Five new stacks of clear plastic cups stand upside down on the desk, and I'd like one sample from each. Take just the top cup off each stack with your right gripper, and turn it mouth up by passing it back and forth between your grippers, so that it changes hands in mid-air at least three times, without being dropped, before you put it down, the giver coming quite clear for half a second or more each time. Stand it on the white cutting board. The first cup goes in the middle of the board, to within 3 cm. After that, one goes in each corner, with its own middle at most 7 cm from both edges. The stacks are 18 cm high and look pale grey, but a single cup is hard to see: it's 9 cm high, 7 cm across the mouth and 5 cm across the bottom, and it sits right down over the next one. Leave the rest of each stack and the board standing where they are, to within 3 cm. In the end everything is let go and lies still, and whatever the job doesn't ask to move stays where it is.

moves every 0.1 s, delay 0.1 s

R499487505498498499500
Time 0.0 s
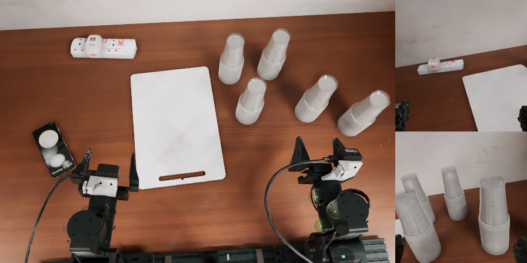C569 R573679312496506600598518503090 L454680303504509600599516495090

R498475510495497498500
R490460521493493496500
R483445530495490494500
R473456542493488493500
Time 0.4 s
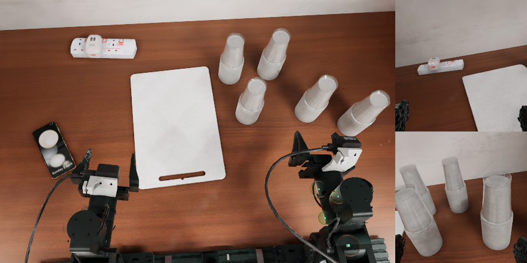C569 R572678315493517598598517504090 L454680303504509600599516495090

R464468549492487493500
R457479556491486493500
R456481562491486493500
R454480567491486493500
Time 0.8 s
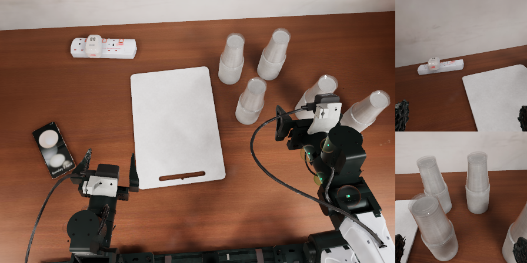C569 R559672332480537591598511517090 L454680303504509600599516495090

R451479569490485493500
R452483568491486493500
R453487567493487494500
R462497560496491495500
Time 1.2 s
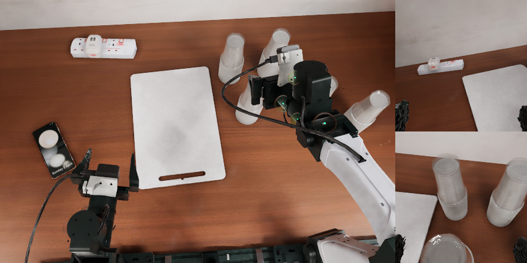C569 R545673352473553580596507528090 L454680303504509600599516495090

R469505554499494496500
R478513546501497496500
R482517542502500496500
R487510533504501497500
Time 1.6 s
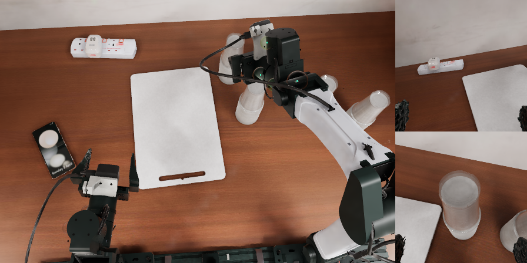C569 R534678369470561573594504534090 L454680303504509600599516495090

R492501525505502497500
R496490517506502498500
R497485514506501499500
R497485512505501500500
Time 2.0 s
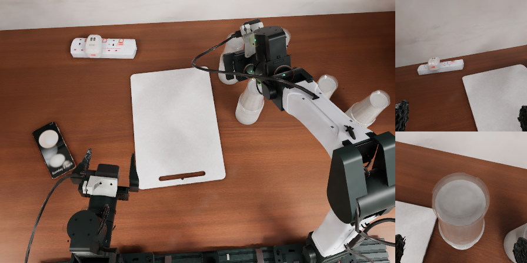C569 R531685375472563573594502534090 L454680303504509600599516495090

R497486511505500500500
R497487510505500500500
R497488510504500500500
R497489509504500500500
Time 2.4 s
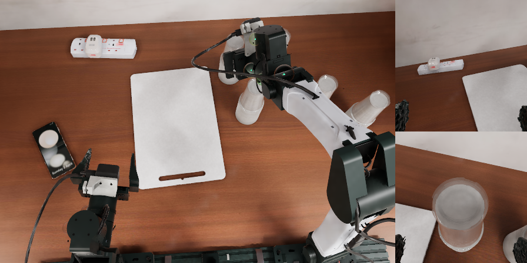C569 R531684375472562574594502534090 L454680303504509600599516495090

R497489509504500500500
R497489509504500500500
R497489509504500500500
R497489509504500500500
R498491508503500500500
R499494505
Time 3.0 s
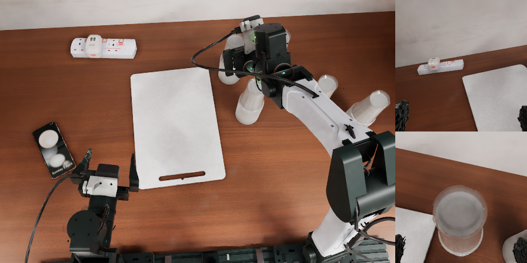C569 R531683377472560575594501534090 L454680303504509600599516495090

R499497502
hold
hold
hold
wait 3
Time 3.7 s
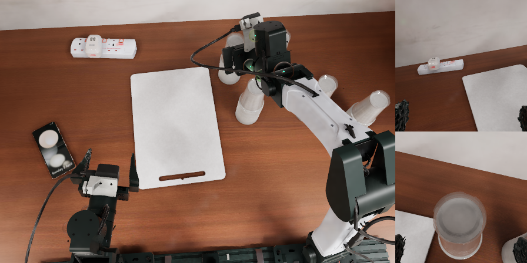C569 R531682377472560575594501534090 L454680303504509600599516495090

R498504505
R497509509
R495515513
R494519515
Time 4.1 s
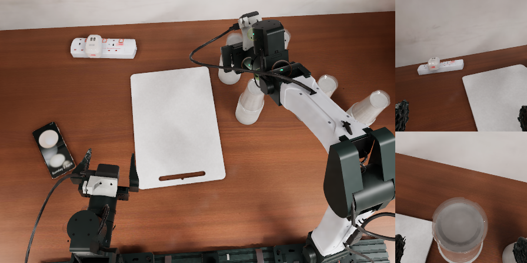C569 R530683379472559576594501534090 L454680303504509600599516495090

R495517515
R496515514
R497509510
R498505507
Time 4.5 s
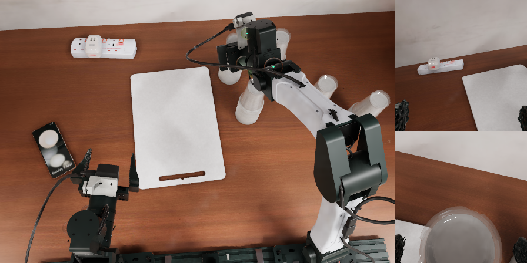C569 R528689384472560575594501534090 L454680303504509600599516495090

R499501503
hold
hold
hold
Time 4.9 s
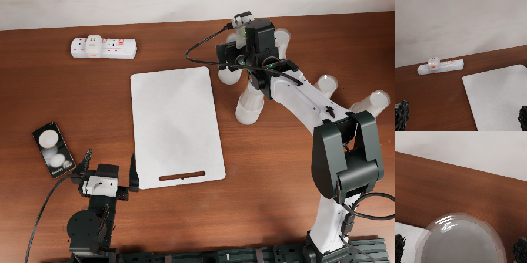C569 R527690385472560575594501534090 L454680303504509600599516495090

R500499501501500500462
R500500501501500500462
R500501500500500500481
R501502499499500500495
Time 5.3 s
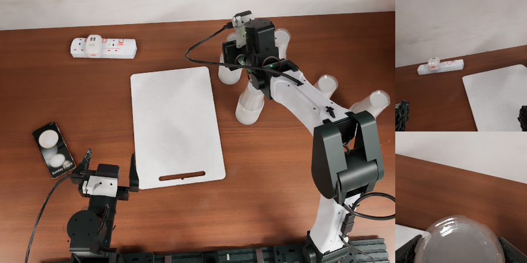C569 R527690386472559576594500534057 L454680303504509600599516495090

R501502499499500500495
R500502499499500500495
R500502499499500500505
R501502499
R500502499
R500502499
R500492500500500500500
R500482501
R500469501501500500500 L501489502497503491500
R500458501 L501478504493505481500
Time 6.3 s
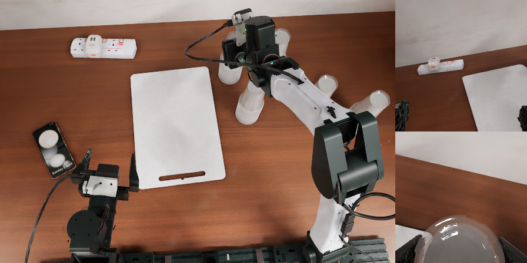C569 R527687386472560575594500534057 L454680303504510599599515495090

R500447500 L508463506490510470500
R500436499504500501500 L517450506491514462500
R500428499505500502500 L526453506490517457500
R501425497505500502500 L532459505489517454500
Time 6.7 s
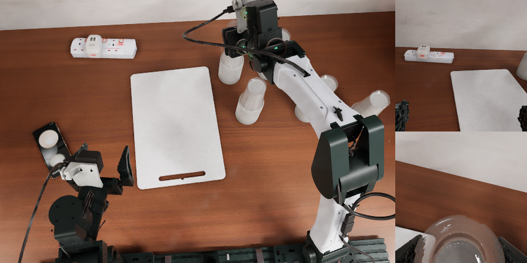C569 R527677387473562574594500534057 L453673305511520597599487491090

R500428487503501508500 L537466505488517453500
R498436476501503514500 L538469504487516453500
R495457454495506526500 L539472505487515453500
R491469438492508537500 L540471504486515453500
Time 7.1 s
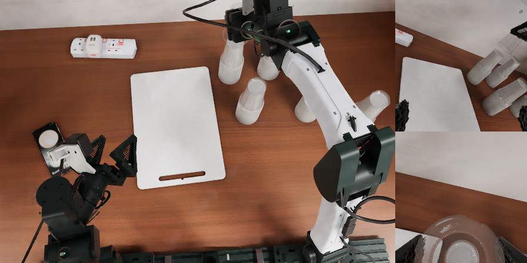C569 R527660384472561574595505532057 L462667308534521592580442484090

R490485424487509545500 L539473504485515454500
R488498421483510548500 L537473504484514454500
R487507420479510549500 L536475503483514455500
R487509421478511548500 L535481502481514456500
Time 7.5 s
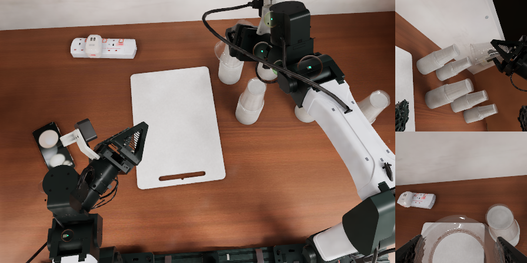C569 R526654363457553573588544521057 L474660311554509584544412481090

R487502424480512548500 L533487502479514457500
R488494427482513547500 L532495503477514457500
R482492446485513544500 L532498508476513460500
R477494466486513540500 L532499514475512462500
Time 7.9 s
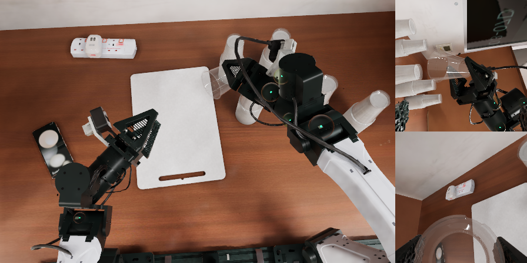C569 R521652340442539571560580505057 L485652313567491573501401487090

R477502497489511528500 L528501526479507472500
R481508518491510516500 L523499533484503480500
R489508523494508508500 L515493531491499488500
R493501519497506504500 L509483524499498493500
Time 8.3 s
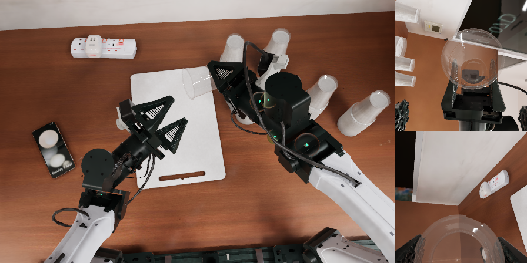C569 R512649339438528574536593494057 L495656320572487568474404509090

R499489509501504504500 L504482514502498496500
R501488503502503503500 L502485509503498497500
R502495500 L501486505503498498500
R502497499 L501486505503499498500
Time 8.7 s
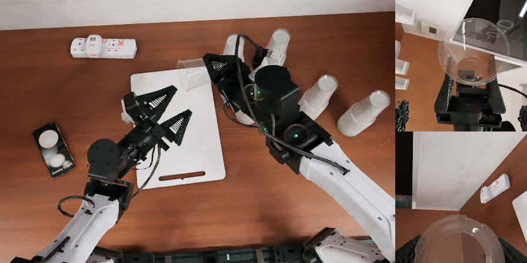C569 R510649342441528576534594493057 L496655324571486570470405511090

R502497499 L501486505503499499500
R501497499 L501487504503499499500
R501497499 L501487504503499499500
R501497499 L501487504503499499500
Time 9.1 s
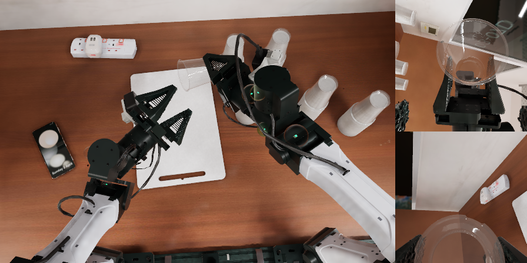C569 R510649342441528576534594493057 L496655324570486570470405511090

R502497499 L501487504503499499500
R502497499 L501487504503499499500
R501497499 L501487504503499499500
R501497499 L501487504503499499500
R501497499 L501490503
R501497499 L501495502
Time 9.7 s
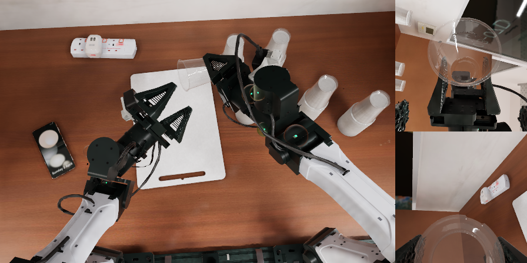C569 R510649342441528576534594492057 L496653325570484570469405509090

R501497499 L501498501
R501497499
R501497499
R501497499
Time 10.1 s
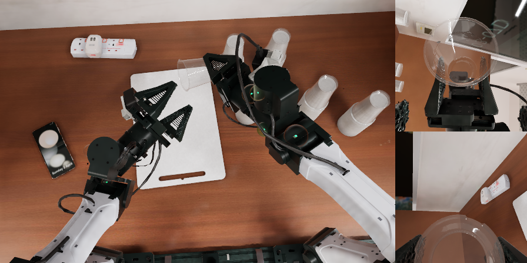C569 R510649342441528576533594492057 L496652325570484570469405509090

R501497499
R501497499
R501497499
R501497499
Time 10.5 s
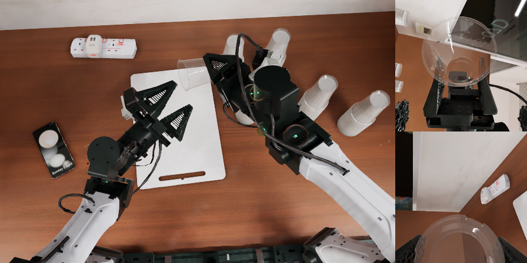C569 R510649342441528576533594492057 L497652325570484570469405509090

R501497499
R501497499
hold
hold
hold
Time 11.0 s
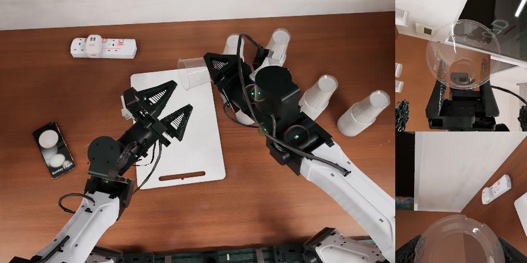C569 R510648342441527576533594492057 L497652325570484570469405509090

hold
L504501508499502501500
L509502516497504502500
L514502524498503501500
L517502526
L518502524501501500500
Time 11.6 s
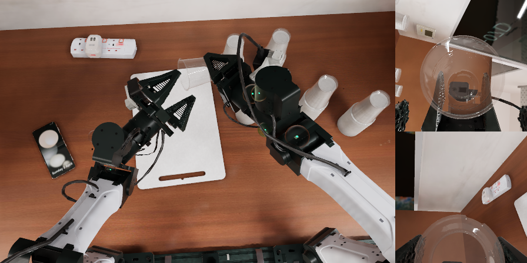C569 R510648342441527576533594492057 L498652331570485570469405511090

L515499522502499500500
L510498518502498500500
L506498516502497499500
L503499509502498500500
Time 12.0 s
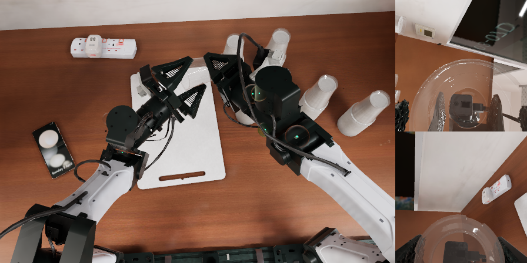C569 R510648342441527576533594492057 L504652339571484569469405510090

L501501505
hold
hold
hold
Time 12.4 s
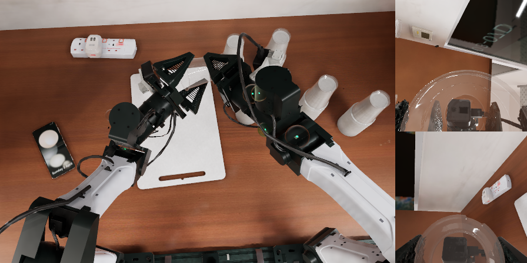C569 R510648342441527576533594492057 L505651341570483569469405509090

hold
L499501500500499500473
L499501500500500500473
L500501500500500500488
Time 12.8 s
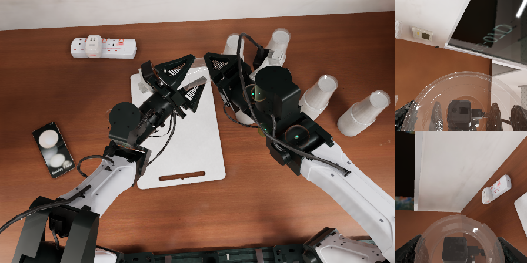C569 R510648342441527576533594492057 L505651341570483570469405508072

hold
hold
hold
L500501500500500500506
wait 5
R501500499500500501533
R502499498500500500533
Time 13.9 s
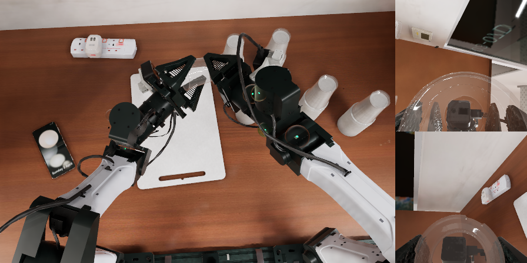C569 R510648342441527576533594492064 L505651341570483570469405508068

R507497490499500500518
R511496483
R521494470500499501500
R528497460
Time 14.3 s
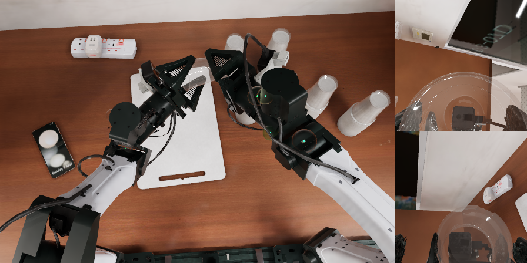C569 R513644339441525577532595494089 L505652342570483570469405508068

R532509456499498504500 L500500499505499505500
R532516458500497507500 L500500499511497510500
R525530468499496511500 L500500499519495518500
R517536477499494513500 L500500499526493524500
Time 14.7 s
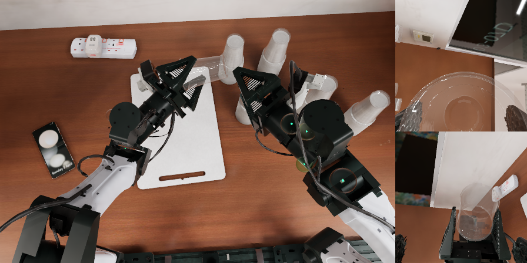C569 R524639326440517578526597499089 L505652342570483570472404505068

R504544492498492514500 L500500499527493526500
R495549503497491514500 L500501499526493525500
R484548514495491511500 L500501499518495517500
R477547523492492508500 L500501499511497510500
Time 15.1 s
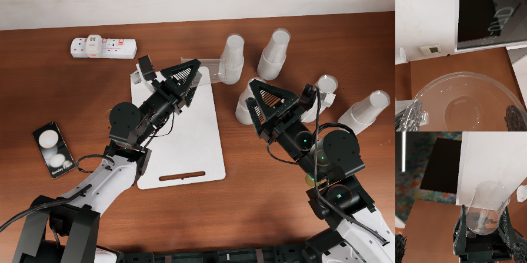C569 R528642323435494576504599512089 L504652342570483570498402478068

R474538528491494503500 L500501499505499505500
R473532529490497500500 L500502499502500503500
R472520526493498500500 L500502499
R474503526 L500502499
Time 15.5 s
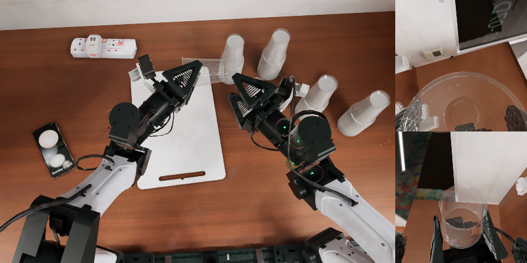C569 R520651332431495573500600506089 L504651342569483570505404471068

R480503525499502501500 L500502499
R483507523499503500500 L500502499
R487509518499503500500 L500502499
R489509516498503499500 L500502499
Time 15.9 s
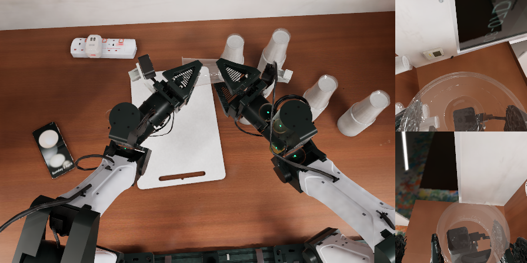C569 R513649339431493572498600508089 L504651342569483570505404471068

R493509511498503499500 L500502499
R496509507
R498511504
R498511503
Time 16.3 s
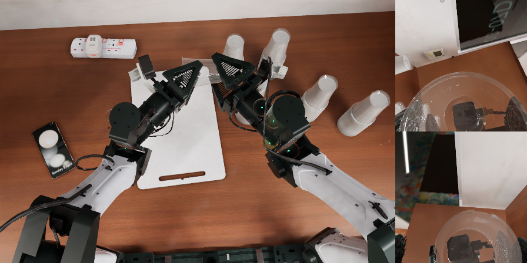C569 R511648341433492574497600508089 L504652342569483570506404471068

R497511503
R497511503
R497511503
R497511503
R497511503
R497511502
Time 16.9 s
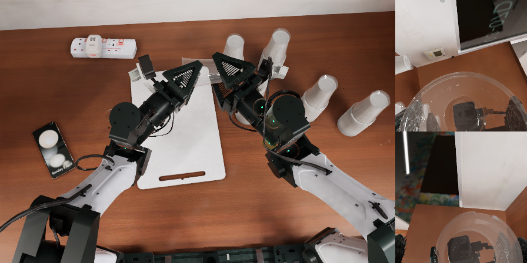C569 R512648341433492574497600508089 L504652342569483570506404472068

R497509502
R498506501
R499505501
R499505500
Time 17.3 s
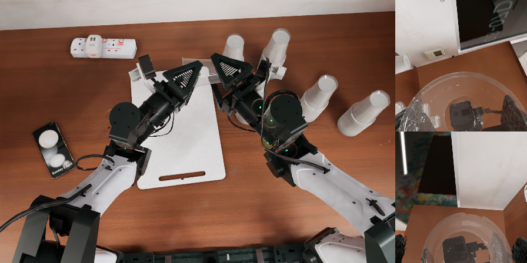C569 R511650342434494574498600507089 L505652342570483570506404472068

R499504500
R499504500
R499504500
R499504500
R499504500
R499504500
R500504501
R500504501
R500503500
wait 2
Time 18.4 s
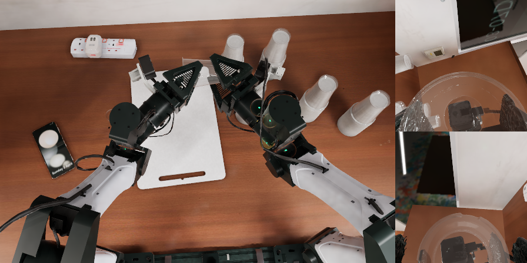C569 R511651342434494574498600506089 L505652342570484570506404472068

R500501500500500500463
R500501500500500500463
R500501500500500500482
R501500499500500500495
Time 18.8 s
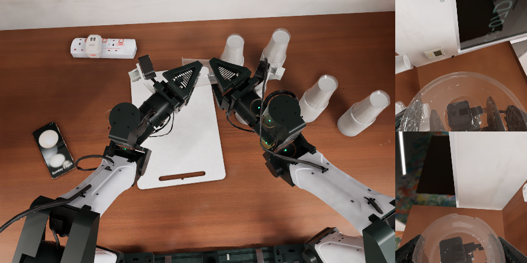C569 R511651342434494575498600506057 L504652342570483570506404471068

R501500499500500500495
R501500499500500500495
R501500499500500500505
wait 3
L500501499500500500523
L499501498500500500523
L494503490500500500512
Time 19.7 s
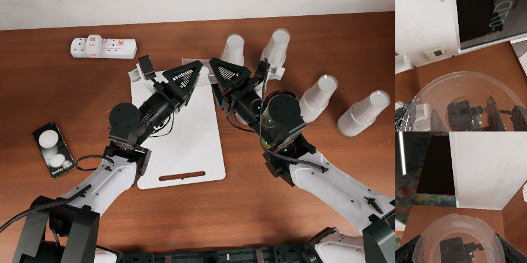C569 R511651342434494575498600506057 L504652341570484570506404472083

L490504482
L483504468500500500500
L476503459
R501500499496499504500 L473496454495499503500
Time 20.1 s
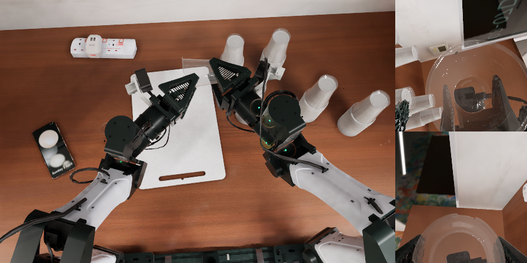C569 R511651342434494575498600506057 L501656333570486570507404474089

R501500500493499509500 L475492454488499507500
R500500499486498517500 L483472462486498510500
R500501499481497523500 L490457472487499512500
R501501500480497524500 L500444495489499512500
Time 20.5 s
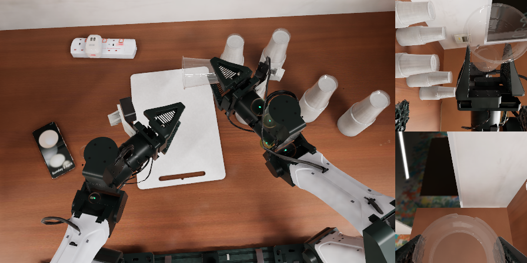C569 R511651342434494574490599499057 L494659317570513571516401502089

R500501500480497523500 L506436511491498512500
R500501499486498517500 L513452528492498510500
R500501499491498510500 L515471539493497508500
R500501500495499506500 L515491544497496506500
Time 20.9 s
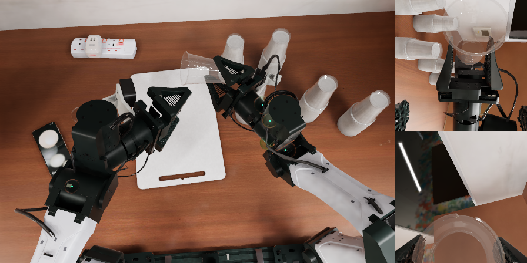C569 R511651342433494574472594482057 L497645318568534565528406520089

R500501499497499503500 L514500544500496504500
L513502541503496503500
L513500539505496502500
L511499534505495502500
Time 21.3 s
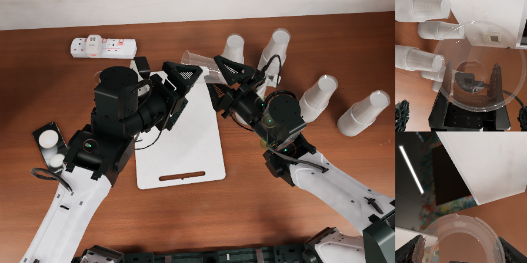C569 R511651342433494574469593480057 L502649330566540564532408525089

L510498532505495502500
L507497528505494502500
L506495525505495502500
L503493518504496501500
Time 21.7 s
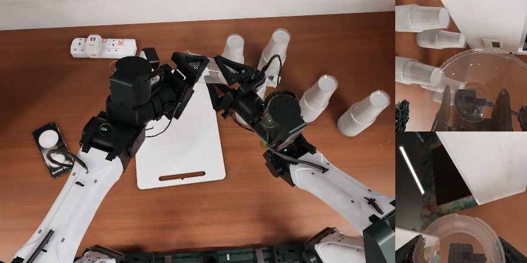C569 R511651342433494574468593479057 L505652337564540566533409524089

L502491515504496501500
L501490512504497500500
L501490512504497500500
L501490511503497500500
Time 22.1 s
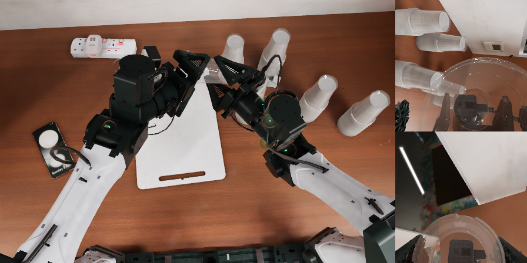C569 R511651342433494574468592479057 L505652339563540567533409524089

L501491511503497500500
L501491511503497500500
L501491510503498500500
L502491510503498500500
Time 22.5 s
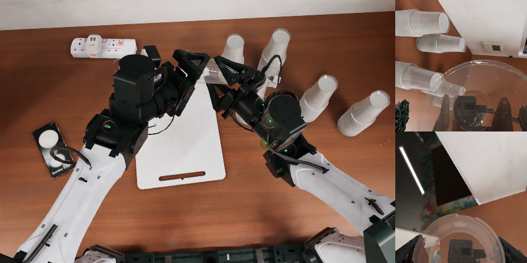C569 R511651342433494574468592479057 L505652339562540567533409524089

L502491510503498500500
L502491510503498500500
L502491510503498500500
L502490510503498500500
L501492508503498500500
L500494505
L500496504
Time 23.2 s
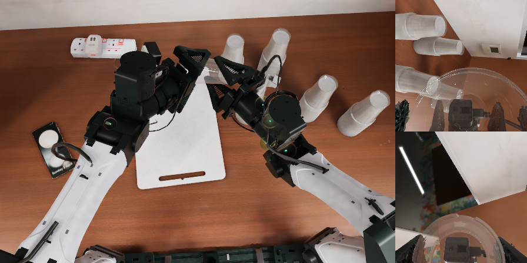C569 R511651342433494574468592479057 L505651340562540568533409523089

L500496503
L501496503
L501496503
L501496503
L501496503
L500496503
L500497503
L500498502
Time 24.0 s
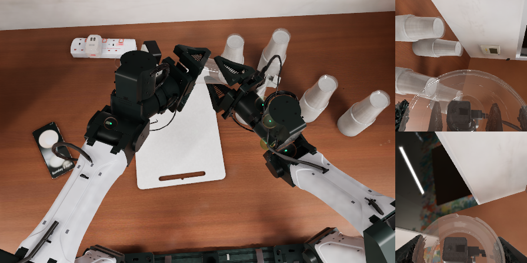C569 R511651342433494574468592479057 L505650341561539569533408523089

L500499502
L500498502
L500498502500500500474
L500498501500500500474
L500499501500500500487
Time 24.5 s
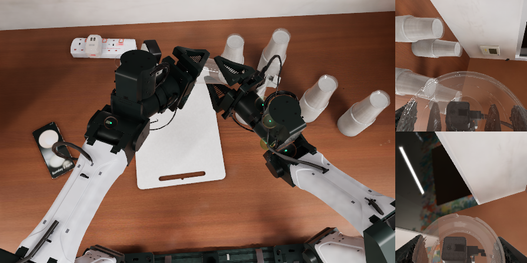C569 R511651342433494574468592479057 L505650341561539569533408522071

hold
hold
hold
L500500500500500500507
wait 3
R503501497500500500533
R505501494500500500533
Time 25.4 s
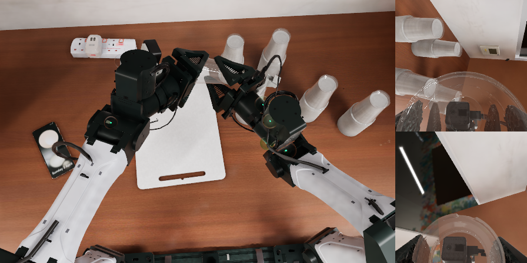C569 R511651342433494574468592478064 L505650341561539569533408522067

R515501481500500500518
R525497471
R537496461504500497500
R542498457506499492500
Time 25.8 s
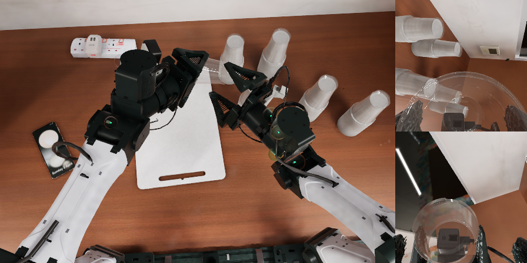C569 R515654337433497574470592476089 L505650341561539569533408522067

R536503467511498479500 L495507498503503509500
R527503480515496468500 L490513496506507517500
R517505492518495461500 L483521494510511528500
R513501498521493458500 L479523494514514535500
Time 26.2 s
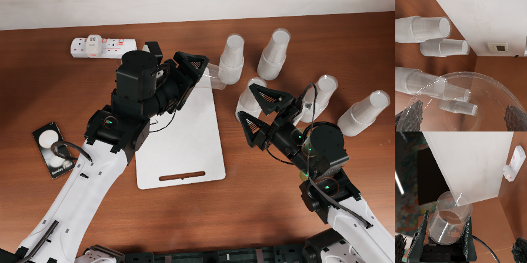C569 R530659326434510574491597479089 L504653340560544566543412520067

R511489502525492457500 L475525494516516539500
R512483505527491457500 L473525494517518540500
R513484506528491457500 L472527493517519541500
R515487507527491456500 L471529492516520541500
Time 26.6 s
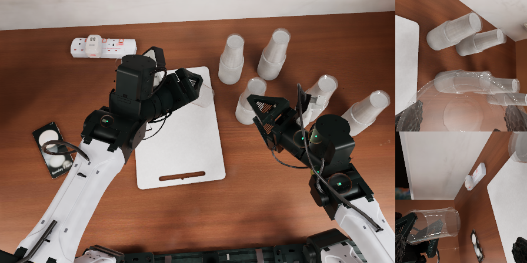C569 R535665325436529571533594492089 L498663336552559562574433503067

R516490508526491456500 L470536490514521541500
R517491510526492455500 L468544487513520542500
R519492512526493455500 L468557485510518538500
R521495513525495454500 L470564484509516534500
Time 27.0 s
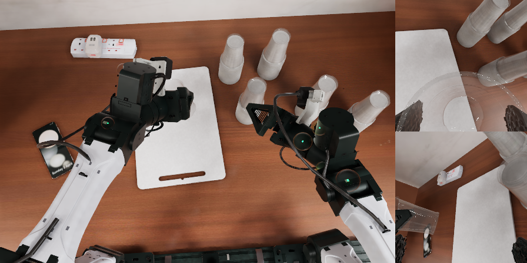C569 R539668325441540570568572516089 L491673334539570560592467479067

R521498516524496453500 L478564488507511524500
R521500520523497452500 L484564489504506516500
R514509529517497456500 L490556496501503510500
R509516538511498461500 L494555500496501508500
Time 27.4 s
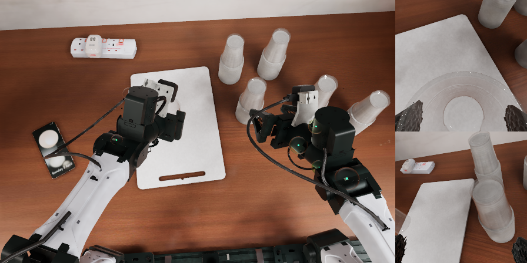C569 R543671327454546575587537531089 L487688333531571564594490466067

R503518543505500472500 L498551506494499508500
R498514543502502481500 L500545509494498508500
R497503534503503489500 L501533507495498507500
R498495526504503493500 L501519508498498505500
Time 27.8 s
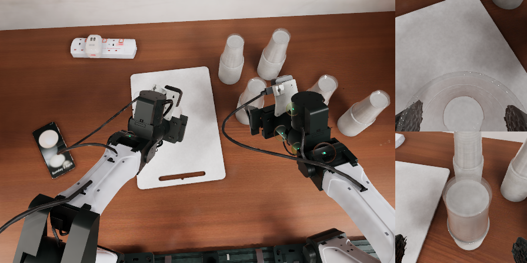C569 R543683338468558575593506536089 L486705337525576560594496466067

R499488518505503496500 L501503508501499503500
R499485514505502498500 L500499505
R499484511505502499500
R498485511505501500500
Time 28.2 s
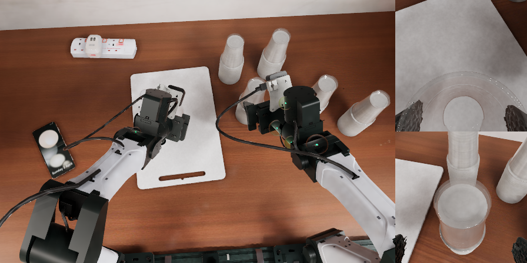C569 R543685341471559575594502534089 L487708339522577560594499467067

R498485511505501500500
R498485510504501500500
R498486510504501500500
R498486510504501500500
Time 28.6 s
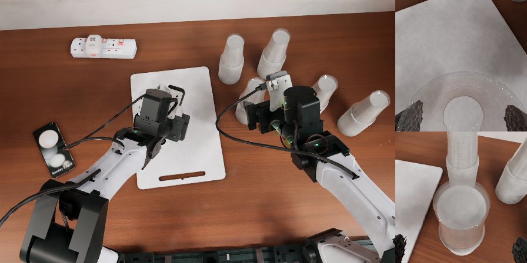C569 R543685341472559576594501534089 L487708339521577560594499467067

R498486510504501500500
R498486510504501500500
R498486510504501500500
R498487510504501500500
R498486510504501500500
R499489507503501500500
R499491506
R499492506
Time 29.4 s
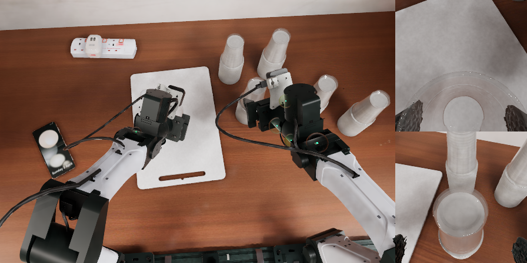C569 R543683342472558576594501534089 L487708339521577560595499467067

R498491506
R498491506
R499492506
R499492506
R499492506
R499492506
R499492506
R499492505
R499494504
R499497502
R500497502
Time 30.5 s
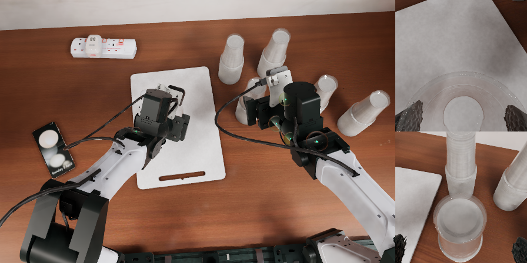C569 R543682343472557577594500534089 L487708339521577560595499467067

R499497502
R499499504 L500502501
R498502506 L500503502
R498502506 L501503502
R498503506 L501502504
R498503507 L501501505
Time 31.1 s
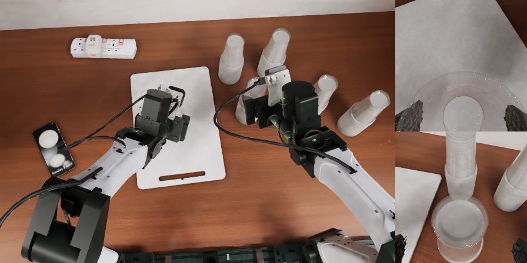C569 R543683344472557577594500534089 L487709339521578559595499467067

R498503506 L501501505
R498503505499500500500 L501500506
R498503506 L502499507
R498502506 L502499507
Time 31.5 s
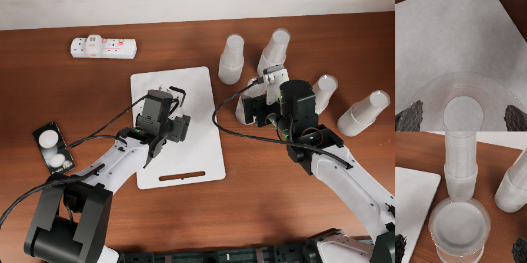C569 R542685346472558577594500534089 L487711339521578558595499467067

R498503506 L502498508
R498502507 L502497509503500499500
R498502506 L502496508503500499500
R498502506500500500500 L502497508
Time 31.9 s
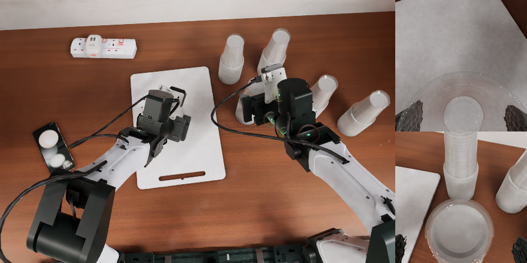C569 R542687347472558577594500534089 L487712340521578559594499467067

R498503507 L501499508
R498502507 L501499507
R498503507 L501500507
R498502507 L501502507
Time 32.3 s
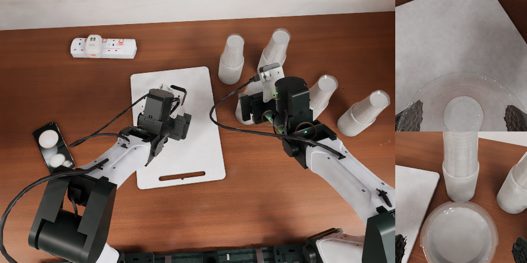C569 R541688349473559576594500534089 L487712341521577560594499467067

R498502507 L501502506
R498502507500500500500 L499505503
R498503507 L498507500498500501500
R498502507 L498508498
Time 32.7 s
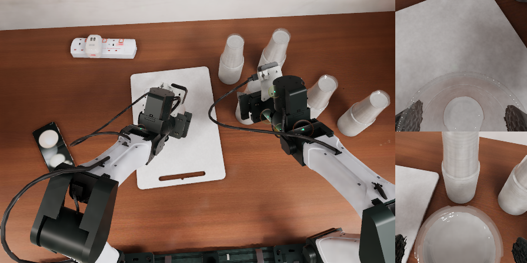C569 R540690350473559576594500534089 L488712343522576561594500467067

R499501504 L497510497497500501500
R500500500 L500500500500500500500
R500500500500500500500
hold
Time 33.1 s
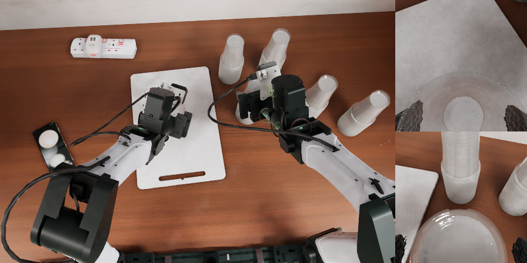C569 R540691351473559576594500534089 L488712343522576561594500467067

hold
R500500500500500500463 L498491496500500500524
R500500500500500500463 L497482493500500500524
R500501500500500500482 L495464488501500500512
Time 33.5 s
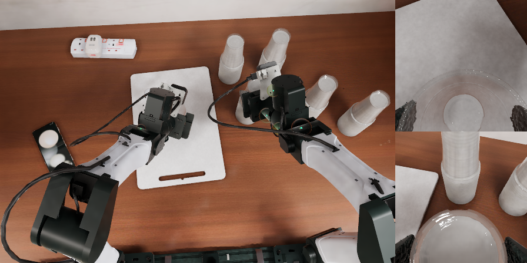C569 R540691351473559576594500534064 L487713342521578559594500467083

R500500500500500500494 L495443488504500498500
R500501500500500500494 L496430490506499495500
R500500500500500500494 L497426492507499493500
R500491501500500500504 L500432491504497483500
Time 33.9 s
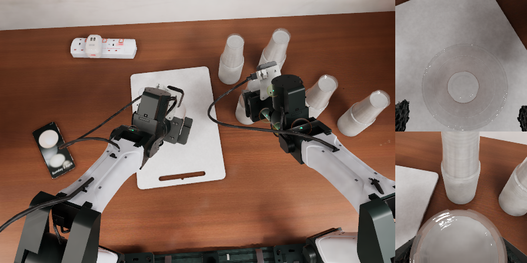C569 R540691351473559576594500534059 L485702335520580556594500467089

R499481502501500500500 L502438489501495473500
R499467503 L504448488497493464500
R499454503504500501500 L508455487494493459500
R499441503506500502500 L512460484493494456500
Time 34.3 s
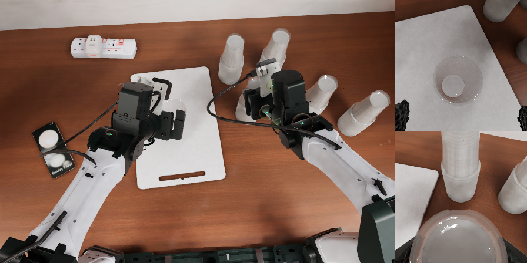C569 R540690351474562574594500534059 L484688332530575559595485471089

R499434503506500502500 L513466481491495455500
R499433502505500502500 L512471477489495455500
R499434501505500502500 L511474476487496455500
R495439495503502509500 L511474475487497456500
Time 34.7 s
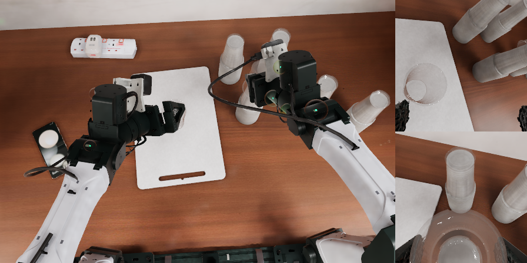C569 R540671352473562574594500534059 L486677330555557562580443482089

R491443489500503516500 L510475474486497456500
R484459479495506529500 L509478474485498458500
R477472473492509539500 L507482474484498460500
R473487468487510545500 L505485475483499463500
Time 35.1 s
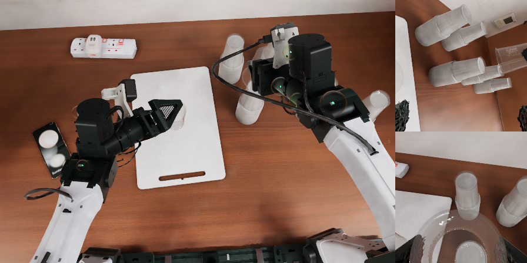C569 R538656349468559574595514529059 L488668326570532564551415488089

R473500465483510547500 L504488476483499465500
R473510464480511548500 L503488479483499467500
R473512464479511548500 L502490480483499467500
R472505466481512547500 L502488482483498467500
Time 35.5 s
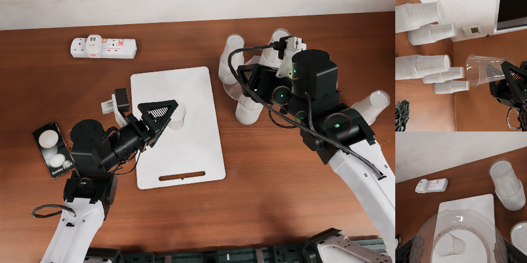C569 R530653340452550572581556516059 L490663322575511565520402494089

R473499469482513546500 L502487482483498467500
R469496484484512542500 L506484492484497467500
R468498499486513538500 L509482503485496466500
R472503517489511525500 L511490517485496475500
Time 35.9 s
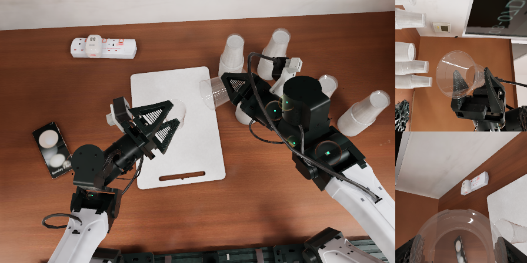C569 R519648333438532572549587503059 L493655318575489565487401498089

R477513528491510514500 L509501528485495484500
R486510527494508507500 L505497525491496491500
R491492520500506505500 L503484518500496494500
R497485511502504504500 L500483509502497496500
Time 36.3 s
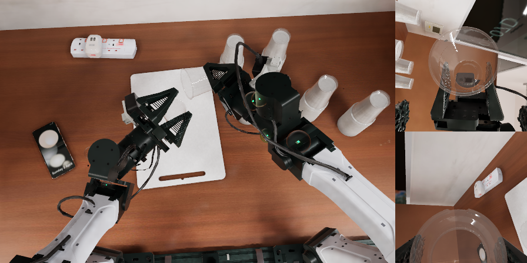C569 R510652340440531574536593491059 L497656324571487569472405511089

R499488505502503503500 L500487505502498497500
R500495502500502502500 L499489503502499498500
R500497502 L499490502
R500496502 L499489501
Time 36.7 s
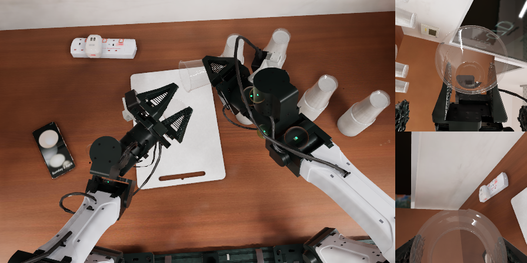C569 R510649341441528575534594492059 L497655326570486570471405510089

R500497502 L499489501
R500497502 L499489501
R500498502 L499489501
R500497502 L499489501
R500497501 L499489501
R500497501 L499491501
R500497501 L499494500
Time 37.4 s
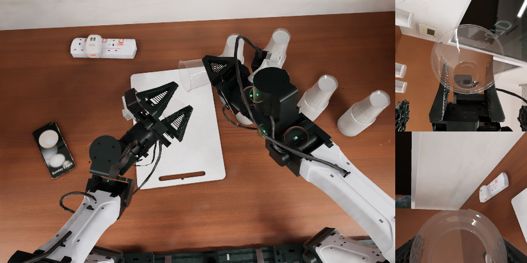C569 R510649341441528575534594492059 L497654326570485570470405509089

R500497501 L500496500
R500497501 L500497500
R500497501 L499497500
R500498501 L499497500
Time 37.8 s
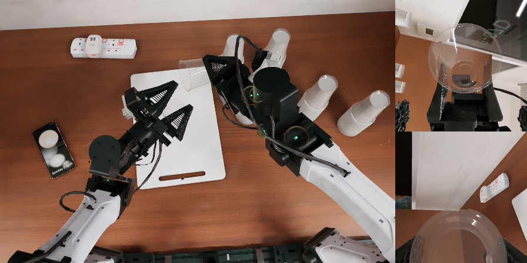C569 R510649341441528576534594491059 L497653326570484570470405509089

L499497500
L500497500
L500497500
L499497500
L499498500
L499498500
L499498499
L500498499
L500498499
L504497508498502500500
L509497515497503501500
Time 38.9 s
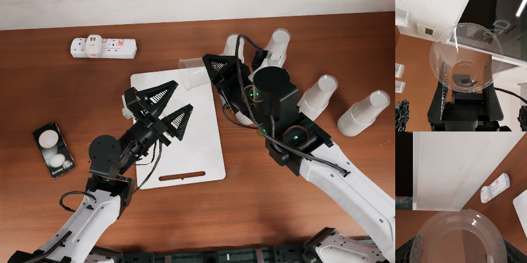C569 R510649342441528576533594491059 L497653326570484570470405509089

L514498524497503501500
L518500526499502501500
L519501525500501500500
L516500523501499500500
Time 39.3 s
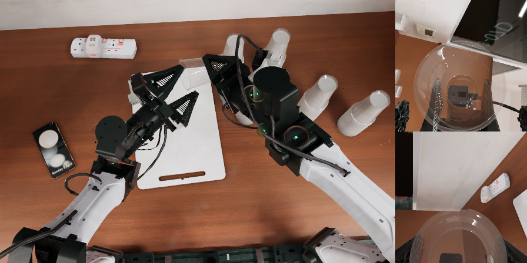C569 R510649342441528576533594491059 L500651334571485569470405511089

L511499519502498499500
L508498516502497499500
L505500510
L502500505
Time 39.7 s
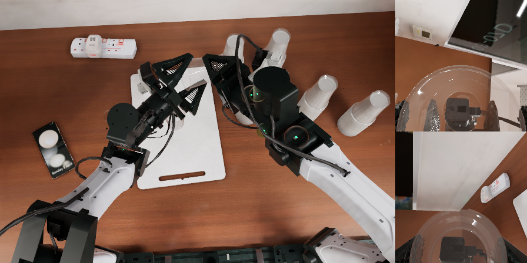C569 R510649342441528576533594491059 L504651340571484569469406510089

L501500502
hold
hold
hold
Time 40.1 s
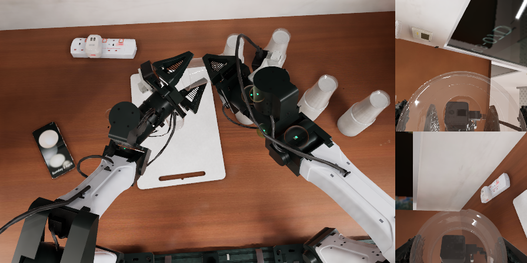C569 R510649342441528576533594491059 L504651342570484570468406509089

L501500501501500501474
L501500501501500501474
L501501501501500501487
L500501500501500501495
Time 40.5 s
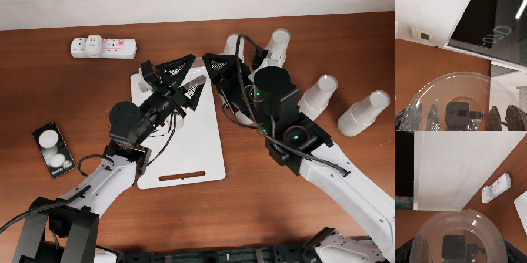C569 R510648342441527576533594492059 L505651342570483570468406509068

L500501500501500501495
L500501500501500501495
L500501500501500501505
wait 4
R501501498500500500531
R501501497500500500531
R507498490500500500517
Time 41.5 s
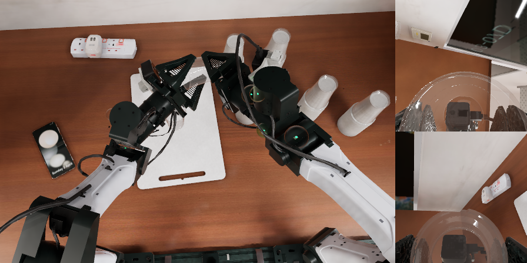C569 R510648342441527576533594492080 L505651342570483570469405508068

R512496482
R523491467
R531489456501500502500
R535493453503499506500 L500500500504499504500
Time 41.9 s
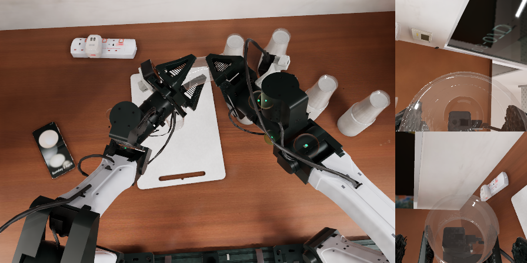C569 R514646336441528576533594491088 L505651342570483570470405507068

R535499455504497510500 L500500500509498509500
R529515467503496513500 L500500500518495518500
R521522476503494516500 L500500500525493524500
R507531490502492516500 L500500500527493526500
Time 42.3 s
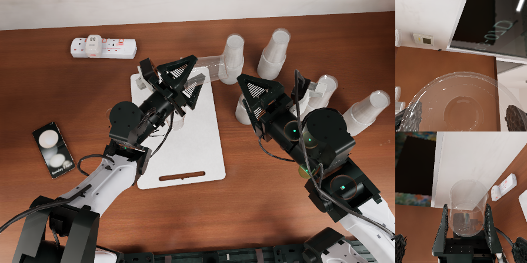C569 R527642324439513578522598500088 L505651342569483570479402497068

R498535499501490517500 L500500500526493525500
R486533511498490513500 L500500500518495518500
R479534519495491510500 L500500500511497511500
R475525523494494505500 L500500500505499506500
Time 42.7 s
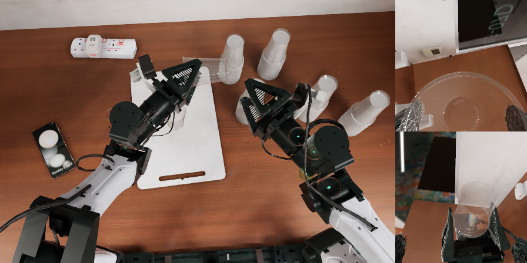C569 R526647327434495575503600509088 L505651342569483570502403475068

R474519524494496502500 L500500500503499503500
R474506523497498502500
R476490523502500503500
R481490521502502503500
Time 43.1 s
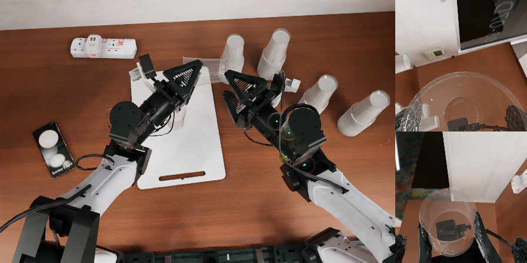C569 R517654335431498572501600503088 L505651342569484570505404473068

R485493520502503502500
R489494516502503502500
R491494513502503502500
R495494507502502502500
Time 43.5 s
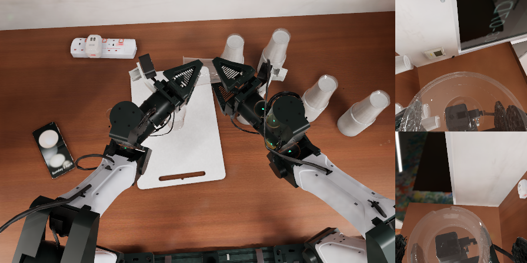C569 R512653342432496573500600505088 L505652342569484570506404472068

R497494503
R499494500
R499494500
R499495500
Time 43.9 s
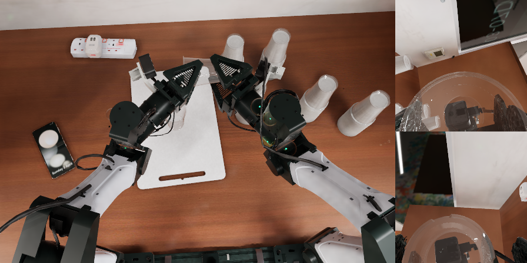C569 R511653343433496574500600505088 L505652342569484570506404472068

R498495500
R498495500
R498495500
R499495499
R498495499
R498495499
R498495499
R499495499
R499495499
R499495500
R499495500
R499495500
R499496499
R499497499
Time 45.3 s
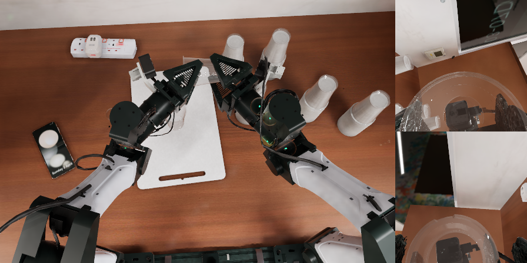C569 R511652343433495574499600506088 L505651342569484570506404472068

R499497499
R500498500
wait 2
R500498500
R500498500
R500498500500500500463
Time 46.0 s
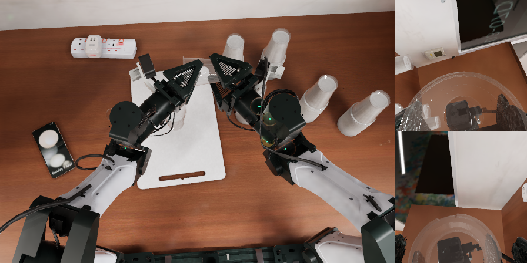C569 R511652343433495574499600506088 L505651342569484570506404472068

R500499500500500500463
R500499500500500500482
hold
hold
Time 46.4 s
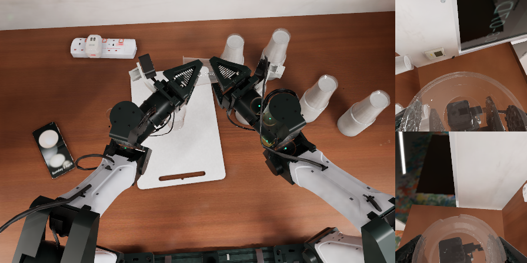C569 R511651343433494574498600506056 L505652342569484570506404472068

hold
R500500499500500500506
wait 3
L499500498500500500522
L499500497500500500522
L494502489500500500513
L490505481
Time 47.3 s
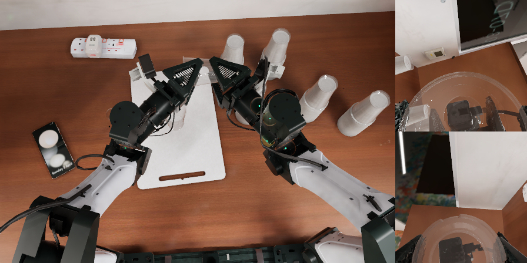C569 R511651343433494574498600506056 L505651342569484570506404472089

L481511466498500501500
L476516456497500501500
R500500500496499505500 L473511451491500505500
R500500500492499509500 L474506450485500509500
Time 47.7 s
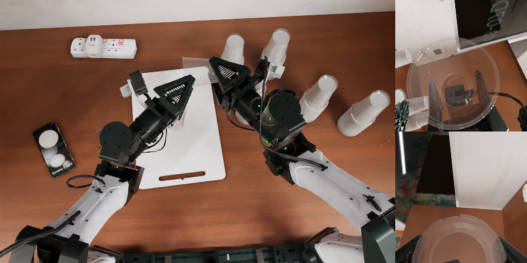C569 R511651343433494574498600506056 L500653331568486572507404474089

R500500500486498517500 L482486458483500511500
R500500500481498522500 L489472468484501513500
R500500500480497523500 L501460492484500513500
R500500500481497522500 L507452508486500513500
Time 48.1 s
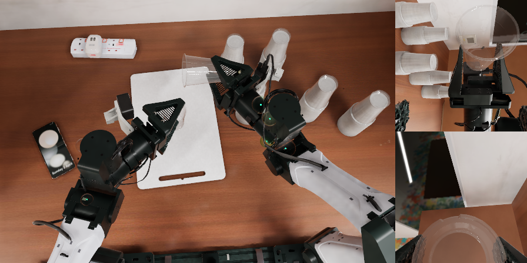C569 R511651343433494574486599495056 L494655318568515572518402503089

R500499500487498516500 L514466525488500510500
R500499500493499510500 L516485536490499509500
R500499500497499505500 L516505540493498506500
L514513540497498504500
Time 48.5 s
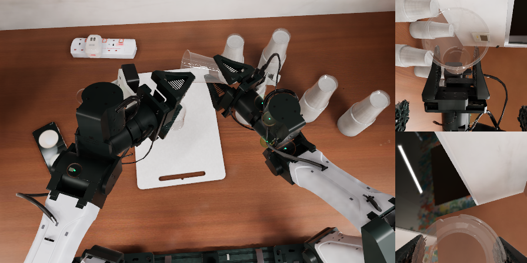C569 R511651343433494574469593479056 L499642324566535566529407521089

L513515537500498503500
L512514534501498503500
L511512530501497503500
L509511527501497503500
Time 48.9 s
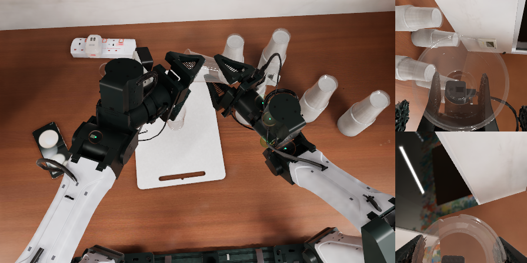C569 R511651343433494574468592479056 L503646335564538567531408523089

L507509523501497502500
L505508520501497502500
L503506513501498502500
L502503509
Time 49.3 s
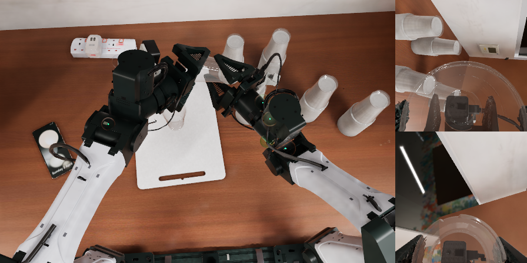C569 R511651343433494574468592479056 L505649340562539568532408523089

L501501507
L501501506
L502502506
L502502506
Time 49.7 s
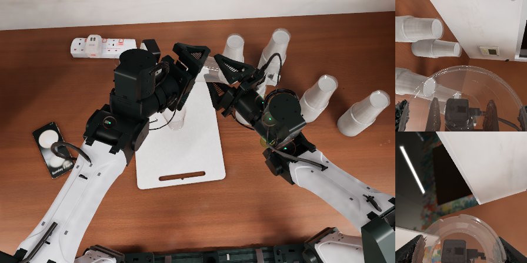C569 R511651343433494574468592479056 L505649341561539569533408523089

L502502506
L502502506
L502503505
L502503505
L501503504
L500502504
L501502504
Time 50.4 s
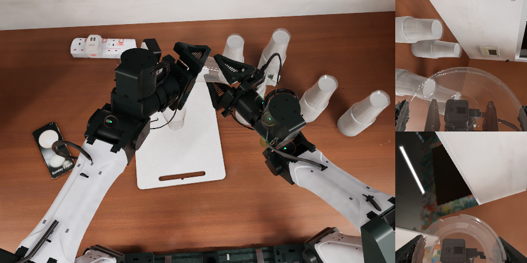C569 R511651343433494574468592479056 L505649342561539569533408523089

L501501504
L500501504
L500501503
L500501503
L500501503
L500502503
L500501503
L500502503
L500501503
L500502503
L500502503
L500502503
L500502503500500500474
L500502503500500500474
L500502503500500500487
L500502502
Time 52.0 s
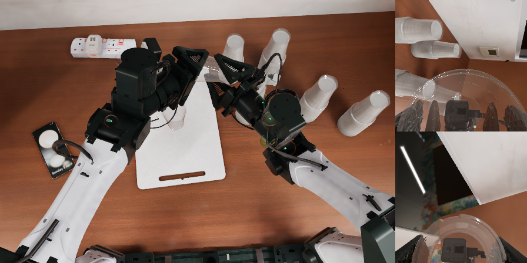C569 R511651343433493574468592479056 L505649342561539570533408523066

L500502502
L500502502
L500502502
L500502502
L500502502
L500502502
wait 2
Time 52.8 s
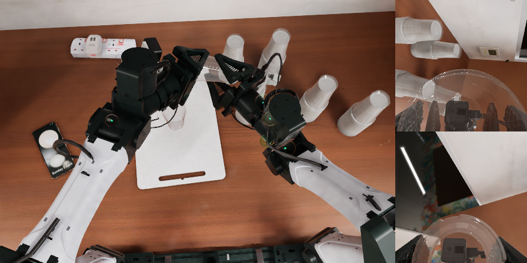C569 R511651343434493575468592479056 L505649342561539569533408522066

hold
R503501495499500500533
R506501492499500500533
R517500479500500500518
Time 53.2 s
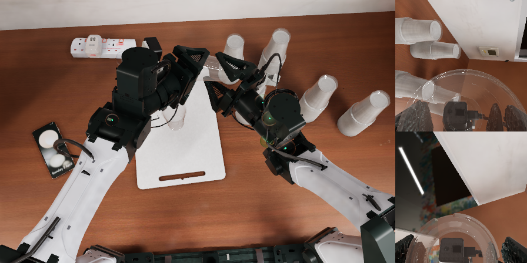C569 R511652343433495574469592477079 L505650343561538570533408522066

R527495468
R541494462504501496500
R550497463506501490500
R546500483509499477500 L490507504501502509500
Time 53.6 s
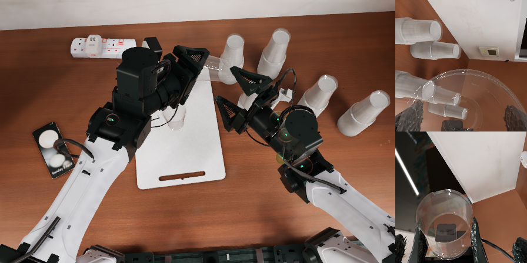C569 R520655333433500574472593475089 L505650343561538570533408522066

R538501501512497467500 L480513509502504518500
R528501516514494460500 L468519518505507528500
R523488523519492458500 L461520523509510534500
R521485527521491457500 L458523524510513538500
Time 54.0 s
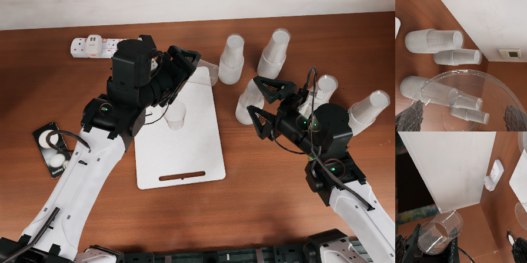C569 R534662333435520573498596472089 L500655344555550567547415525066

R523488529521491456500 L456525524511515541500
R526491532520491454500 L454528525510517542500
R528492535520491453500 L451530525509517543500
R531492537521492452500 L449534525509517544500
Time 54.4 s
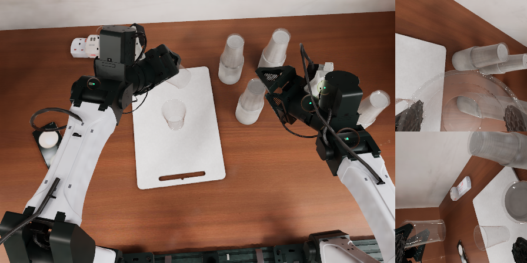C569 R541665342440542568544588485089 L484666352540568561581442511066

R534494539521493451500 L448537524508517544500
R537496540520494450500 L454546518506515538500
R539497541519495450500 L460554514505513532500
R540502544518497449500 L473562505502508522500
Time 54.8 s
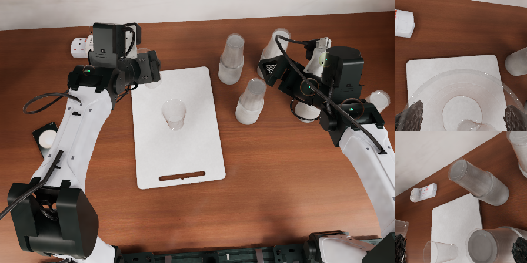C569 R548667352453554570578562504089 L470677360521575562597477494066

R541506547517498448500 L483573495497504515500
R536513550514500455500 L490567497496501509500
R529516551511501462500 L494557502496499507500
R520518548506503473500 L496546510496498506500
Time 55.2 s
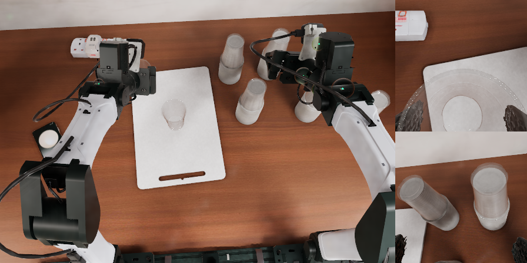C569 R557674366474559576596522516089 L465695363514576564599492488066

R512517544504504482500 L497541513496497506500
R506508534504504488500 L498529512497497506500
R504500525504504492500 L501513514501498505500
R504490517505504494500 L501498512503498503500
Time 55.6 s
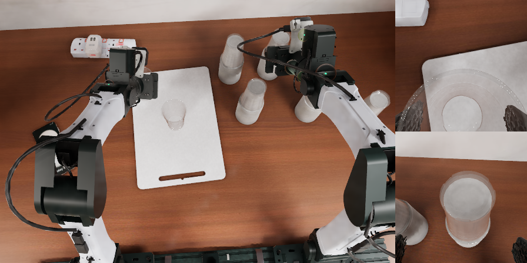C569 R559684377484563576599506516089 L464708365509580560599496490066

R504485514506504496500 L500496508503499502500
R504484511506503497500 L500498504
R503486510505503497500 L500500502
R502486509505502498500
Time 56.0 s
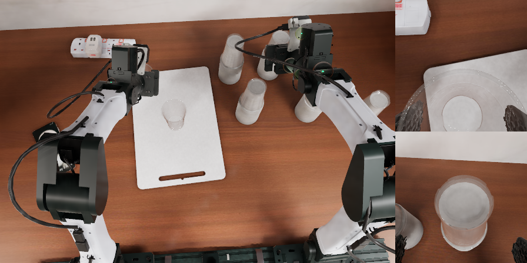C569 R560685379487563577599503514089 L464708368507578562600498490066

R502486509505502498500
R502486509505502498500
R502487509504502498500
R502487509504502498500
R502487509505502498500
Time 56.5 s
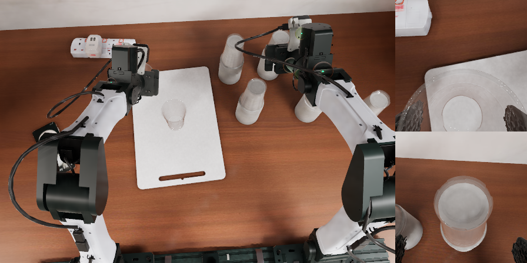C569 R560685379487562577599502514089 L464708368507578562600499490066

R502488509504502498500
R502488508504502498500
R502489508504502498500
R502489508504502498500
R502489508504502498500
R502489508504502498500
R502488508504502498500
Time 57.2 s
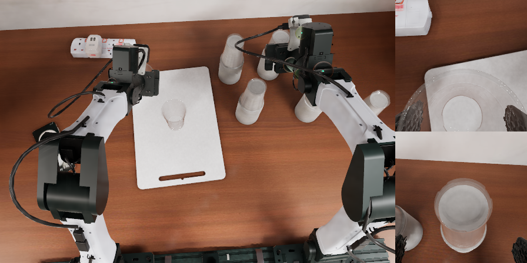C569 R560685379488562578599502514089 L464708368506578562600499491066

R501490507503502498500
R501493505502501498500
R501496503
R501497503
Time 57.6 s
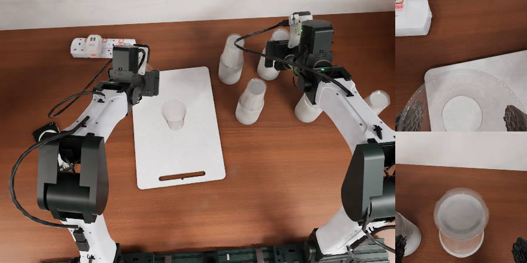C569 R560683380489560579599501513089 L464708368506578562600499491066

R501497503
R501496503
R501496503
R501496503
R501497502
R501497502
R500497502
R500497502
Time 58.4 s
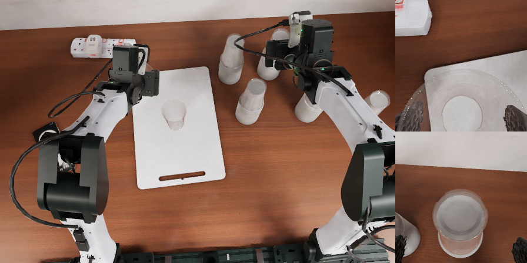C569 R560682381489560579599500513089 L464708368506578562600499491066

R500500504 L501501502
R500502506 L501503503
R500503506 L501503503
R499502507 L500503503
R499501507 L500503503
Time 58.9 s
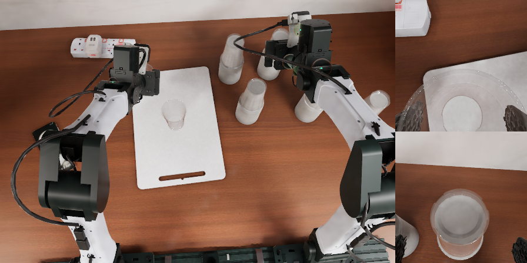C569 R560684382490561579599500513089 L464709369506578562600499490066

R500500507 L500502503
R499502507 L500503503501499500500
R499502508 L500504504
R499501507 L500504502
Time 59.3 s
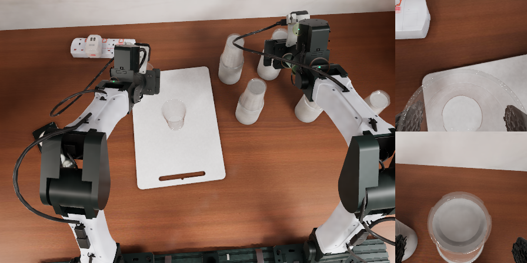C569 R560686383490561579599500513089 L464709370506577563600499491066

R499502507 L500505502
R499501507 L500504503
R500501507 L499503503501500500500
R500502507 L499503503
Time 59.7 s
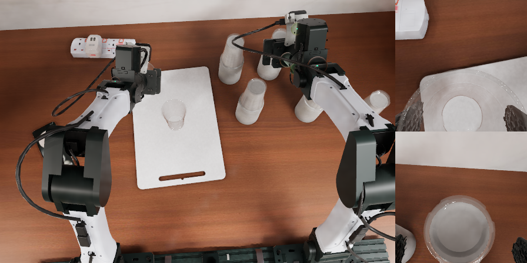C569 R560687385490561579599500513089 L465711371506577563600499491066

R499502508 L499504503
R499501507 L499506501
R500502507 L499505503
R499502507 L499504503501500500500
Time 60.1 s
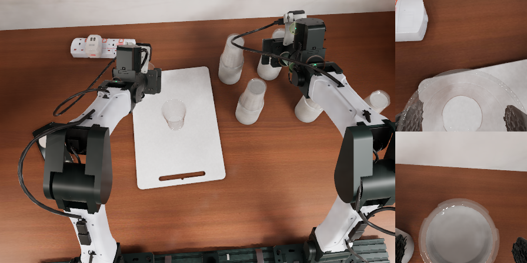C569 R560689387490561579599500513089 L465712372507577564600499491066

R500501507 L499504503
R500502507 L499507499
R499502508 L498509496498500500500
R500501507 L498510495497500500500
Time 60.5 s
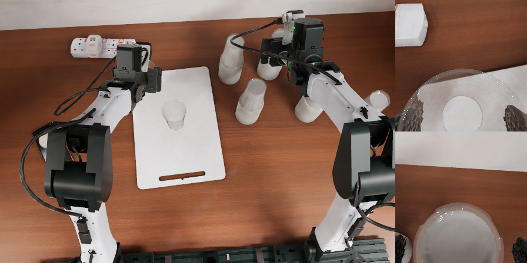C569 R559690388490561579599500513089 L465712374507575565600499491066

R500501504 L498513493496500501500
R500498503 L498515492495500501500
R500497503 L498515492495500501500
R500497503 L498518490494500501500
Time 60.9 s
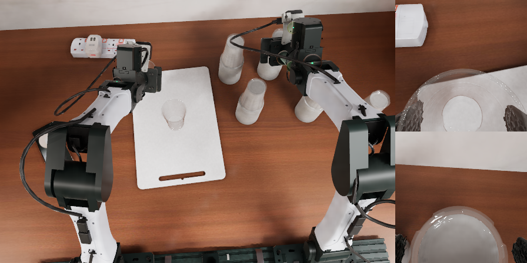C569 R559691389490561579599500513089 L465712374507575565600499491066

R500497503 L497521489494500501500
R500497503 L497521489494500501500
R500498502 L497524487493500501500
R500500500500500500500 L500500500500500500500
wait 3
R500500500500500500463 L499492495500500500524
R500500500500500500463 L499482492500500500524
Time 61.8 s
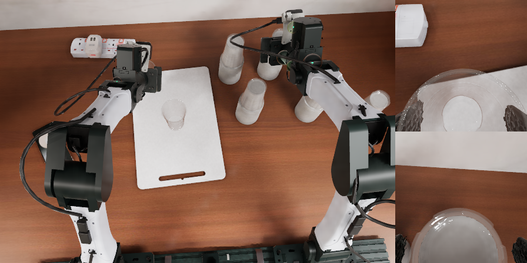C569 R559691389490560579599500513079 L465712374507575565600499491072

R500500500500500500482 L498466485500500500513
R500500500500500500494 L497447481
R500500500500500500494 L498429481505500498500
R500500500500500500494 L499425480506500496500
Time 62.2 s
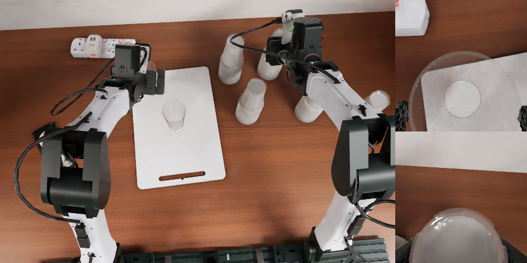C569 R559691389490560579599500513058 L465710370506579561600499491089

R500490501501500500504 L504433474504499486500
R500479503 L509439469502498476500
R499464503 L516449464500498467500
R499449504504500500500 L517462460498497461500
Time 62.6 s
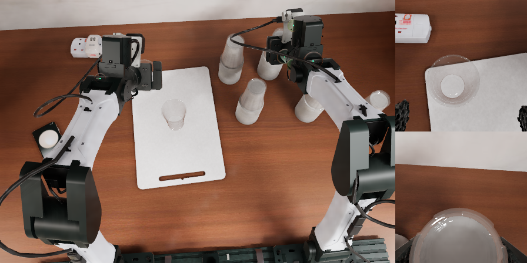C569 R559691389490562578599500513058 L466690363512576564599491492089

R499438503505500500500 L520475455494498458500
R500428501506500501500 L523480454493499456500
R499420500507500501500 L524476454493499455500
R499415498508500501500 L524473452493500455500
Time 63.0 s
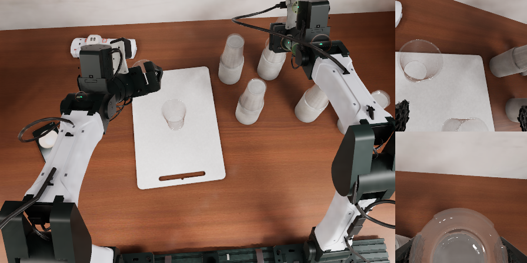C569 R559678390490564576599500513058 L471679352538564566587451497089

R491423485506501508500 L524475451492500455500
R483433473504501516500 L523479450491500456500
R467453451500502529500 L521485451488501458500
R456468435497504540500 L519490452487501460500
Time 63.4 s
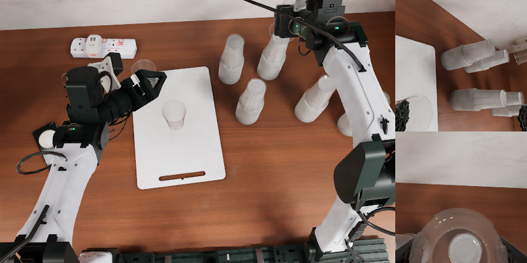C569 R557660386487563576599506512058 L479670342559542569559419498089

R449485422493505547500 L516493454486501462500
R446497419489505551500 L515497455485501464500
R447504419486506551500 L514498458484501466500
R448506419484506551500 L513500460484501468500
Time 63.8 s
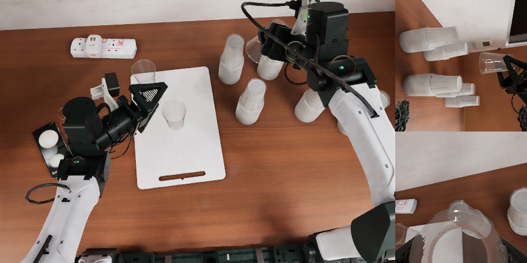C569 R543655363465556575589546507058 L483665331570519569526403500089

R449498423486507550500 L514496462485501468500
R452492426487508549500 L515493464487501468500
R453491448489509542500 L517488475488499468500
R456493470490509536500 L518487487487498468500
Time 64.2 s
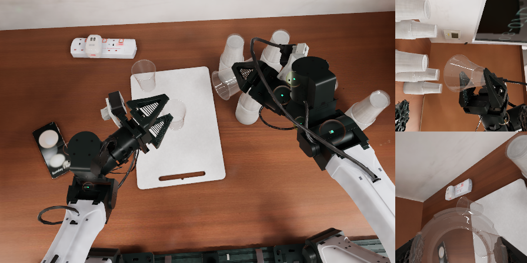C569 R525652338442540571557582501058 L490659321574497567494400502089

R466500503492510524500 L515490506488496477500
R476506523493510514500 L511498522489495486500
R487507528495509506500 L506499524493495493500
R491494522500507504500 L502488518500496495500
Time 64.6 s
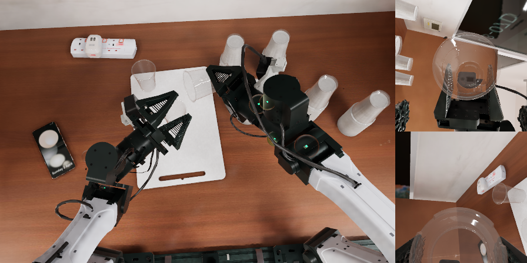C569 R511651337437531572537593493058 L497656323572487568472404511089

R498483511503505504500 L499489508502497497500
R500485505503504504500 L499494503
R502492502501503503500 L499496500
R501494501500502502500 L499496500
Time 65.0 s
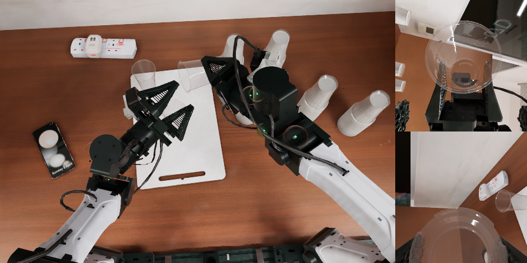C569 R509650341440529575535593492058 L497654326570484569469405510089

R501495500 L499496500
R501495500 L499496499
R501495500 L499496499
R501495500 L499496499
R501495500 L499496499
R501496500 L499496499
R501496500 L499496499
R501496500 L499496499
R501496500 L499496499
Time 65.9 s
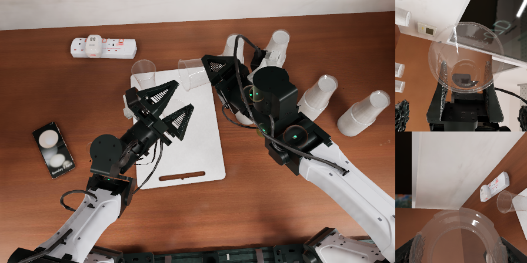C569 R509649342440528575534594492058 L497654326570484570469405510089

R501496500 L499496499
R501497500 L499496499
R501497500 L499497499
R501497500 L499497499
R501497500 L499497499
R501497500 L499497499
R501497500 L499497499
R501497500 L499497499
R500498500 L499497499
R500498499 L499497499
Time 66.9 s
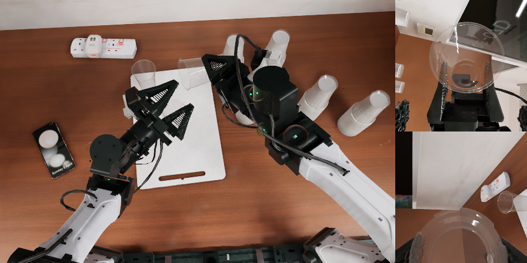C569 R509649342440528575533594491058 L497653326570484570469405509089

R500498499 L499498499
L499498499
R501498499 L500498499
R500498499
L504498507499501501500
R501498500 L508498515496503502500
R501498500 L514499524497503502500
R501498500 L518506528497502501500
R501498500 L519510527498501501500
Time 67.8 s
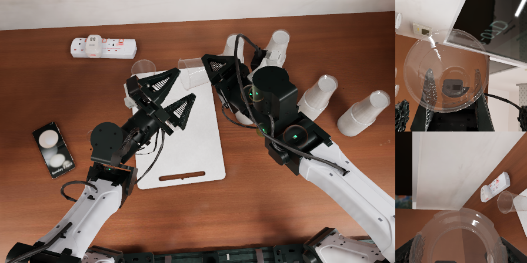C569 R509649342440528575533594491058 L499649332570484569469405509089

R501498500 L517508526499499500500
R501498500 L512506522
L509506518500497500500
L505508512
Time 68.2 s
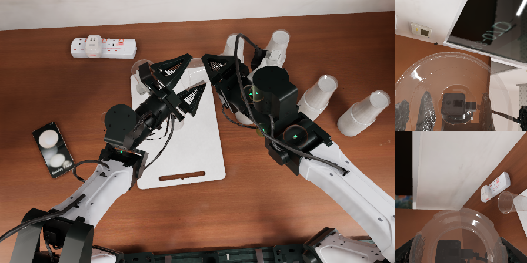C569 R509649342440528575533594491058 L504649339571483569468406509089

L503509508
L501509505
L502509504
L502509503
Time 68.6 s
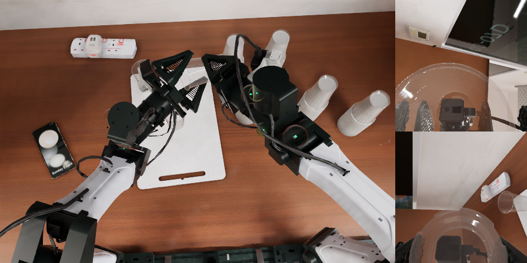C569 R509649342440528575533594491058 L504649341569482570468406508089

L502509503
L502509503
L502509503
L502509503
L502508502
L501505501
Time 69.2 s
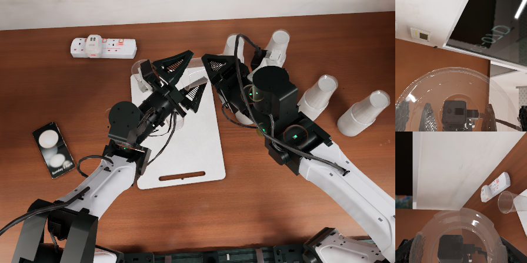C569 R509649342440528575533594491058 L505650342569483570468406509089

L501503501
L500502500
L500502500
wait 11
L500502500500500500474
L500501500500500500474
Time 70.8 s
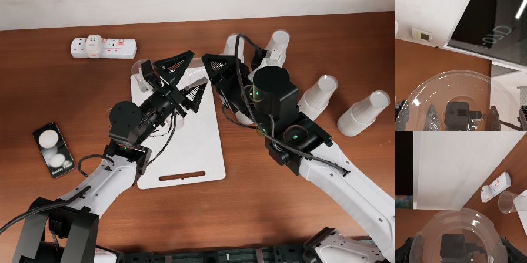C569 R509648342440528575533594492058 L505651342569484570469405509083

L500502500500500500487
hold
hold
hold
L500501500500500500506
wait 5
R500501498500500500532
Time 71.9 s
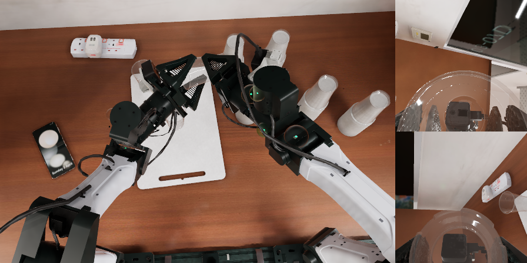C569 R509648342440527575533594492058 L505651342569483570468406509067

R501501497500500500532
R507498490500500500518
R512497483
R522495470
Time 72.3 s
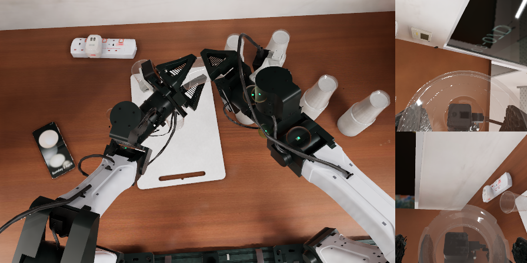C569 R510646340440527576532594492089 L505651342569483570469405509067

R528498461499500501500
R532503458501499505500 L500501500505499505500
R534507461502498509500 L500501500510498510500
R527520471502497512500 L500501500519495519500
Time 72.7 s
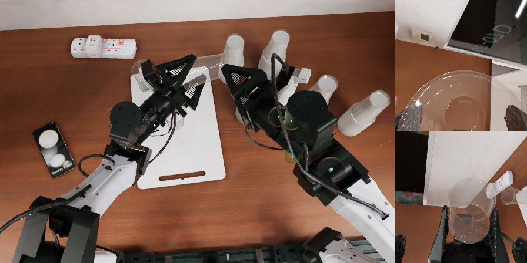C569 R521641327439521577528596496089 L505651342569483570471405506067

R518526480502495514500 L500501500525494525500
R504536495500493514500 L500501500527493526500
R495540505499492515500 L500500500526494525500
R484538517497492512500 L500500500518496517500
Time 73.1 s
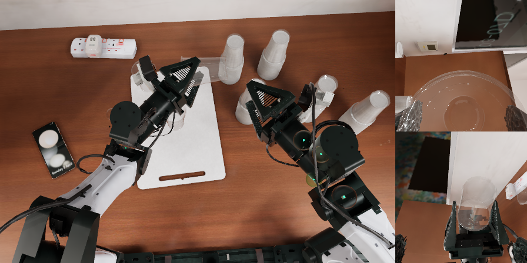C569 R528642322436501576510599508089 L505651342569483570492402484067

R478538525494493508500 L500500500511498511500
R474530529493496504500 L500500500505499505500
R473524529493498501500 L500500500502500503500
R474511528496500501500
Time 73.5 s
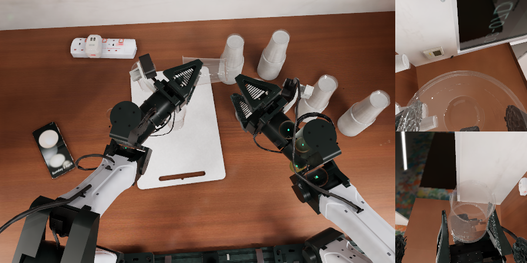C569 R521650330431496573500600506089 L505651342569484570504404473067

R477496529
R481495527501503502500
R484499525501504501500
R487501520501504501500
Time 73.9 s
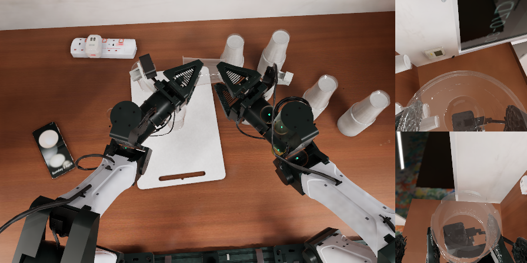C569 R513650338431495572499600505089 L505652342569484570505404473067

R490502517501504501500 L500498499
R494501512500503500500 L500498499
R496502508 L500497499
R497502506 L500497499
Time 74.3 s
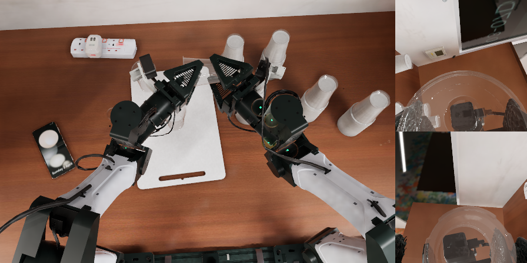C569 R511650341432494573498600507089 L505652342569485570506404473067

R497505505 L500497499
R497506504 L500497499
R497506504 L500497499
R497506504 L500497499
R497506504 L500497499
R497506504 L500497499
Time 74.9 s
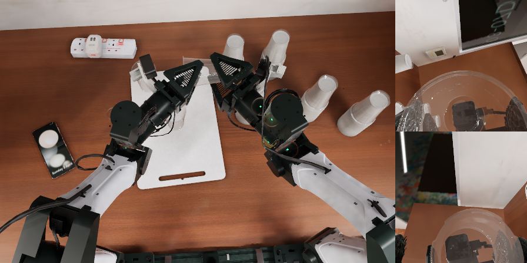C569 R511649342433494574498600507089 L505652342569485570506404474067

R498504504 L500497499
R499501502 L501497499
L501497499
L500497499
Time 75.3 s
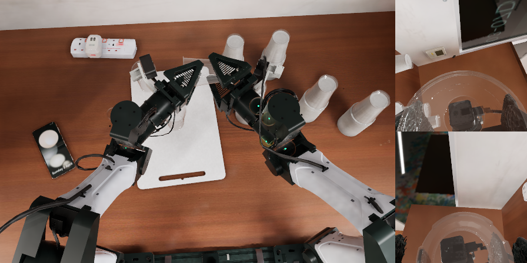C569 R510651343433495574499600506089 L505652342570485570506404474067

L500497500
L500497499
L500497499
L500497499
L500497499
L500497499
L500497499
L500497500
L500497500
L500497500
L500497500
L500497500
R500500500501500500463 L500497500
R500500500501500500463 L500498500
R500500500500500500482
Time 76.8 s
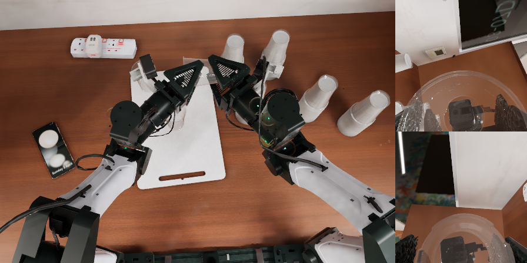C569 R510651343433495574499600506070 L505652342570485570506404473067

R500500500500500500494
R500499500500500500494
R500500500500500500494
R500499500500500500504
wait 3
L499501499500500500523
L498501498500500500523
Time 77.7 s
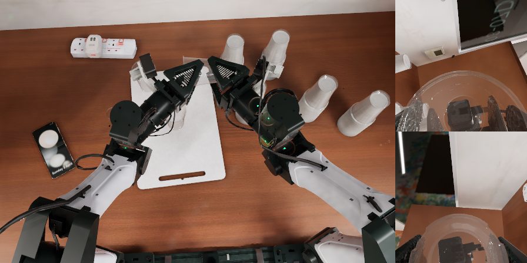C569 R510651343433495574499600506058 L505651342570484570506404473067

L494504489500500500513
L490506481
L481512466498499500500
L475519457496499501500
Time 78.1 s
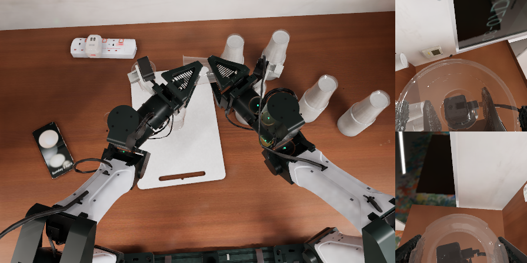C569 R510650343433494574499600506058 L504650338570483570505404471089

R500501499496500505500 L473514451490499505500
R500501499492499510500 L474508451484499509500
R500501499486498517500 L481489459483500511500
R501501500481498523500 L488475470483500513500
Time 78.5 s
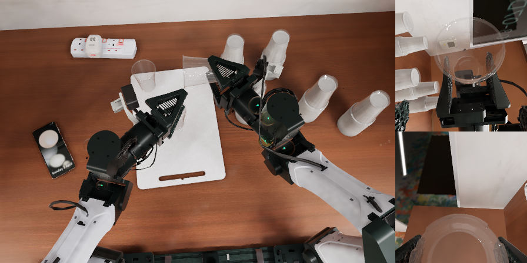C569 R510650343433494574495600503058 L496654322569500572511401489089

R501501500480497525500 L500464493483500514500
R501501500480498524500 L507456509486499514500
R501501500485498518500 L513470526489499512500
R501501500491499512500 L515490537489498511500
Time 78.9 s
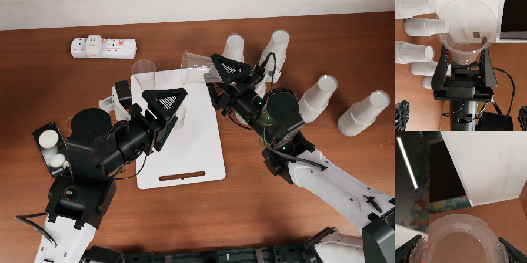C569 R510650343433494574478597487058 L495645316569525568523404513089

R501501500495499507500 L515509542492498508500
R501501500497500504500 L514516541497497505500
R501501500498500503500 L513519537500497504500
R501501499498500502500 L513519535500497504500
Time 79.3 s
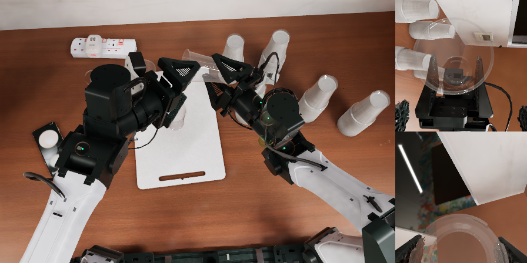C569 R510650343433494574470593480058 L501643329567536565530407522089

L511517531500496504500
L509516529501495504500
L507514523501495504500
L505513520500495504500
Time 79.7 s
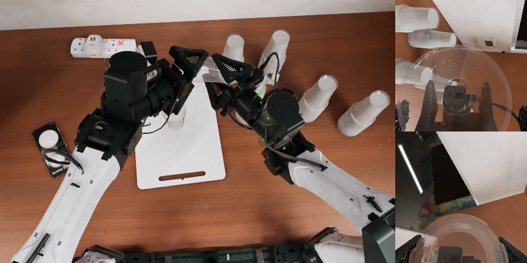C569 R510650343433494574470593480058 L504647338565537566531407522089

L503511515500496504500
L501507511500497503500
L500506508500498502500
L501505507
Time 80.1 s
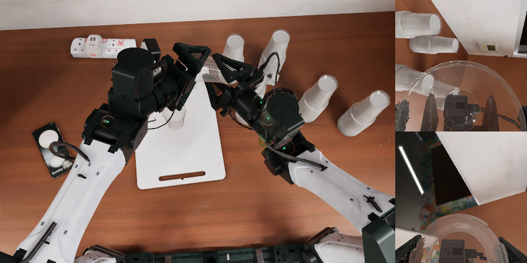C569 R510650343433494574469593479058 L505648340563538567532408522089

L501506507
L500507507
L500507507
L500507507
L500507507
L501507507
L500507507
L500507506
L500507506
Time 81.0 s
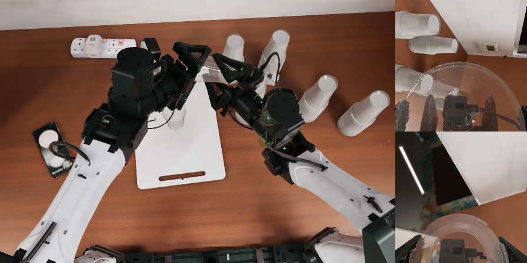C569 R510650343433494574468593479058 L505648341563538567532408522089

R500502500 L500507506
R500502500 L500507506
L500507506
L500506506
L500505505
L500505505
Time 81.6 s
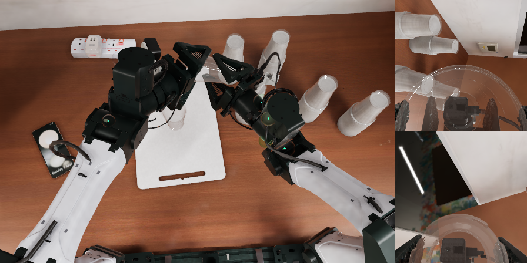C569 R510650343433494574469593479058 L505649341563538567532408522089

L500504505
L500504505
L500505505
L500504505
L500505505
L500505505
L500505505500499502474
L500505505500499502474
L500504505500499502487
L500503504
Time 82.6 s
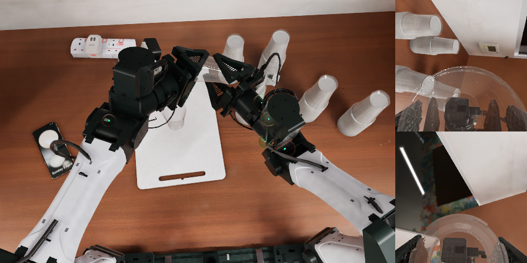C569 R510650343434494575468592479058 L505649341563539567532408523068

L500503504
L500503504
L500503504501499502506
L500503504
L500503504
L500503504
L500503504
L500503504
L500503504
L500503504
L499503503
L499503503
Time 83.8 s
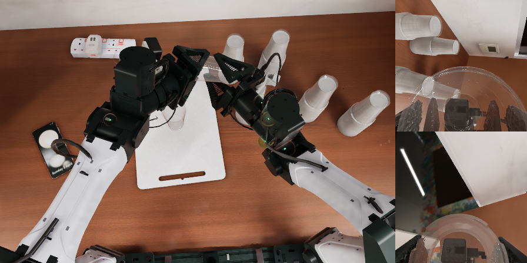C569 R510650343435494575468592479058 L506649342563539568532408523068

L499503502
L499503502
L499503502
L499503502
L499503502
L499503502
L498502502
R498500499 L498502501
R498500499 L498502501
R498500499 L499502501
R498500499 L499502501
R498500499 L498502501
L499502501
R498500499 L498501501
R498499499 L498501501
R501500495500499500532 L499501501
R504500491501499500532
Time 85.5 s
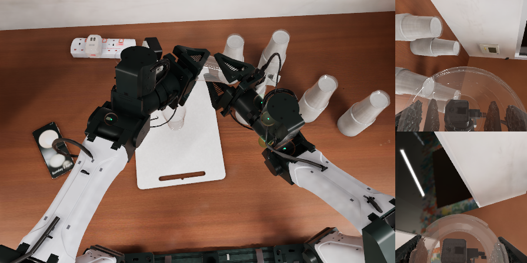C569 R510651343434495575468592479065 L505650342562539568533408522068

R518501480500500501517
R531495470501503502500 L501497497
R546490462503505498500 L502496496498501497500
R556492462505507493500 L502496496498501497500
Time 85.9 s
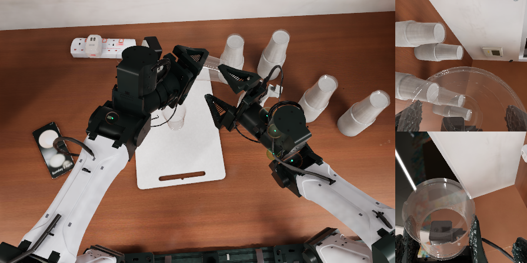C569 R514655334430499571473593474089 L505651343560540569536409522068

R558496474507508482500 L500503502501505505500
R554498486509507473500 L499509509503508514500
R551498497512507465500 L497519516506513525500
R548493503515505460500 L495524521509516532500
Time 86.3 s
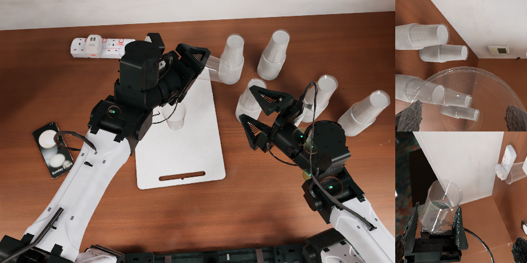C569 R532661325434516574492596473089 L505653345559545567545413519068

R547484506519504457500 L491526524511519536500
R548482508520503455500 L490526526513520538500
R549487508519503453500 L489527526513521538500
R552490509518503451500 L488529525512522538500
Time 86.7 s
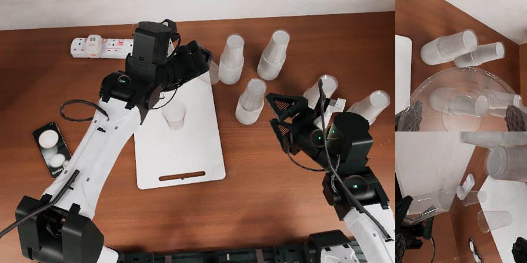C569 R546666325444536575532592479089 L504663353550563559577436503068

R554493510517503450500 L486533525511522537500
R557495510516504449500 L486536525511522537500
R560498510515505448500 L486546521509520533500
R562500510514507448500 L487555517507518530500
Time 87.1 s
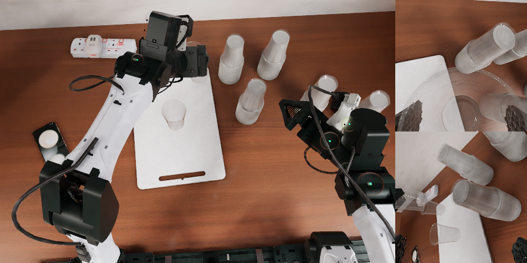C569 R557669326457547577565575491089 L501673361539573556592466481068

R564502512513508446500 L491560509504512520500
R565507513511509445500 L492566500501507512500
R560518520504509452500 L494566496497502507500
R553526527498510460500 L498561498495500505500
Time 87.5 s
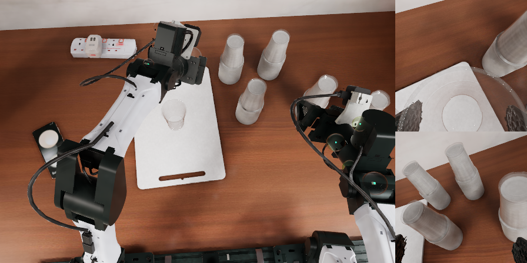C569 R573671331483547587595531502089 L498690368528575560593493465068

R542527532493510473500 L502550505496498504500
R533526532491510483500 L505544509496498504500
R526511527495510489500 L505533507497497503500
R522490524502510491500 L505518508499497501500
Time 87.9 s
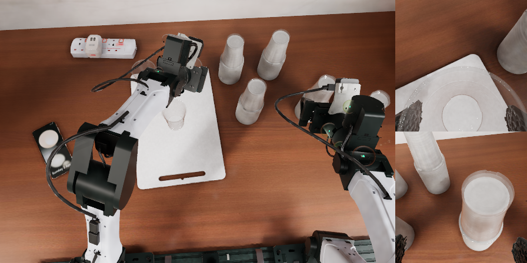C569 R580684339496556582600508500089 L498703371523577559594498465068

R520479516505510493500 L504502506
R517479511505509495500 L503496504501498497500
R515480508505509496500 L502498501499498497500
R514482507505508496500 L502500499498499497500
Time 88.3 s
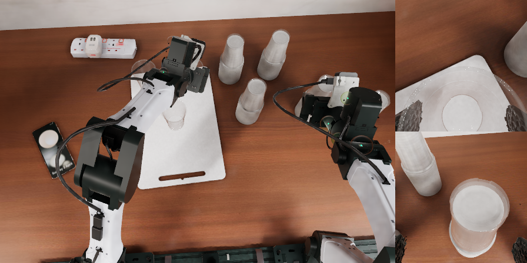C569 R582686344500558581600503498089 L499708373520578560594502466068

R514482507505508497500 L502500499498499497500
R514482507504508497500 L502502498498499497500
R514482507504508497500 L502502497498499497500
R514482507505508497500 L501502497498499498500
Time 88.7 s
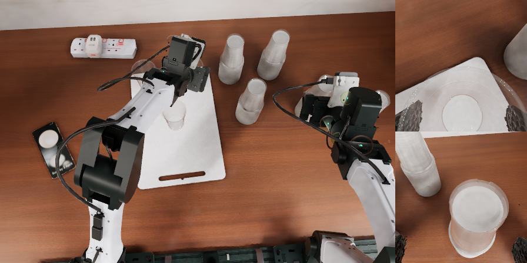C569 R582685344500558581600503498089 L499707374520577560594502466068

R514483506504508497500 L501502497498499498500
R514484506504508497500 L502503497498499497500
R514484506504508497500 L502503497498499497500
R514484506504508497500 L502503497497499497500
R514484506504508497500 L502503496497499497500
R514484506504508497500 L502503497497499497500
R514484506504508497500 L502503496497499497500
R512486505504507497500 L502503497497499497500
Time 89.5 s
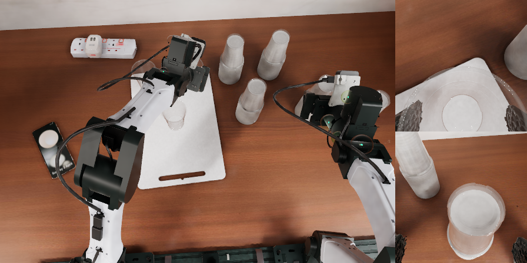C569 R583684344502557582600502496089 L499707374520577560594502466068

R509491503503505498500 L502503497497499497500
R506494501502504500500 L502503497497499497500
R504495501501503500500 L502503497497499497500
R503496501 L502503496497499497500
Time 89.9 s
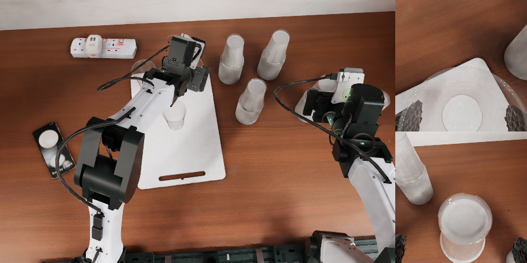C569 R585682345506556583600499493089 L499707374520577560594502466068

R503496501 L502503497498499497500
R502497500 L502502497498499497500
R502497500 L502502497498499498500
R502497500 L502502497498499498500
R502497501 L502502497498499498500
R502499503 L503503499498499497500
R503501505 L503505500499499497500
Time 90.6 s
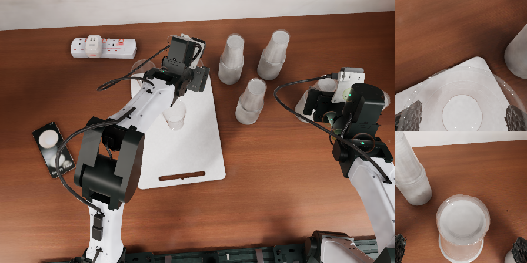C569 R585682345507555583600499493089 L499708374520578560594502466068

R503501505 L503505500
R503502505500502501500 L503504501
R503502506 L504505502
R503501506 L504505502
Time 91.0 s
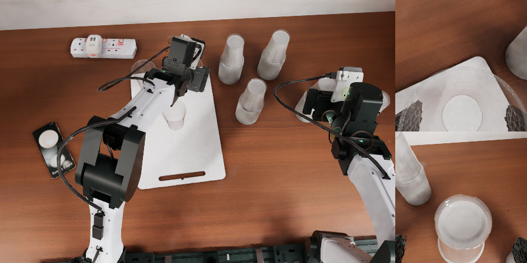C569 R585683346507556583600499493089 L499709374520578560594501467068

R503502506500502501500 L504503503
R503502506 L505501504502500497500
R503501506 L505500505502500497500
R503501506 L504502503
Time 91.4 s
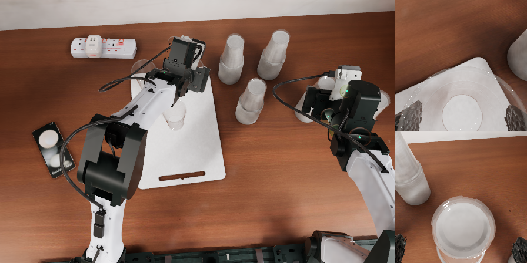C569 R585685348507557582600499493089 L499710375520578560594501467068

R504501506500502501500 L504505502
R504501506 L504503502
R504502506 L505502504501500498500
R504503506 L505501504502501498500
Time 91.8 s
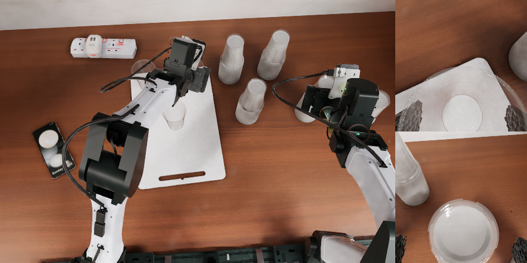C569 R585687350506558581600499493089 L499712376520578560594501467068

R503502506 L505502504
R503502506499502501500 L504503503
R504502506 L504505503501500498500
R504501506 L504505502
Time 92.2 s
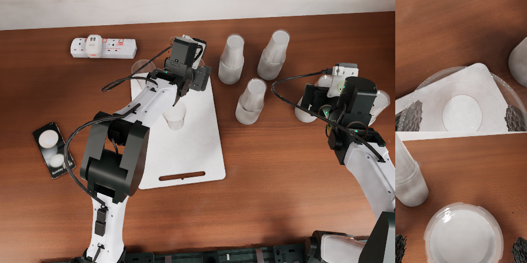C569 R586689351506558581600499493089 L500712377520576561594501467068

R504505505 L503508499
R504504506 L502510496498500499500
R504502505 L501511495497501499500
R503500503 L501513494496501500500
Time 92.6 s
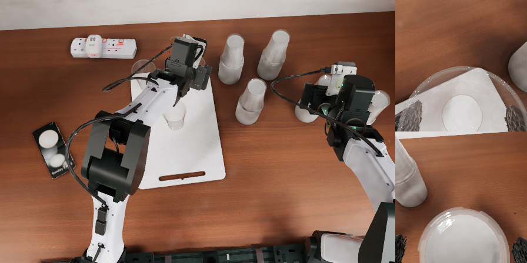C569 R586691353506559580600499493089 L500712378521575563594501467068

R503498503 L500516493496501500500
R503497502 L500516493496500500500
R503497502 L499519492495500500500
R503497502 L499522491494500501500
R503497502 L499522490494500501500
R500500500500500500500 L500500500500500500500
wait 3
R500500500500500500463 L499492496500500500523
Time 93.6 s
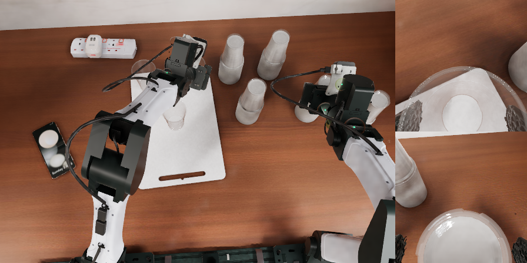C569 R586691353506559580600499493089 L500712378521575563594501467068

R500500500500500500463 L498483492500500500523
R500500500500500500482 L496466487500500500512
R500500500500500500495 L494447484
R500500500500500500495 L494428483505500496500
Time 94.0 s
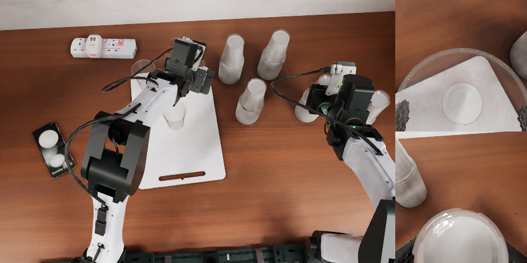C569 R586691353506559580600499493057 L499713375519579558594501467089

R500500500500500500495 L494420482506499494500
R500489501501500500505 L494429473503498485500
R500479502 L493440467499496477500
R500463503 L494455459494495468500
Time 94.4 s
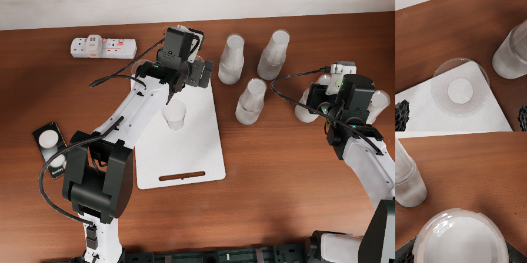C569 R586691353506560580600499493057 L498692369524575562595497468089

R500450503504500500500 L492466458491494463500
R500437503506500499500 L495473457490494460500
R500432501506500499500 L498474455489495458500
R499431500505500500500 L500472453488495457500
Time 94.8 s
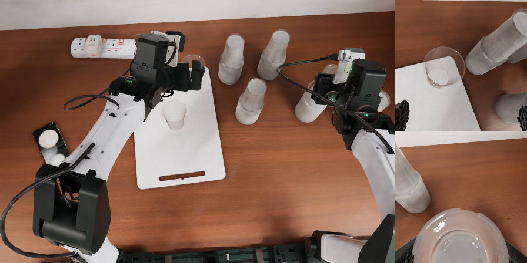C569 R586680354506561579600499493057 L496682360540568562592469474089

R498432499505500500500 L500471453488496457500
R483439494504499509500 L499473452487496457500
R469447488503499517500 L498478450485497457500
R445464479502499531500 L498484449483498459500
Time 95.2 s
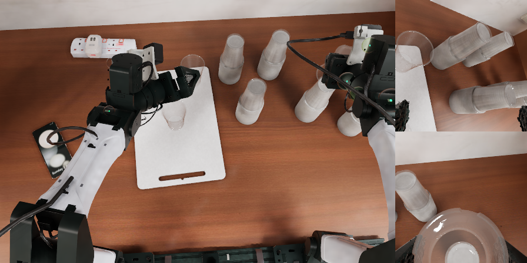C569 R584660354505562579600502493057 L495673347562546563569430483089

R428476472502499542500 L497489449482498460500
R418487467499499550500 L497492451481498462500
R416496463495499554500 L496495453480498464500
R417506463491499554500 L496496456481498466500
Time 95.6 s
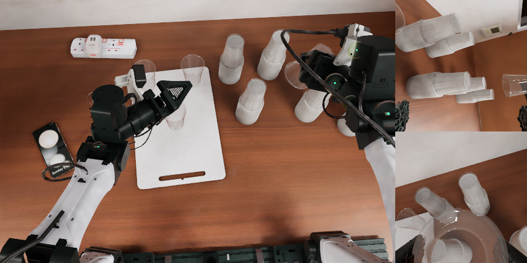C569 R562650346479556580592538497057 L495668335573524564537408493089

R418509464489499553500 L495496458481498467500
R421505465489500551500 L494492462482497467500
R424502466488501549500 L493488464483496467500
R436504482489503539500 L497482474485495466500
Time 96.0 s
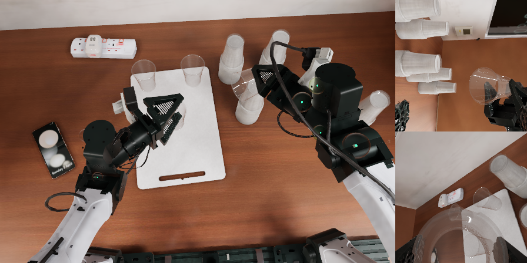C569 R533648335448540575562579501057 L494664324576505565505400502089

R449508499489505530500 L501479485486495466500
R465514521491508517500 L506483504488495474500
R474522532492508508500 L508489519490495483500
R485515529495508504500 L506494522493495491500
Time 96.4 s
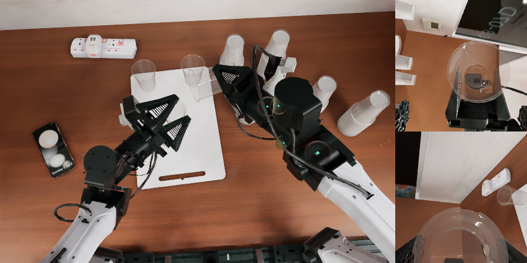C569 R513647335437527573536593495057 L497656321573487567475403508089

R491497521500506503500 L502484517500496494500
R497489510502504503500 L499484508503497496500
R500490505502503502500 L498490503502498497500
R501496502 L498494500
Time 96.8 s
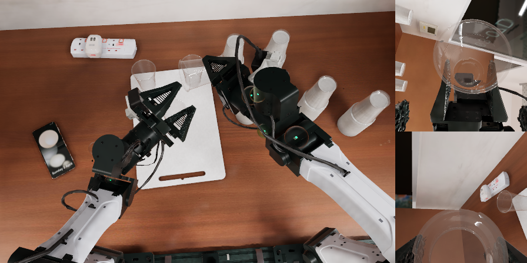C569 R510649341440528575533594492057 L498654326571485569470405510089

R501497501 L499493499
R500497501 L499494499
R500497501 L499494499
R500497501 L498494499
R500497501 L498494499
R500497501 L499493499
R500498500 L499494499
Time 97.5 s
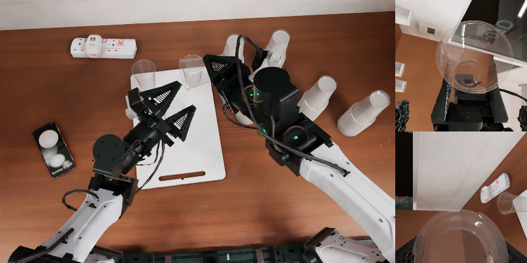C569 R510649342441528576533594491057 L498654326570485570470405510089

L498494499
L498494499
L499493499
L499493499
L499493499
L498493499
L498494499
L499494499
L499494499
L498494498
L498493498
L498493498
L498493498
L498493498
L498493498
L502492507500501500500
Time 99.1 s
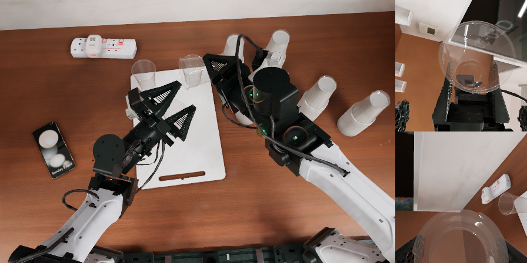C569 R510648342441527576533594491057 L498654326570485570470405511089

L504492515499503502500
L510492524499502501500
L514499528
L515503527500500501500
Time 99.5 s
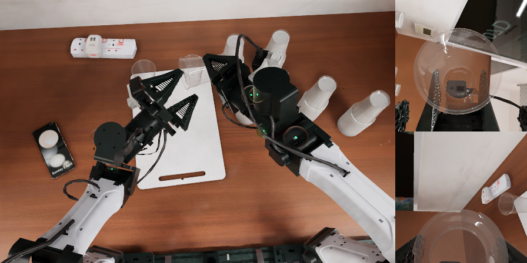C569 R510648342441527576533594491057 L500650331570484569469405510089

L515502524
L512501519502499500500
L509500516502498500500
L505502510
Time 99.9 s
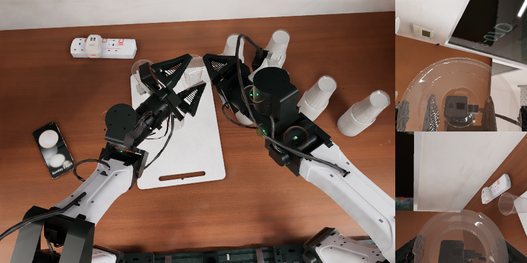C569 R510648342441527576533594491057 L504650340571484569469406510089

L502503506
L501502503
L501502502
L501502502
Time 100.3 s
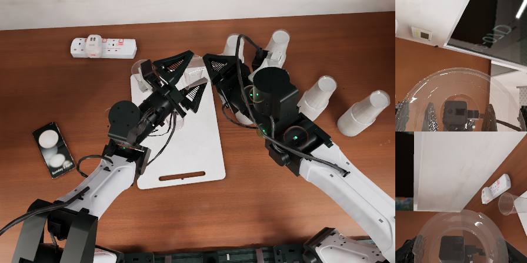C569 R510648342441527576533594491057 L505650341570484570468406510089

L501503502
L502503502
L502503502
L501503501
L501503501
L501503501
L501503501
L501503501
L501503501
L501502501
hold
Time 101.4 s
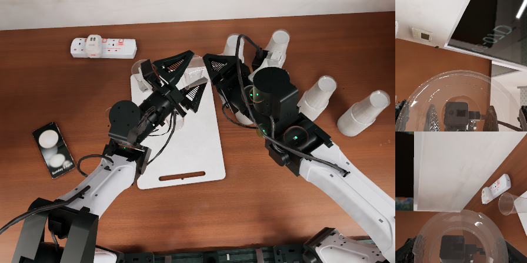C569 R510648342441527576533594491057 L505651342570484570469405509089

hold
hold
L501500500500500500474
L501500500500500500474
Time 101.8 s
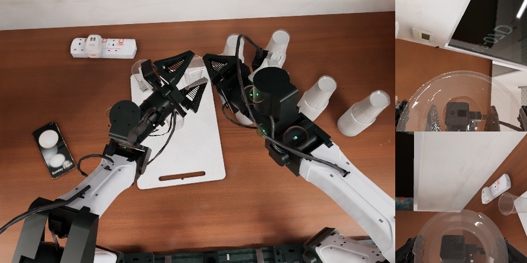C569 R510648342441527576533594491057 L505651342570484570469405509083

L500500500500500500487
hold
hold
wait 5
R501499499500500500533
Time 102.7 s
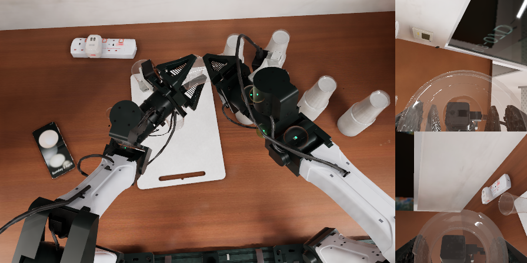C569 R510648342441527576532594491057 L505651342570484570469405509066

R502499498500500500533
R507497490500500500518
R512496483
R522495470
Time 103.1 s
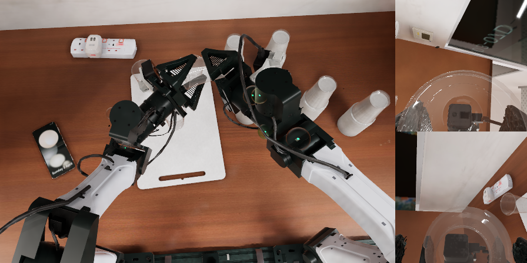C569 R511646340441526577532595493089 L505651342570484570469405509066

R528496461499500500500
R532499459501498504500 L500500500506499505500
R532503460503497509500 L500500500511497510500
R526517471502496512500 L500500500519495518500
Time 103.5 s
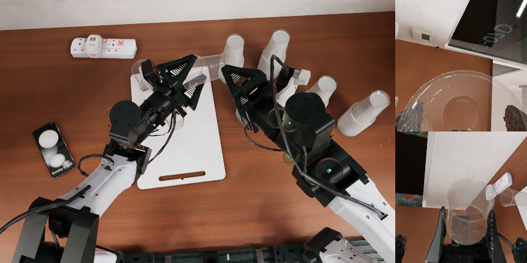C569 R521642327441521578528596496089 L505651342570484570471404506066

R518525479502494514500 L500501500526493524500
R505533495500492515500 L500501500527493525500
R495537505499491515500 L500501501526493524500
R483534516497491512500 L500502501518495517500
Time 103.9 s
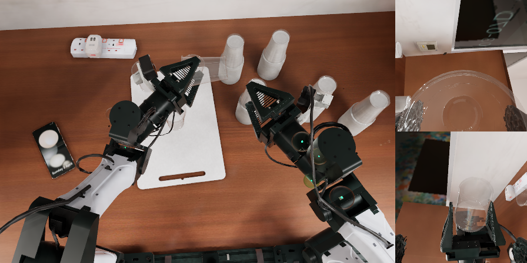C569 R528643322437500577510599508089 L505651342570483570493402484066

R477535524494492508500 L500501500510497511500
R475527529493494504500 L500501500505498505500
R474521530493496501500 L500500500502499503500
R473508528496498500500
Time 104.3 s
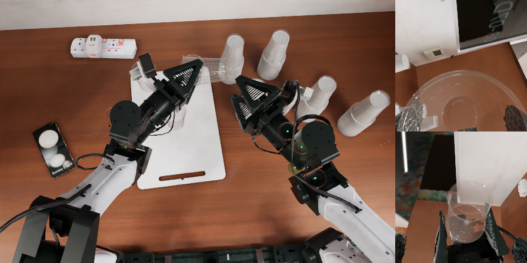C569 R522651330433496574500600506089 L505651342570484570505404473066

R474493528
R479491526502501501500
R483495525502503501500
R487498521501503501500
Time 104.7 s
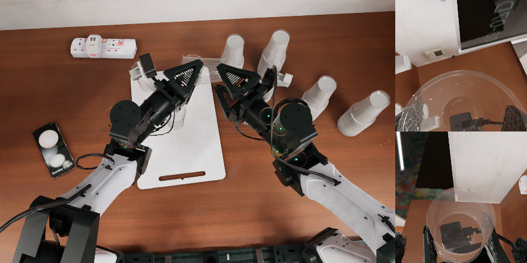C569 R514652337431496572499600505089 L505651342570484570506404472066

R489499519501503501500 L500498499
R494498514 L500497499
R496499509 L500497499
R498499506 L500497499
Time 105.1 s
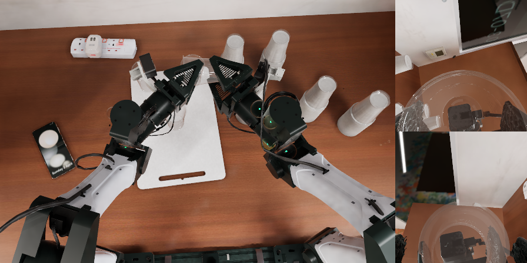C569 R511651341433494574498600506089 L505652342570485570506404473066

R497499506 L500497499
R497499506 L500497499
R497499506 L500497499
R497499505 L500497499
R497500505 L500497499
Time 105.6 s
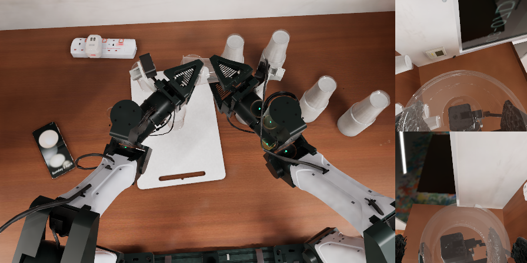C569 R511651342433494574498600506089 L505652342570485570506404473066

R498500504 L500497499
R498500504 L500497499
R498500504 L500498499
R498499503 L500498499
R498499503 L500498499
R498499503 L499498499
R498499503 L499498499
R499499503 L499498499
R499500503 L500498499
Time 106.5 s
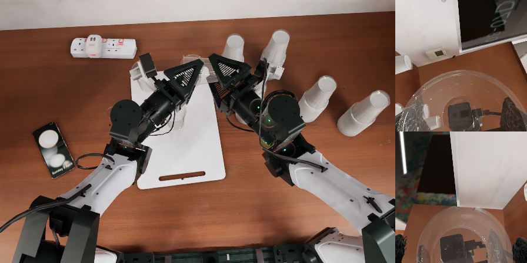C569 R510651342433494574498600507089 L505652342570485570506404473066

R499501502 L499498499
R500502502 L499498499
R500501501 L500498499
L500498499
L499498499
L499498499
L500498499
L500498499
R500501501500500499463 L499498499
R500500501500500500463 L499498499
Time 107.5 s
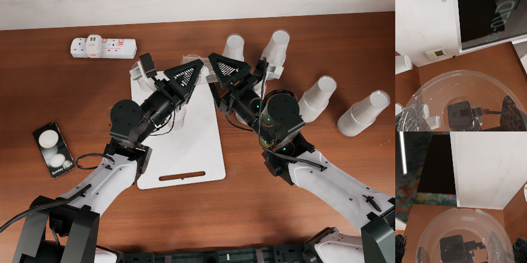C569 R510651343433494574498600506079 L505652342570485570506404473066

R500500501500500500482 L500498499
R500499500500500500494
R500499500500500500494
R500499500500500500493
hold
R500499500500500500504
hold
R500499500500500500490
R500500500500500500505 L499500498500500500524
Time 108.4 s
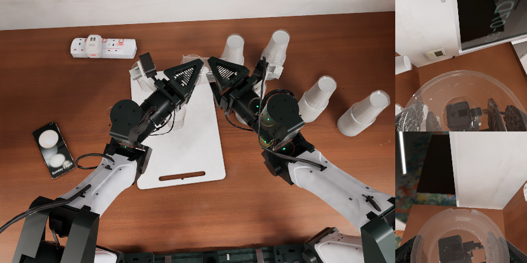C569 R510651343433494574498600506059 L505651342569484570506404473066

L498501496500501500524
L494504489500501500513
L490509482
L482517466
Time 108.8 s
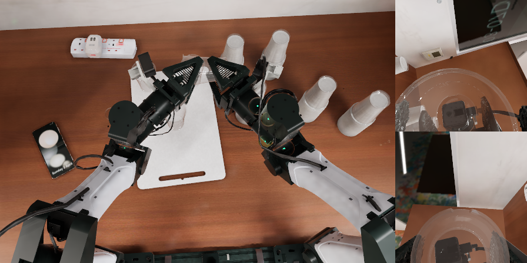C569 R510651343433494574498600506059 L504649341569482570506405470089

L476523456496500502500
R501501500496500504500 L473517451489500505500
R501501500492499509500 L475510451484500509500
R501501500486498516500 L482491460482500511500
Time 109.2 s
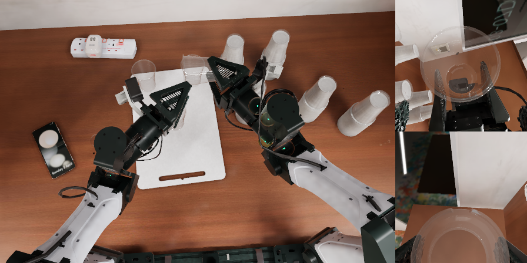C569 R510651343433494574497600506059 L499653329568488572508403477089

R501501500481498522500 L489479471482501513500
R500501500481498523500 L500467494482500513500
R501500500481498523500 L507458509485500512500
R500500500487498516500 L513472527487499510500
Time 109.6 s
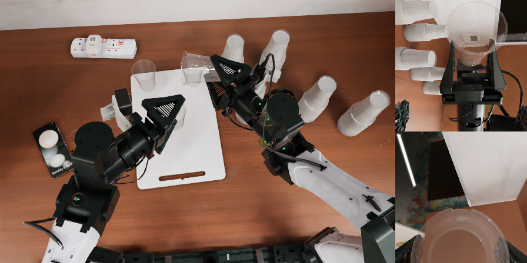C569 R510651343433494574478597488059 L495647316568523570523403510089

R500500500492499510500 L517491538487499509500
R500500500496499505500 L516511543491498507500
L516518543496498504500
L514521539498498503500
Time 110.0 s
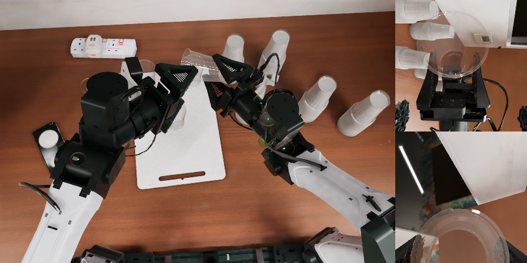C569 R510651343433494574469593479059 L500642326566536566530407521089

L513520537499498503500
L511518532500497503500
L510517529500497503500
L508516524500497503500
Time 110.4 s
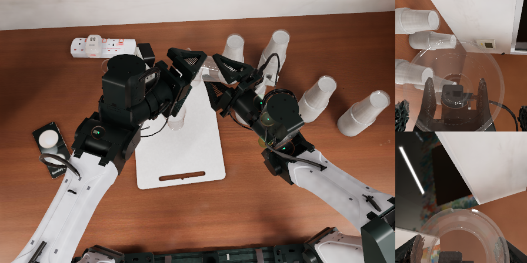C569 R510651343433494574468592478059 L504646336564537567532408521089

L506515522500497502500
L504513516499497502500
L502510512
L502508509
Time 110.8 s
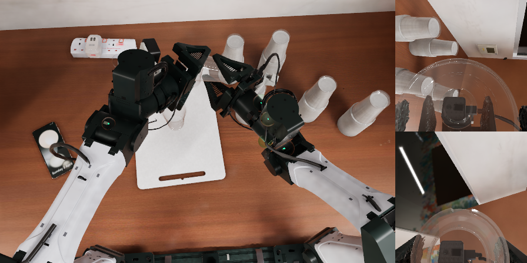C569 R510651343433494574468592478059 L505648341562538569532408521089

L501508508
L502510507
L502510507
L502510507
L502510507
L502510507
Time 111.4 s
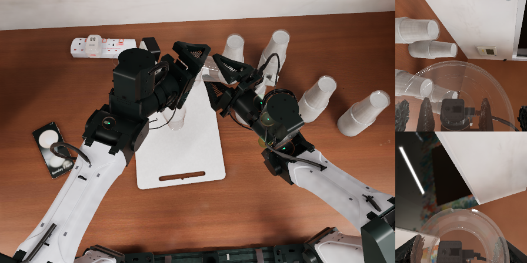C569 R510651343433494574468592478059 L505648341561537570533408521089

L502509505
L501504503
hold
hold
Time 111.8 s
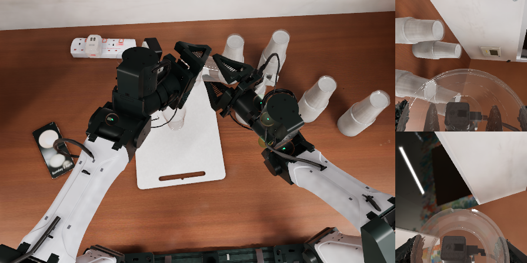C569 R510651343433494574468592478059 L505650342560539569533409523089

hold
L500500501500500500474
L500500501500500500474
L500500501500500500487
L500500501500500500495
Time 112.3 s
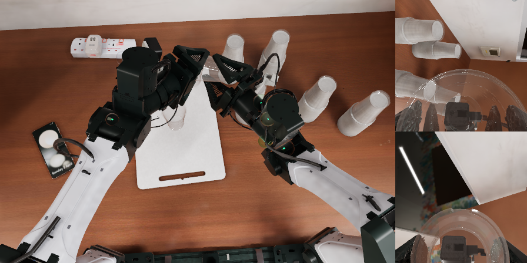C569 R510651343433494574468592478059 L505650343560539569533409523068

L500500501500500500495
L500500501500500500495
L500500501500500500505
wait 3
R503500496500500499531
R506501492500500499531
R516502479500500500517
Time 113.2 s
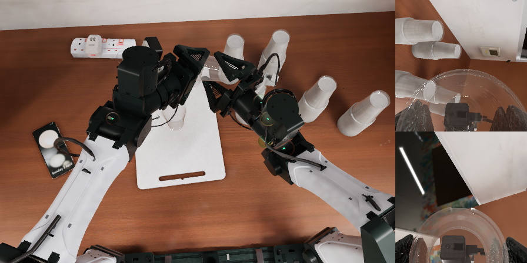C569 R510651343433494574468592478080 L505650343560539569533409523068

R527504466
R542510455499501496500
R550514452499502492500
R551514461500503484500 L499507489505506507500
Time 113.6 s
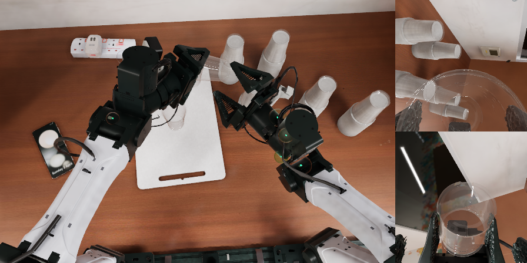C569 R520651333434495575469592478089 L505650343560539569533409523068

R547513472501504477500 L499513479510511515500
R545515483501504470500 L499522466515518526500
R544513489503504466500 L498528456519522533500
R548503493506503461500 L499532450521526536500
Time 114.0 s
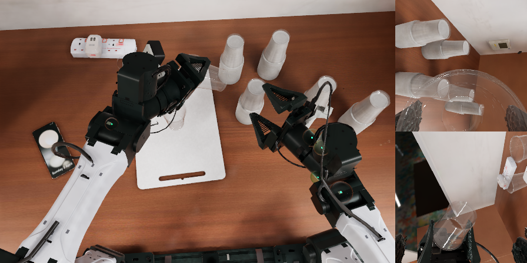C569 R538658325441516579489595472089 L505654338561543567549414512068

R551497493508503457500 L498536449522527538500
R554499493508503453500 L495542449521528538500
R556502494508502451500 L493546450520529539500
R559506495506502450500 L491548450520529539500
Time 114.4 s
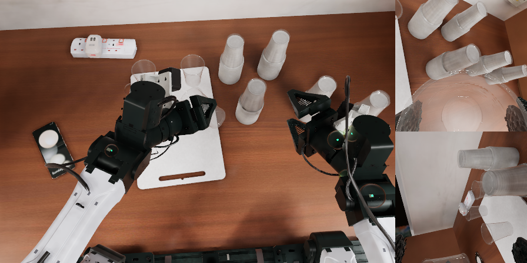C569 R556661324457539582526592470089 L506663323561554558575437481068

R562509495504503450500 L491549451520529539500
R563512495502504449500 L489557453519528536500
R565514494500504449500 L486566457518526535500
R567516493499505448500 L486571470514517526500
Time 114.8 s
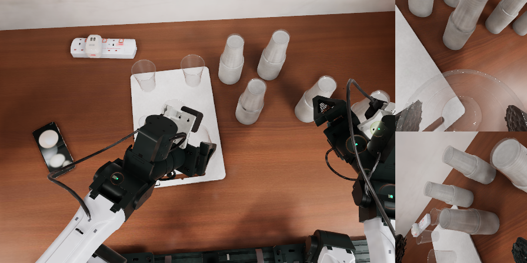C569 R575664323481549585563573472089 L505678307555567550581472448068

R568518492497506448500 L488568482510510517500
R568524494495507449500 L492559494505504512500
R568532494491508450500 L497553499501502510500
R558539503487507461500 L504546507498501511500
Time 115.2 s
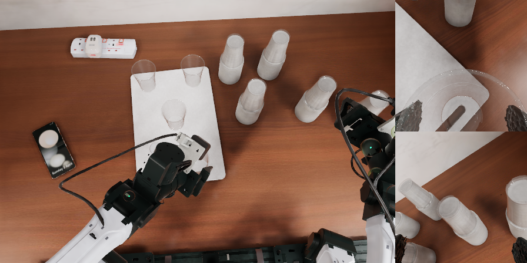C569 R596664325513544589588536469089 L505695304551568553577491437068

R547545511483506472500 L508541510495500512500
R534547518481504485500 L508528509496500510500
R527546519482504493500 L510509513501499505500
R520530515487504496500 L507498510503499502500
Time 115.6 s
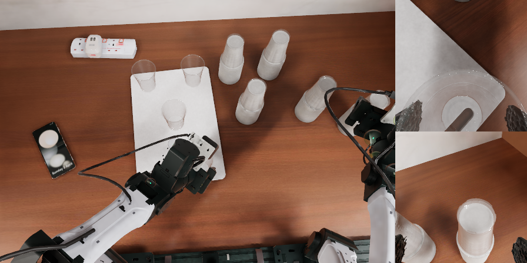C569 R610676332528549582593507464089 L507708307543576548578496437068

R515509512494504496500 L502499504
R510497506498503496500
R506496501499503497500
R503498499499502497500
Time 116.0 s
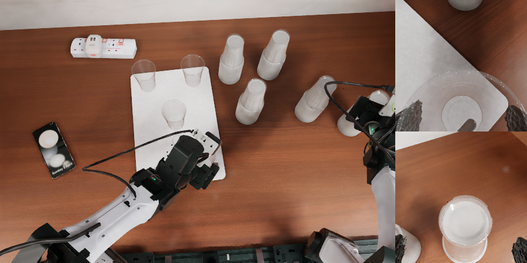C569 R614682336531555578592503461089 L508707309542576550578498438068

R502499499499502498500
R502499499
R501499499
hold
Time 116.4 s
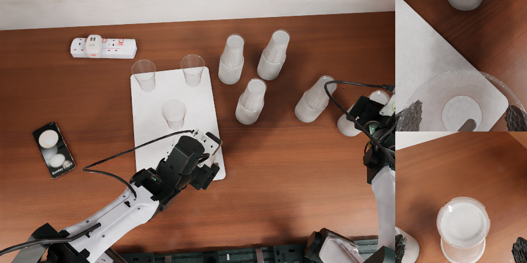C569 R614681336532555577592502461089 L509707309542576550578498438068

hold
hold
R501499499
hold
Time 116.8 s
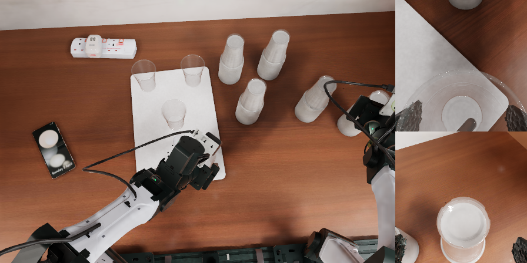C569 R614681336532555577592501460089 L508707309541576550578499438068

hold
hold
hold
hold
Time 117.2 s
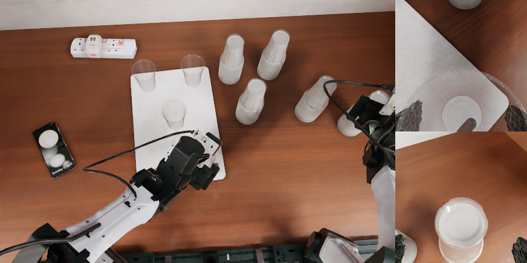C569 R615681336534555576591501459089 L508707309541576550578499438068

hold
R501502502 L501501501
R502504504 L502503502
R502505504 L502503502
R502507505499499500500 L503504503
R503507505 L504503504
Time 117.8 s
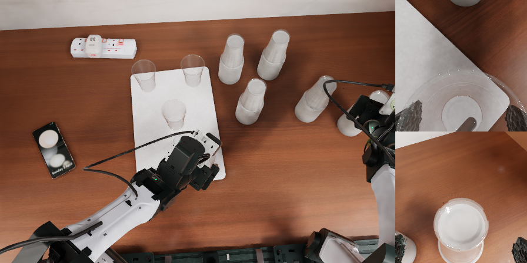C569 R615682336534555576591500459089 L508708309541577550578499438068

R503506505 L504502504
R503506505499500500500 L504502504
R503506506 L504502505
R503505506 L504501505
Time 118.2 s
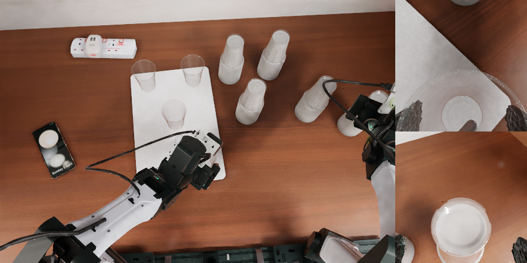C569 R616684337533556576592500460089 L509710310541577550578499437068

R503506506500500501500 L504502504
R503506506 L505502505
R503506505 L504502505
R503506505499500501500 L504502505
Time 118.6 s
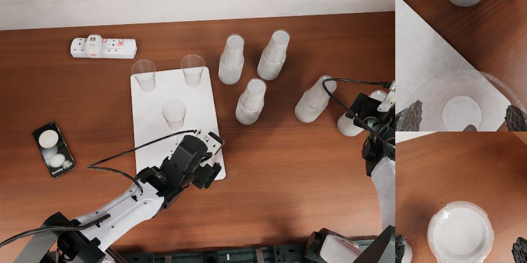C569 R616686339533557575591500460089 L510711310541577549578499437068

R503507506 L504502505
R503506505 L504502505
R503508505 L503502504
R503507506 L504502505
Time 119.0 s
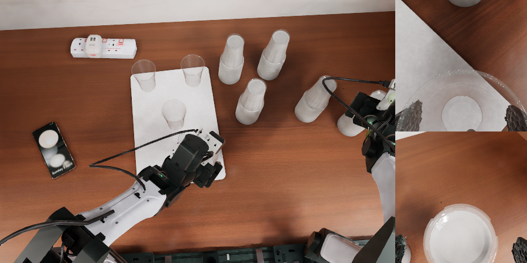C569 R617687340533558575591500460089 L510712311541577549578499437068

R502508505499500501500 L504502505
R502508505 L502504503499500500500
R503507506 L500505500
R503507505 L499506499499500501500
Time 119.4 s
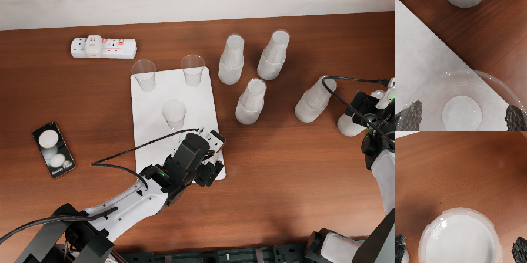C569 R618689342533559574591500460089 L511712312541577550578499437068

R502505503 L498508497498500502500
R501502502 L497510496497500502500
R501501502 L496511496497500502500
R501501501 L495513495497500503500
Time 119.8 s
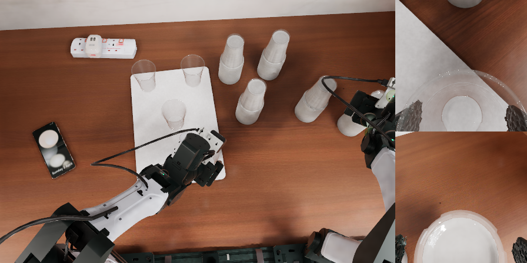C569 R618690343533559574591500460089 L511712312541577550578499437068

R501502501 L494515493496500503500
R501502501 L494516493496500503500
R501502501 L493518492495500504500
R500500500 L500500500500500500500
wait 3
R500500500500500500463 L497493497500500500523
R500500500500500500463 L495485495500500500523
R500500500500500500482 L493468493501500499512
L494452494503500497500
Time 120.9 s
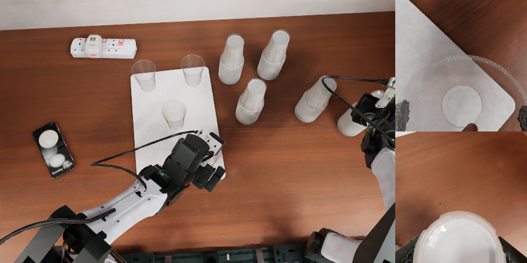C569 R618690343533559574591500460056 L509712309539580546578499437089

L495444494505500495500
L494443494504499495500
R501490501501500500506 L492446495500497489500
R501479502 L491447498497494482500
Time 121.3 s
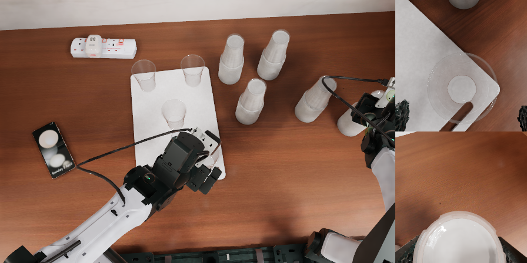C569 R618690343533559574591500460056 L506699306539579547578499437089

R501465502 L493455501493492473500
R501452502504500498500 L496463501489491468500
R501441502505500498500 L499471500486492465500
R500437501504500498500 L501474499485493464500
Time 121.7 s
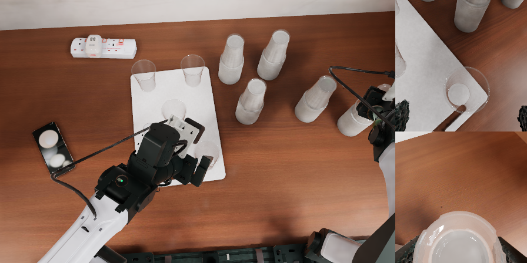C569 R618683343532561573591500460056 L502685307548572550582484445089

R500437501504500499500 L500478496484494463500
R499437500504500499500 L499485493482495464500
R485443498504498504500 L498488491480495464500
R471448496505497509500 L498487491480495464500
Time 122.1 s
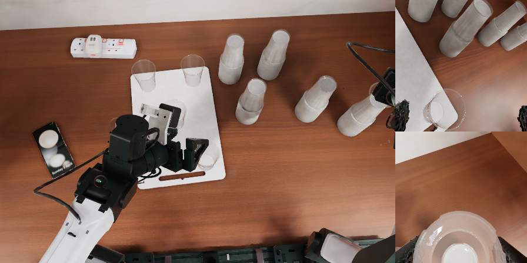C569 R618662344532560573592500460056 L500675312567553552574448458089

R445462494507495519500 L498487491480495464500
R427474493509494527500 L497488491480496465500
R415484491509492534500 L496491491478496467500
R413489490508493538500 L496493491478497468500
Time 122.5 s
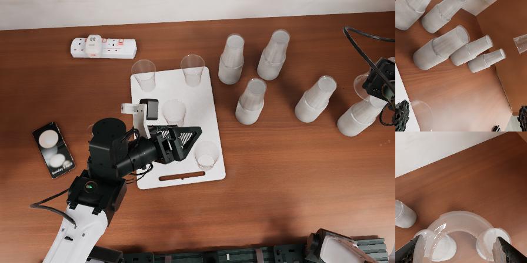C569 R601651341517562576593515466056 L498668313577531555554422469089

R411494488506493541500 L496493492478497470500
R410501486503492543500 L495495492478498471500
R411509484499492543500 L494496493478498472500
R412511485497492543500 L493497494478498473500
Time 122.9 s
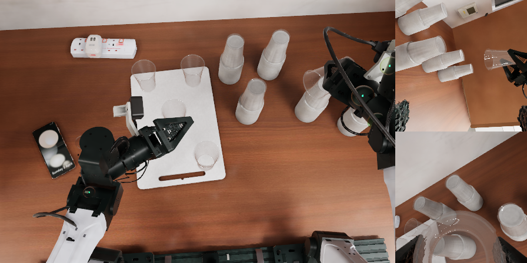C569 R575646338490557582586546479056 L497662314581515557532408479089

R412511484496492542500 L493497496478497473500
R414511483495492541500 L492498498478496473500
R418511484494493538500 L492499502477495472500
R422512486493494535500 L491500506476493470500
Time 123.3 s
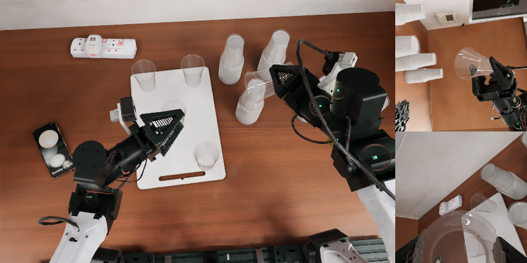C569 R545644334457542580563577493056 L496656314581498559506401488089

R437515499492498527500 L496501517478492472500
R452521514491502518500 L501503526479492475500
R467528529491505509500 L505508530483494483500
R474528534493506504500 L506504529489494489500
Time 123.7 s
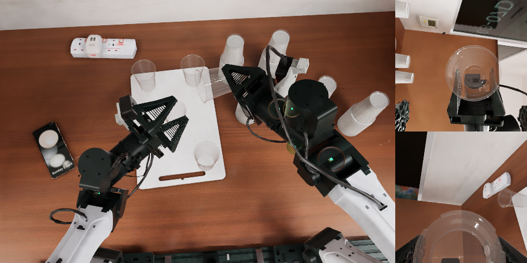C569 R517642333438525574535594498056 L496653319574485565477403504089

R484517528496506502500 L504495521496495493500
R490503520500505502500 L502493514499496496500
R497495511501504502500 L499494508500498497500
R499495506 L499496504
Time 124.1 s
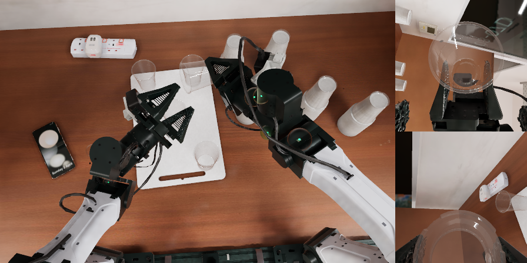C569 R511649341440528575534594492056 L498654325571485569471405509089

R500499503 L499497502
L499497501
R500502501 L499497501
R500502501 L499497501
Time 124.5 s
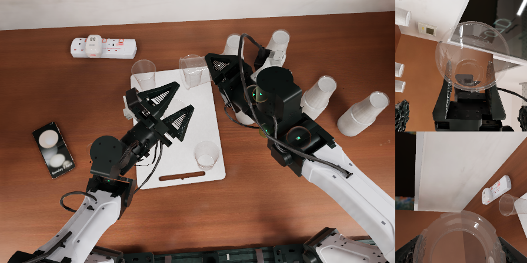C569 R511647342441527577533594493056 L498653326570485570471405509089

R500502501 L499497501
R500502501 L499497501
R499502501 L499498501
R500502501 L499498501
R500502501
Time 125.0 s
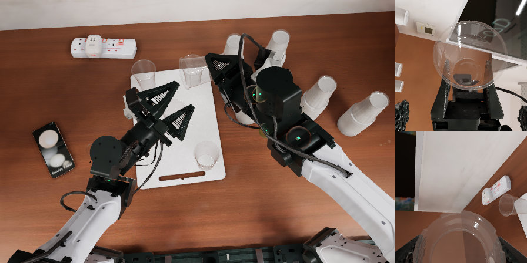C569 R511648342442527577533594492056 L498653326570484569470405508089

hold
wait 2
L504498508498501501500
L508497516496503502500
L513497524497502502500
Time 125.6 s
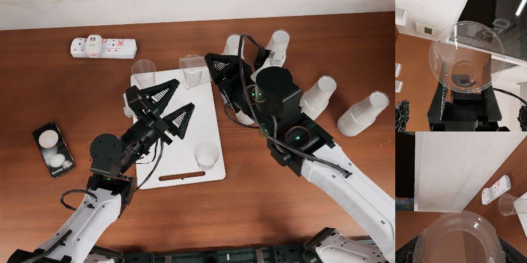C569 R511648342442527577533594492056 L498652326570484569469405509089

L516498526500502501500
L517501525501501500500
L516501523502499500500
L512500518
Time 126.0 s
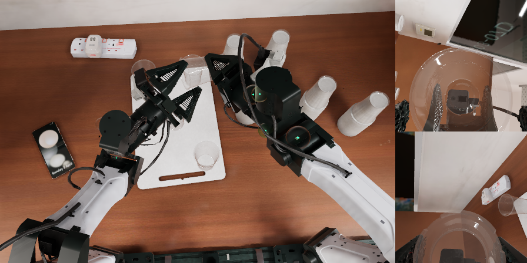C569 R511648342442527577533594492056 L502651337571485569470405511089

L509499514502498500500
L505499508
L503501503
L502501500
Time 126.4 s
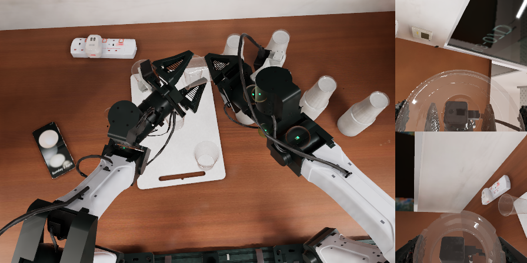C569 R511648342442527577533594492056 L504650342570484570469406509089

L502501500
L503501499
L503501499
L503501499
L502501499
L502501500
L502501500
L502501500
L502502499
L502502499
hold
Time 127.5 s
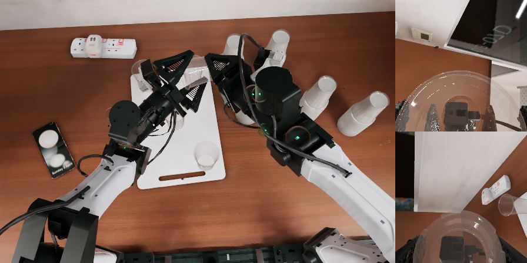C569 R511648342442527577533594492056 L505650342570484570469405509089

hold
hold
L500501500500500500474
L500501500500500500474
L500501500500500500487
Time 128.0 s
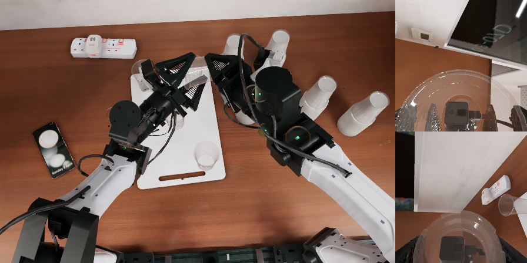C569 R511648342442527577532594492056 L505650342570483570469405508071

hold
hold
hold
L500501500500500500507
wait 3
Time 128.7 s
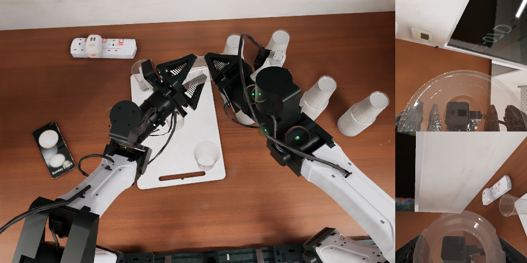C569 R511648342442526577532594492056 L505651342570483570469405508066

R500501498500500500534
R501500497500500500534
R507498490500500500518
R512496482
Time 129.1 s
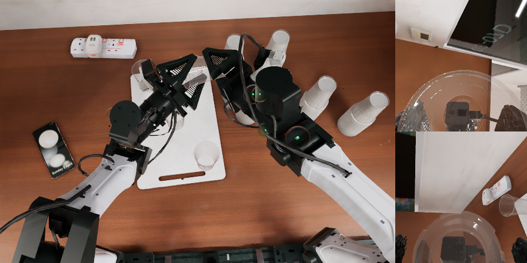C569 R511648342442527577533594492088 L505650342570483570469405508066

R522489467
R529485456502499502500
R532489453504498506500 L500501499505498505500
R533495456505497510500 L500501499510497510500
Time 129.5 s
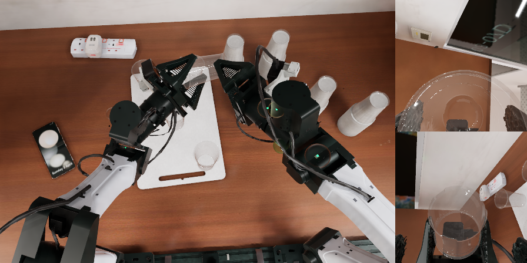C569 R518644332442526577532594492089 L505650342570483570470405508066

R525510467504495513500 L500501499519495518500
R516517476504493516500 L499501499525493524500
R502526490503491517500 L499501499526493526500
R493531499501489517500 L499501499526493525500
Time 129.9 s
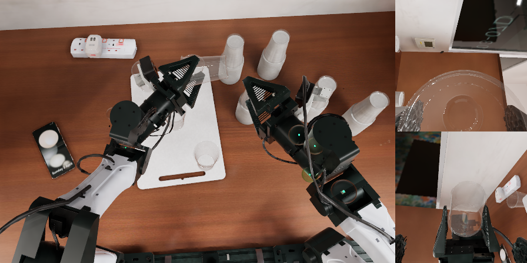C569 R528643324439509579517599503089 L505651342570483570486401490066

R482529511499489514500 L500501499518495518500
R476529519496490510500 L499501499510497511500
R473521523495493506500 L499500499505499505500
R473514524496496503500 L499500499502500503500
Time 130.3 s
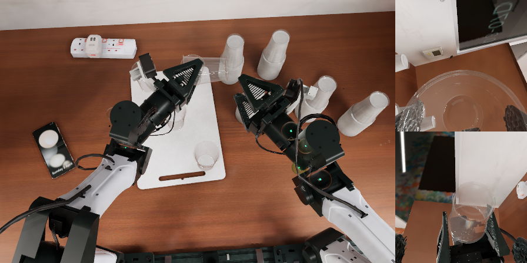C569 R524649330434496575501600507089 L505651342569483570504404473066

R473500523499497502500
R474486523503499503500
R479485520504501503500
R483488519503502503500
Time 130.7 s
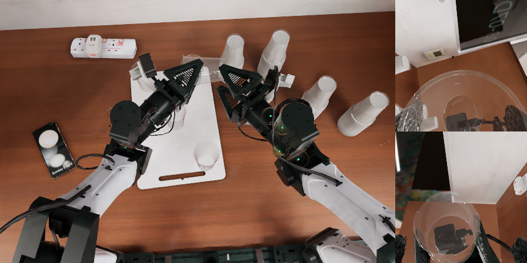C569 R515653338431498573501600503089 L505651342569484570506404472066

R487490515503502502500
R489489512503502502500 L500498498
R493490506503501502500 L500498498
R496490503503501502500 L500498498
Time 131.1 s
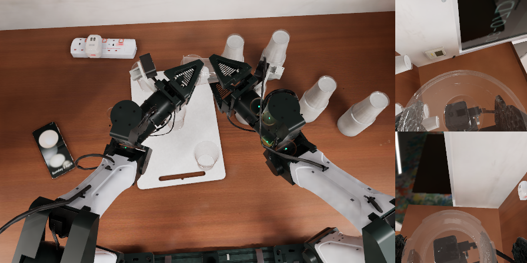C569 R510653343433497574500600504089 L505651342570485570506404473066

R498491501 L500497498
R497491500 L500497498
R497491499 L500497498
R496491499 L500497498
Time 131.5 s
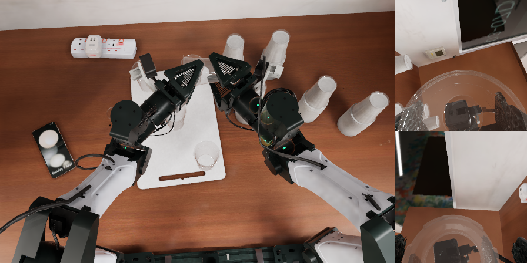C569 R510652344434496575500600504089 L505652342570485570506404473066

R496491499 L500497498
R497491499 L500497498
R497491499 L500497498
R497491499 L500497498
R497491499 L500497498
R497491499 L500497498
R497493499 L500498499
R498496500 L501499499
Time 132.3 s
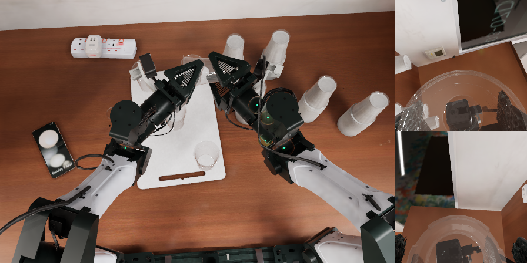C569 R510651343434495575499600506089 L505651342570484570506404472066

R499498500
hold
hold
hold
R499500500500499500463
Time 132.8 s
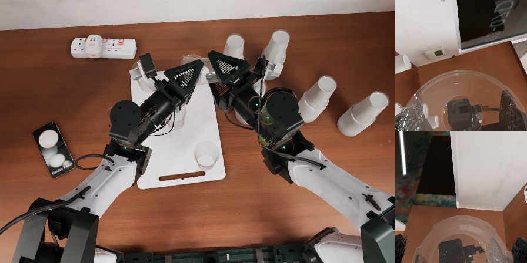C569 R510650343434494575498600507089 L505651342570484570506404472066

R499500500500499500463
R500500500500499500482
R500500499500500500494
R500500499500500500494
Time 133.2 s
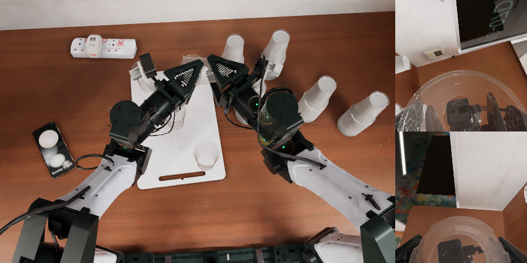C569 R510650344434494575498600507059 L505651342570484570506404472066

R500500499500499500494
R500500499500499500504
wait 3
L499501499500500500524
L498501498500500500524
L494504490500500500513
L490506481
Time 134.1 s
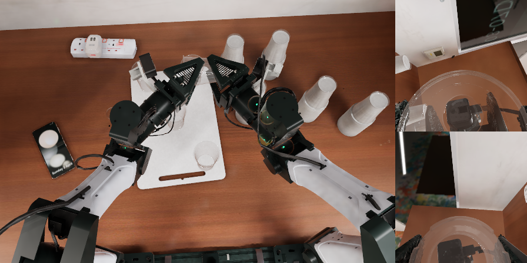C569 R510650344433494574498600507059 L505651342570484570506404472089

L482511466499500500500
L475513457498499501500
R500500500496500505500 L473508452491499504500
R500500500492499509500 L475501452485499508500
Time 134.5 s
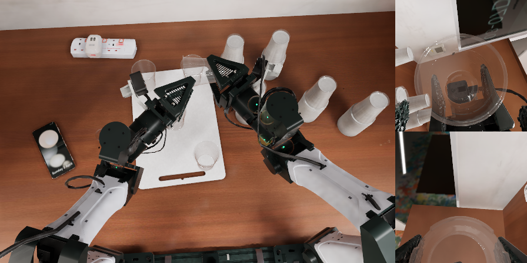C569 R509650343433494574498600506059 L501652332569484570507404472089

R501500500486499516500 L482483460484499510500
R501500500482498522500 L489470470484499512500
R501500500481498523500 L499458493485499513500
R501500500481498522500 L506450509487498513500
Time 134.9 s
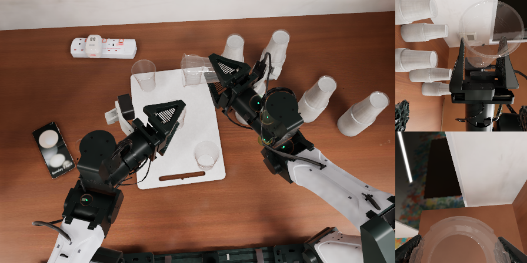C569 R509650343433494574484598493059 L495653316569518570520402506089

R501500500487499516500 L512464526489498511500
R501500500492500510500 L515484538490497509500
R501500500496500505500 L514503543494497507500
R501500501498500502500 L514511542497497505500
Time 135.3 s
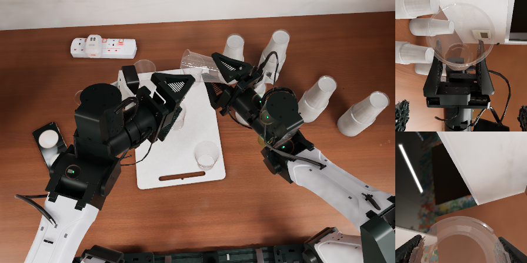C569 R509650343433494574469593480059 L499642322567535565529407520089

L513513538500496503500
L513511536502496503500
L511511532502495503500
L509510530501495503500
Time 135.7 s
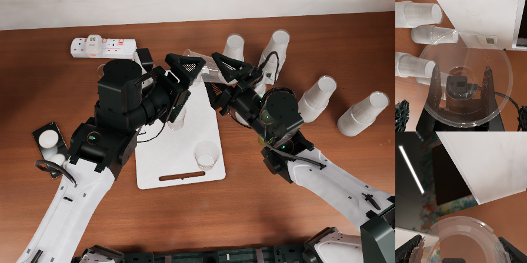C569 R509650343433494574468592479059 L503646332566538565531408522089

L506509525501495503500
L505507522502495503500
L503503515502496502500
L502501511501497502500
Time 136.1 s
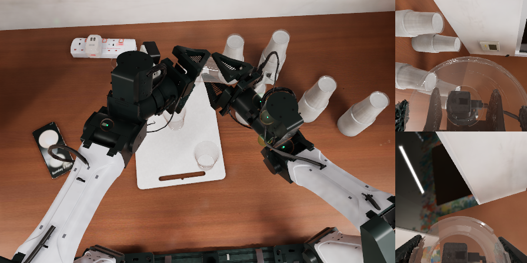C569 R509650343433494574468592479059 L505649339563539567533408523089

L501500509501497501500
L501500508
L501501507
L501502507
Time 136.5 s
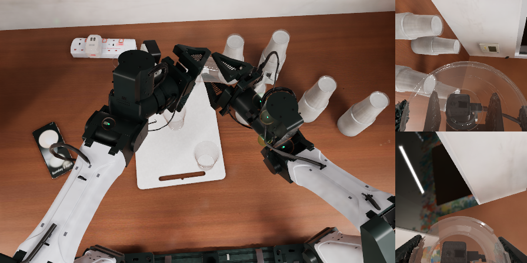C569 R509650343433494574468592479059 L505649340562539568533408522089

L501502507
L501502507
L501502507
L501502507
L501501506
L500499504
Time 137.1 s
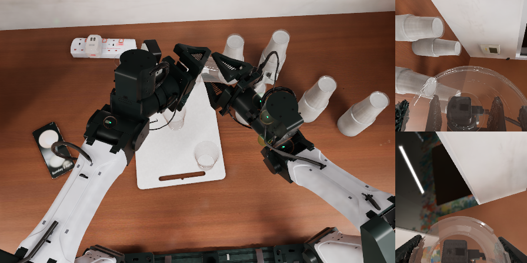C569 R509650343433494574468592479059 L505650341561539568533408523089

L500498502
L500498501
hold
hold
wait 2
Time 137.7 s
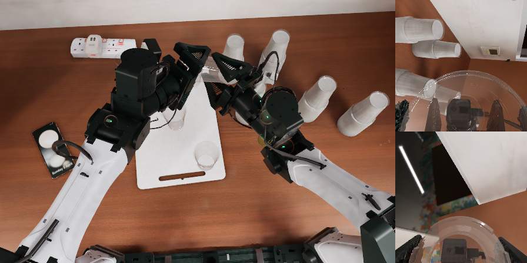C569 R509650343433494574468592479059 L505650342561539569533408523089

hold
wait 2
L501501500500500500474
L500500500500500500474
L500501500500500500487
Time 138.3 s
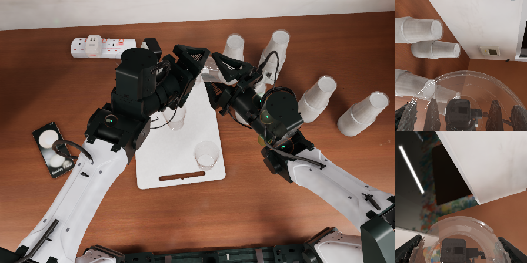C569 R509650343433494574468592479059 L505649342561539569533408522076

L500501500499500500495
L500501500499500500495
hold
L500501500499500500506
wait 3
R503500496500500500531
R505501492500500500531
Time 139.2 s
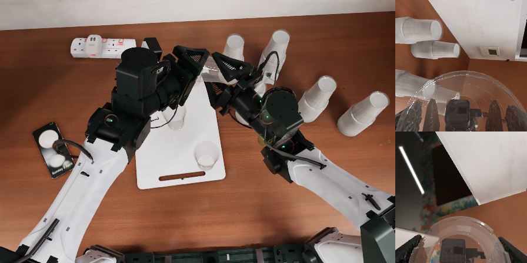C569 R509650344433494574468592479065 L505649342561539569533408522068

R516502479500500500517
R526505467 L499502499
R539510457500500495500
R546512453500501491500
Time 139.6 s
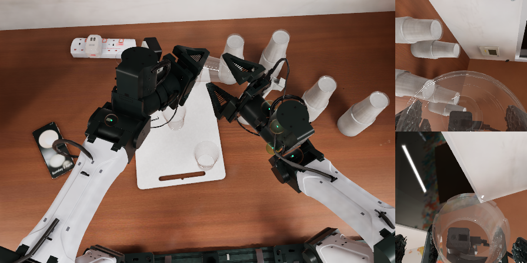C569 R515649337433493574468592480088 L505649342561539569533408523068

R547510460504501482500 L492507490503503508500
R543505469508500474500 L485512481507505515500
R538505480510500465500 L473519466513508526500
R535502485512499460500 L463523454518511534500
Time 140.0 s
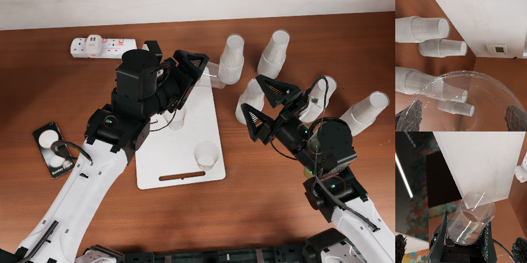C569 R532651326437506577484596479088 L504652339560544567541411521068

R534488489517497457500 L456530449521513540500
R534482491520496456500 L454535450522514543500
R534484492520496454500 L453544450521515544500
R535488492518497454500 L452548450520516545500
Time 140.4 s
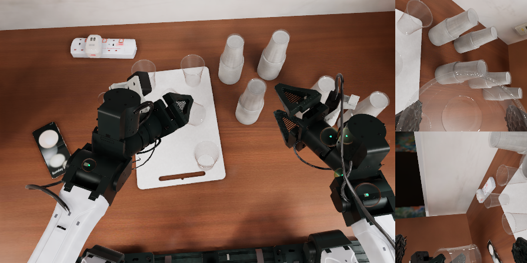C569 R546652324444526579524596485088 L492660321551553568572430501068

R537488493518497452500 L452551450519516546500
R539488494518497451500 L453552450518517546500
R541488494517497450500 L459560458516515540500
R542490494516498449500 L464569465513513535500
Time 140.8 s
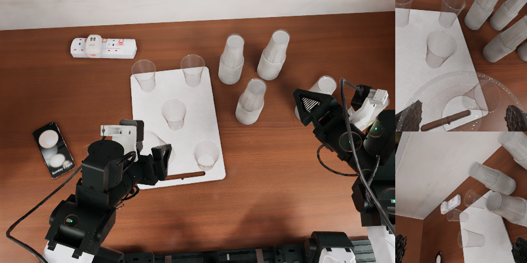C569 R559649322458537583563578497088 L479675303537561570592467479068

R544490494515499448500 L475573478508509526500
R545491494514500447500 L485570488505506517500
R544493494512501449500 L493557500501503512500
R541494494510501452500 L496550504496501509500
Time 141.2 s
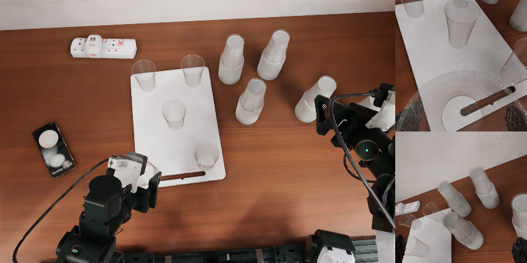C569 R571646320474539588589546506088 L473692296531560574595490469068

R531497495506500463500 L500538512492500510500
R521499497504500473500 L502536514488501511500
R511501499502499484500 L502526513490501509500
R506501499501500491500 L502507515496500506500
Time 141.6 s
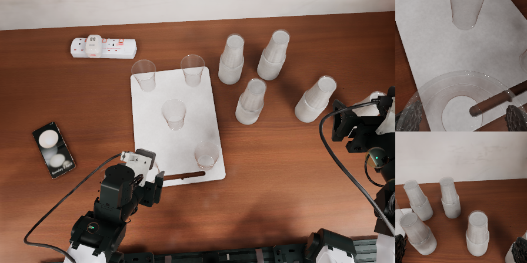C569 R582644319489536593599507508088 L473707300525571566595496469068

R504503500500500495500 L502495512502500503500
R503503500500501497500 L501494508503501502500
R503503500 L500497503503501502500
R503503500 L500497502503501501500
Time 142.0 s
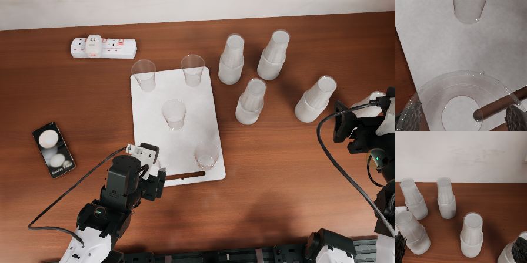C569 R582644319490536593600503509088 L473708303522574563595497470068

R503503500 L500496502503501501500
R503503500 L500497502
R502504500 L500497502
R502504500 L500497502
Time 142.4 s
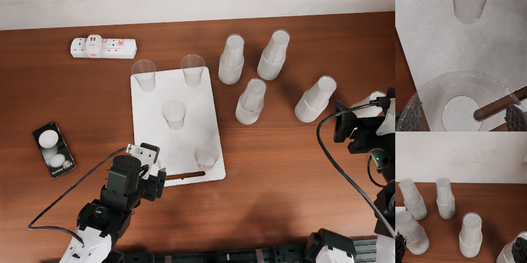C569 R583643319491535593600502509088 L473708303522575563595498469068

R502504501 L500497502
R502504501 L500497502
R502505501 L500498501
R502504500
R502505500
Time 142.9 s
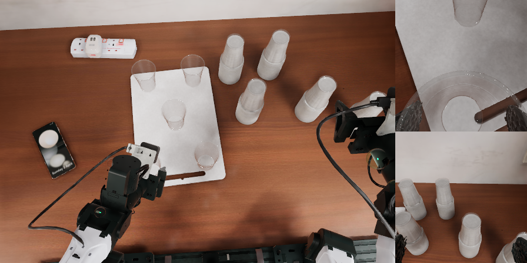C569 R583643319491535593600502509088 L473707303522574564595499469068

R502505501
R502505501
R502505500
R502505500
R502505501
R502505501
R502505500
R502505500
R502505501
R502505501
R502505500
R502505500
R502505500 L500504501499499500500
R502505501 L500506503498499501500
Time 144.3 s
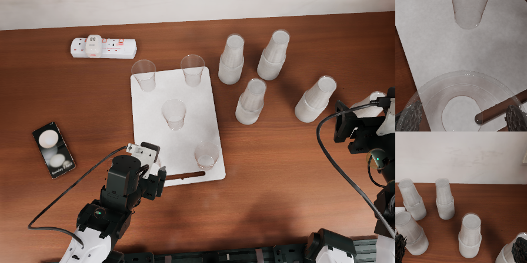C569 R583643319491535593600502509088 L473707304522573565595500468068

R502505501 L500508502497499501500
R502505500 L500510502496499501500
R502505500 L501508504497499501500
R502505500 L500507504497499501500
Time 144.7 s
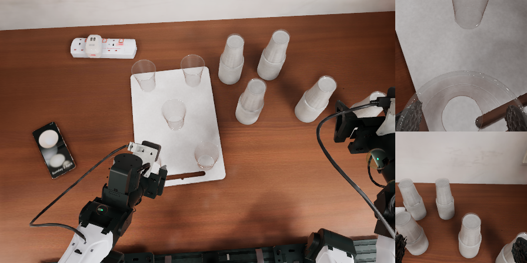C569 R583643319491535593600502509088 L474708305521574564595500469068

R502505501 L501506505
R502505501 L501505507498499500500
R502505500 L501505506
R502505500 L501505506
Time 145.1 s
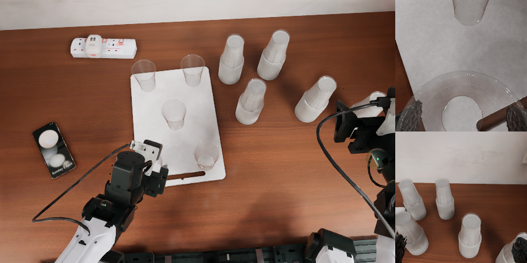C569 R583643319491535593600502509088 L474711306521575563595500469068

R502505500 L501504508498499500500
R502505501 L501504506
R502505501 L500500500500500500500
R502505500 L500500500
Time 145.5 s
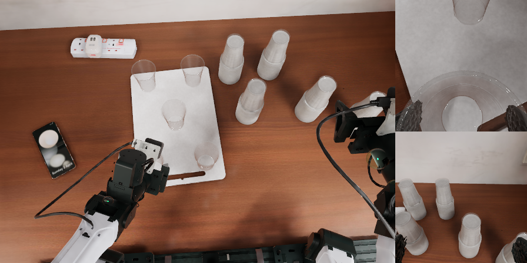C569 R583643319491535593600502509088 L474712307521576562595500469068

R502505500
R502505500
R502505501
R502505501 L498490495499500500523
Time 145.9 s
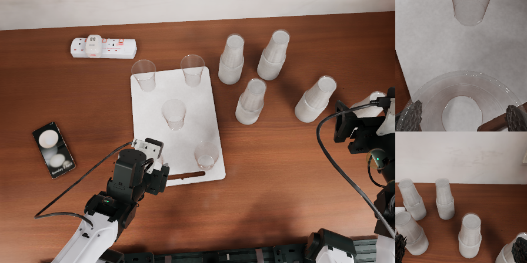C569 R583643319491535593600502509088 L474712307521575562595500469068

R502505500 L496479491499500500523
R502504500 L496456489502500499512
R502505500 L497437493505500498500
R502505501 L498426495507500497500
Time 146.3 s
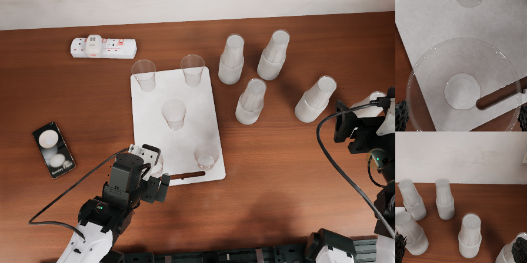C569 R583643319491535593600502509088 L472710301519580557595500468089

R502505501 L498424495507499497500
R502505500 L496422499507498497500
R501505500 L494418503507497497500
R502505500 L474437520512487496500
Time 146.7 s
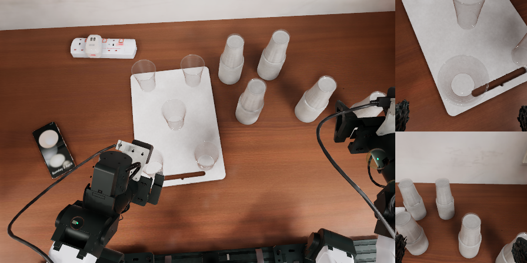C569 R583643319491535593600502509088 L471686296519578560595501468089

R502505501 L454460534517478495500
R502505501 L450485533515477496500
R502505500 L457498525512481497500
R502505500 L473508513506489497500
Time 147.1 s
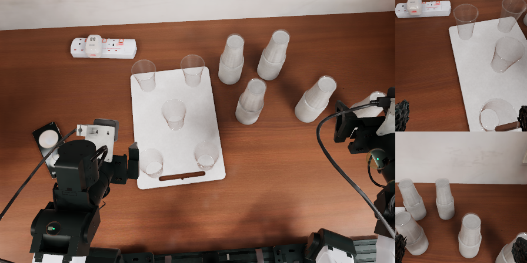C569 R583643319491535593600502509088 L456671307504563578600502493089

R502505500 L483508507502493498500
R502505501 L494504503501498498500
R502505501 L499502501
R502505500 L500504500
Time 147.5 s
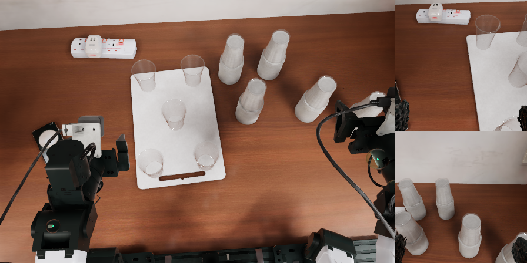C569 R583643319491535593600502509088 L450672310497559581600502502089

R502505500 L501503500
R502505500 L501503500
R502505501 L501503500
R502505501 L501503500
R502505500 L501502500
R502505500 L501502500
R502505500 L501502499
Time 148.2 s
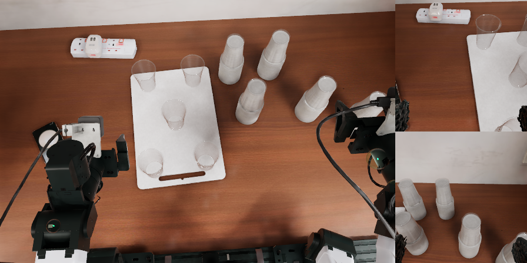C569 R583643319491535593600501509088 L450673310498559581600501502089

R502505501 L501502499
R502505501 L501502500
R502505500 L500502500
R502505500 L500502499
R502505500 L501502499
R502505501 L501502500
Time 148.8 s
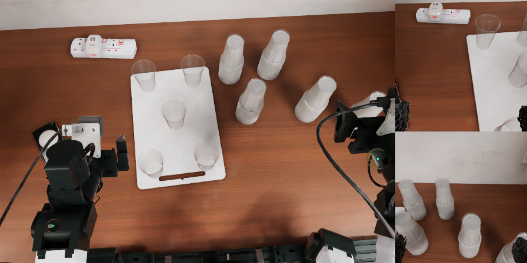C569 R583643319491535593600501509088 L450673310498559581600501502089

R502505501
R502505500 L501502500
R502505500 L501502500
R502505500
R502505501
R502505501
R502505500
R501504500
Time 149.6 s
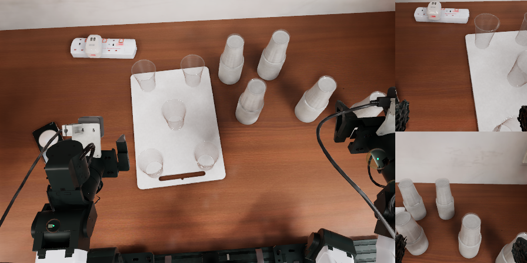C569 R583643319491535593600501509088 L450673310499559581600500501089

R502505500
R502505501
R502505501
R502505500
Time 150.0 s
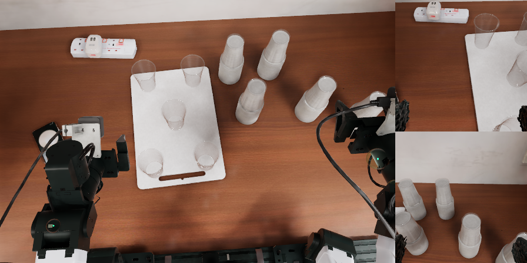C569 R583643319491535593600501509088 L450673310499559581600500501089

R502505500
R502505500
R502505501
R502505501
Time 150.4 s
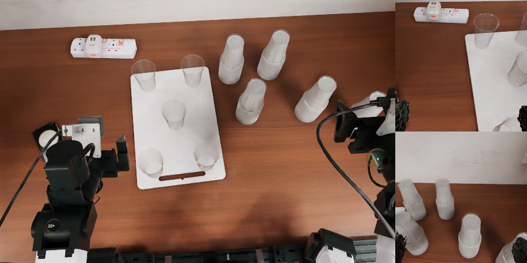C569 R583643319491535593600501509088 L450673310499559581600500501089

R502505500
R501505500
R502505500
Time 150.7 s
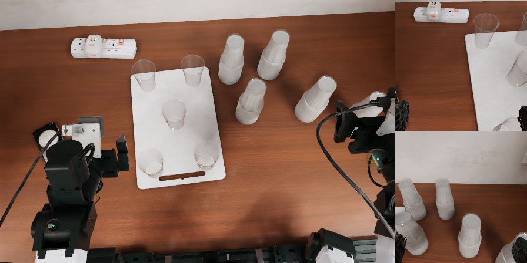C569 R583643319491535593600501509088 L450673310499559581600500501089

done
